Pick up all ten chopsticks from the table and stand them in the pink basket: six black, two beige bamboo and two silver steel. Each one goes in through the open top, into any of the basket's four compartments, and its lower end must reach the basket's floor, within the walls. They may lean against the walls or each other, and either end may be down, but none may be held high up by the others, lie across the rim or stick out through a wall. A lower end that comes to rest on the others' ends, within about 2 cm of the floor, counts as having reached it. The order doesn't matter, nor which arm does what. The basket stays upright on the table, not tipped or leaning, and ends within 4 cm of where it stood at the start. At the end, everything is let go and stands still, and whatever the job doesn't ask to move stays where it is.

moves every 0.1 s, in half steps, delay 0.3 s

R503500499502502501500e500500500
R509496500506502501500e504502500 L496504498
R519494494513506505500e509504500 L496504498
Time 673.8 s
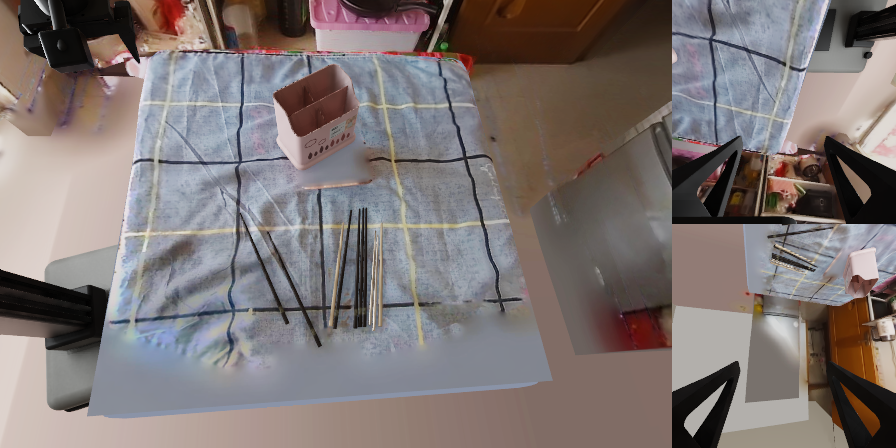C567 R447539254575562524468501595089e370553191 L417604359499600501405499470089e350516394

R531492489521512507500e511508501
R541488483527518508500e515510501
R549488476533522511500e517512502
R555490473535524514500e521514502
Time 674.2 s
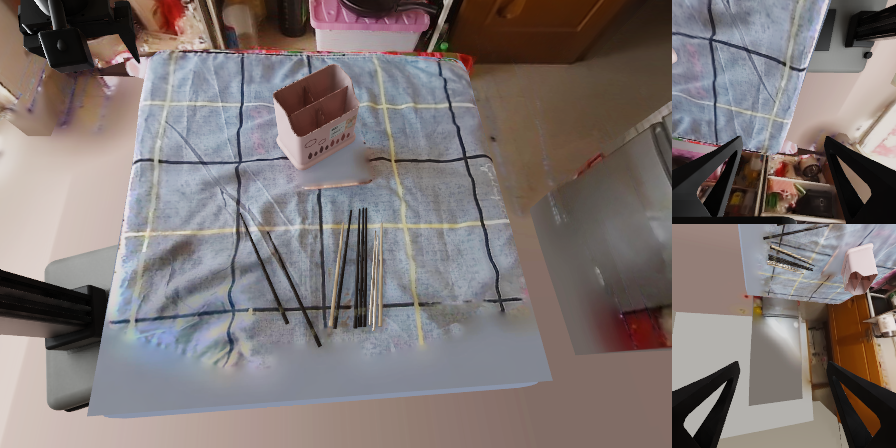C567 R448539254574562525470497595090e370553191 L417604359499600501405499470089e350516394

R562494470538526518500e525514504
R566500470541526520500e527516505
R569508469544528524500e528520506
R570520472544530528500e531522510
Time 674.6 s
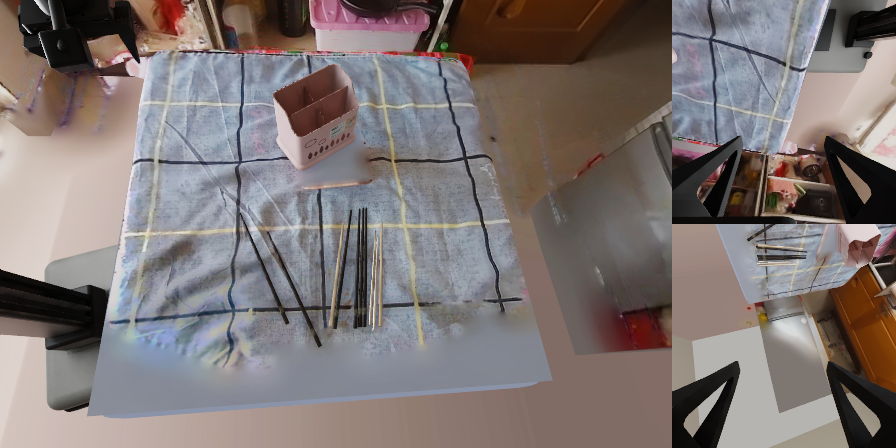C567 R459538250571564530488469594090e373556192 L417604359499600501405499470089e350516394

R570528476542530532500e535520512
R566538483543528534500e536520513
R561548492541524538500e537520515
R557558504539522541500e539518516
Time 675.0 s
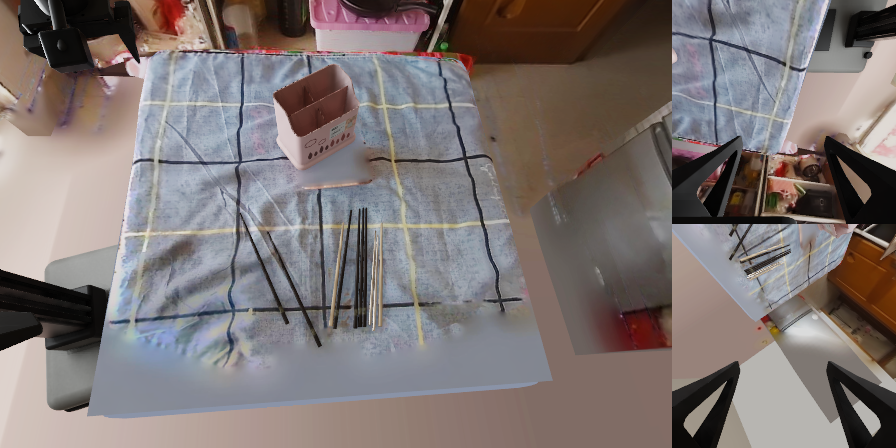C567 R473543245565567536516442580090e379560193 L417604359499600501405499470089e350516394

R551562516537520545500e541516517
R539566528532516547500e541514520
R530568541527514546500e541514522
R522566553525510547500e541512522
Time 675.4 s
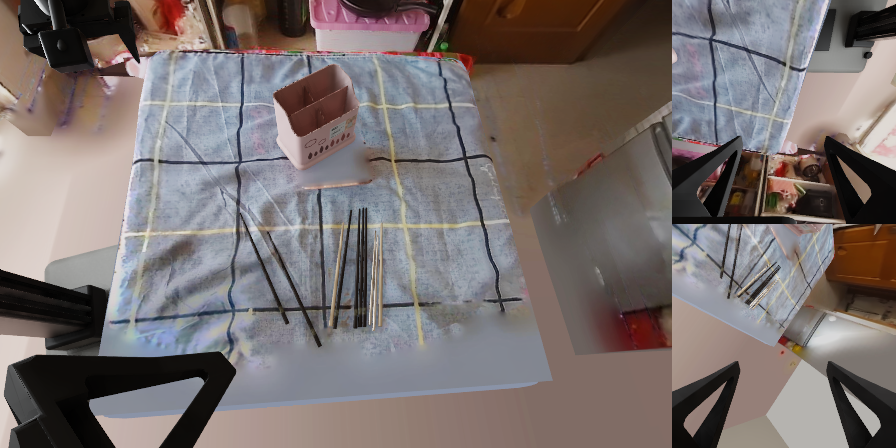C567 R485555245550572547548431555090e386565196 L417604359499600501405499470089e350516394

R512564559521506545500e538508523
R504558559516504543500e536506522
R496554562512502541500e534504521
R490548561510500537500e530502521
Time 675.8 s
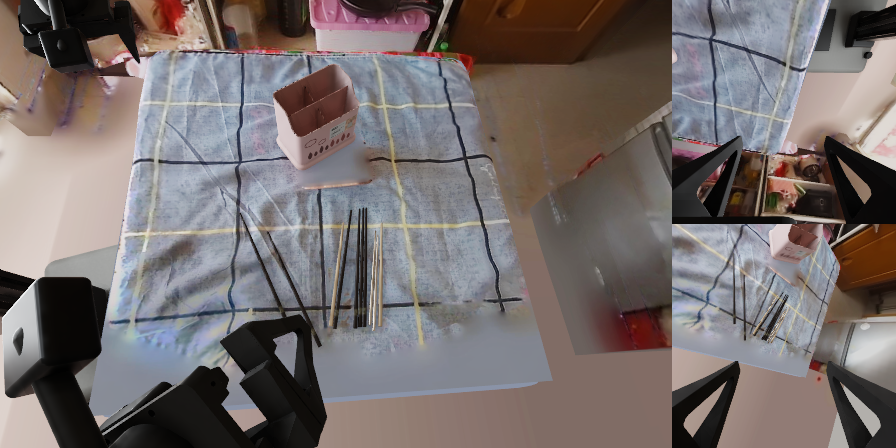C567 R489569253531576557572442538090e393568200 L417604359499600501405499470089e350516394

R486540556505500532500e526500519
R483532548503498529500e523500517
R486524538502498522500e520498513
R490516527500500516500e513498509
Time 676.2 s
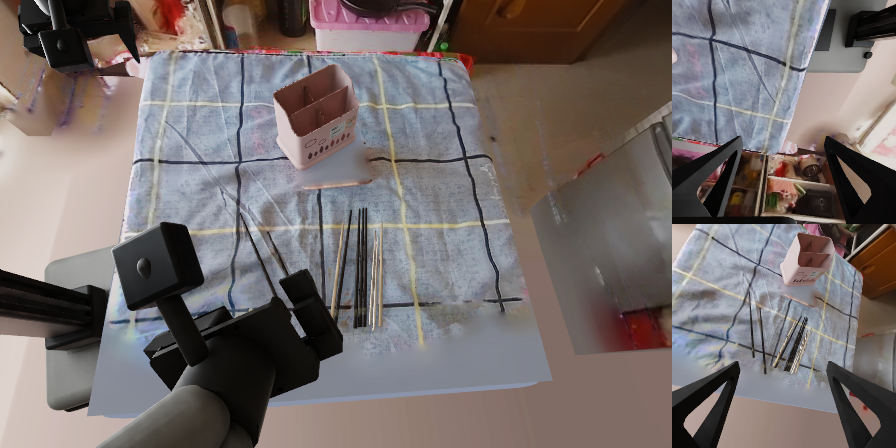C567 R487583267507576565588465531090e400569205 L417604359499600501405499470089e350516394

R494510515500500509500e511498506
R500504504e505498503
hold
hold
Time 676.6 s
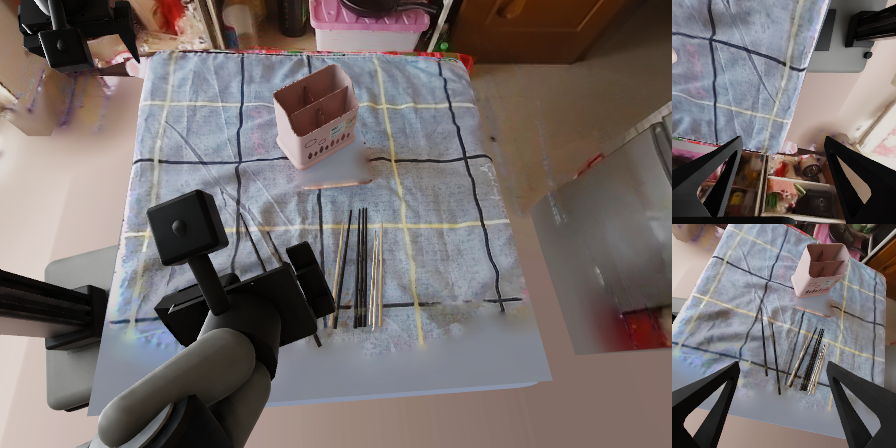C567 R484588275495575566592478532090e403569207 L417604359499600501405499470089e350516394

hold
hold
hold
hold
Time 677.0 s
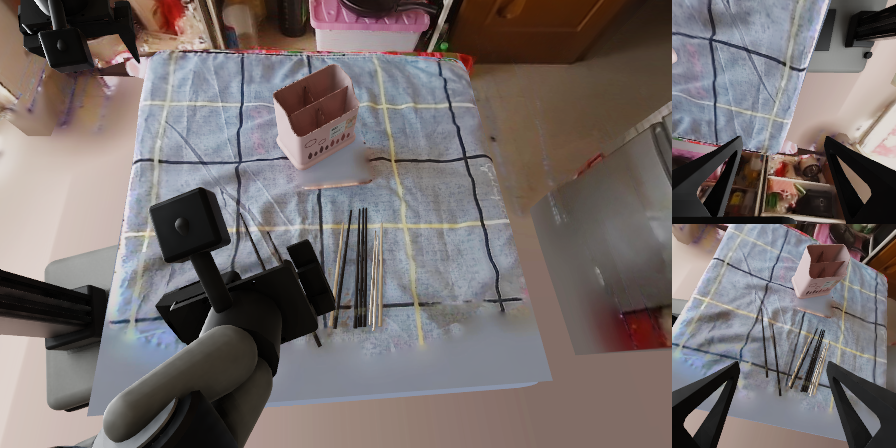C567 R485588275495575566592478532090e404569207 L417604359499600501405499470089e350516394

hold
R495514509491500500460
R491528516483500498460
R483546532472498494460e514458478
R485558537463500489462e525444479
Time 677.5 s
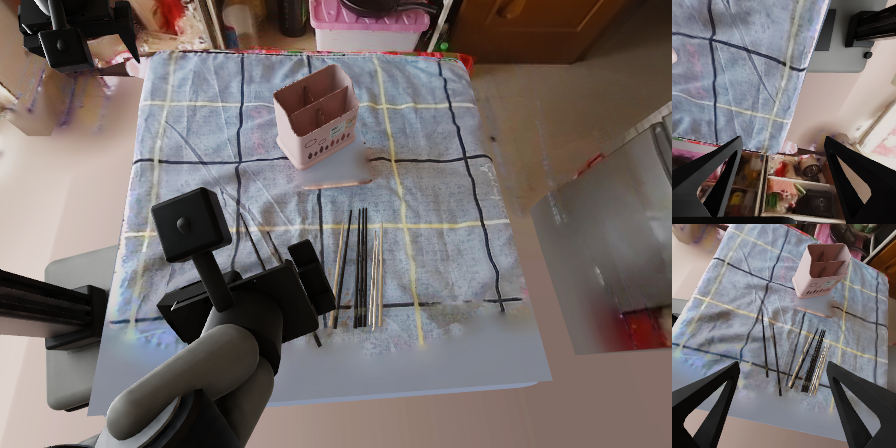C567 R485589275494575565593479532082e404568207 L417604359499600501405499470089e350516394

R483570541451500485478
R484574546446502482494
R479572559448498483500
R484566564450498482500e558492574
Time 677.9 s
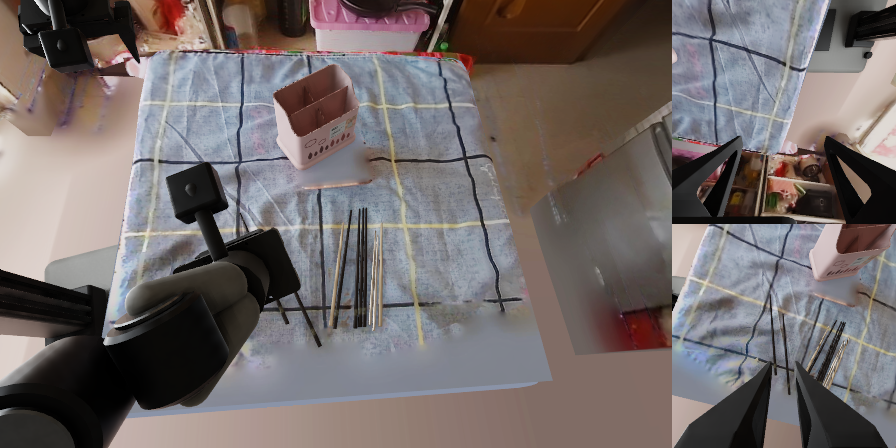C567 R480599281494586550592485537023e407563205 L417604359499600501405499470089e350516394

R487570561449500484500e562490595
R487570561449500484500
R490562565456498485500
R486560565461498488500
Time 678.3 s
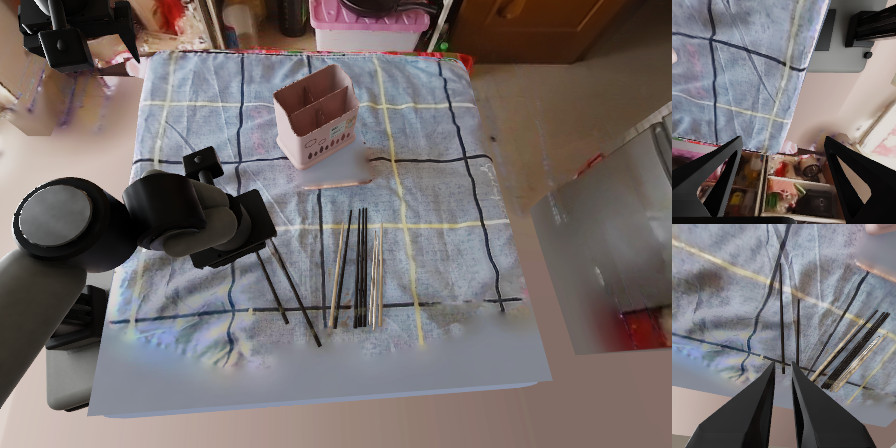C567 R474621291505600506591493542016e417561218 L417604359499600501405499470089e350516394

R491558547474500493500e523498601
R493556535488500496500e512496575
R507540520
R505536507
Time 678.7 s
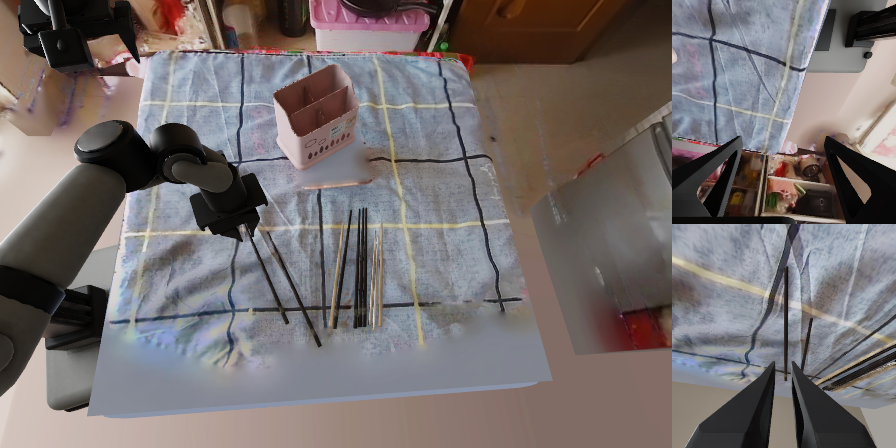C567 R470637301512596473590501543016e424563240 L417604359499600501405499470089e350516394

R497528505
R496520507e502496513
R502506508e505490512
R506498506
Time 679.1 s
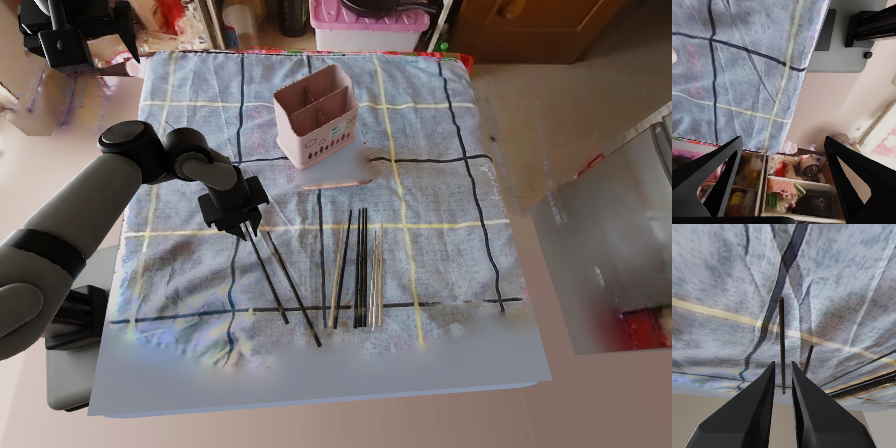C567 R470646302514594468590501543016e425564249 L417604359499600501405499470089e350516394

R503498506
R503498506
R502500505
R503500504
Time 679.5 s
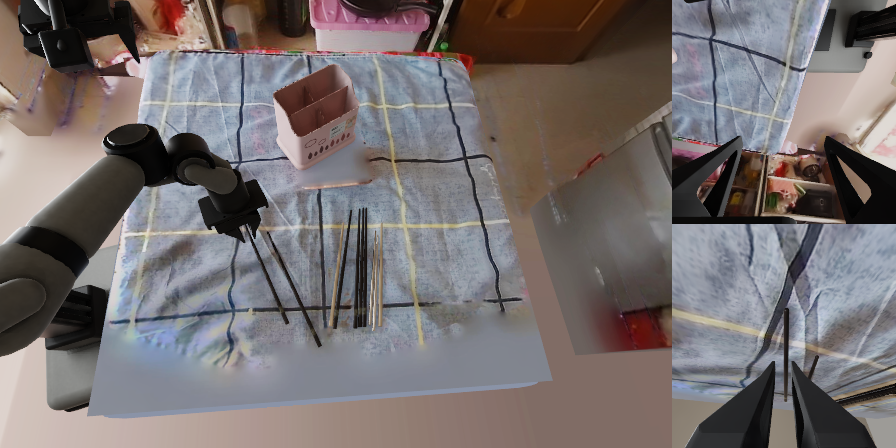C567 R469648303513594469590502543016e425563250 L417604359499600501405499470089e350516394

R503500504
hold
hold
hold
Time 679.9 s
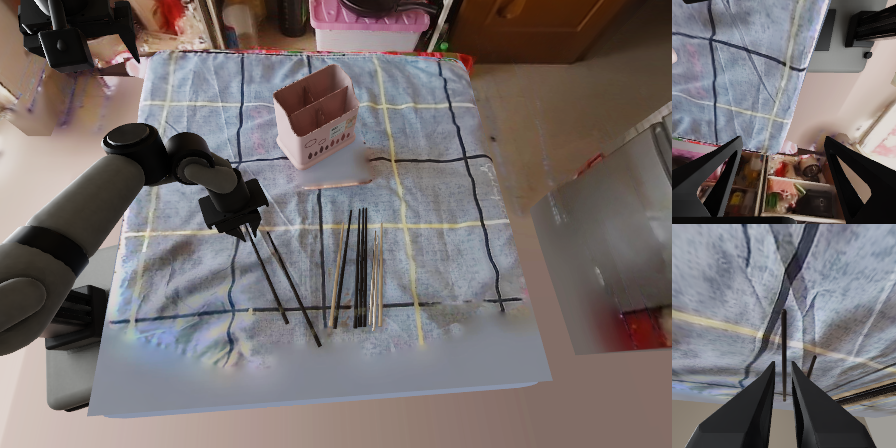C567 R470648303514594470590501543016e425564250 L417604359499600501405499470089e350516394

hold
R500508500
R500516500
R500518500
R496516503
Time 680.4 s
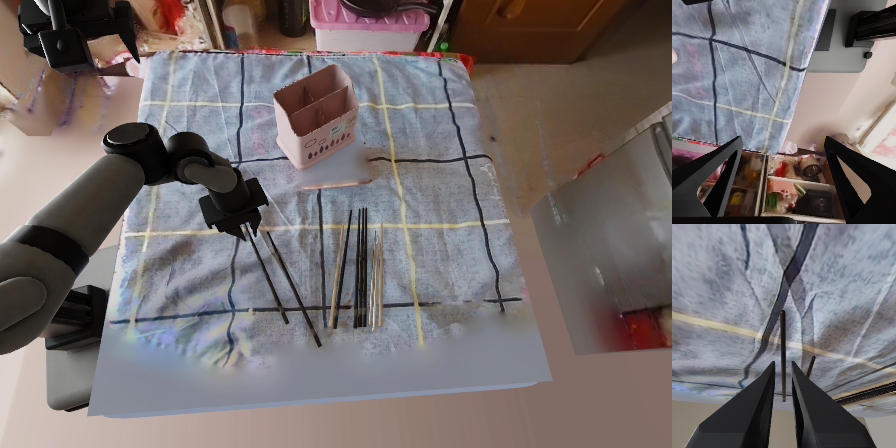C567 R470648303514594470590500543016e425564250 L417604359499600501405499470089e350516394

R499508502500498500484e502496508
R499502502500498500484e505492507
R496502500
hold
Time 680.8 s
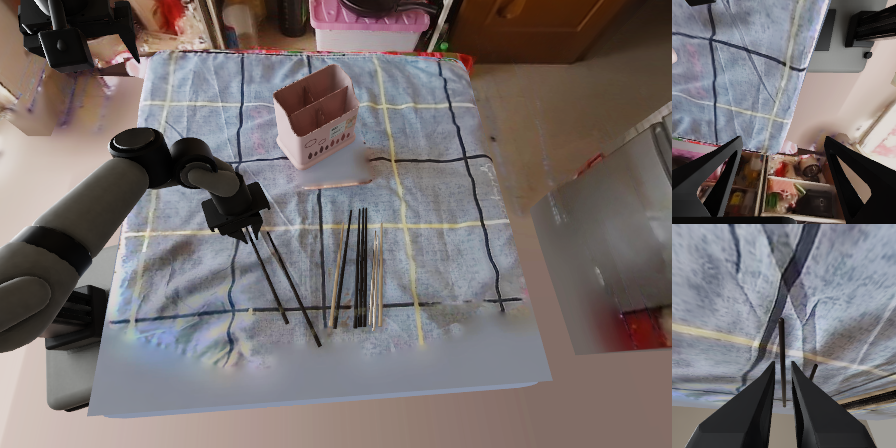C567 R470650303514594470590500543010e425565251 L417604359499600501405499470089e350516394

R496504500
R496504500
R496488500
R498472499
R499446502507506499498
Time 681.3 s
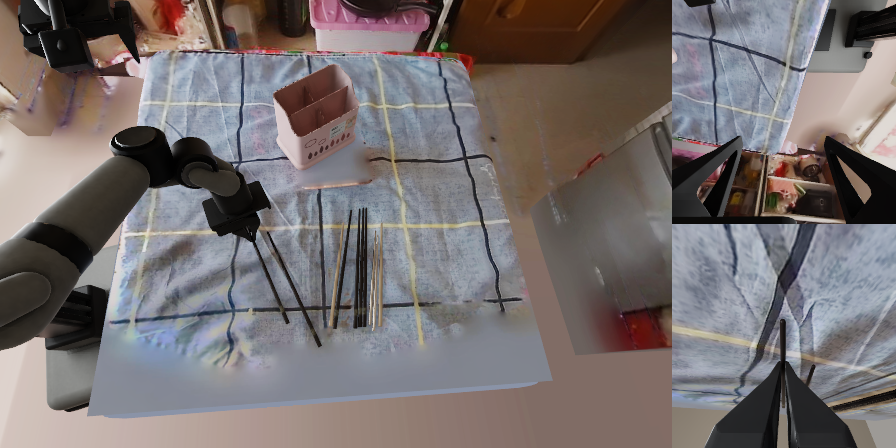C567 R470650303515594470590500543004e425564251 L417604359499600501405499470089e350516394

R507426495514512499497
R507434490513510498497
R507448488510510499498e513462471
R505470491504506500497e510472485
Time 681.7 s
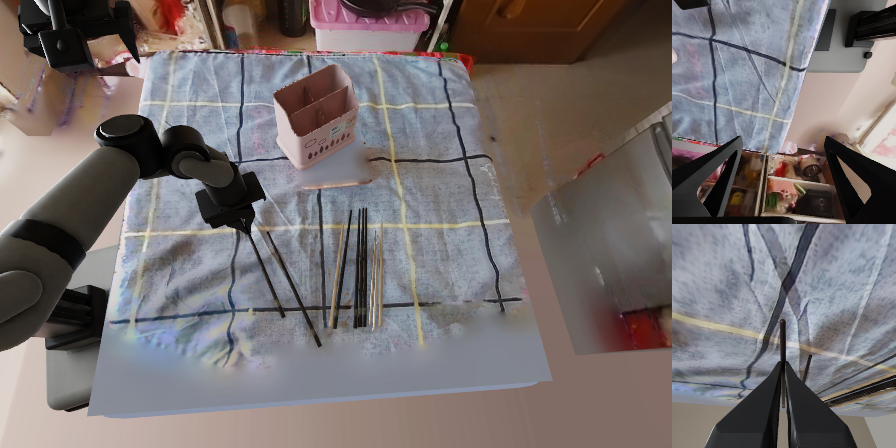C567 R469644306514596474591498542004e427561249 L417604359499600501405499470089e350516394

R512484495
R506496497
R502498496
R502498496
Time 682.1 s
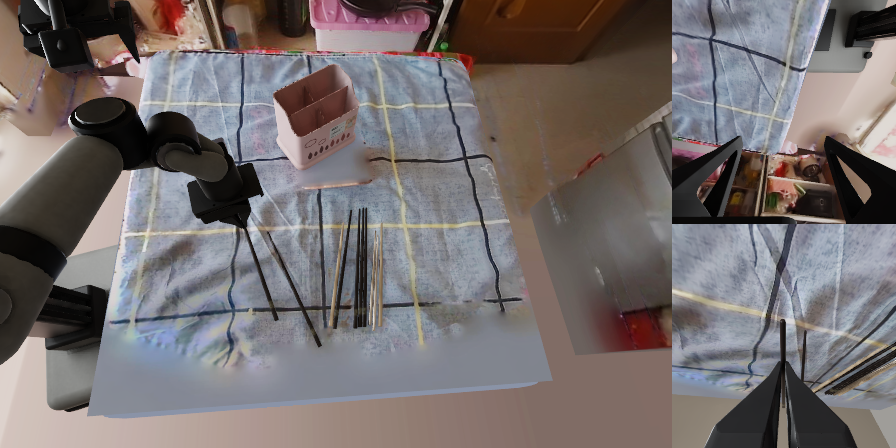C567 R469635305513597479593496537004e429555244 L417604359499600501405499470089e350516394

R502498496
hold
hold
hold
hold
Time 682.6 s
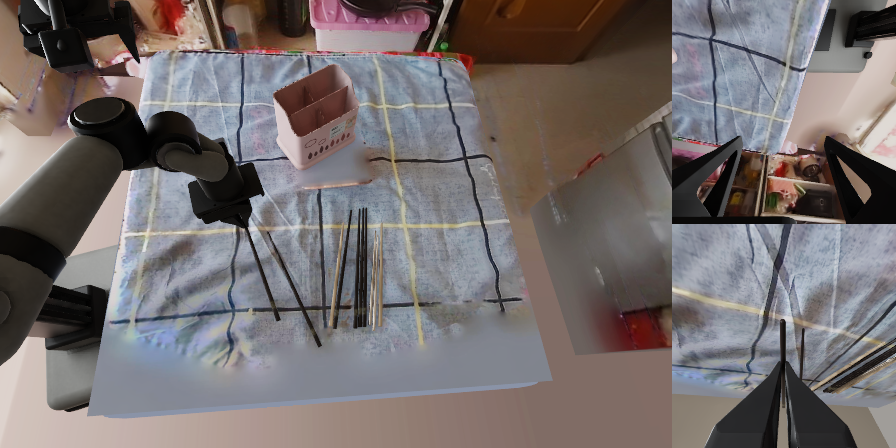C567 R470635304514597479593495538004e429555244 L417604359499600501405499470089e350516394

R509490514505504498498
R516478529510506499498
R528458554522512498498
R535442574529516497498
R545426590537520495498
R548420596541522495498
R551414595544524494498e506506540
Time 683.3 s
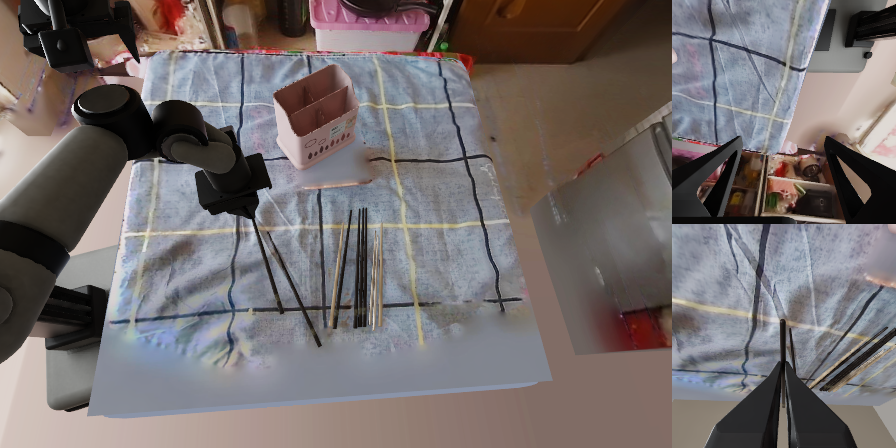C567 R474630309514598486595491531004e429555245 L417604359499600501405499470089e350516394

R550414593546526495498e503508545
R552410589548526496498
R552408585548528494498
R548412580550530495498
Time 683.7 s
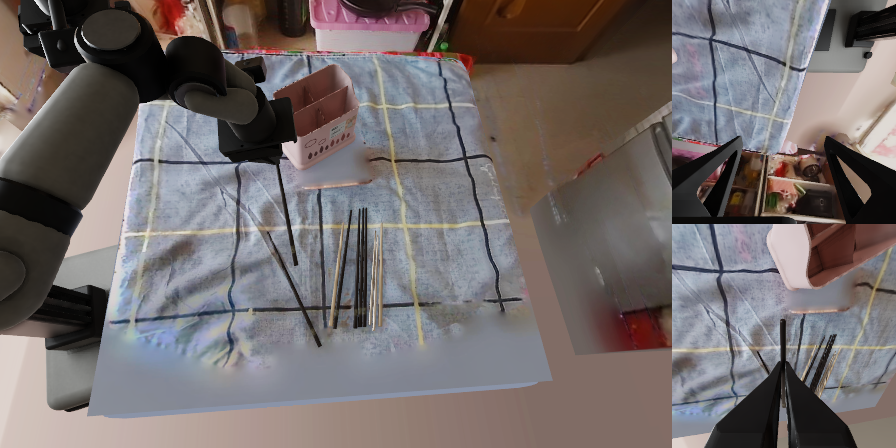C567 R485613327519598512597480511004e430557252 L417604359499600501405499470089e350516394

R545412581555530495498
R542414575556530496498
R538418573555528495498
R534430568555528495498
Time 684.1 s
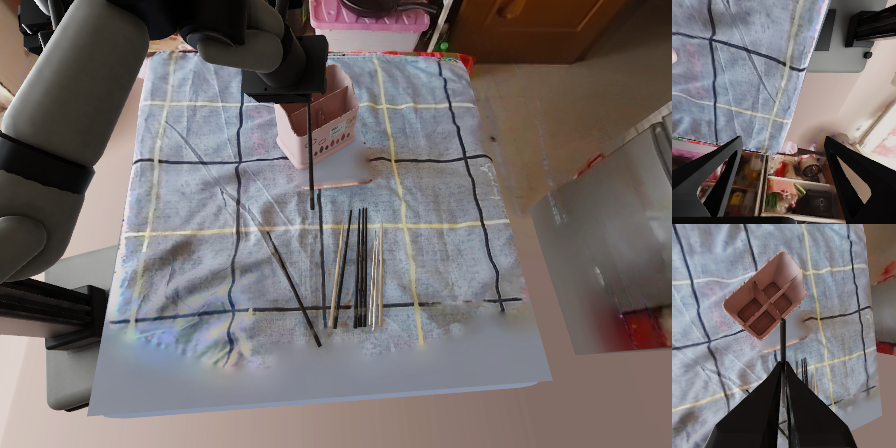C567 R498594342530587539595476482004e428561262 L417604359499600501405499470089e350516394

R530436566556528496498
R523456558556528496498
R523470551556530496498
R518532539541522504498
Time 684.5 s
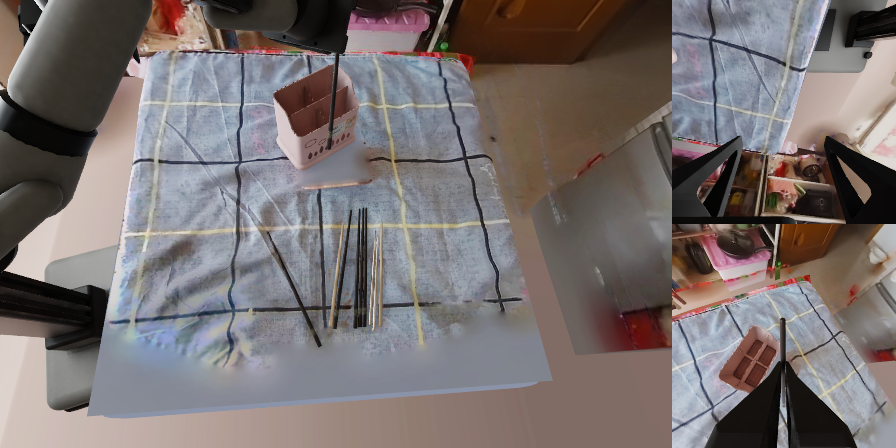C567 R508578354545566560587482454004e422568277 L417604359499600501405499470089e350516394

R516586529524516511498
R512618520505508516498
R509618512495504518498e515488497
R510586510496502512498e525482491
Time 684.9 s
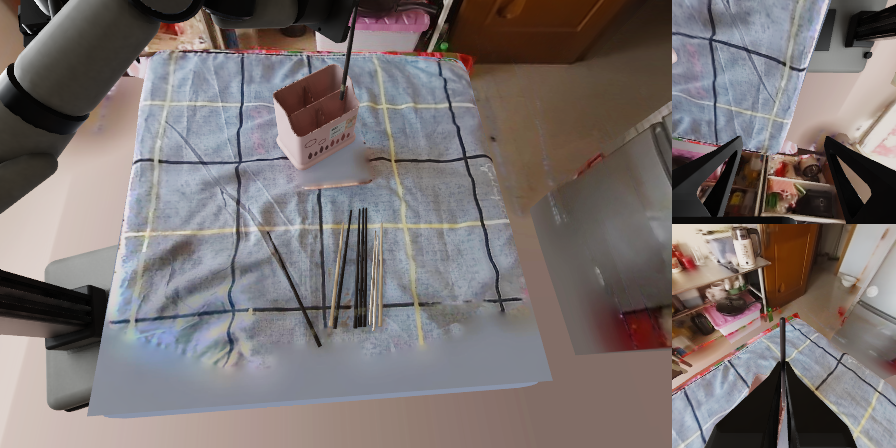C567 R513575363559543568577498436004e412572290 L417604359499600501405499470089e350516394

R513558509496500507498
R512546502497502505498
R507540504497502505498
R505520507
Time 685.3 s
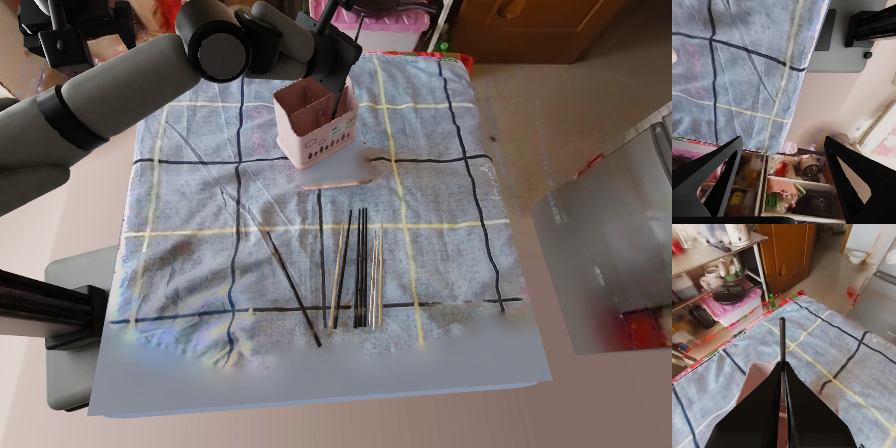C567 R515599366555551566575504434004e413571291 L417604359499600501405499470089e350516394

R505504507e517484493
R504498505e514488491
hold
R502504496
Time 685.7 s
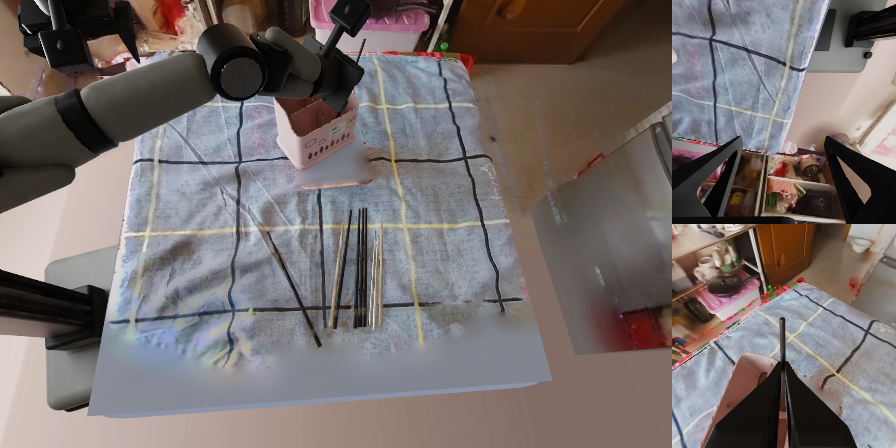C567 R516607366554554565575505434004e415568291 L417604359499600501405499470089e350516394

hold
hold
hold
hold
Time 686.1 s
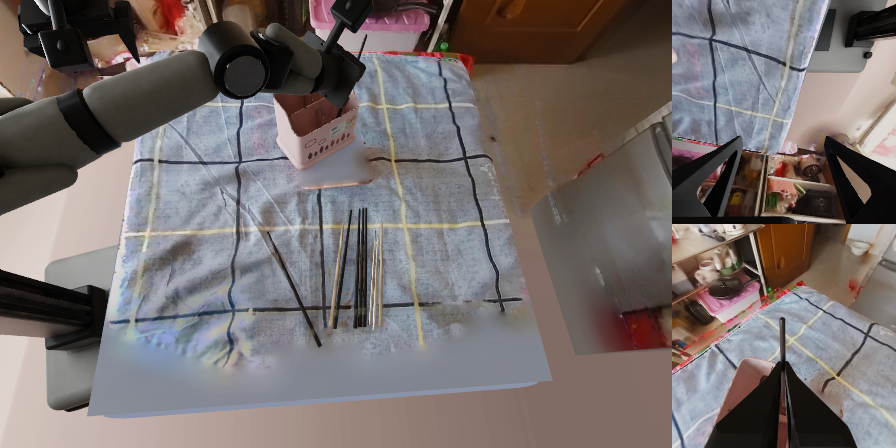C567 R516606366554554565575505434004e417567290 L417604359499600501405499470089e350516394

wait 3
R500500500499500502518
R500500500499500502518
R501500498500500500514
R499504497
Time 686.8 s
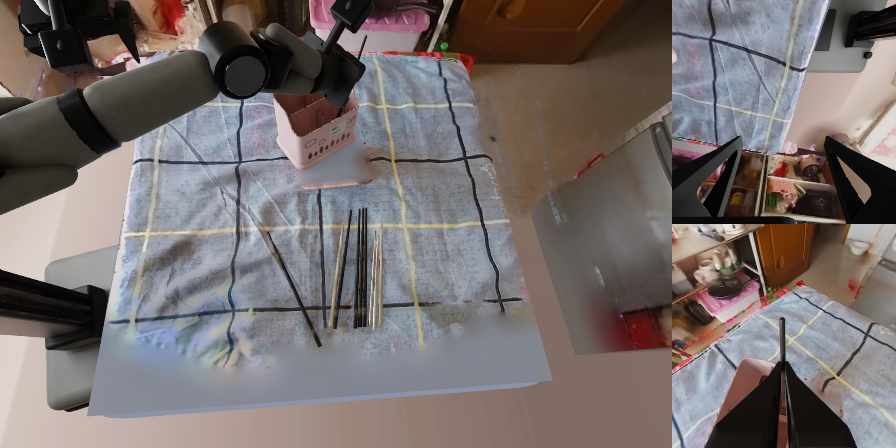C567 R516606366554554565575505433005e417567290 L417604359499600501405499470089e350516394

hold
hold
hold
R491490488495496502507
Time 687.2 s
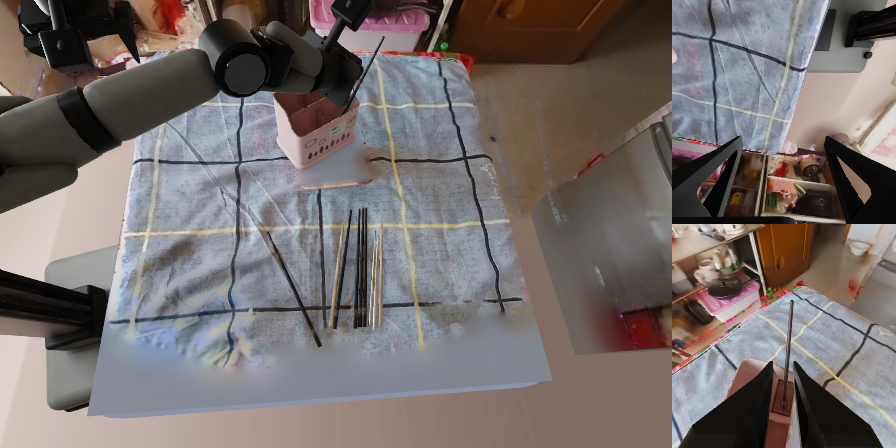C567 R516606366554554565575504434020e417567290 L417604359499600501405499470089e350516394

R483478477489492503507
R471474457478482502493
R462484439467474503490
R463510417457470504495
R471526402451468503500
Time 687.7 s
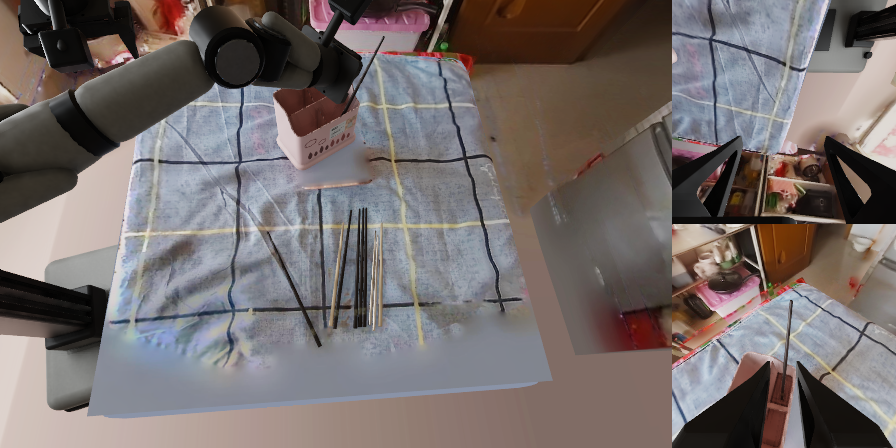C567 R515603364552557563576503435026e416568288 L417604359499600501405499470089e350516394

R476530401449466502500
R478530402449466502500
R478532402449466502500
R479532400450466500500
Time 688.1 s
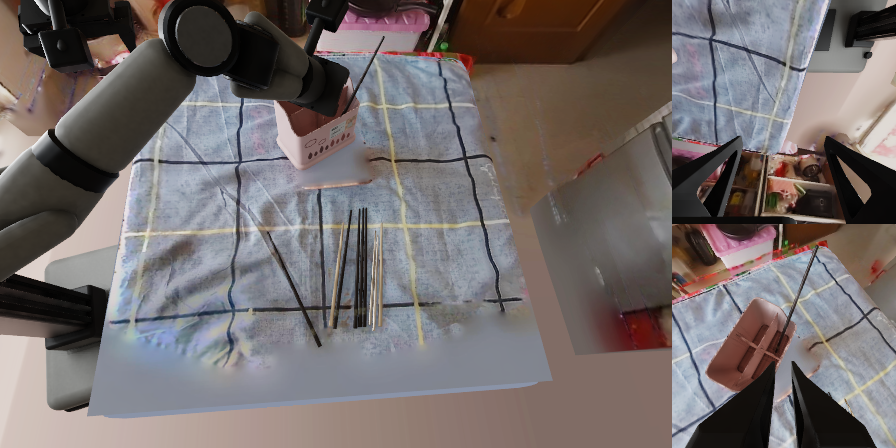C567 R504605349534577554590490457016e422570271 L417604359499600501405499470089e350516394

R477538399450466500500
R476540401451466503500
R474546404451466503500
R477550404451466503500
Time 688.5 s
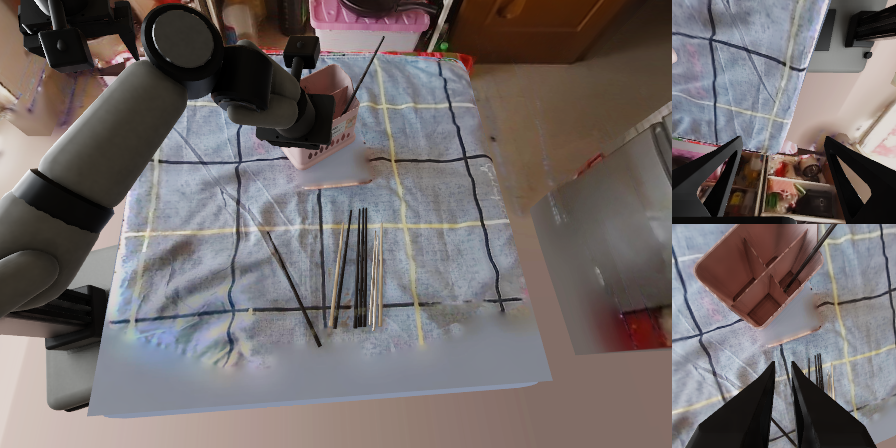C567 R497613331520593530598483486016e429561256 L417604359499600501405499470089e350516394

R476556401450466505500
R478556402450466505500
R479550412455468503500
R481546422460472503500
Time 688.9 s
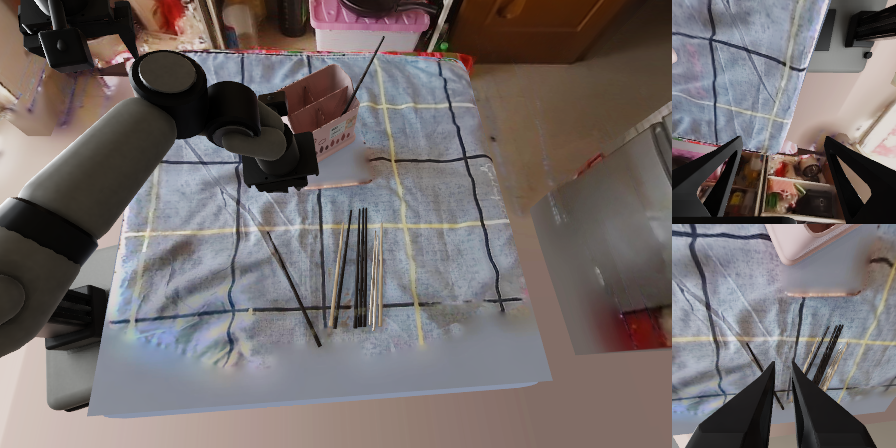C567 R490624314513599502597487518016e432552248 L417604359499600501405499470089e350516394

R487552443470480502500
R493558462481488501500
R497552485491494500500
R491548504
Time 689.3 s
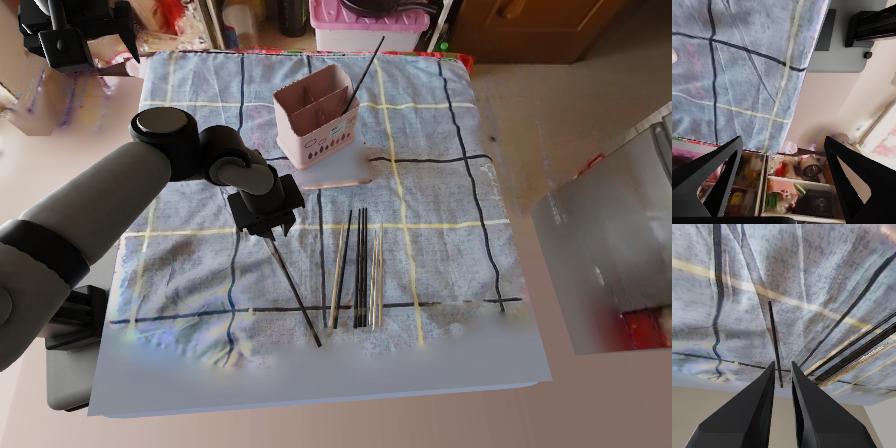C567 R485636297513596475591498541016e432549247 L417604359499600501405499470089e350516394

R498530508
R500518504
R504504505
R505500503
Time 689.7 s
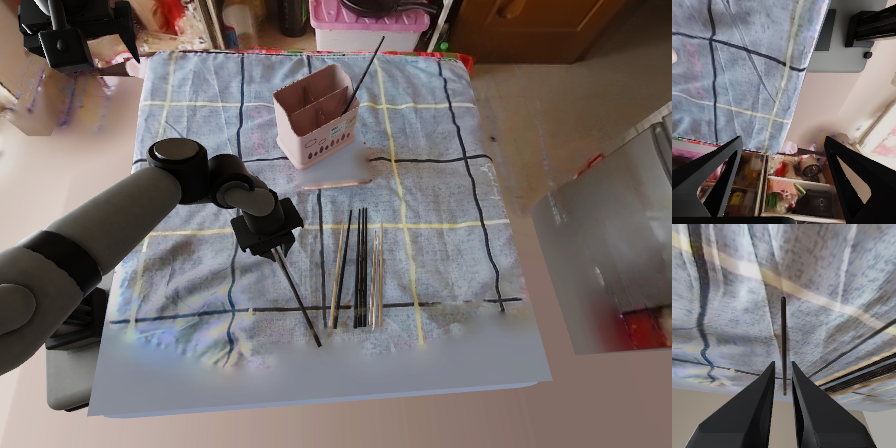C567 R484646293513594469590502543016e430553249 L417604359499600501405499470089e350516394

R504500505
R505498503
R504498502
R504498502
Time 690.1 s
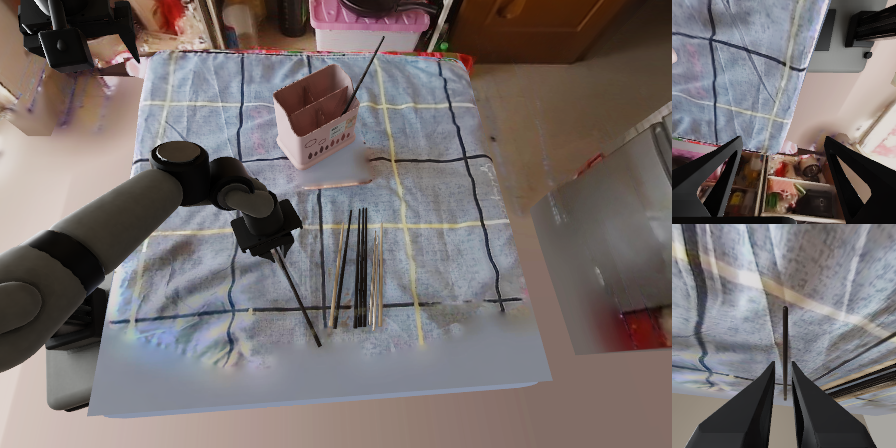C567 R484647293513594469590502544016e430554250 L417604359499600501405499470089e350516394

hold
hold
hold
hold
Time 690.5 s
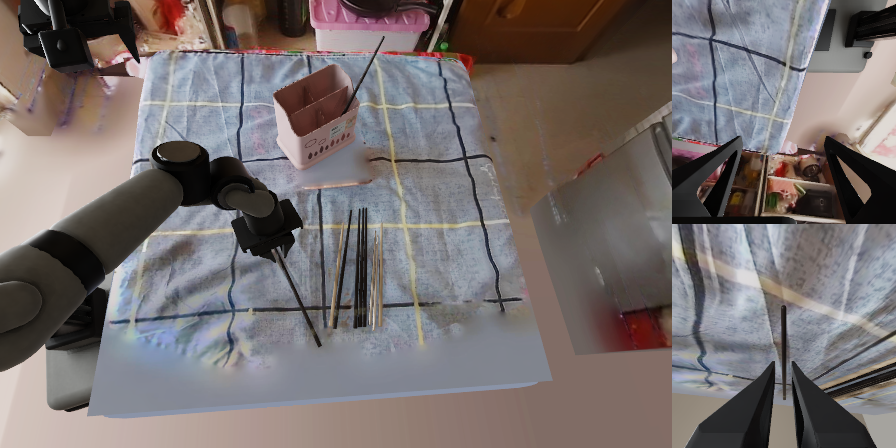C567 R484647293514594469590501544016e430554250 L417604359499600501405499470089e350516394

R502512501
R500522500
R496524500
R496518500
R499508502500500500484
R500504500500500500484
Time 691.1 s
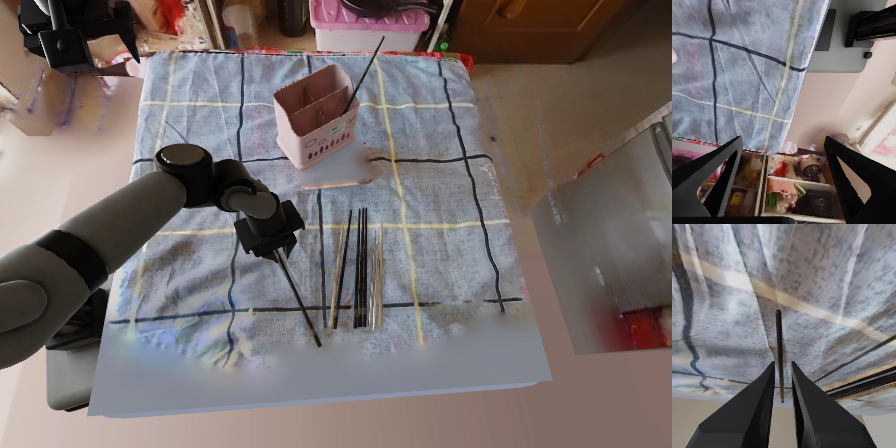C567 R485649293514594469590501544016e430555251 L417604359499600501405499470089e350516394

R496504498
R497504496
R497504496
R497504496
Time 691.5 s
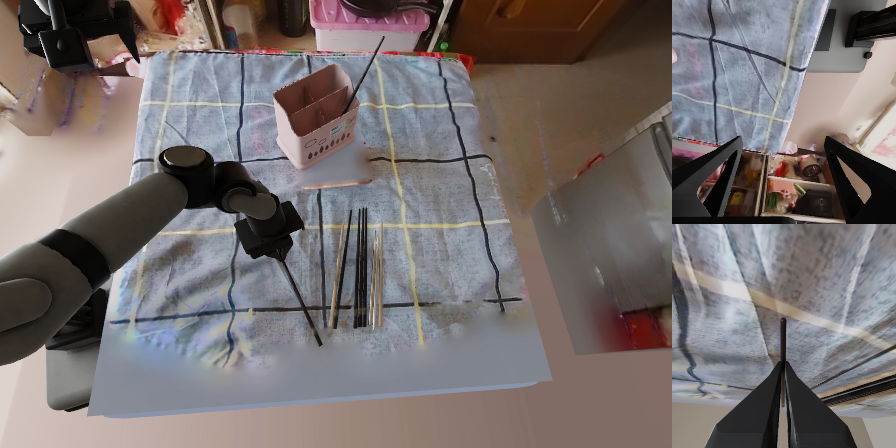C567 R485650294515594470590500544003e429556252 L417604359499600501405499470089e350516394

R497490496
R497474496
R496446503509506500498
R501426494514512499498
R506432485513510498498
R507446483507510499498
R501472489504506500498
R499488497
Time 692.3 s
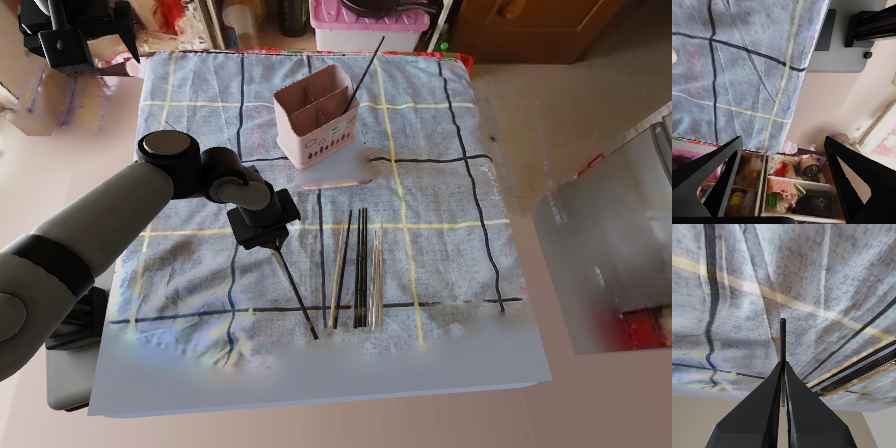C567 R483642297514596476591497542003e430552246 L417604359499600501405499470089e350516394

R497496496
R497498496
R497498496
R497498496
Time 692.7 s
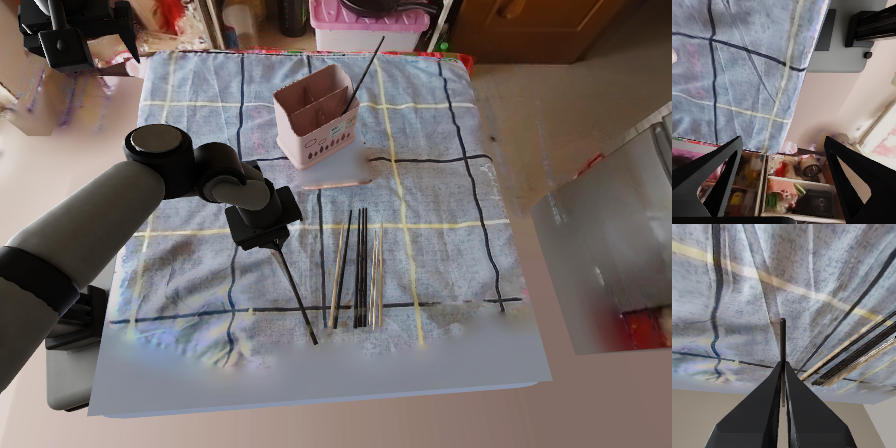C567 R484636295515597479592494539003e431549242 L417604359499600501405499470089e350516394

R499498497
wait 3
R505488516504504500498
R510478533510506499498
R519456562518510496498
R520444590525514495498
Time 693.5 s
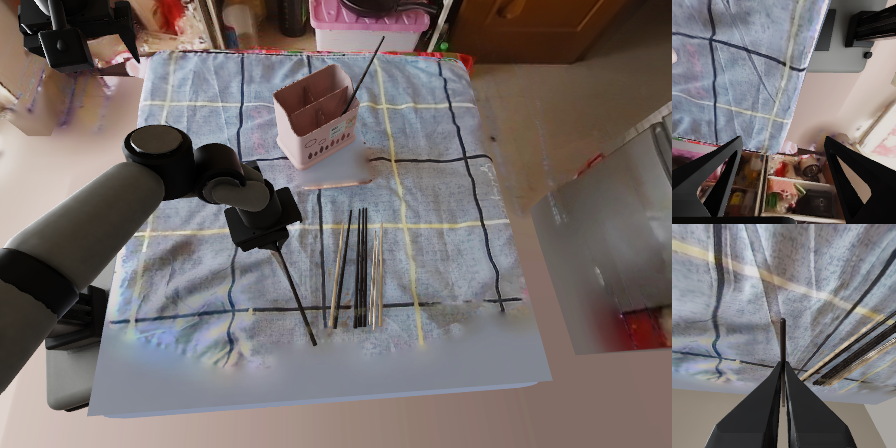C567 R484636294514597480592495538003e431549242 L417604359499600501405499470089e350516394

R526426612534516496498
R528418617539518496498
R533414616540522492498
R529414615543524491498
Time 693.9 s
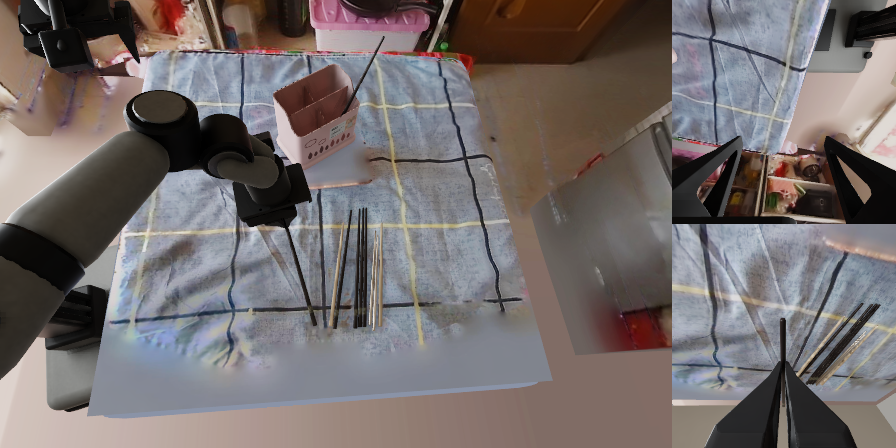C567 R488629303514598488595490529003e432549244 L417604359499600501405499470089e350516394

R524414615547524493498
R523414610548524494498
R524412608548528494498
R522410607551530493498
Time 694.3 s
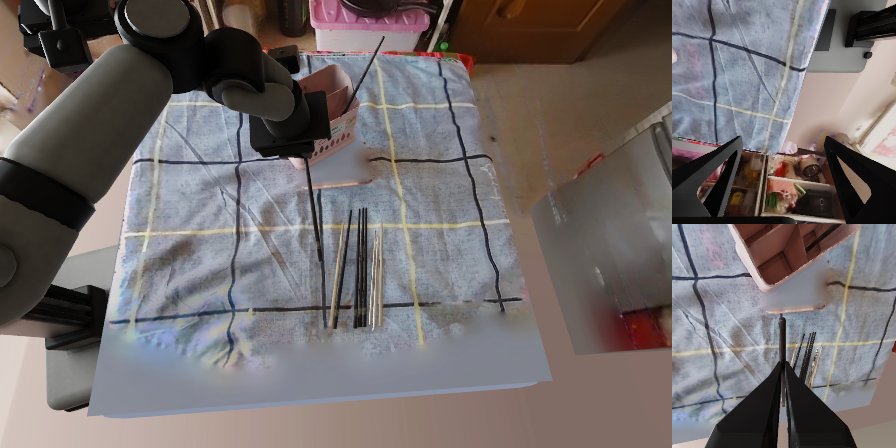C567 R496607327520596517598479505003e433550254 L417604359499600501405499470089e350516394

R516410609556528494498
R514414605556530494498
R509428598556532496498
R503432595557530495498
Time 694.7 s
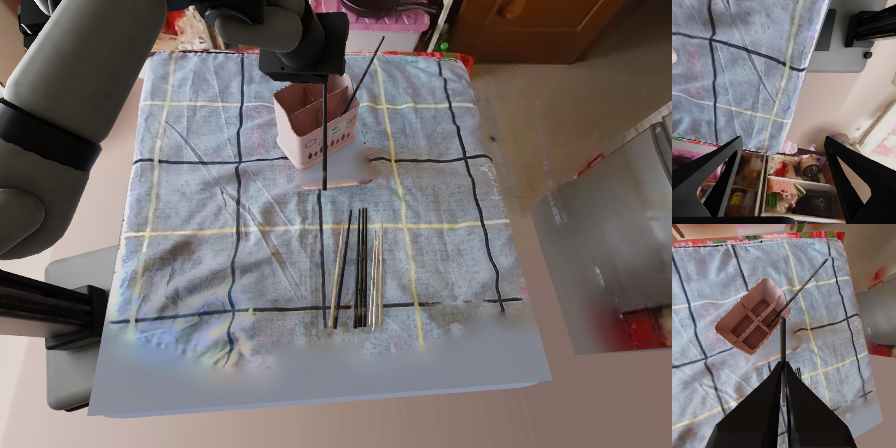C567 R503588347532584544594477476003e431556266 L417604359499600501405499470089e350516394

R499452577557530492498
R497472560556532494498
R502544539538526505498
R506602526520518513498
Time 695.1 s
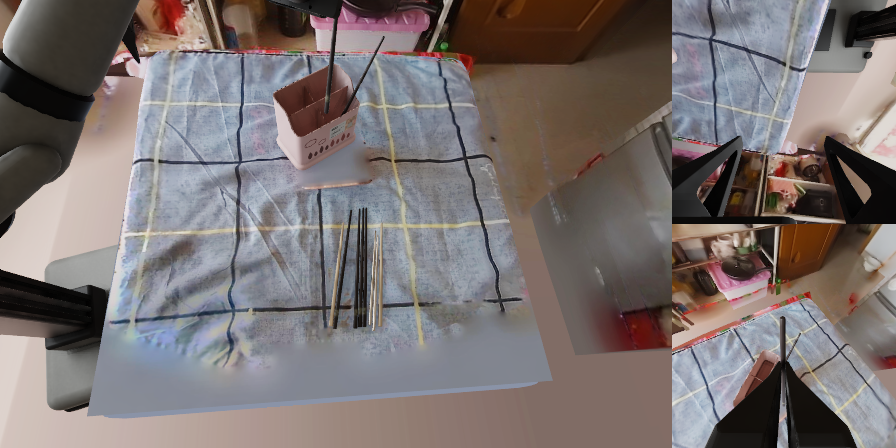C567 R506572365548559564585487448003e421565282 L417604359499600501405499470089e350516394

R508626518503508515498
R508626511494504515498
R509596509494502511498
R506570514494500506498e527476496
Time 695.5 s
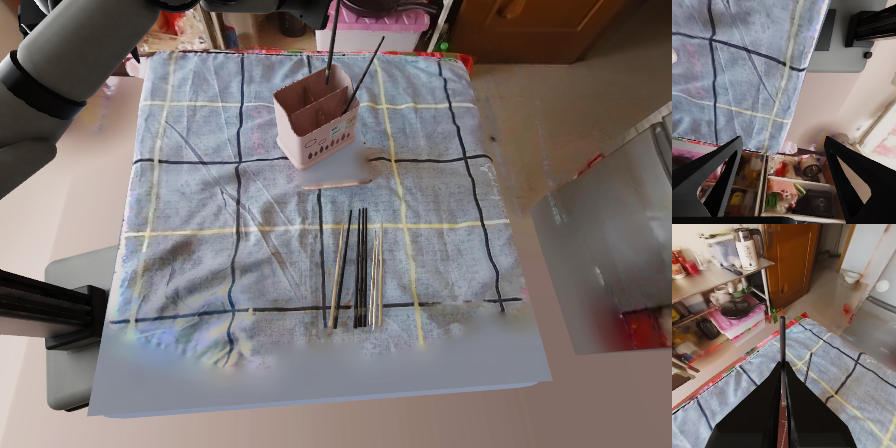C567 R508576373559543568576501435003e411571292 L417604359499600501405499470089e350516394

R508544511496500503498e529472493
R509534505495500502498
R510530494
R502520501
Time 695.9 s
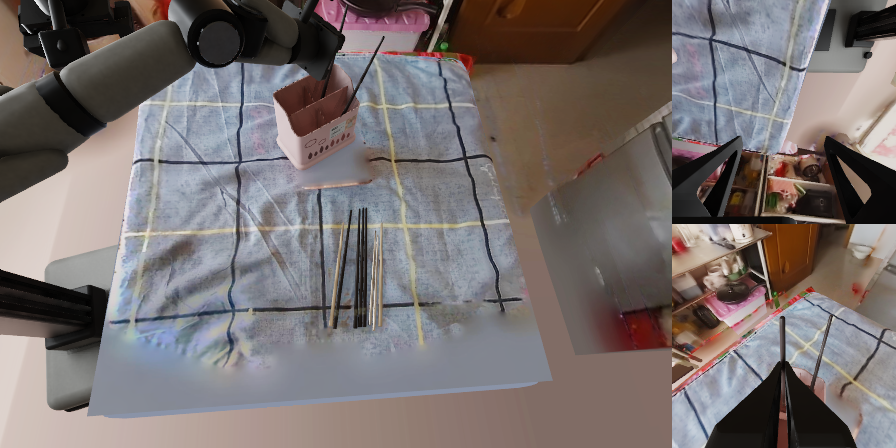C567 R508601375554552566575506434003e413569293 L417604359499600501405499470089e350516394

R504506502
R504500500e508492498
R502496501
R501494503
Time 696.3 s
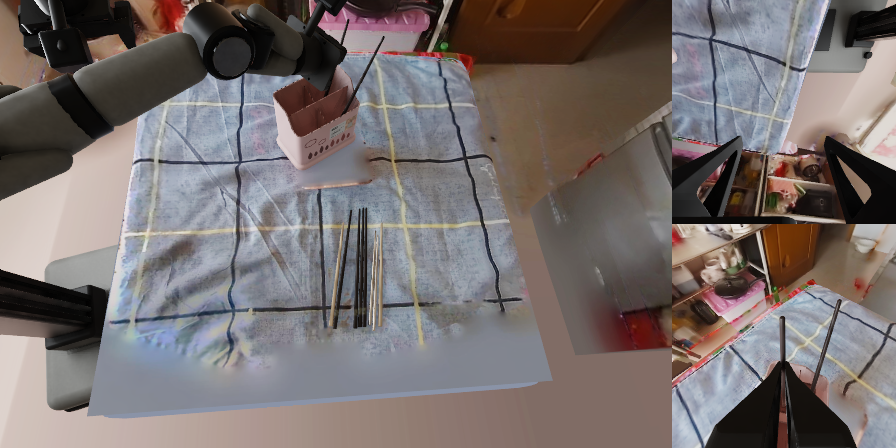C567 R509607375553554565575506434003e416566292 L417604359499600501405499470089e350516394

hold
hold
hold
hold
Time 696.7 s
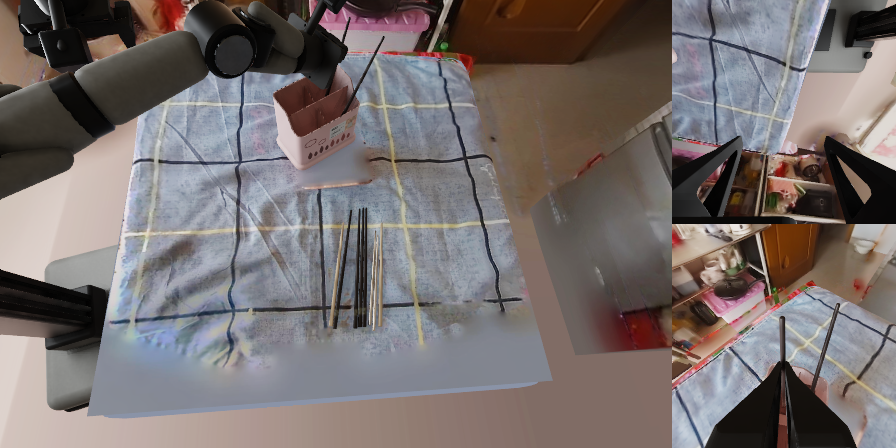C567 R510606375553554565575506434003e416565292 L417604359499600501405499470089e350516394

hold
hold
R500502500499500502518
R500502500499500502518
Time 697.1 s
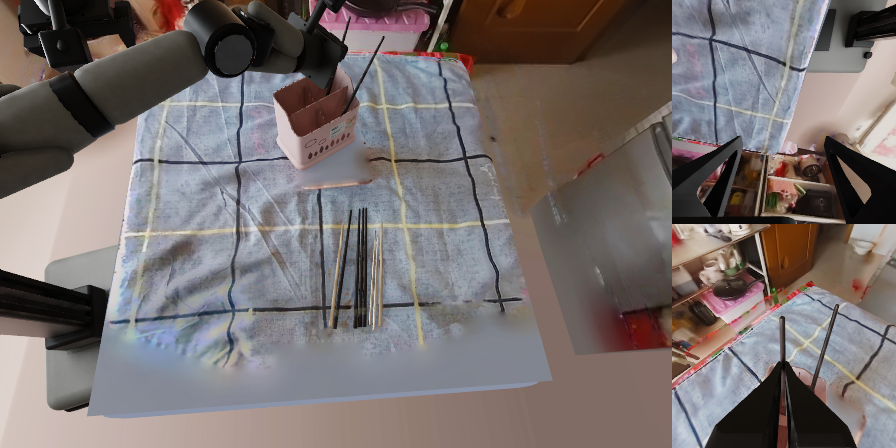C567 R510606375554554565575505434003e416565292 L417604359499600501405499470089e350516394

R501500498500500500514
hold
hold
hold
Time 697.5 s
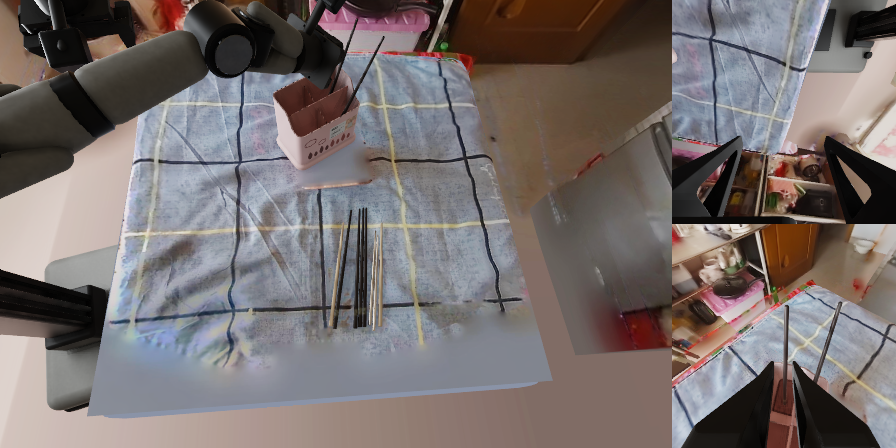C567 R509607375553554565575505434019e416565292 L417604359499600501405499470089e350516394

hold
R492488489
R485476478499500502500
R480482448494496506540
R480496419489494508540
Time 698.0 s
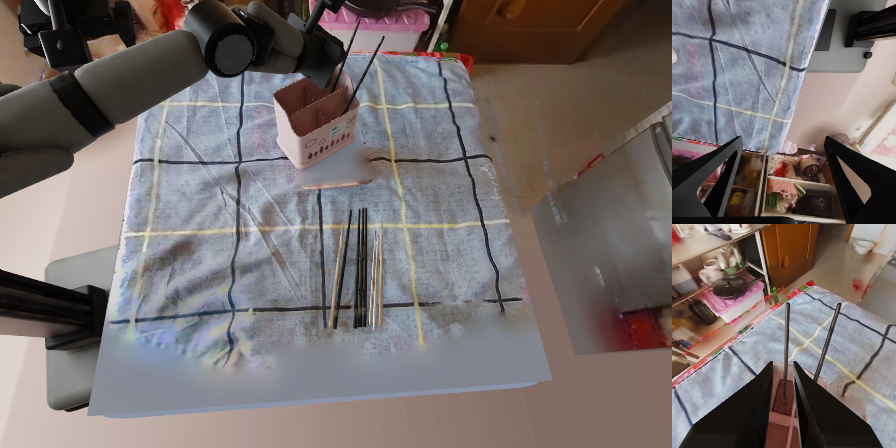C567 R509605375554554565575505434020e416566291 L417604359499600501405499470089e350516394

R498522390486494509540
R509546382485492510535
R515558374483492511523
R521554373484492509510
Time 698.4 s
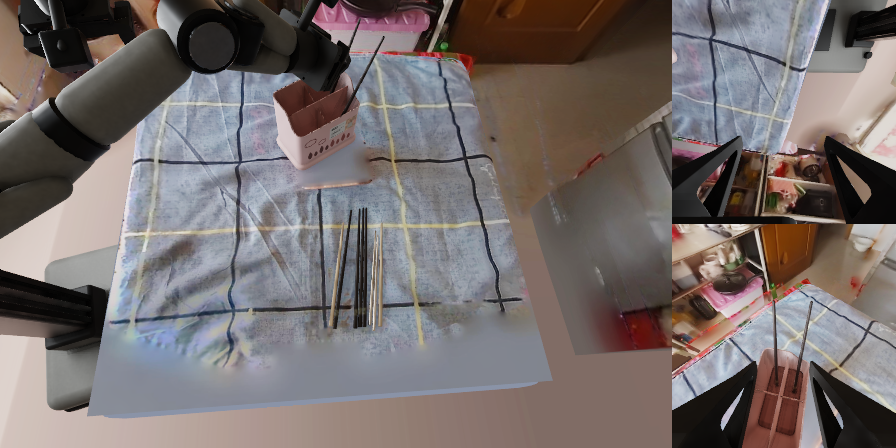C567 R507599366552557564575504434054e414573285 L417604359499600501405499470089e350516394

R525548377486492509500
R521552382486492509500
R520560383486494509500
R520562386487494507500
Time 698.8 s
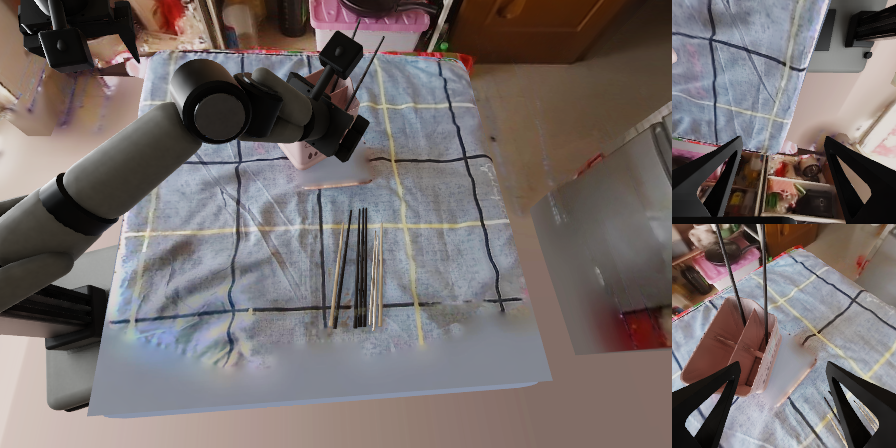C567 R510610340543568560580503439088e417578267 L417604359499600501405499470089e350516394

R519564388487492507500
R516572386486492509500
R516568395488494509500
R516560407489496508500
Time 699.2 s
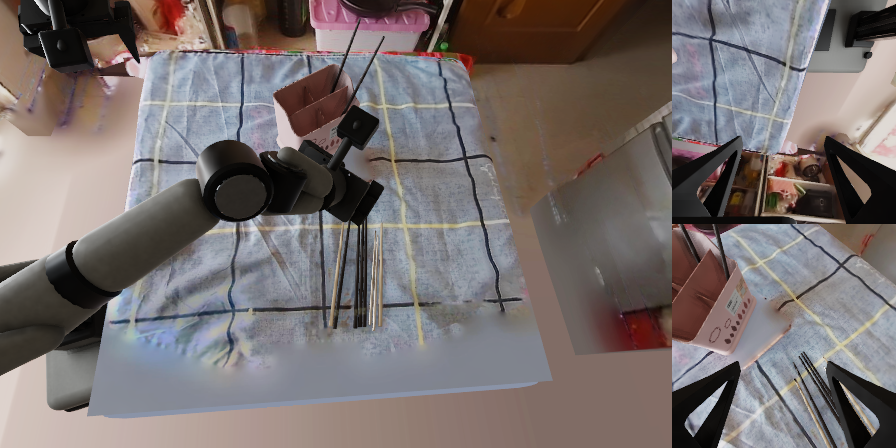C567 R514622318537575555583501444089e419578254 L417604359499600501405499470089e350516394

R513556439494496503500
R509560462495498502500
R500554484
R499540502
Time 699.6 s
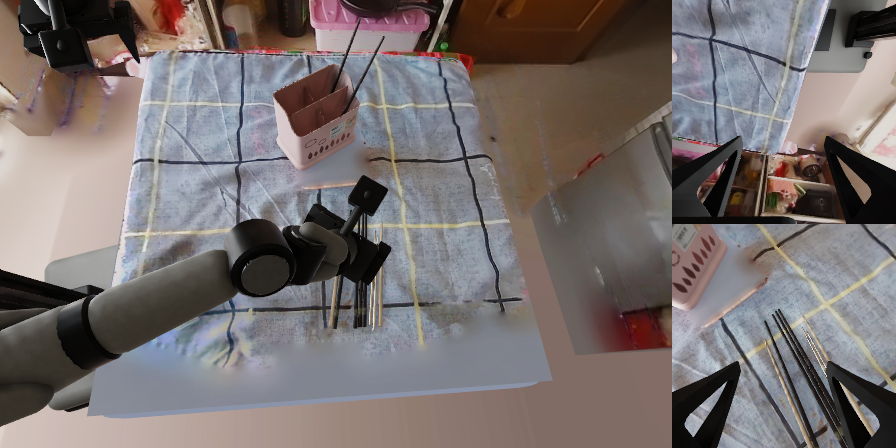C567 R516634301531580551585501447089e420575247 L417604359499600501405499470089e350516394

R504520509
R505512503
R505504498
hold
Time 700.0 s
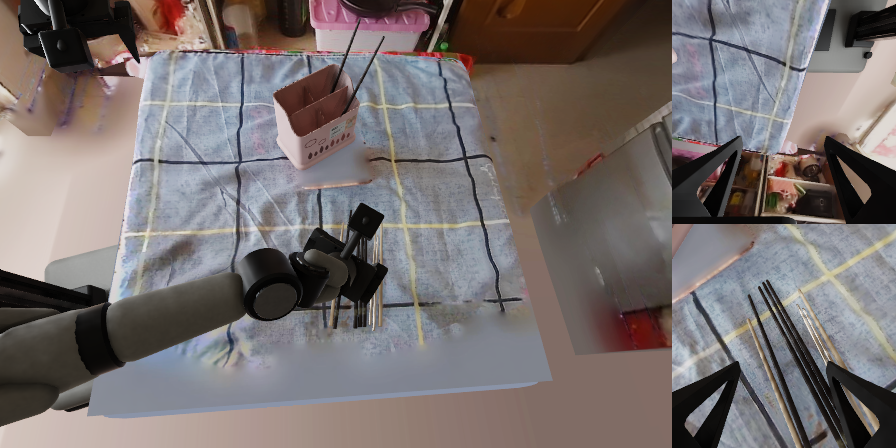C567 R516646295529582549585501448089e422574249 L417604359499600501405499470089e350516394

hold
R503498499
hold
hold
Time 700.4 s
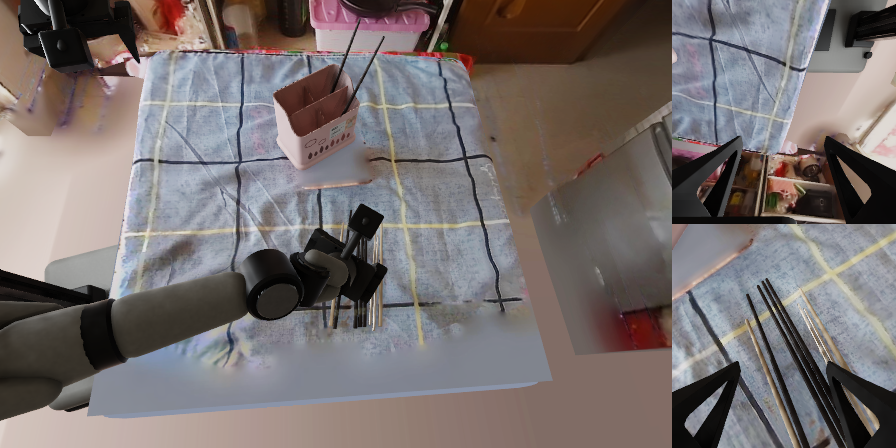C567 R517647296529582550585501448089e422574250 L417604359499600501405499470089e350516394

hold
R496490486496494503460
R491482475492486502460
R483474452486474506460
R478476431479468509475
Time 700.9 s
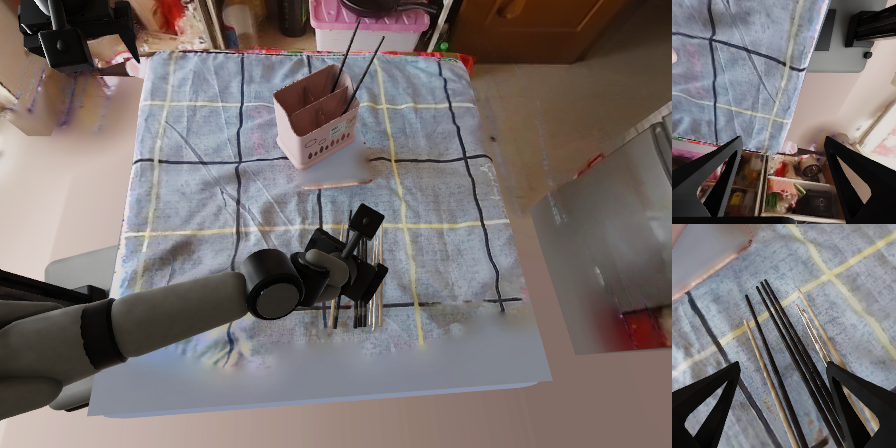C567 R517647295530582549585501448081e422573249 L417604359499600501405499470089e350516394

R478482418476468507491
R478490418477468506500
R475506425480468507500
R475516428482470508500
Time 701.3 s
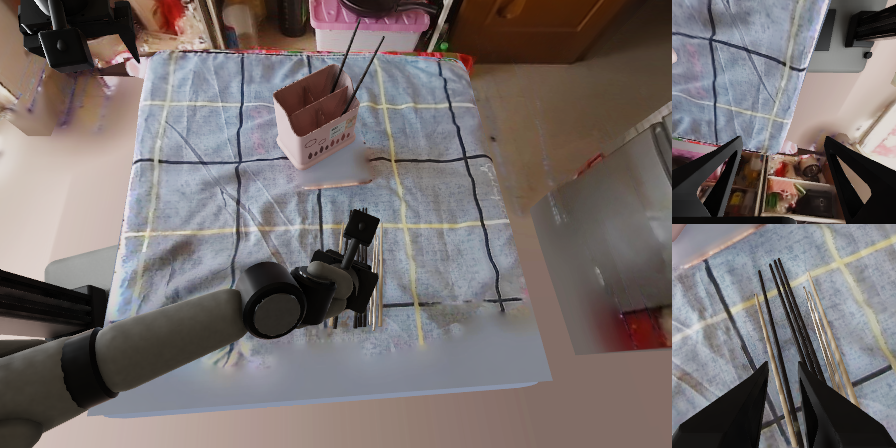C567 R514642287518587545593500463029e423570241 L417604359499600501405499470089e350516394

R483524457487484507500
R489530483495494504500
R491524500
R494514511
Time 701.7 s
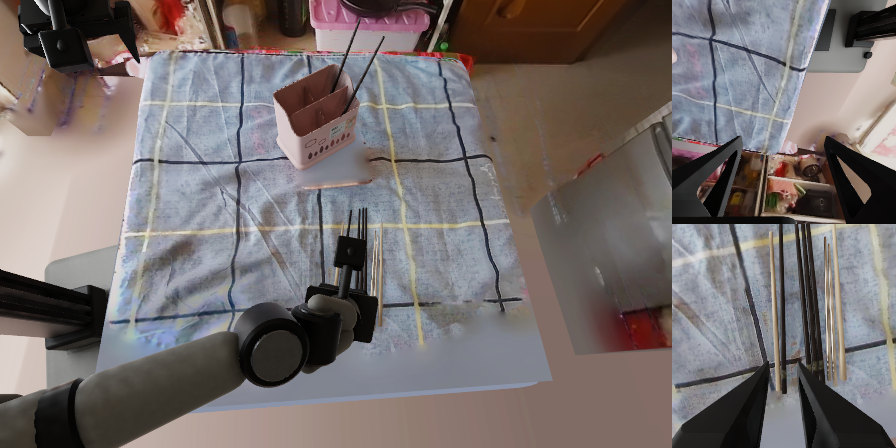C567 R511643273508593536598498483028e424566234 L417604359499600501405499470089e350516394

R498506504
hold
hold
hold
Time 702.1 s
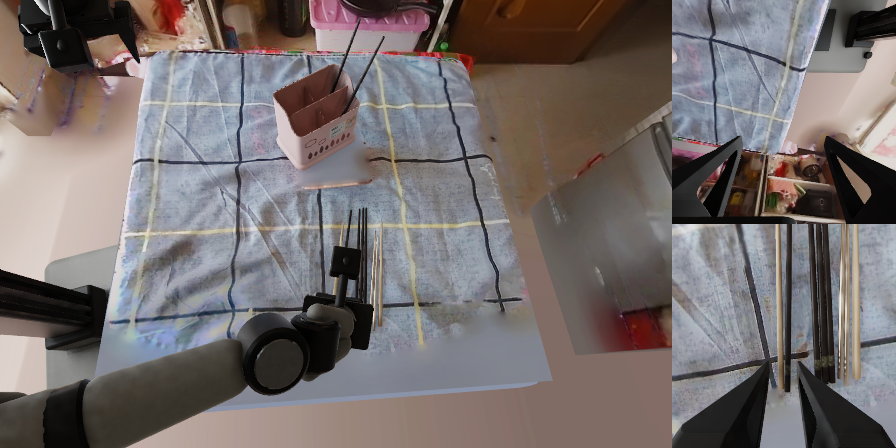C567 R509647271505594535599500485028e424566235 L417604359499600501405499470089e350516394

R501510498
R503522499
R500522500
R500512509
R500500500500500500500
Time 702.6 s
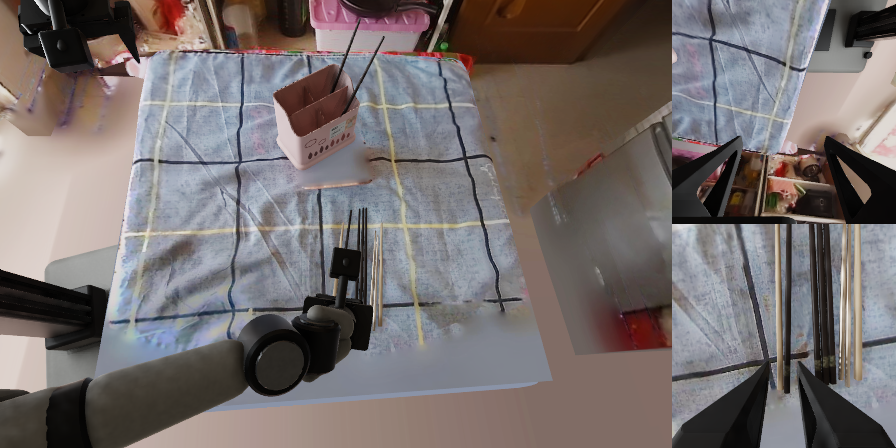C567 R509649271505594535599500485028e425566236 L417604359499600501405499470089e350516394

R500500500500500500500
R502496505
hold
hold
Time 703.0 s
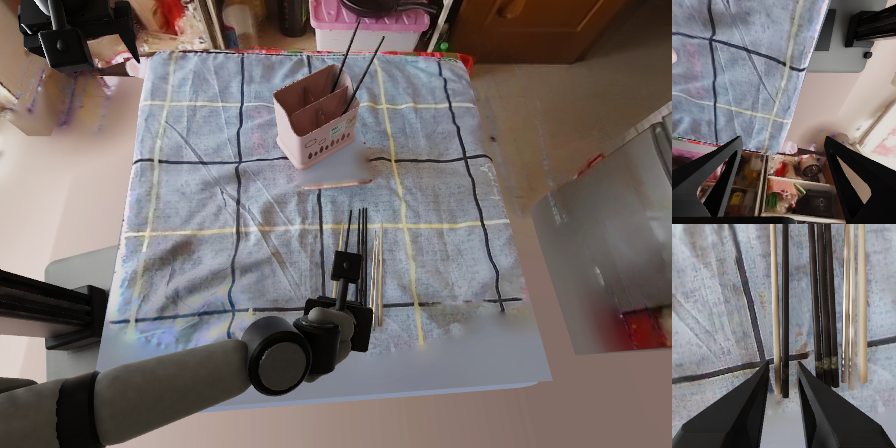C567 R510650271506594535599500484028e425566238 L417604359499600501405499470089e350516394

hold
hold
R500502500500500500472
R499504502500500500472
R497506501500500500487
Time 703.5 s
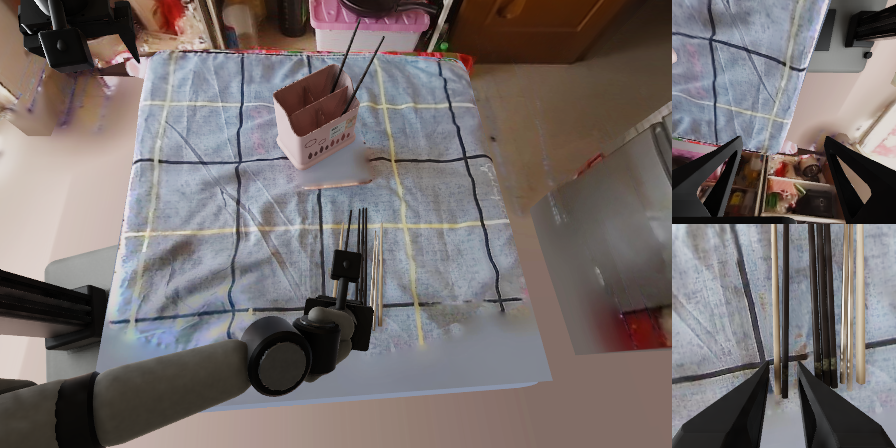C567 R510650271506594535599499485028e425566237 L417604359499600501405499470089e350516394

R497506501500500500490
R499506502500500500490
R499504502500500500490
R499490502
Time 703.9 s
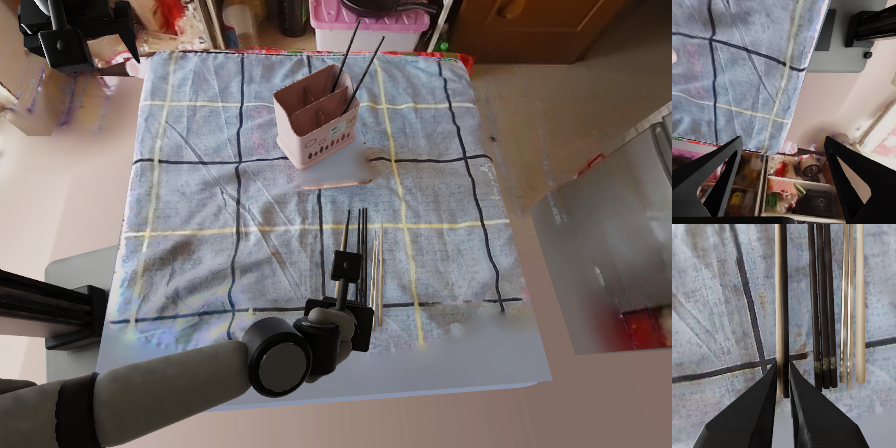C567 R510650271506594535599499485011e425566237 L417604359499600501405499470089e350516394

R497478501
R497452501494494499490
R497436494486490497490
R494442494488490498490
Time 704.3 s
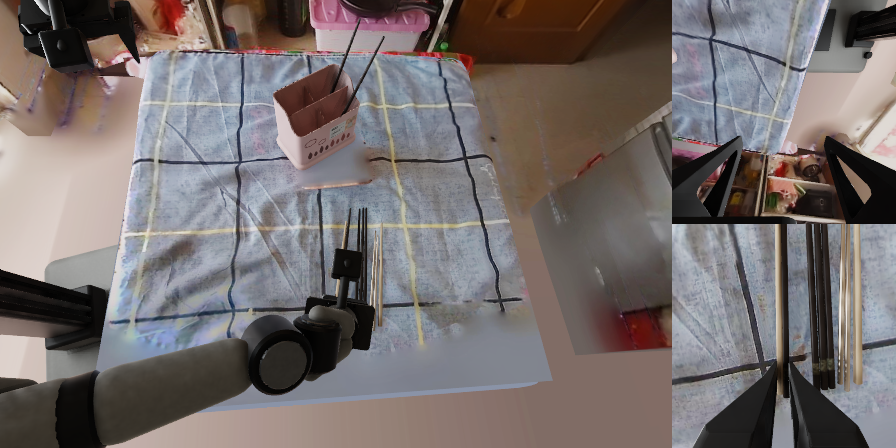C567 R511649272507593535599498485011e425566237 L417604359499600501405499470089e350516394

R498448495491492495490
R496474495496496500490
R492496498
R490504501
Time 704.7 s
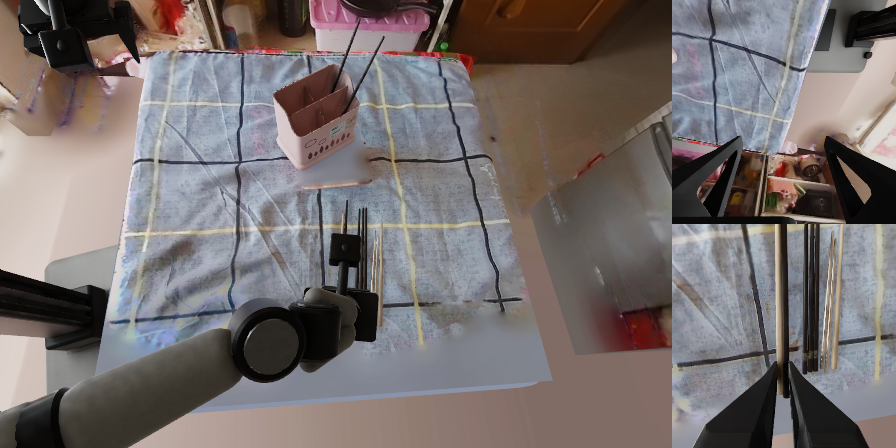C567 R511637272509595528599494491011e424563230 L417604359499600501405499470089e350516394

R492506502
R492504502
R492504502
R494502503
R496502503
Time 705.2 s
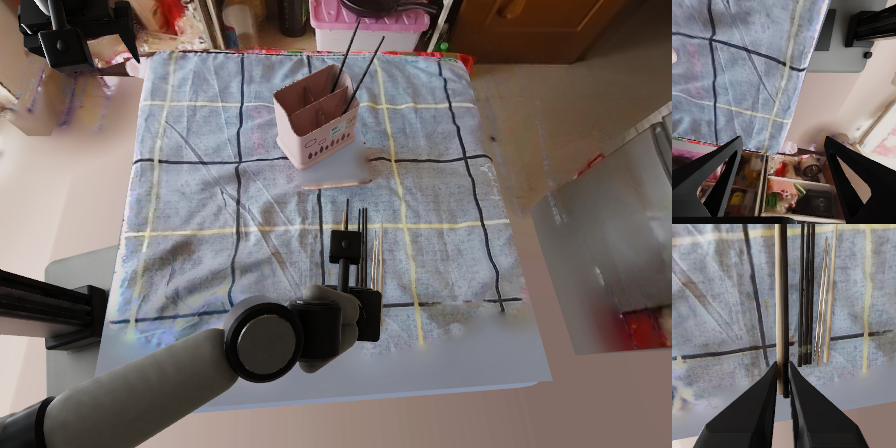C567 R511635271509596527599493492011e424562228 L417604359499600501405499470089e350516394

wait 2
R505484507494494494490
R510468515490488490490
R523436528480476482490
R533414531472472476490
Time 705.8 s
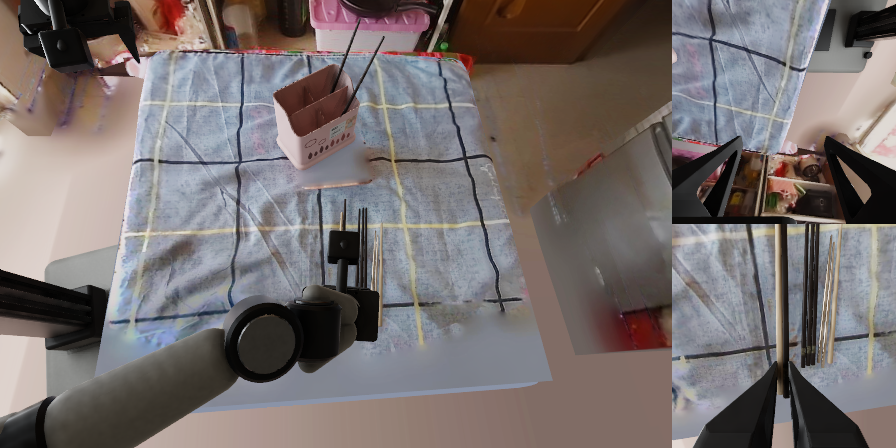C567 R510635271508596527600494493011e425561229 L417604359499600501405499470089e350516394

R538390552467466469490
R538380561463460467490
R531376573463458467490
R525376580464460465490
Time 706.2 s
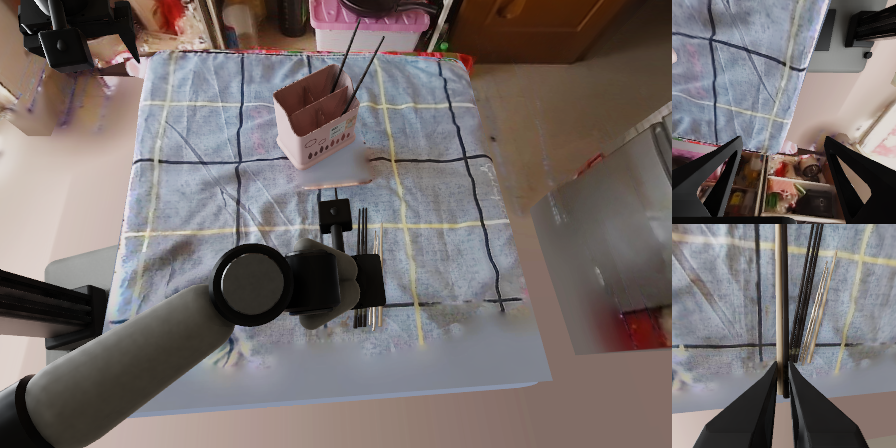C567 R512624278515598514598483512011e427555229 L417604359499600501405499470089e350516394

R512380600466458466490
R505384605465458468490
R497390607465458468490
R489394612465460468490
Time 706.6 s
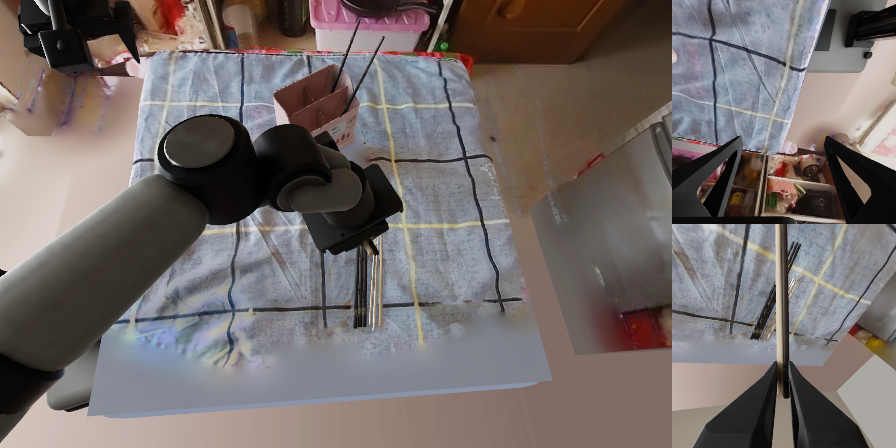C567 R517602291536593494585470544011e432544234 L417604359499600501405499470089e350516394

R478404617464460469490
R470410620466460470490
R463422619467462469490
R456430619467462469490
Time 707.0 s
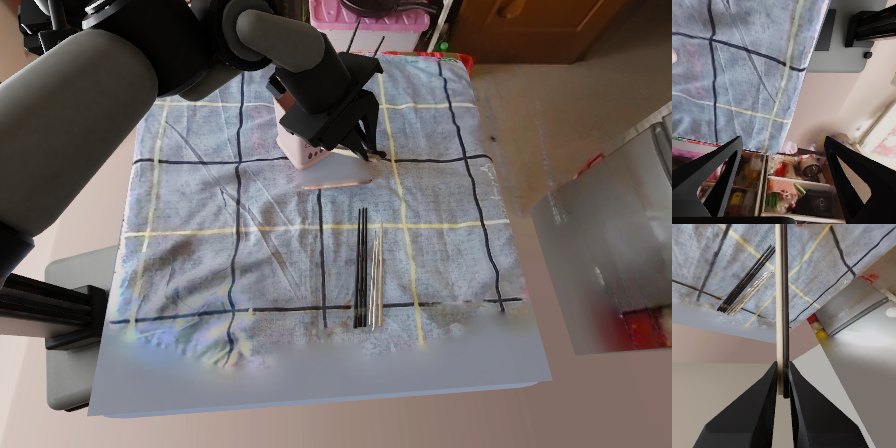C567 R515583311558580484561471574011e435533244 L417604359499600501405499470089e350516394

R444448625468462471490
R439458626468462471490
R433476625467464473490
R427488627469464474490e476476591
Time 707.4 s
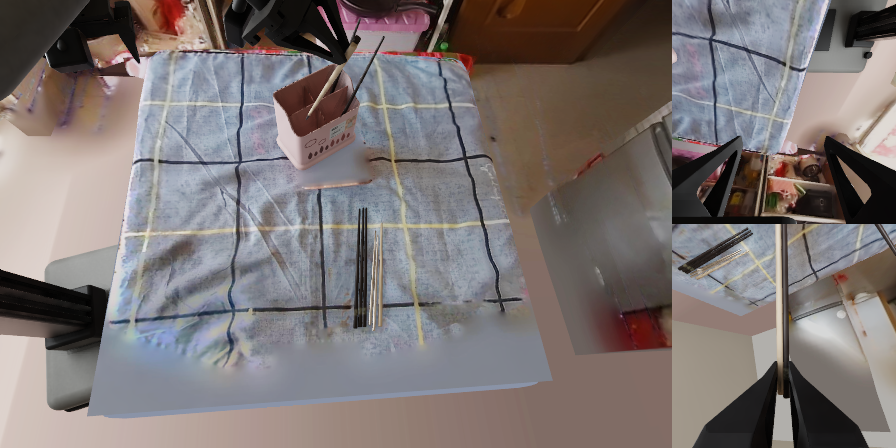C567 R506569335577562485533482593011e435526257 L417604359499600501405499470089e350516394

R450540598475474487490e476502582
R478582570482482499490
R501608537487490507490
R508618518489496512490
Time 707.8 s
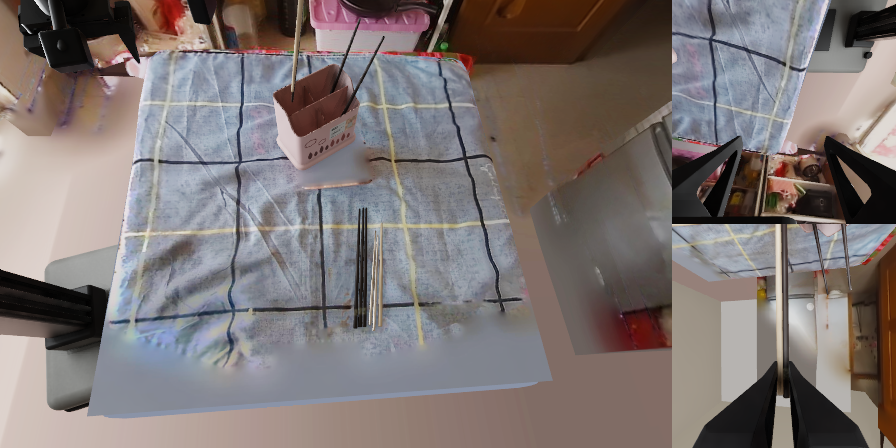C567 R493568358589546492509501600011e432523273 L417604359499600501405499470089e350516394

R507598517494498511490
R498580524497496510490
R496558525498494508490
R499544520499496506490
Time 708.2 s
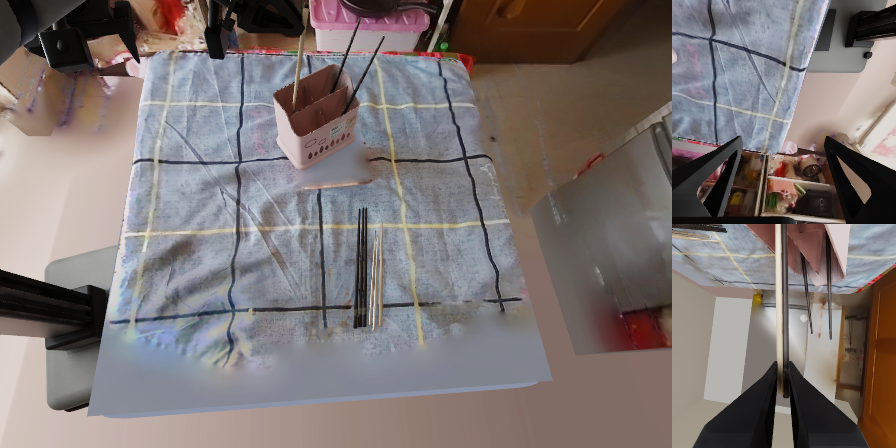C567 R495588362587548490505512599011e428531284 L417604359499600501405499470089e350516394

R500528513
R498518512
R498506512
R497502510
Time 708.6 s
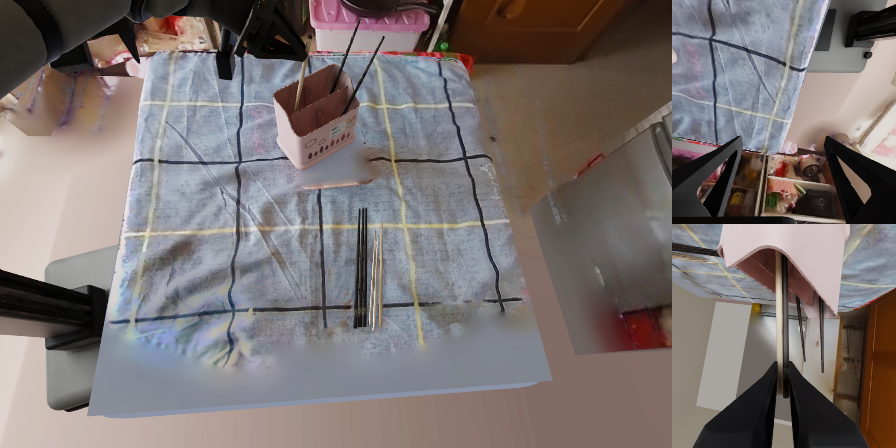C567 R495600364585552489503515599011e424537290 L417604359499600501405499470089e350516394

R498502508
R498502508
R498502508
R498502508
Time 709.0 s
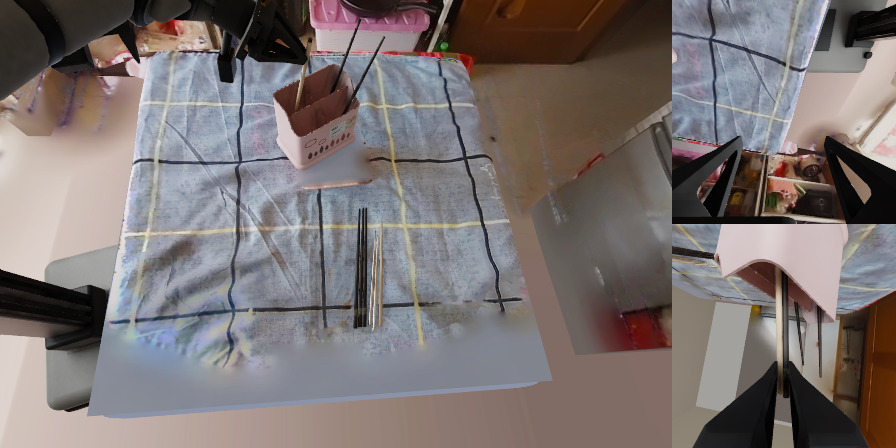C567 R495601365585552489503515599011e423538291 L417604359499600501405499470089e350516394

R497502505
R498502504
hold
hold
hold
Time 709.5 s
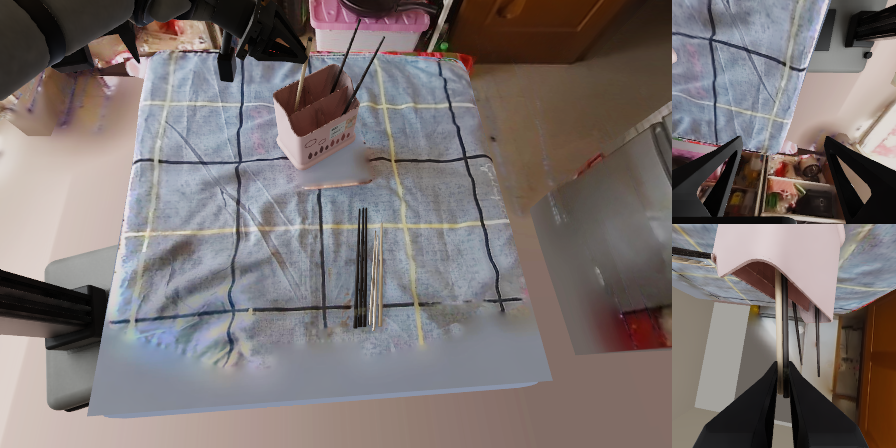C567 R495601366585552490503514599011e423538291 L417604359499600501405499470089e350516394

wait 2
R500500500499500502518
R500500500499500502518
R499500497500500500515
R502498496
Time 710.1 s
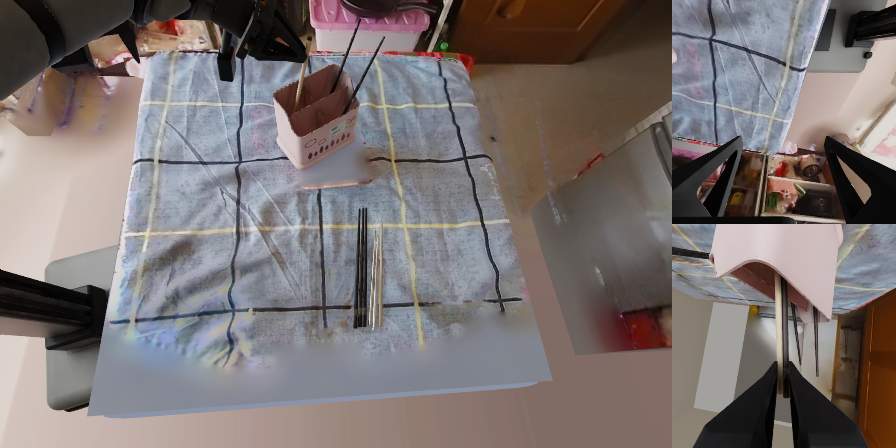C567 R495601366585552491502514599012e423538291 L417604359499600501405499470089e350516394

R501496498
R501496498
hold
R489488499505506503500
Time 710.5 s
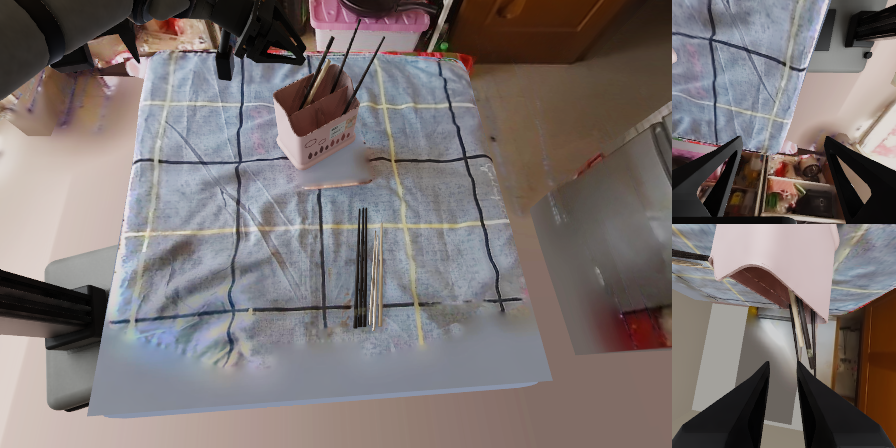C567 R494602367584553492501514599027e423538291 L417604359499600501405499470089e350516394

R479478498511512506500
R477472488520522509540
R484476475527530512540
R503494452534538516540
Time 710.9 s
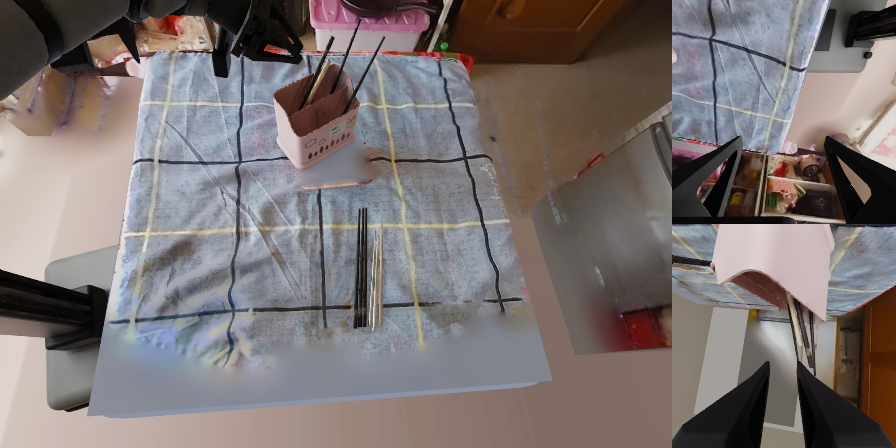C567 R493601367583555492502512599027e424538291 L417604359499600501405499470089e350516394

R516508436538542518528
R526526426539542521516
R528538422538542523505
R530538423541542522500
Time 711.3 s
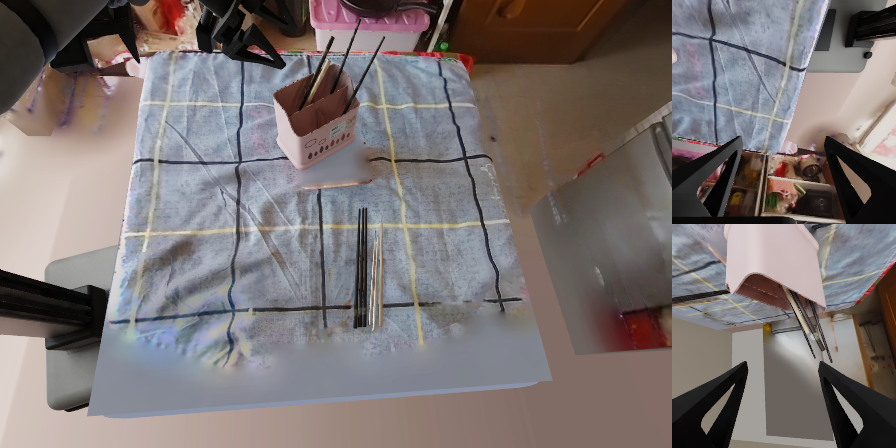C567 R489596363575565489524489596078e427539284 L417604359499600501405499470089e350516394

R529534429543540521500
R529536429541540520500e507530445
R529540429541540522500e503532447
R529540429541540522500
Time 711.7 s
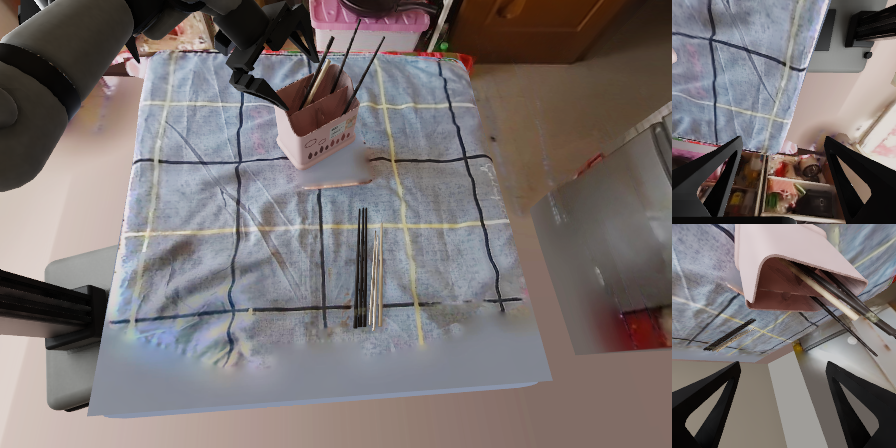C567 R495602349560579490554469578088e431545273 L417604359499600501405499470089e350516394

R529540429541542520500
R527548428540542519500
R525552427539540521500
R524554429541540522500
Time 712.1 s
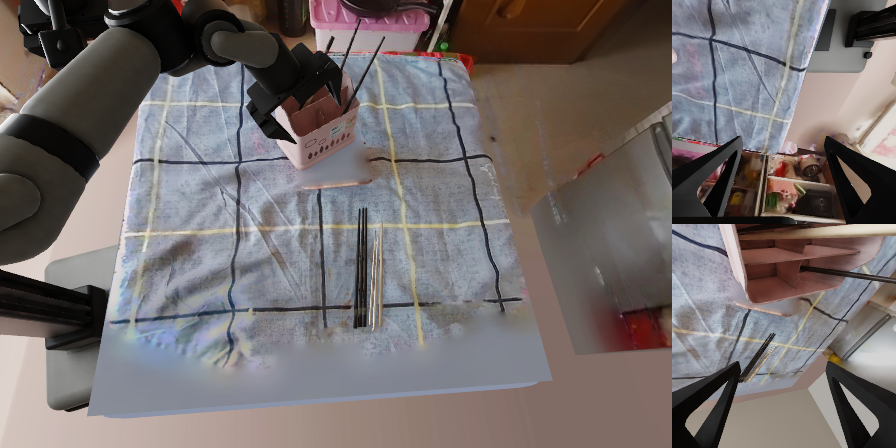C567 R501608336545589501578460547088e431552262 L417604359499600501405499470089e350516394

R524554429541540520500
R521558432541540520500
R520560433541540522500
R522558437541540520500
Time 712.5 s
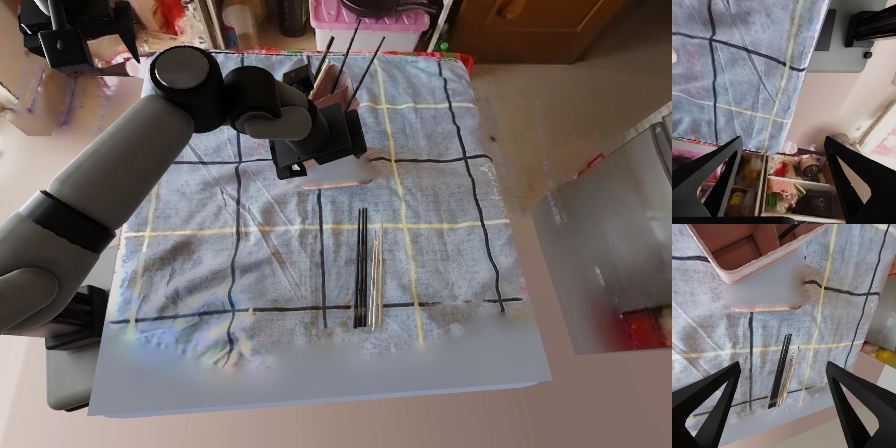C567 R507617322534592517593464510088e428563253 L417604359499600501405499470089e350516394

R523556440541540520500
R516556449537534520500
R515552456533532518500
R513556468526524512500
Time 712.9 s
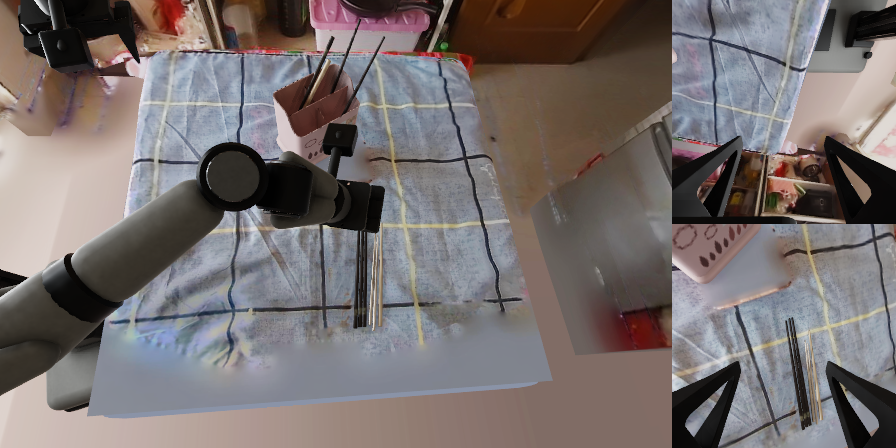C567 R513627307529589535594480473088e422573249 L417604359499600501405499470089e350516394

R509562480519516508500
R499558497511508506500
R498544504
R502524508
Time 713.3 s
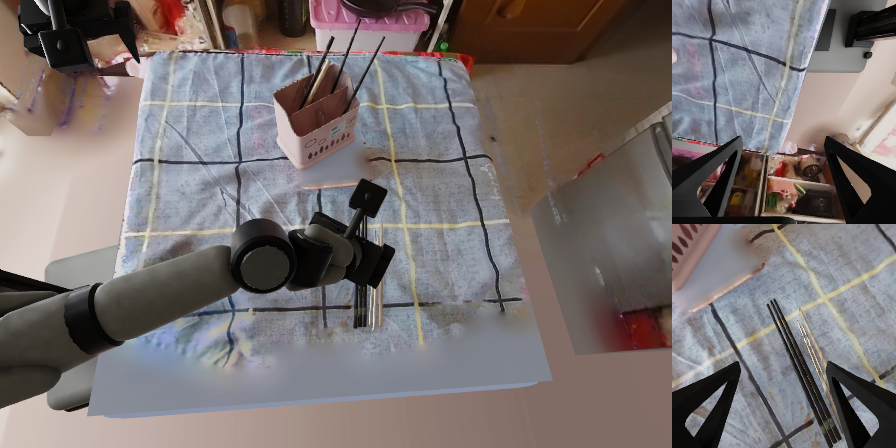C567 R517638298529583547588497452088e420577251 L417604359499600501405499470089e350516394

R507510504
R509498500
R507496499
R505498498
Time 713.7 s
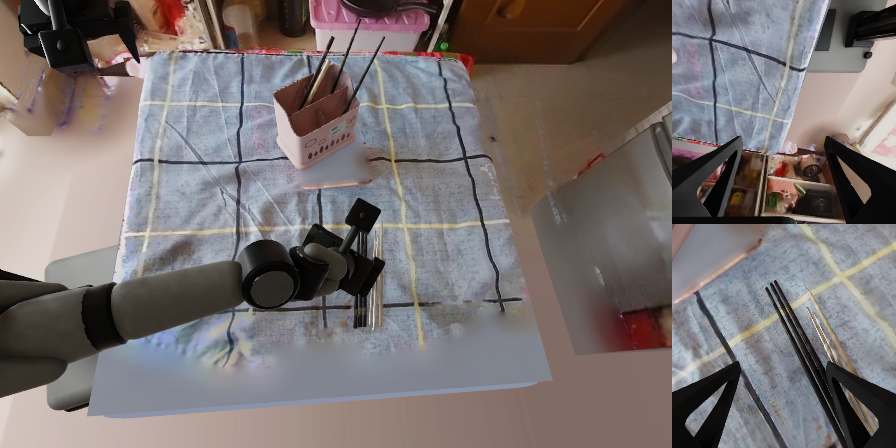C567 R515647298527583550586502450088e420577254 L417604359499600501405499470089e350516394

R505498498
R505498498
R506498497
R503498499
R502498501
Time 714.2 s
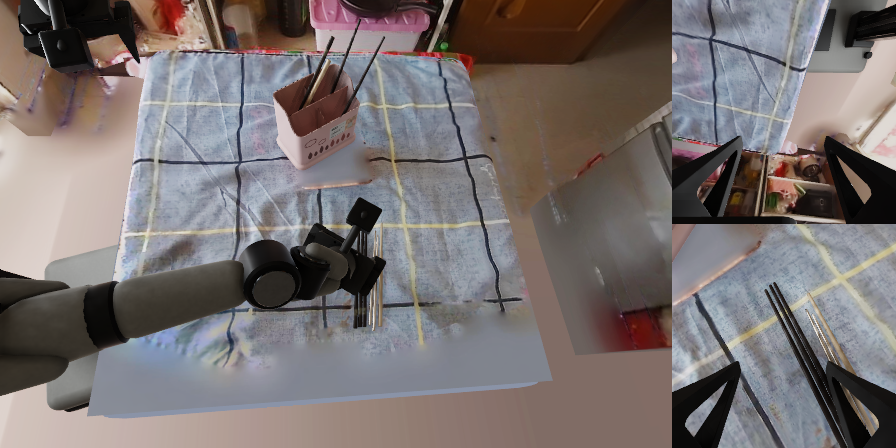C567 R516647298527582550586502450088e420576255 L417604359499600501405499470089e350516394

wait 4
R500506500
R502512501
R501512503
R501508503
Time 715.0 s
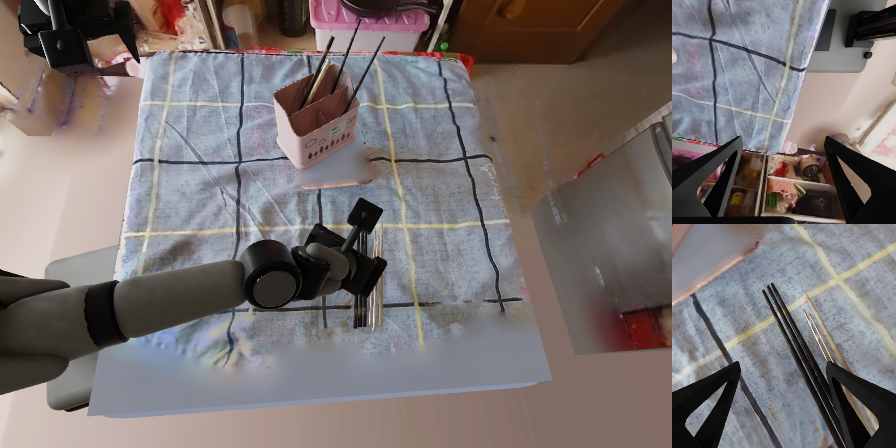C567 R517647298528582549586501450088e421576255 L417604359499600501405499470089e350516394

R504504502
R502504501
R502504501
R502504501
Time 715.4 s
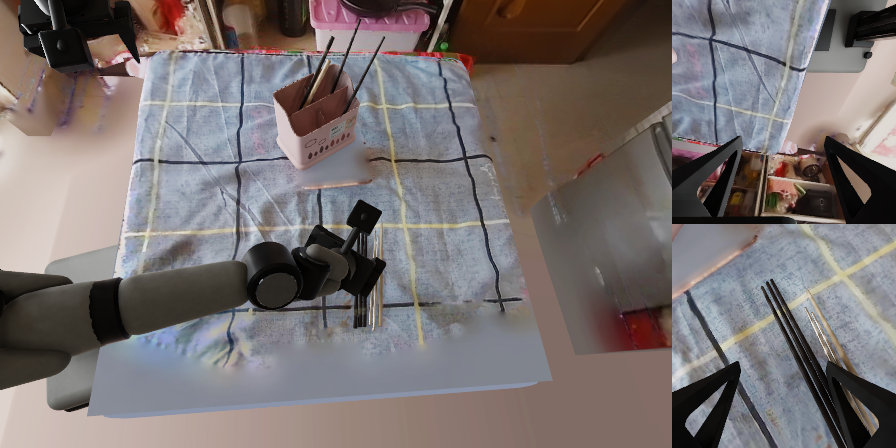C567 R517650298528582549586501449088e422575257 L417604359499600501405499470089e350516394

R494506477
R489508453501498503500
R485512435
R482516431
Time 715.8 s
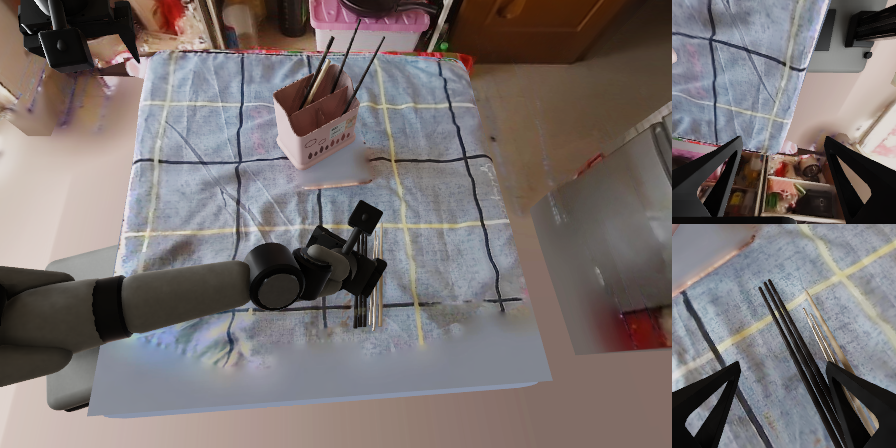C567 R517650298529582550586500449088e422575256 L417604359499600501405499470089e350516394

R479516434499498506493
R479512434500496504493
R479512450498496504484
R477512472497494505488
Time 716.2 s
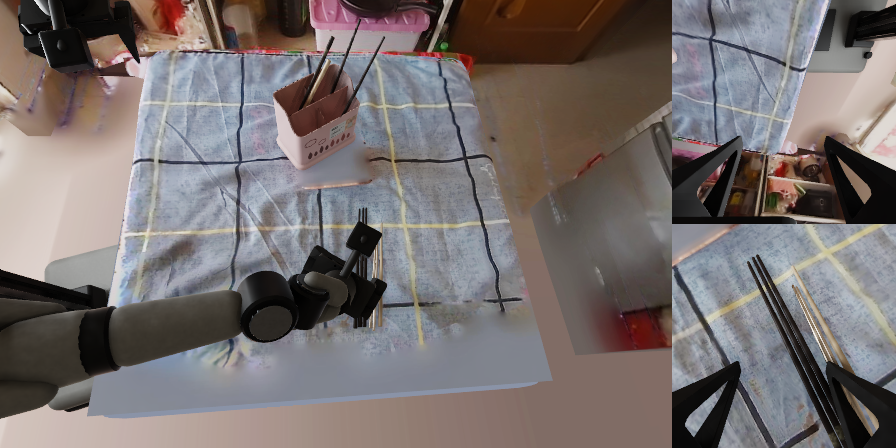C567 R516650288528582550587500450087e419578250 L417604359499600501405499470089e350516394

R476510489497490505478
R474510493497488505484
R472508496497488505476
R473508499497488505485
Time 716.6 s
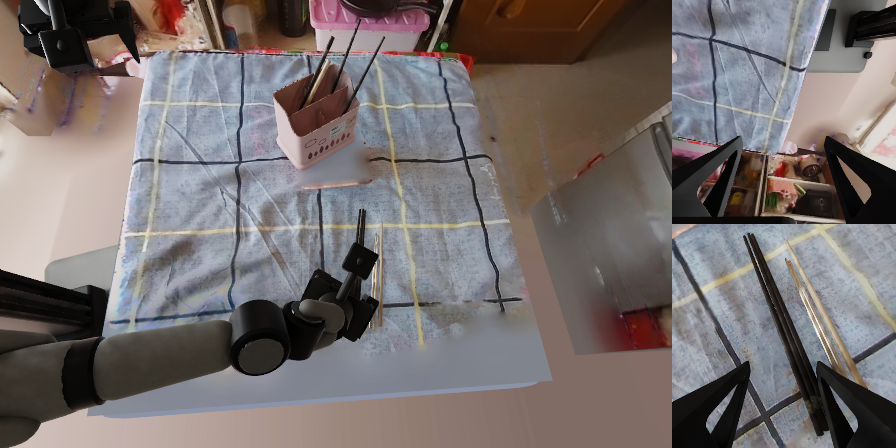C567 R514650280527582550588500453064e417580245 L417604359499600501405499470089e350516394

R480508499498492504460
R487508500500496504466
R487508502500498504481
R489506503500496504484
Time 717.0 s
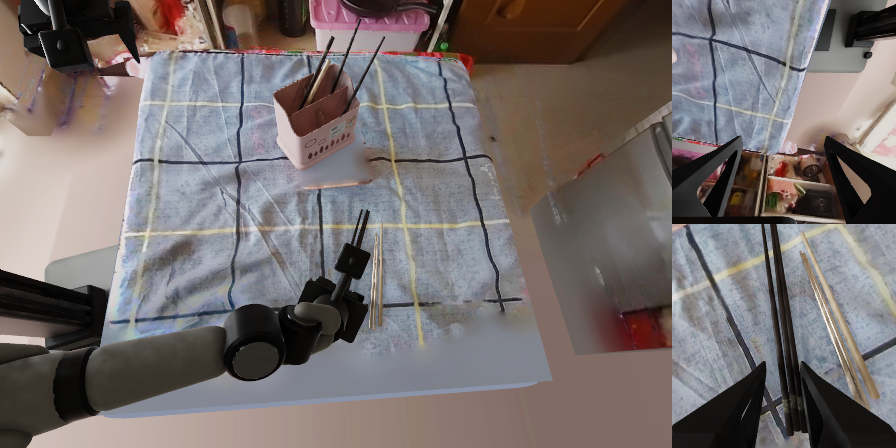C567 R512650280523583550591500458027e416580242 L417604359499600501405499470089e350516394

R489506503500496504484
R489506503501498503484
R493488501
R492472498
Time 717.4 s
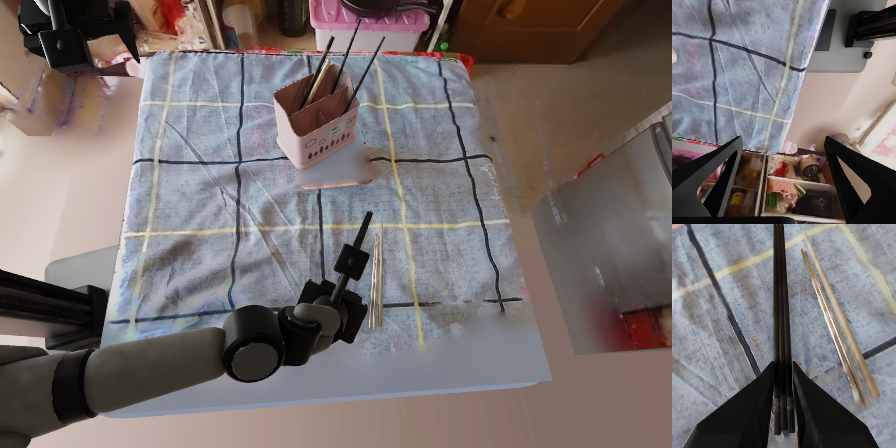C567 R511650280523584550591500458017e415580242 L417604359499600501405499470089e350516394

R492446498495492497490
R492426498490486490490
R495432497491488488490
R496448491491490491490
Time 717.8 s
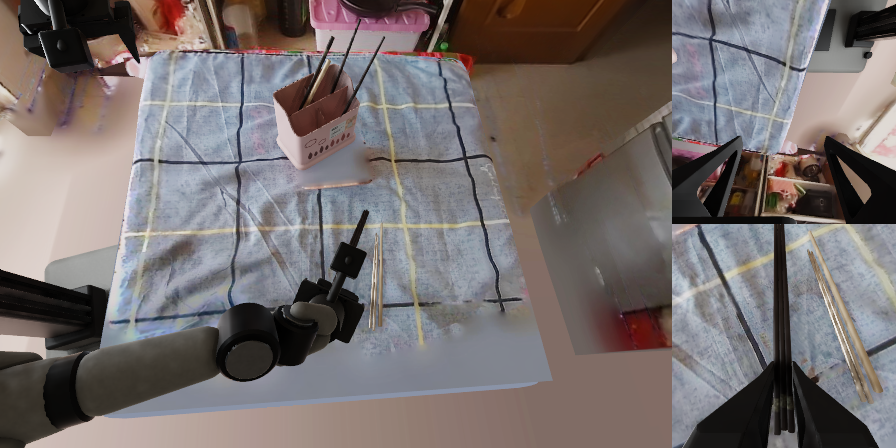C567 R509647279520585549592501460017e414581239 L417604359499600501405499470089e350516394

R493480492495494497490
R496498495
hold
hold
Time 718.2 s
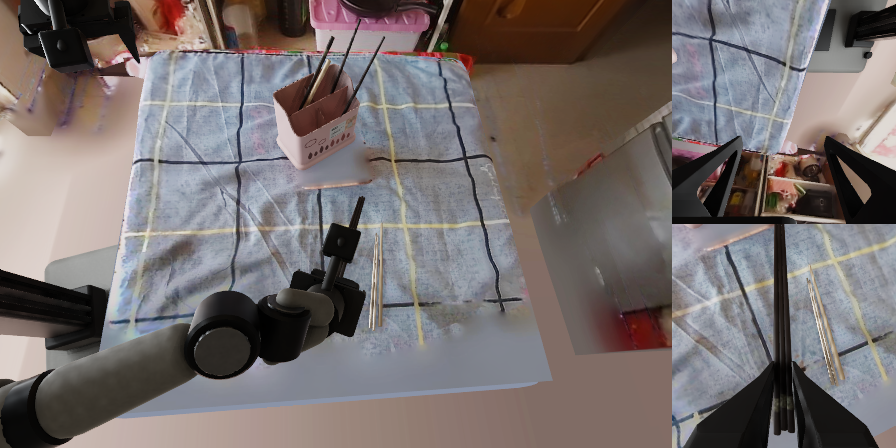C567 R508635279522586547594493467017e412580233 L417604359499600501405499470089e350516394

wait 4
R504488505496494495490
R510476507489488492490
R518458517482476483490
R530436521478468477490
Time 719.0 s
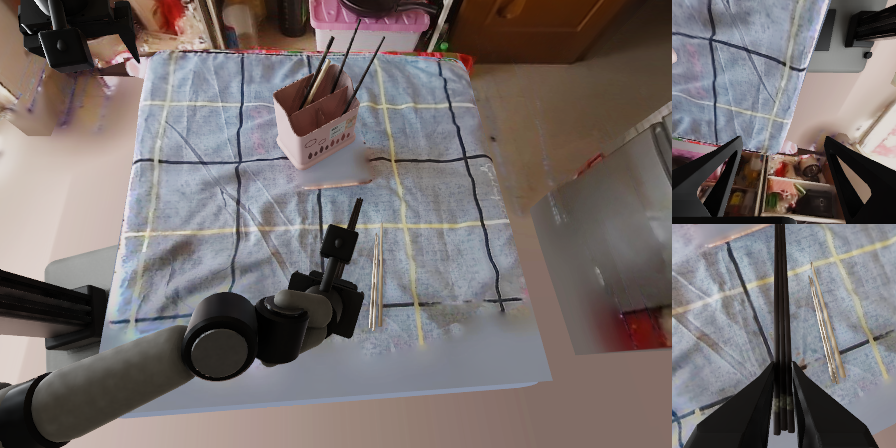C567 R508635279522586546595493468017e412580232 L417604359499600501405499470089e350516394

R535420528472462471490
R535414532467456469490
R533410545467454469490
R532408547468456467490
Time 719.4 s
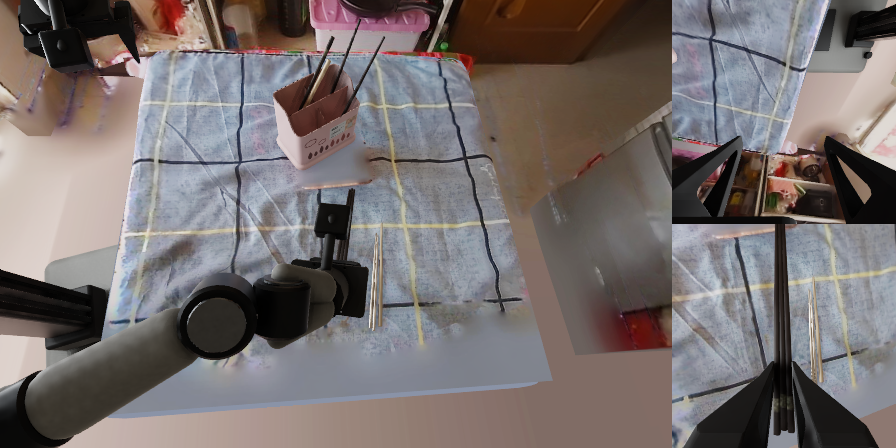C567 R511628282524589538597479488017e415575230 L417604359499600501405499470089e350516394

R527406555468456467490
R521406561467456469490
R515406569467456469490
R510406574470456468490
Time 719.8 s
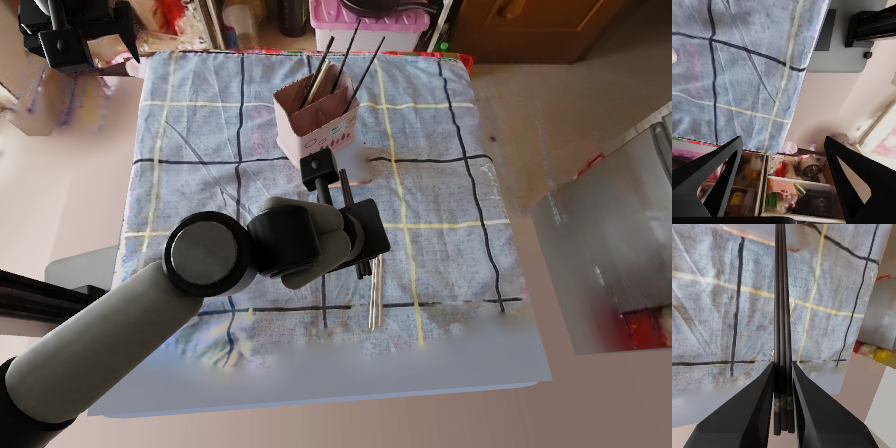C567 R516612292534590526588460526017e422565229 L417604359499600501405499470089e350516394

R498412583469456470490
R492414591469454470490
R481416603469454470490
R476420600468456467490
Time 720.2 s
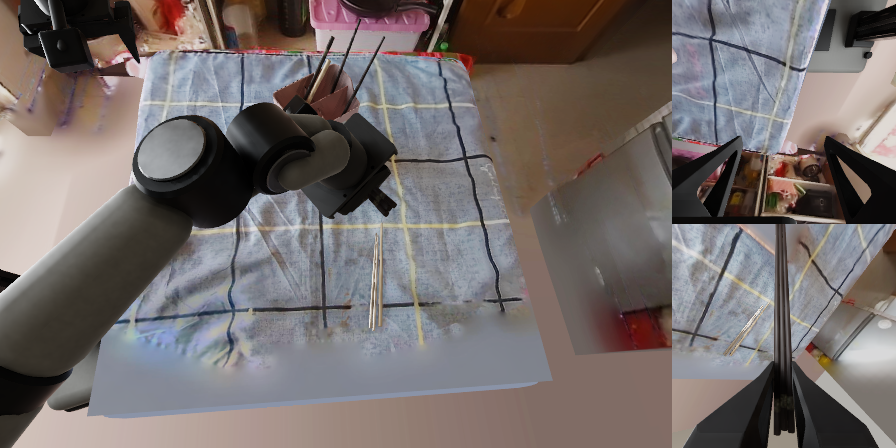C567 R518595305547587516564454562017e429555232 L417604359499600501405499470089e350516394

R464430605469456470490
R457436609469456470490
R446446614469454470490
R437454618469454470490e510476562
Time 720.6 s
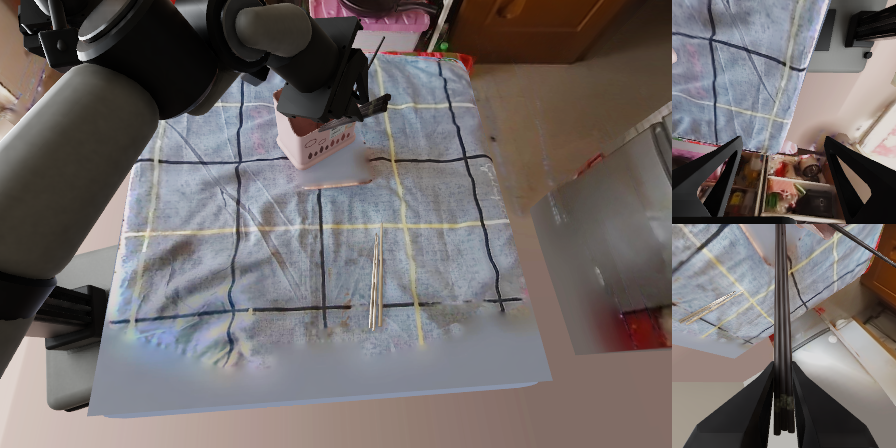C567 R513580324560578514529462588017e433546240 L417604359499600501405499470089e350516394

R428472618469454470490e505482566
R421486617468456471490
R444540591474466486490
R473578567480478499490
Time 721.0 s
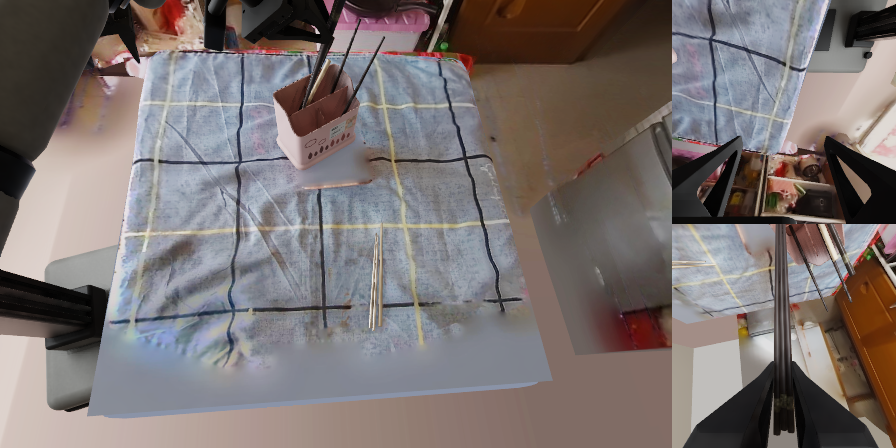C567 R503572343570569517496479598017e435540249 L417604359499600501405499470089e350516394

R494604536485490510490
R501614519489496517490
R505592516493498512490
R500576521496496512490
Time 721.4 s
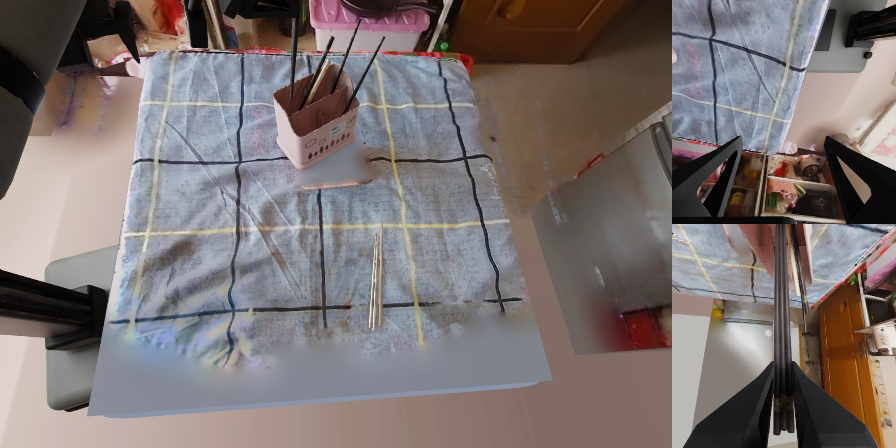C567 R492581362573565520472502596017e435539264 L417604359499600501405499470089e350516394

R496556520497496510490
R495544518498498508490
R499524515
R498514512
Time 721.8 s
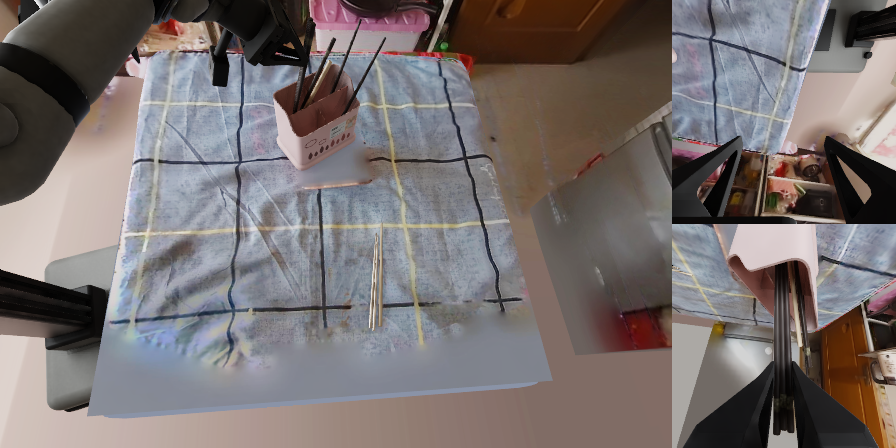C567 R495599362568572516471506596017e432543271 L417604359499600501405499470089e350516394

R497504510
R498500508
R499498506
R499498506
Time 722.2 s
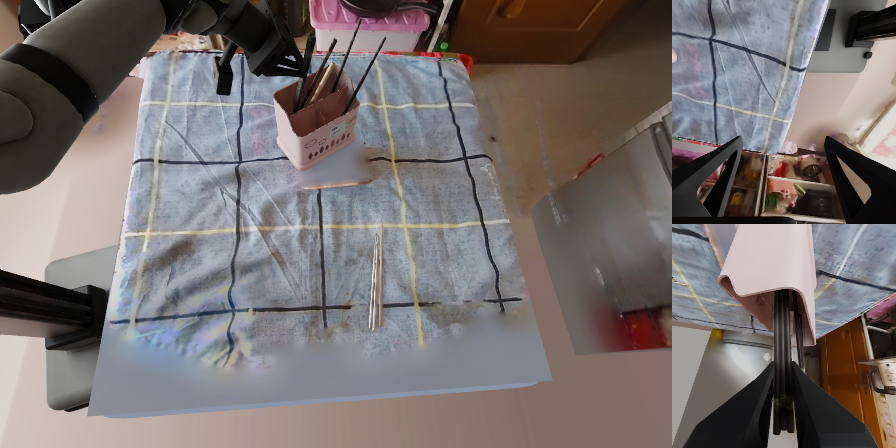C567 R494606364565574514470507595017e431545275 L417604359499600501405499470089e350516394

R500496509
R499498506
R499496506
R500498504
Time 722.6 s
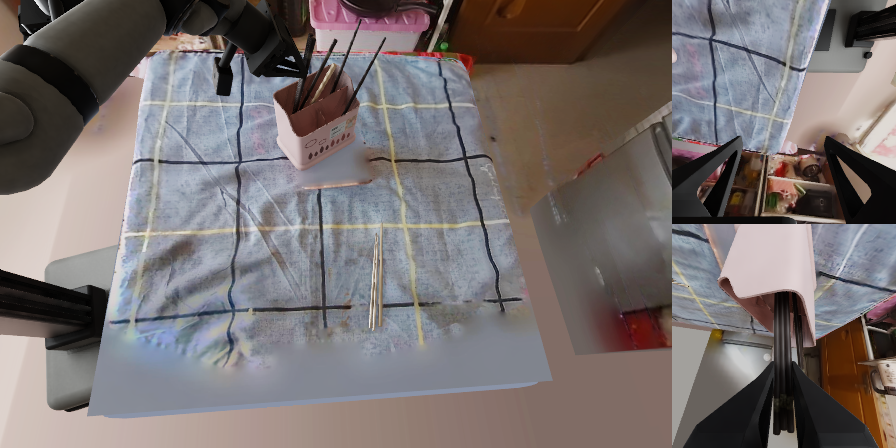C567 R494607364565574514470507595017e431545275 L417604359499600501405499470089e350516394

hold
hold
hold
hold
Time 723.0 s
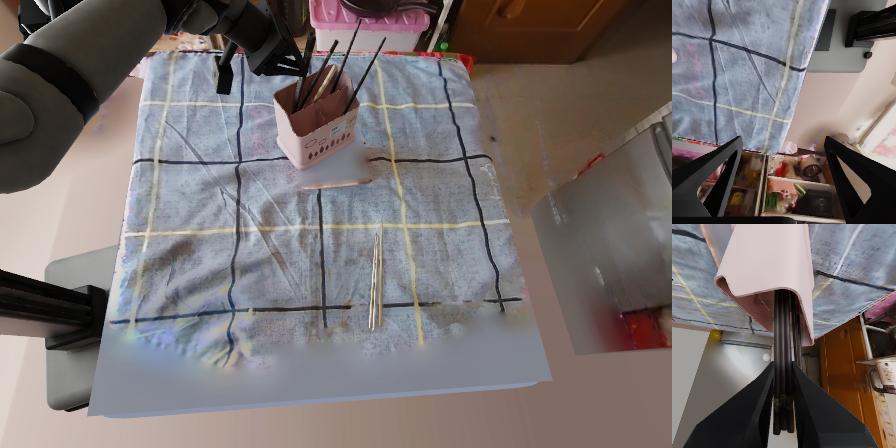C567 R494606364565574516470506595017e431545275 L417604359499600501405499470089e350516394

hold
R500500500499500502518
R500500500499500502518
R498500499500500500515
hold
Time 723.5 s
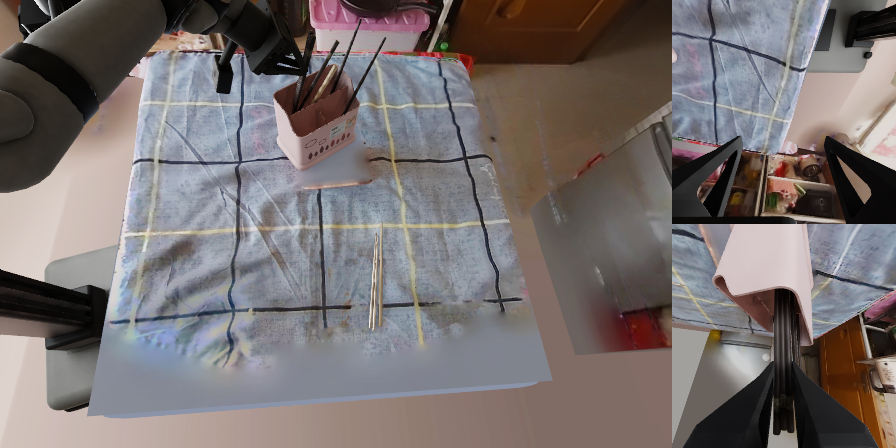C567 R494606365565575516470506595018e431545276 L417604359499600501405499470089e350516394

hold
hold
hold
R492486498505506503500
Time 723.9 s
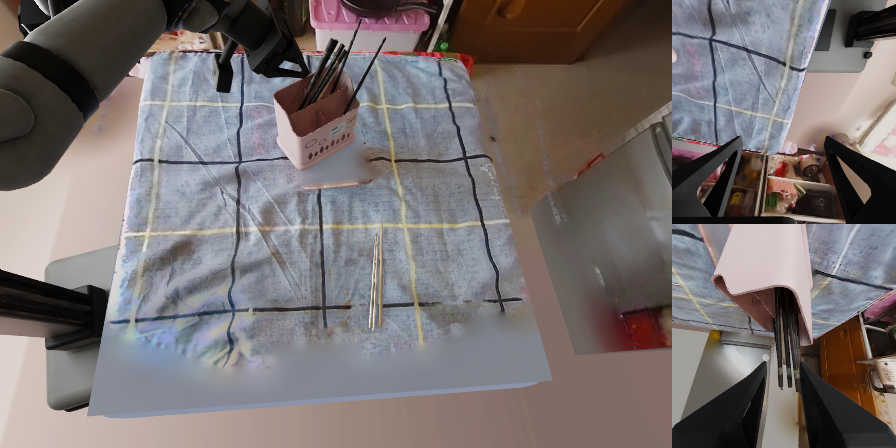C567 R494606365565575516470506595033e431545276 L417604359499600501405499470089e350516394

R483474493511514506500
R483472477518526509540
R490476460524536515540
R509496437529544518540
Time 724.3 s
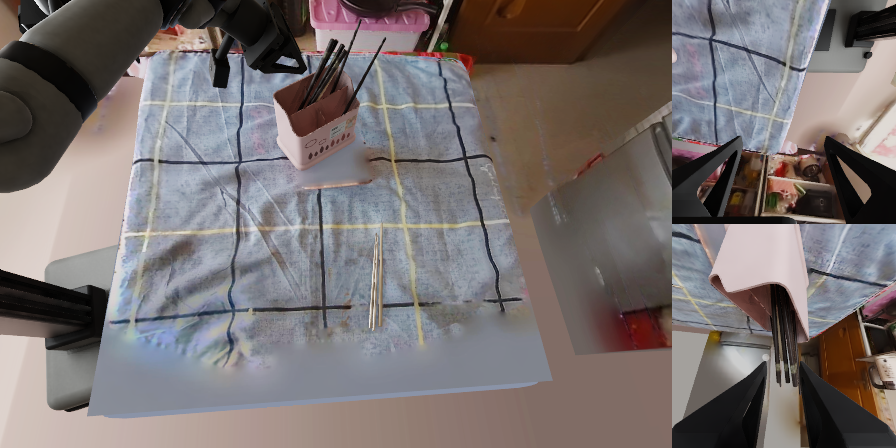C567 R492603366564575517472502596033e431546274 L417604359499600501405499470089e350516394

R523512424533548520522
R530530414533550522510
R533536413533552522500
R530536419533550522500
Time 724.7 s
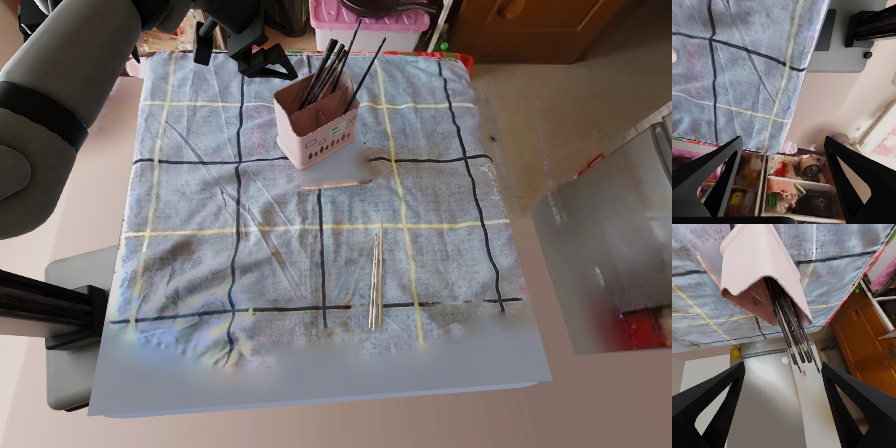C567 R491597360561577518497480598083e432551264 L417604359499600501405499470089e350516394

R527536421535548523500
R528536422536548522500
R530538423537550520500
R526540426537548520500
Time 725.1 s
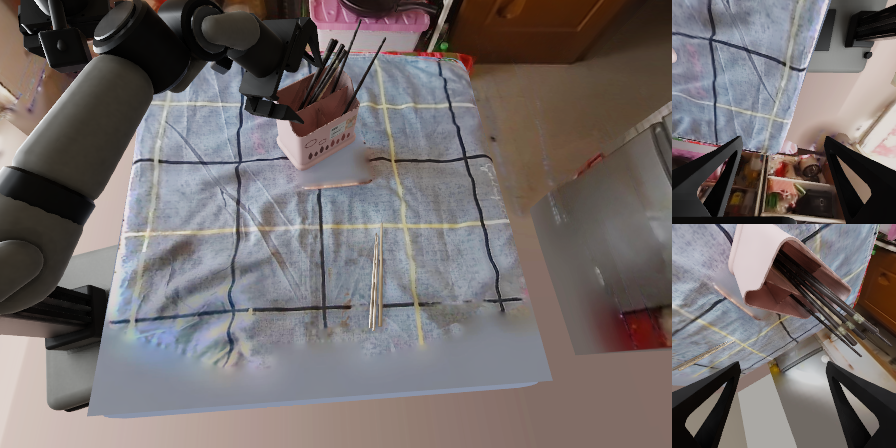C567 R498602344555582518535458584088e429561254 L417604359499600501405499470089e350516394

R526540426536548522500
R529542425536548522500
R531542426539548521500
R526544430540548519500
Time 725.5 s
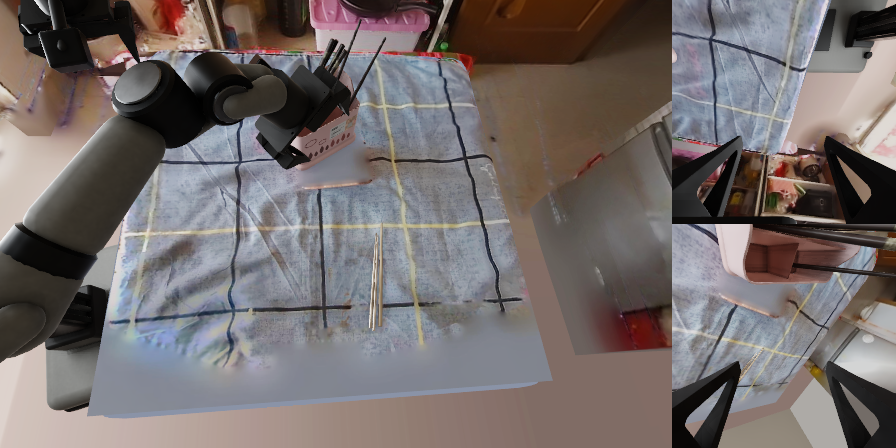C567 R505608329550584522567447552088e423570248 L417604359499600501405499470089e350516394

R526544430537548520500
R523544440539546521500
R527544437540546519500
R525550436539548521500
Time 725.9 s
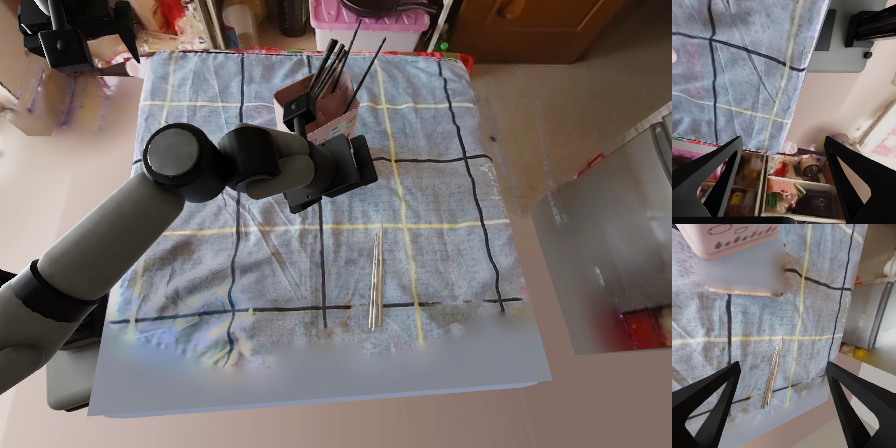C567 R512616312547584527586449510088e417578246 L417604359499600501405499470089e350516394

R522554437538548523500
R525550441539548521500
R528546440540548519500
R525546445535544519500
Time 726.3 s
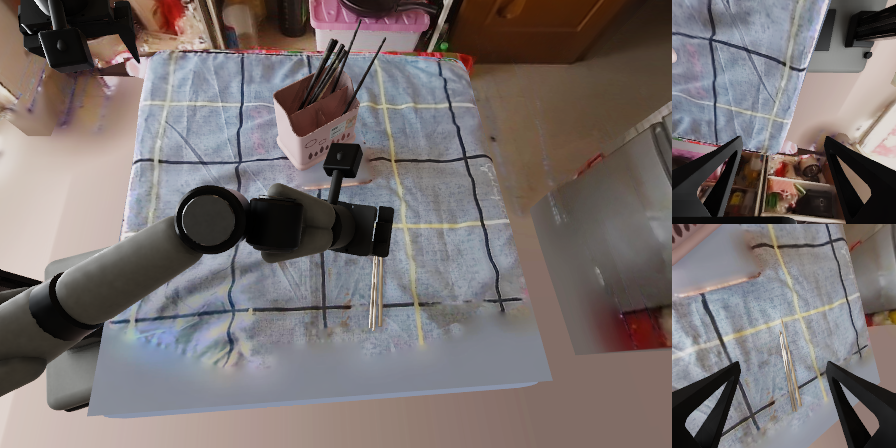C567 R519623298546582535588465467088e413583250 L417604359499600501405499470089e350516394

R524542451533540518500
R522542468526530512500
R520546479518520505500
R508548498510508503500
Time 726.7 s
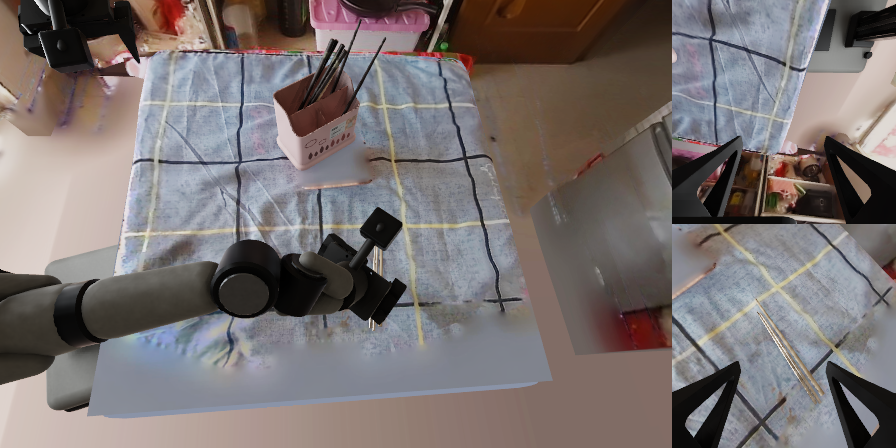C567 R524634284547579540574490433088e413584257 L417604359499600501405499470089e350516394

R502542501
R504522505
R505510503
R506502501
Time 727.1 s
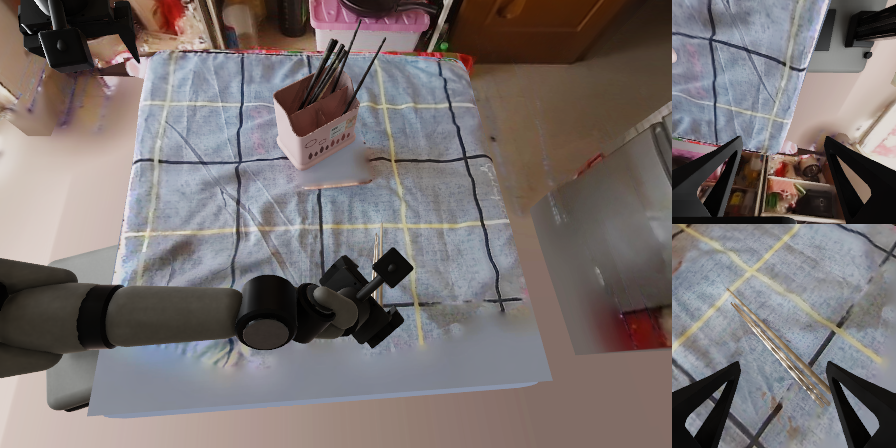C567 R526644279548577542565500424088e417580260 L417604359499600501405499470089e350516394

R504500502
R504498502
hold
hold
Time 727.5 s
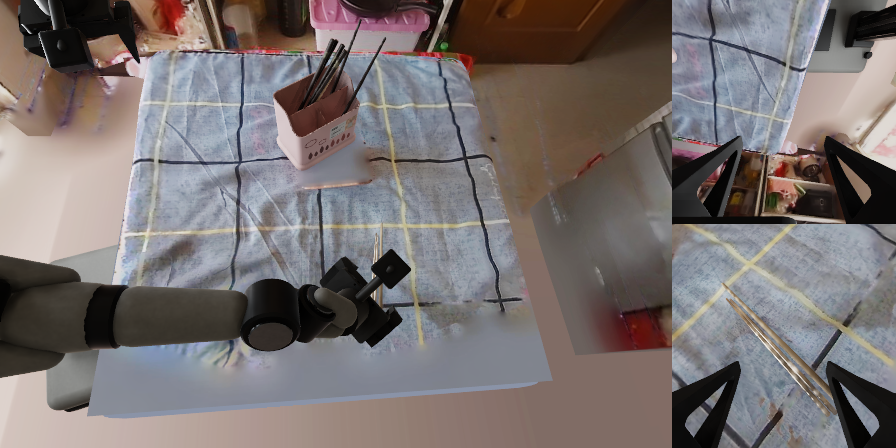C567 R526647280548577542565500424088e419578260 L417604359499600501405499470089e350516394

R501504503
R501510503
R499514502
R502510501
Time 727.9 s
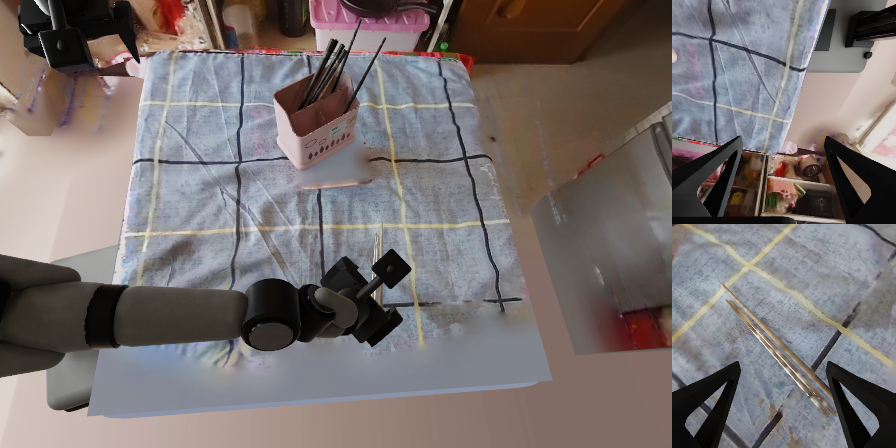C567 R527647280549577542565500424088e420577260 L417604359499600501405499470089e350516394

R502504501
R503502499
R501504498
R501506498
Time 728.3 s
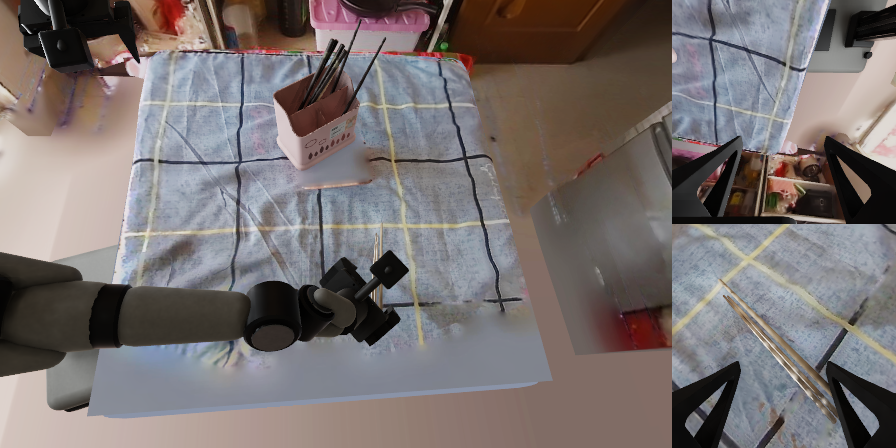C567 R526650280548577542565500424088e421576260 L417604359499600501405499470089e350516394

R493508496501496503496
R483510493499490506500
R479508493496484507491
R475512487494480506494
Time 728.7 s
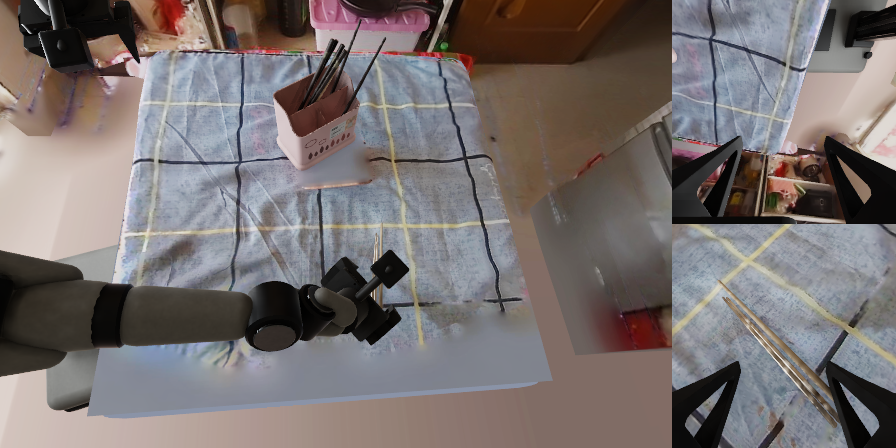C567 R527650281549576542565500424088e422575260 L417604359499600501405499470089e350516394

R473512483494476508488
R471514482492474507492
R470514484492472507487
R469516486491472509492
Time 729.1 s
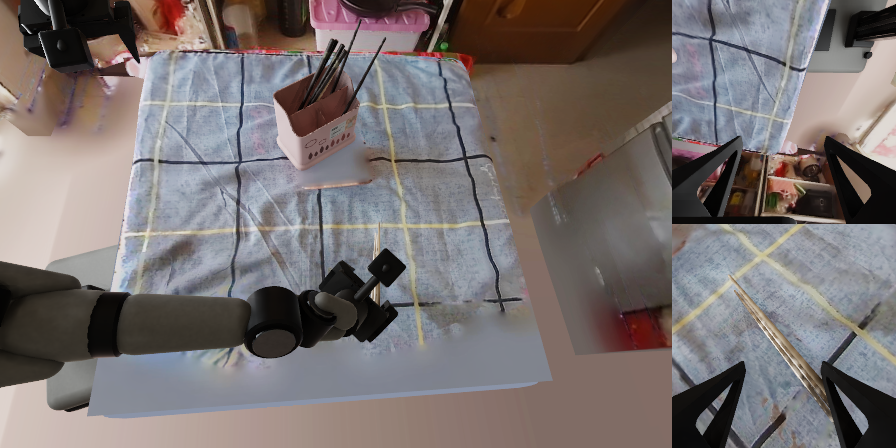C567 R525649281542578547573502432076e421576258 L417604359499600501405499470089e350516394

R469514486491472509487
R471512487491470509492
R472514489492482507487
R474514493494492506492
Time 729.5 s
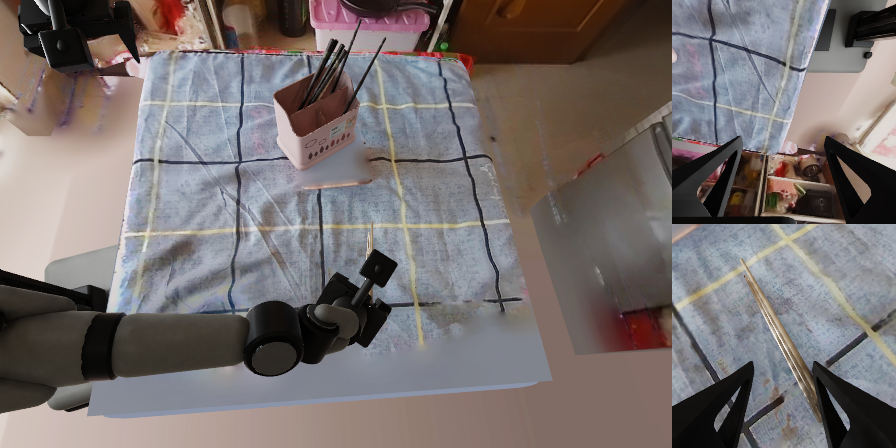C567 R521649279531581550584501446058e421576253 L417604359499600501405499470089e350516394

R474514497498496504487
R477508497498498504492
R481508497498498504462
R487508500498498504467
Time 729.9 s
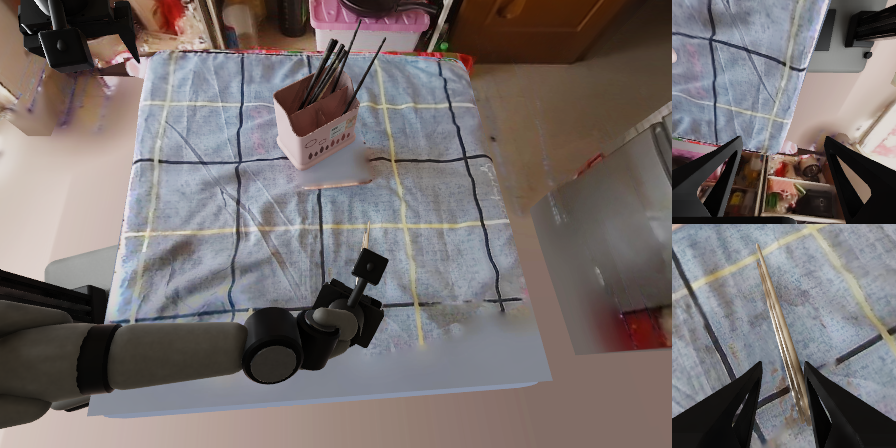C567 R518650278525583551589501455041e420577251 L417604359499600501405499470089e350516394

R491506500498498504482
R491508500499498502486
R491508500499498502486
R492508498498498504486
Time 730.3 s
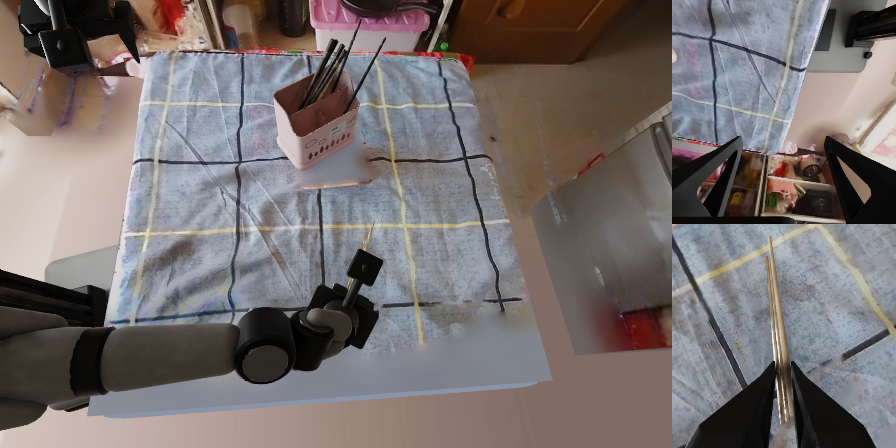C567 R516650278524583550589501455016e418579250 L417604359499600501405499470089e350516394

R492490498
R496470500
R495446497494494494490
R492428494488488489490
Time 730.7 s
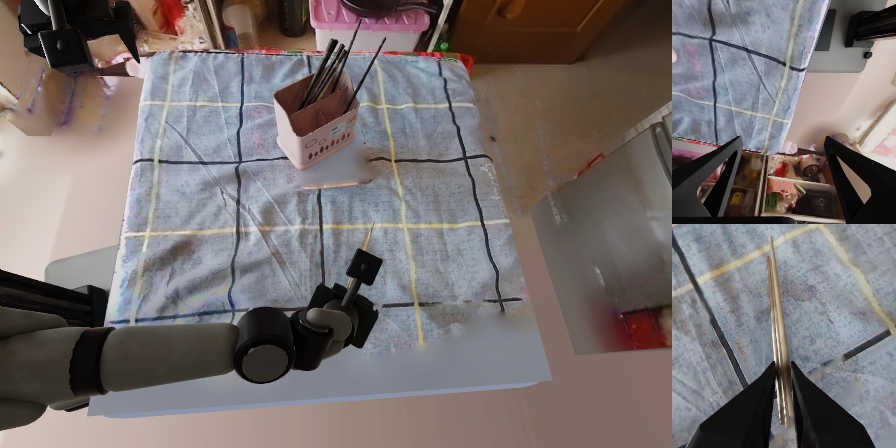C567 R515650278523583550590502456015e417580249 L417604359499600501405499470089e350516394

R490438493487488491490
R492456489489492494490
R495480493495496497490
R500494496
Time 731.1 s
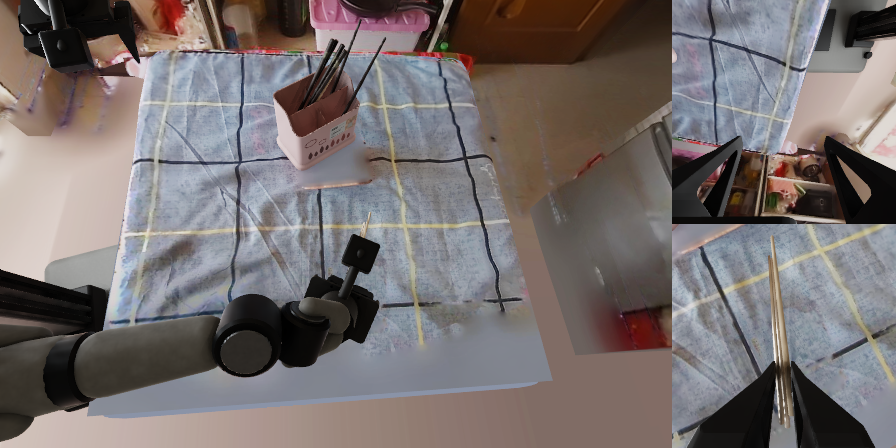C567 R514638279524585548592496461015e413583245 L417604359499600501405499470089e350516394

hold
hold
hold
hold
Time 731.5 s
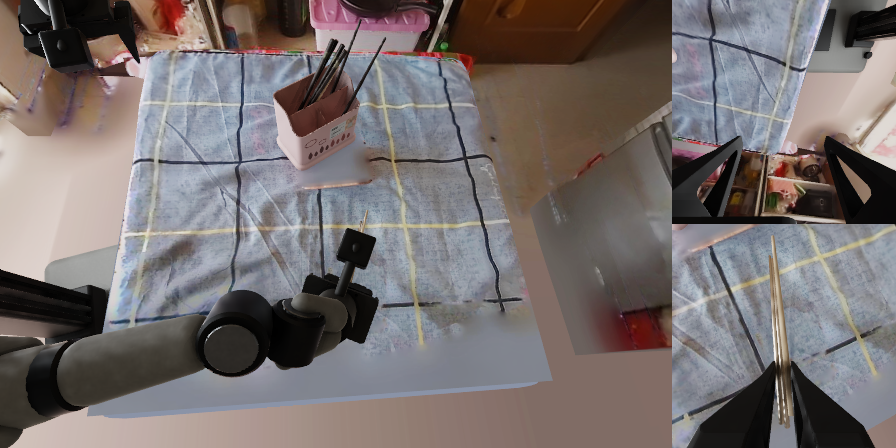C567 R513634278524586546593494463015e412584243 L417604359499600501405499470089e350516394

hold
R504488502493494496490
R508476506487488491490
R513454518480478487490
R521434525473472483490
R525416534467464478490
R527408539462460473490
R523408546460460474490
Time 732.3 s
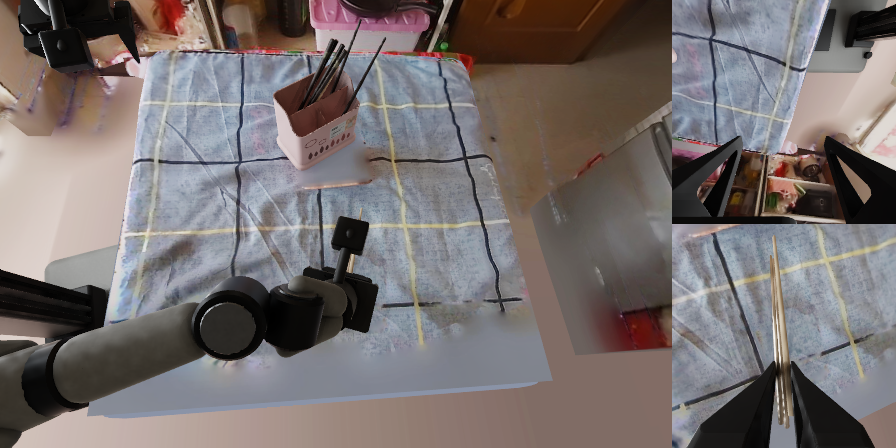C567 R513631280524589538596485475015e413582241 L417604359499600501405499470089e350516394

R520408552460460474490
R515408560461458475490
R512406563461460475490
R505410571461460475490e539434507
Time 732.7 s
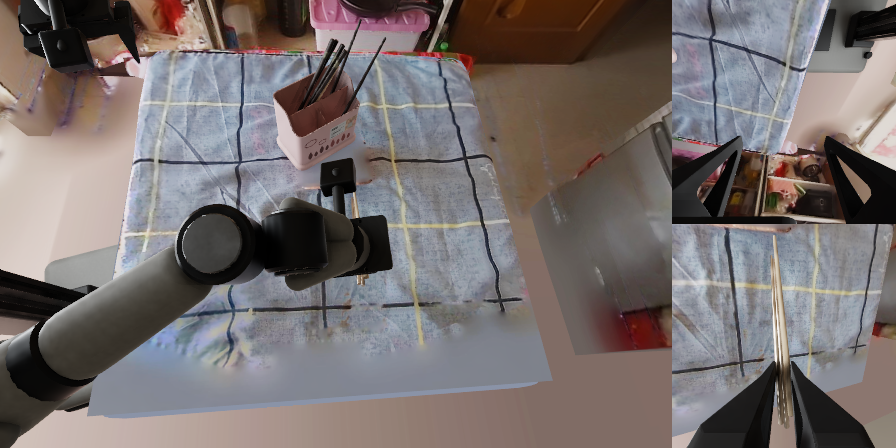C567 R517615289531593520594466509015e420574239 L417604359499600501405499470089e350516394

R499412577461460475490e538430514
R495416581460460474490
R489422583460462474490
R476434599461460475490
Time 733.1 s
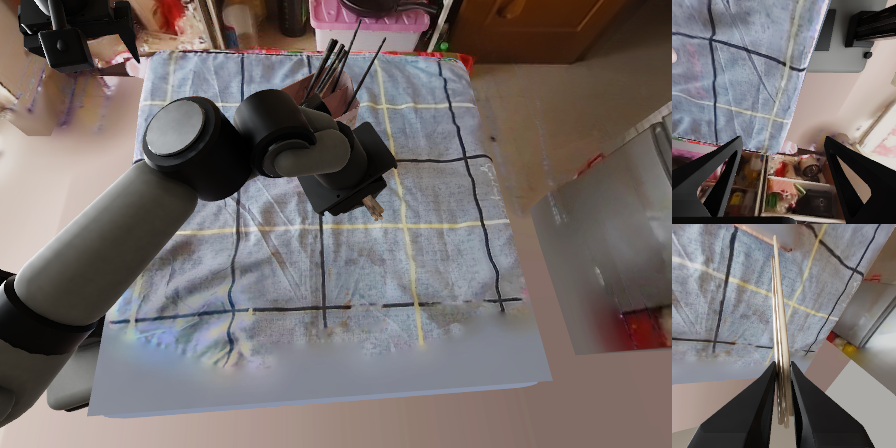C567 R517601301542591507581459542015e426564239 L417604359499600501405499470089e350516394

R469436608463458476490
R461446611462458477490e519442553
R456452611463460476490e515442560
R447464615461460475490
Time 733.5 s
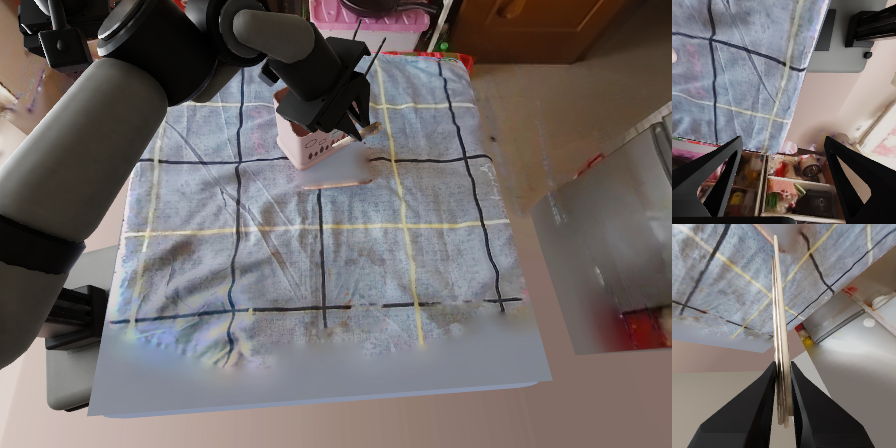C567 R514587318558581495557464574015e432553245 L417604359499600501405499470089e350516394

R441474618461460475490
R450526598468466487490
R466568575474476497490
R492594541484488505490
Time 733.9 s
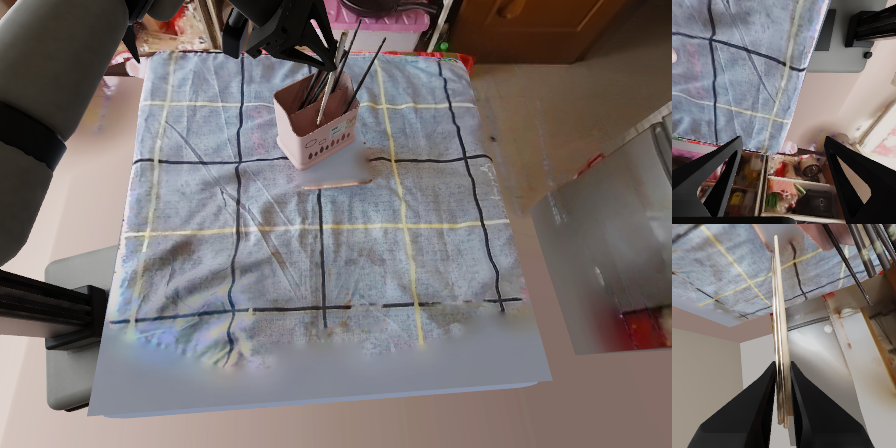C567 R504580342574567492523485596015e434543258 L417604359499600501405499470089e350516394

R499608522489496512490
R502592517493498512490e482516550
R498578517496498512490
R497550523499496506490
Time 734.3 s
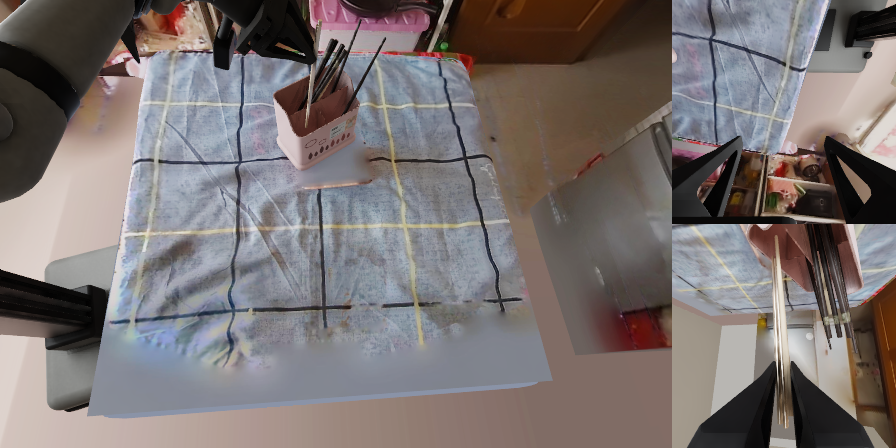C567 R499593353576564491510502599015e432544272 L417604359499600501405499470089e350516394

R495540522500496504490
R498526512
R500514509502500505490
R499504511
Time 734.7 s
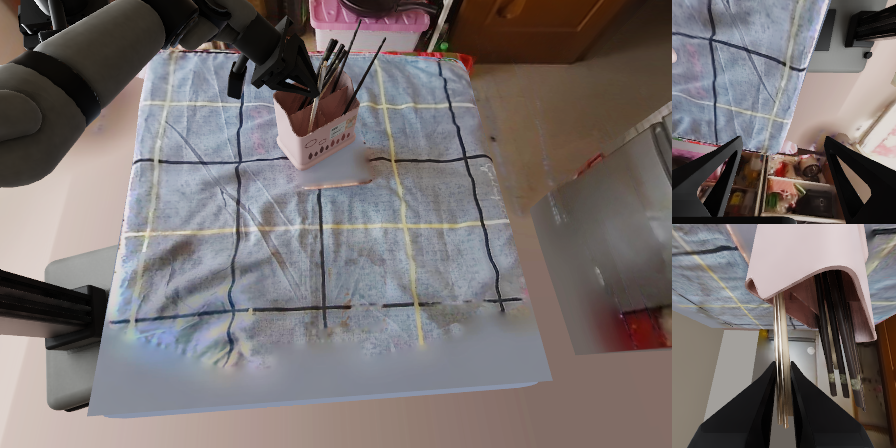C567 R500609354573568488509508599015e429547279 L417604359499600501405499470089e350516394

R498498512
R496496512
R498498508
R499498506
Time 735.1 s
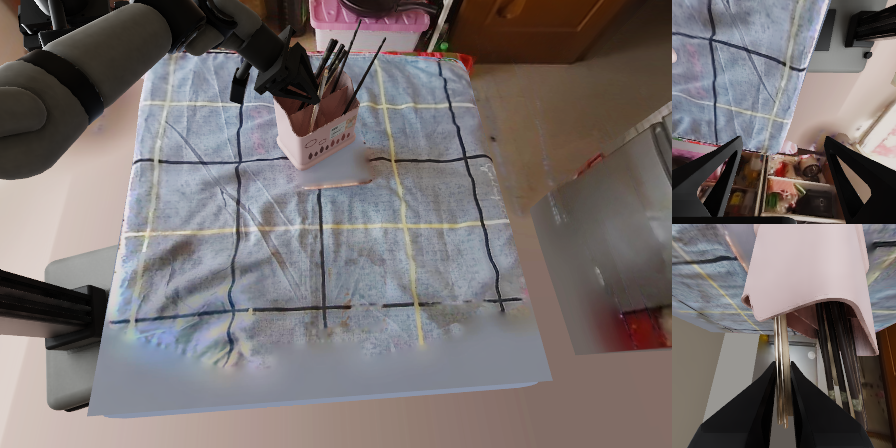C567 R500612354571569487509509599014e428548282 L417604359499600501405499470089e350516394

R499498506
R499498506
R500498504
R498500504
hold
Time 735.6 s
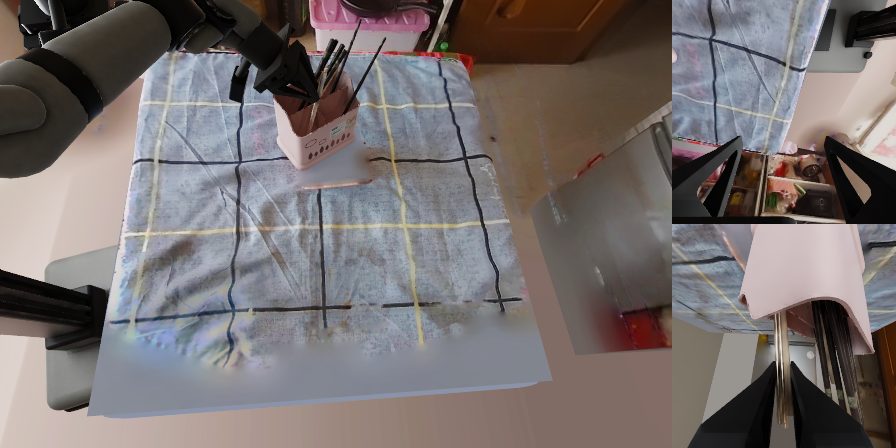C567 R500612355571569488509508599014e427548282 L417604359499600501405499470089e350516394

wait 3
R500500500501500498518
R500500500500500500518
R501500498500500500515
hold
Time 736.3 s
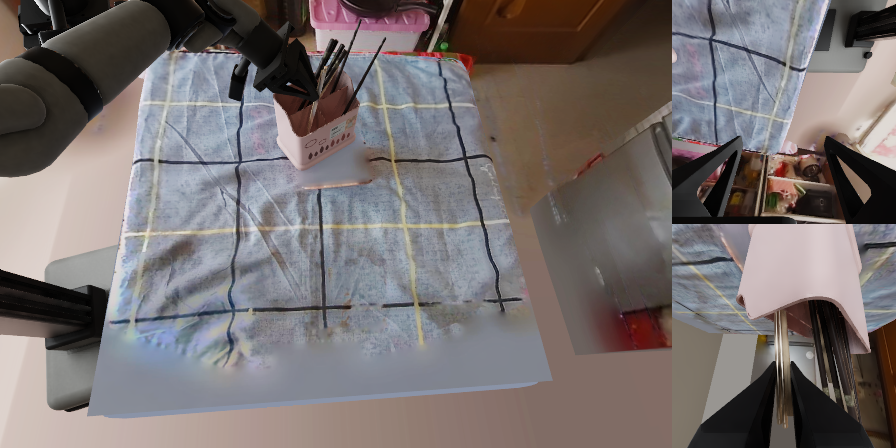C567 R500612355571570488509508599015e427548282 L417604359499600501405499470089e350516394

hold
hold
hold
R496492503
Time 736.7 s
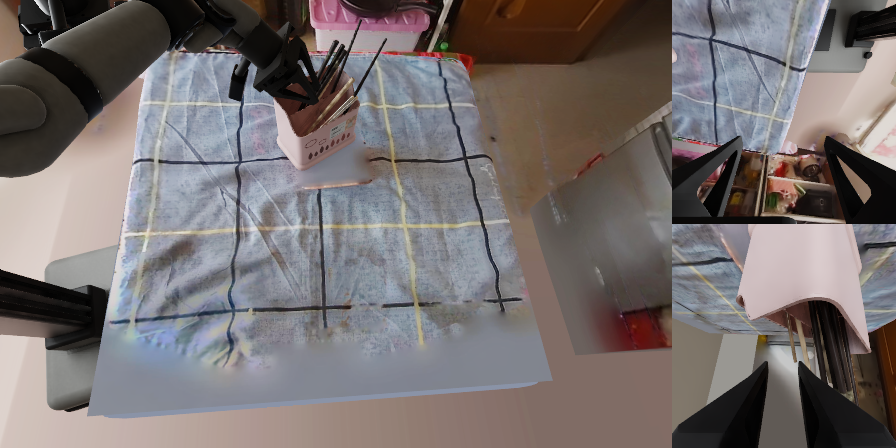C567 R500612355571570488509508599030e427548282 L417604359499600501405499470089e350516394

R492486502
R479472500
R472460494
R462440498
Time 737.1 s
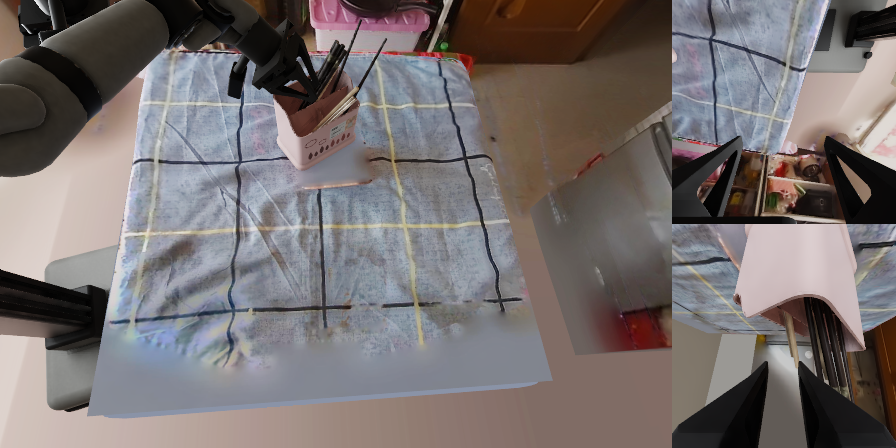C567 R499611357571570490508506600030e428548282 L417604359499600501405499470089e350516394

R454428498
R458434498
R469448495
R482472491
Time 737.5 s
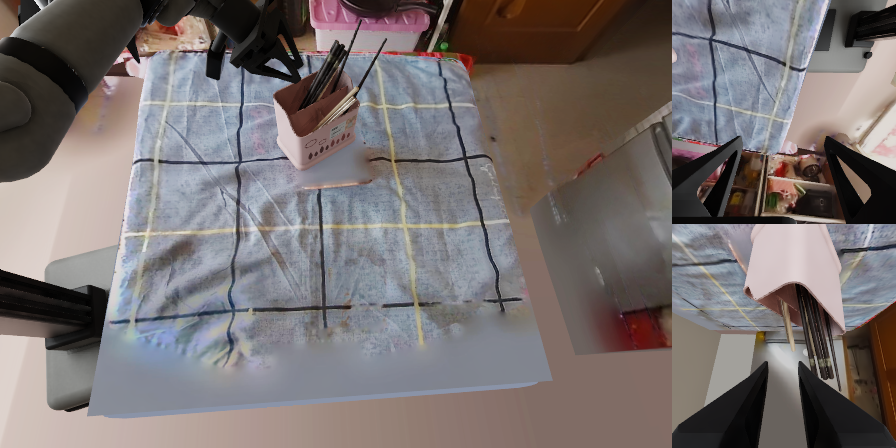C567 R493603358571570490507506600031e429547277 L417604359499600501405499470089e350516394

R490484490e506468497
R496494491e504470500
R504492493
R506498492
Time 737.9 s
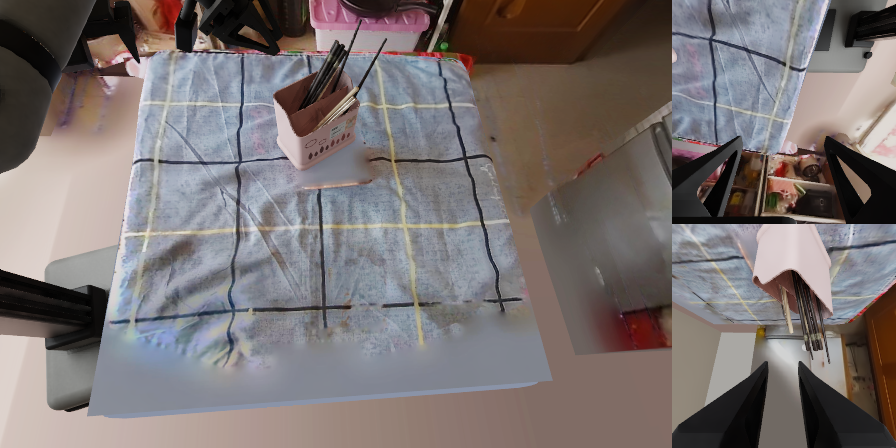C567 R485591359571570491507506600031e431543274 L417604359499600501405499470089e350516394

R505502491
R505502491
R504502493
R503502495
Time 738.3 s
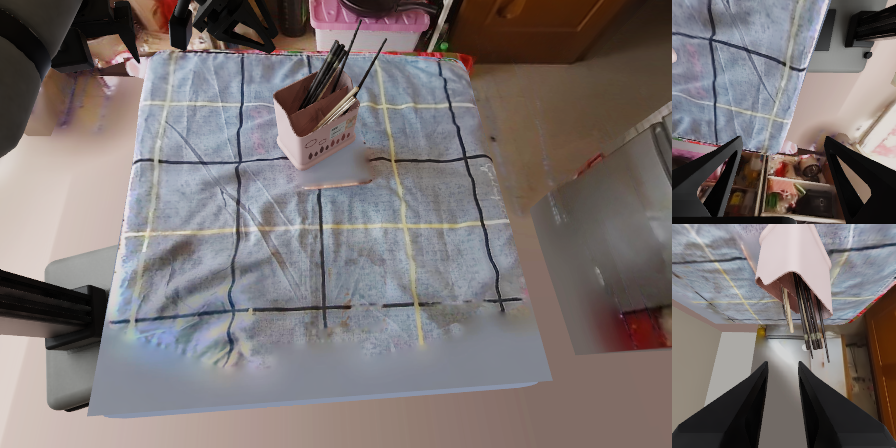C567 R484590359571570490507507600031e432540274 L417604359499600501405499470089e350516394

R502500496
hold
hold
hold
hold
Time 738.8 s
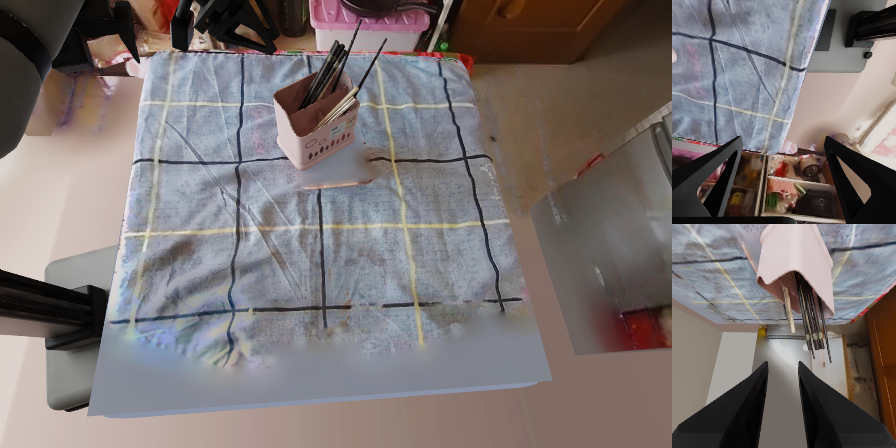C567 R484590359571570490508507599031e432540274 L417604359499600501405499470089e350516394

hold
hold
hold
hold
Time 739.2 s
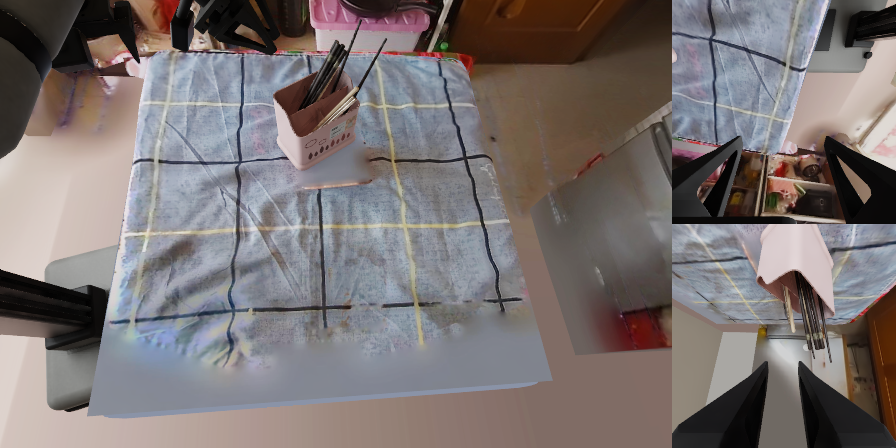C567 R484590359571570490508507599031e432540274 L417604359499600501405499470089e350516394

hold
hold
hold
hold
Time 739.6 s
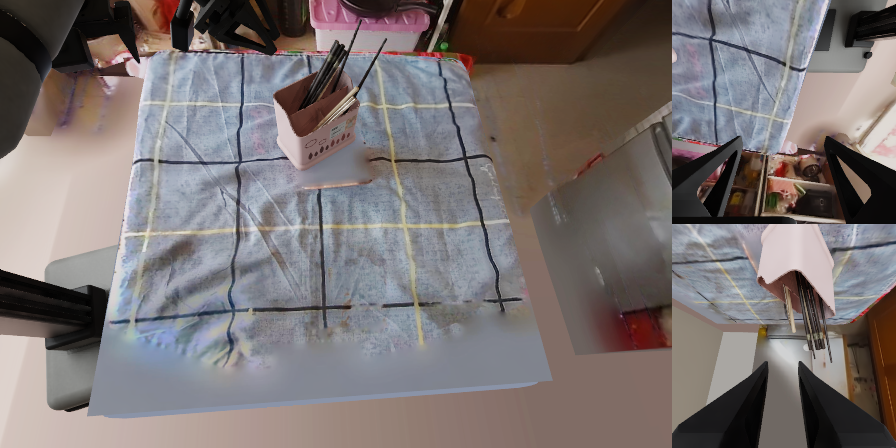C567 R484590359571570489508507599031e432540274 L417604359499600501405499470089e350516394

done
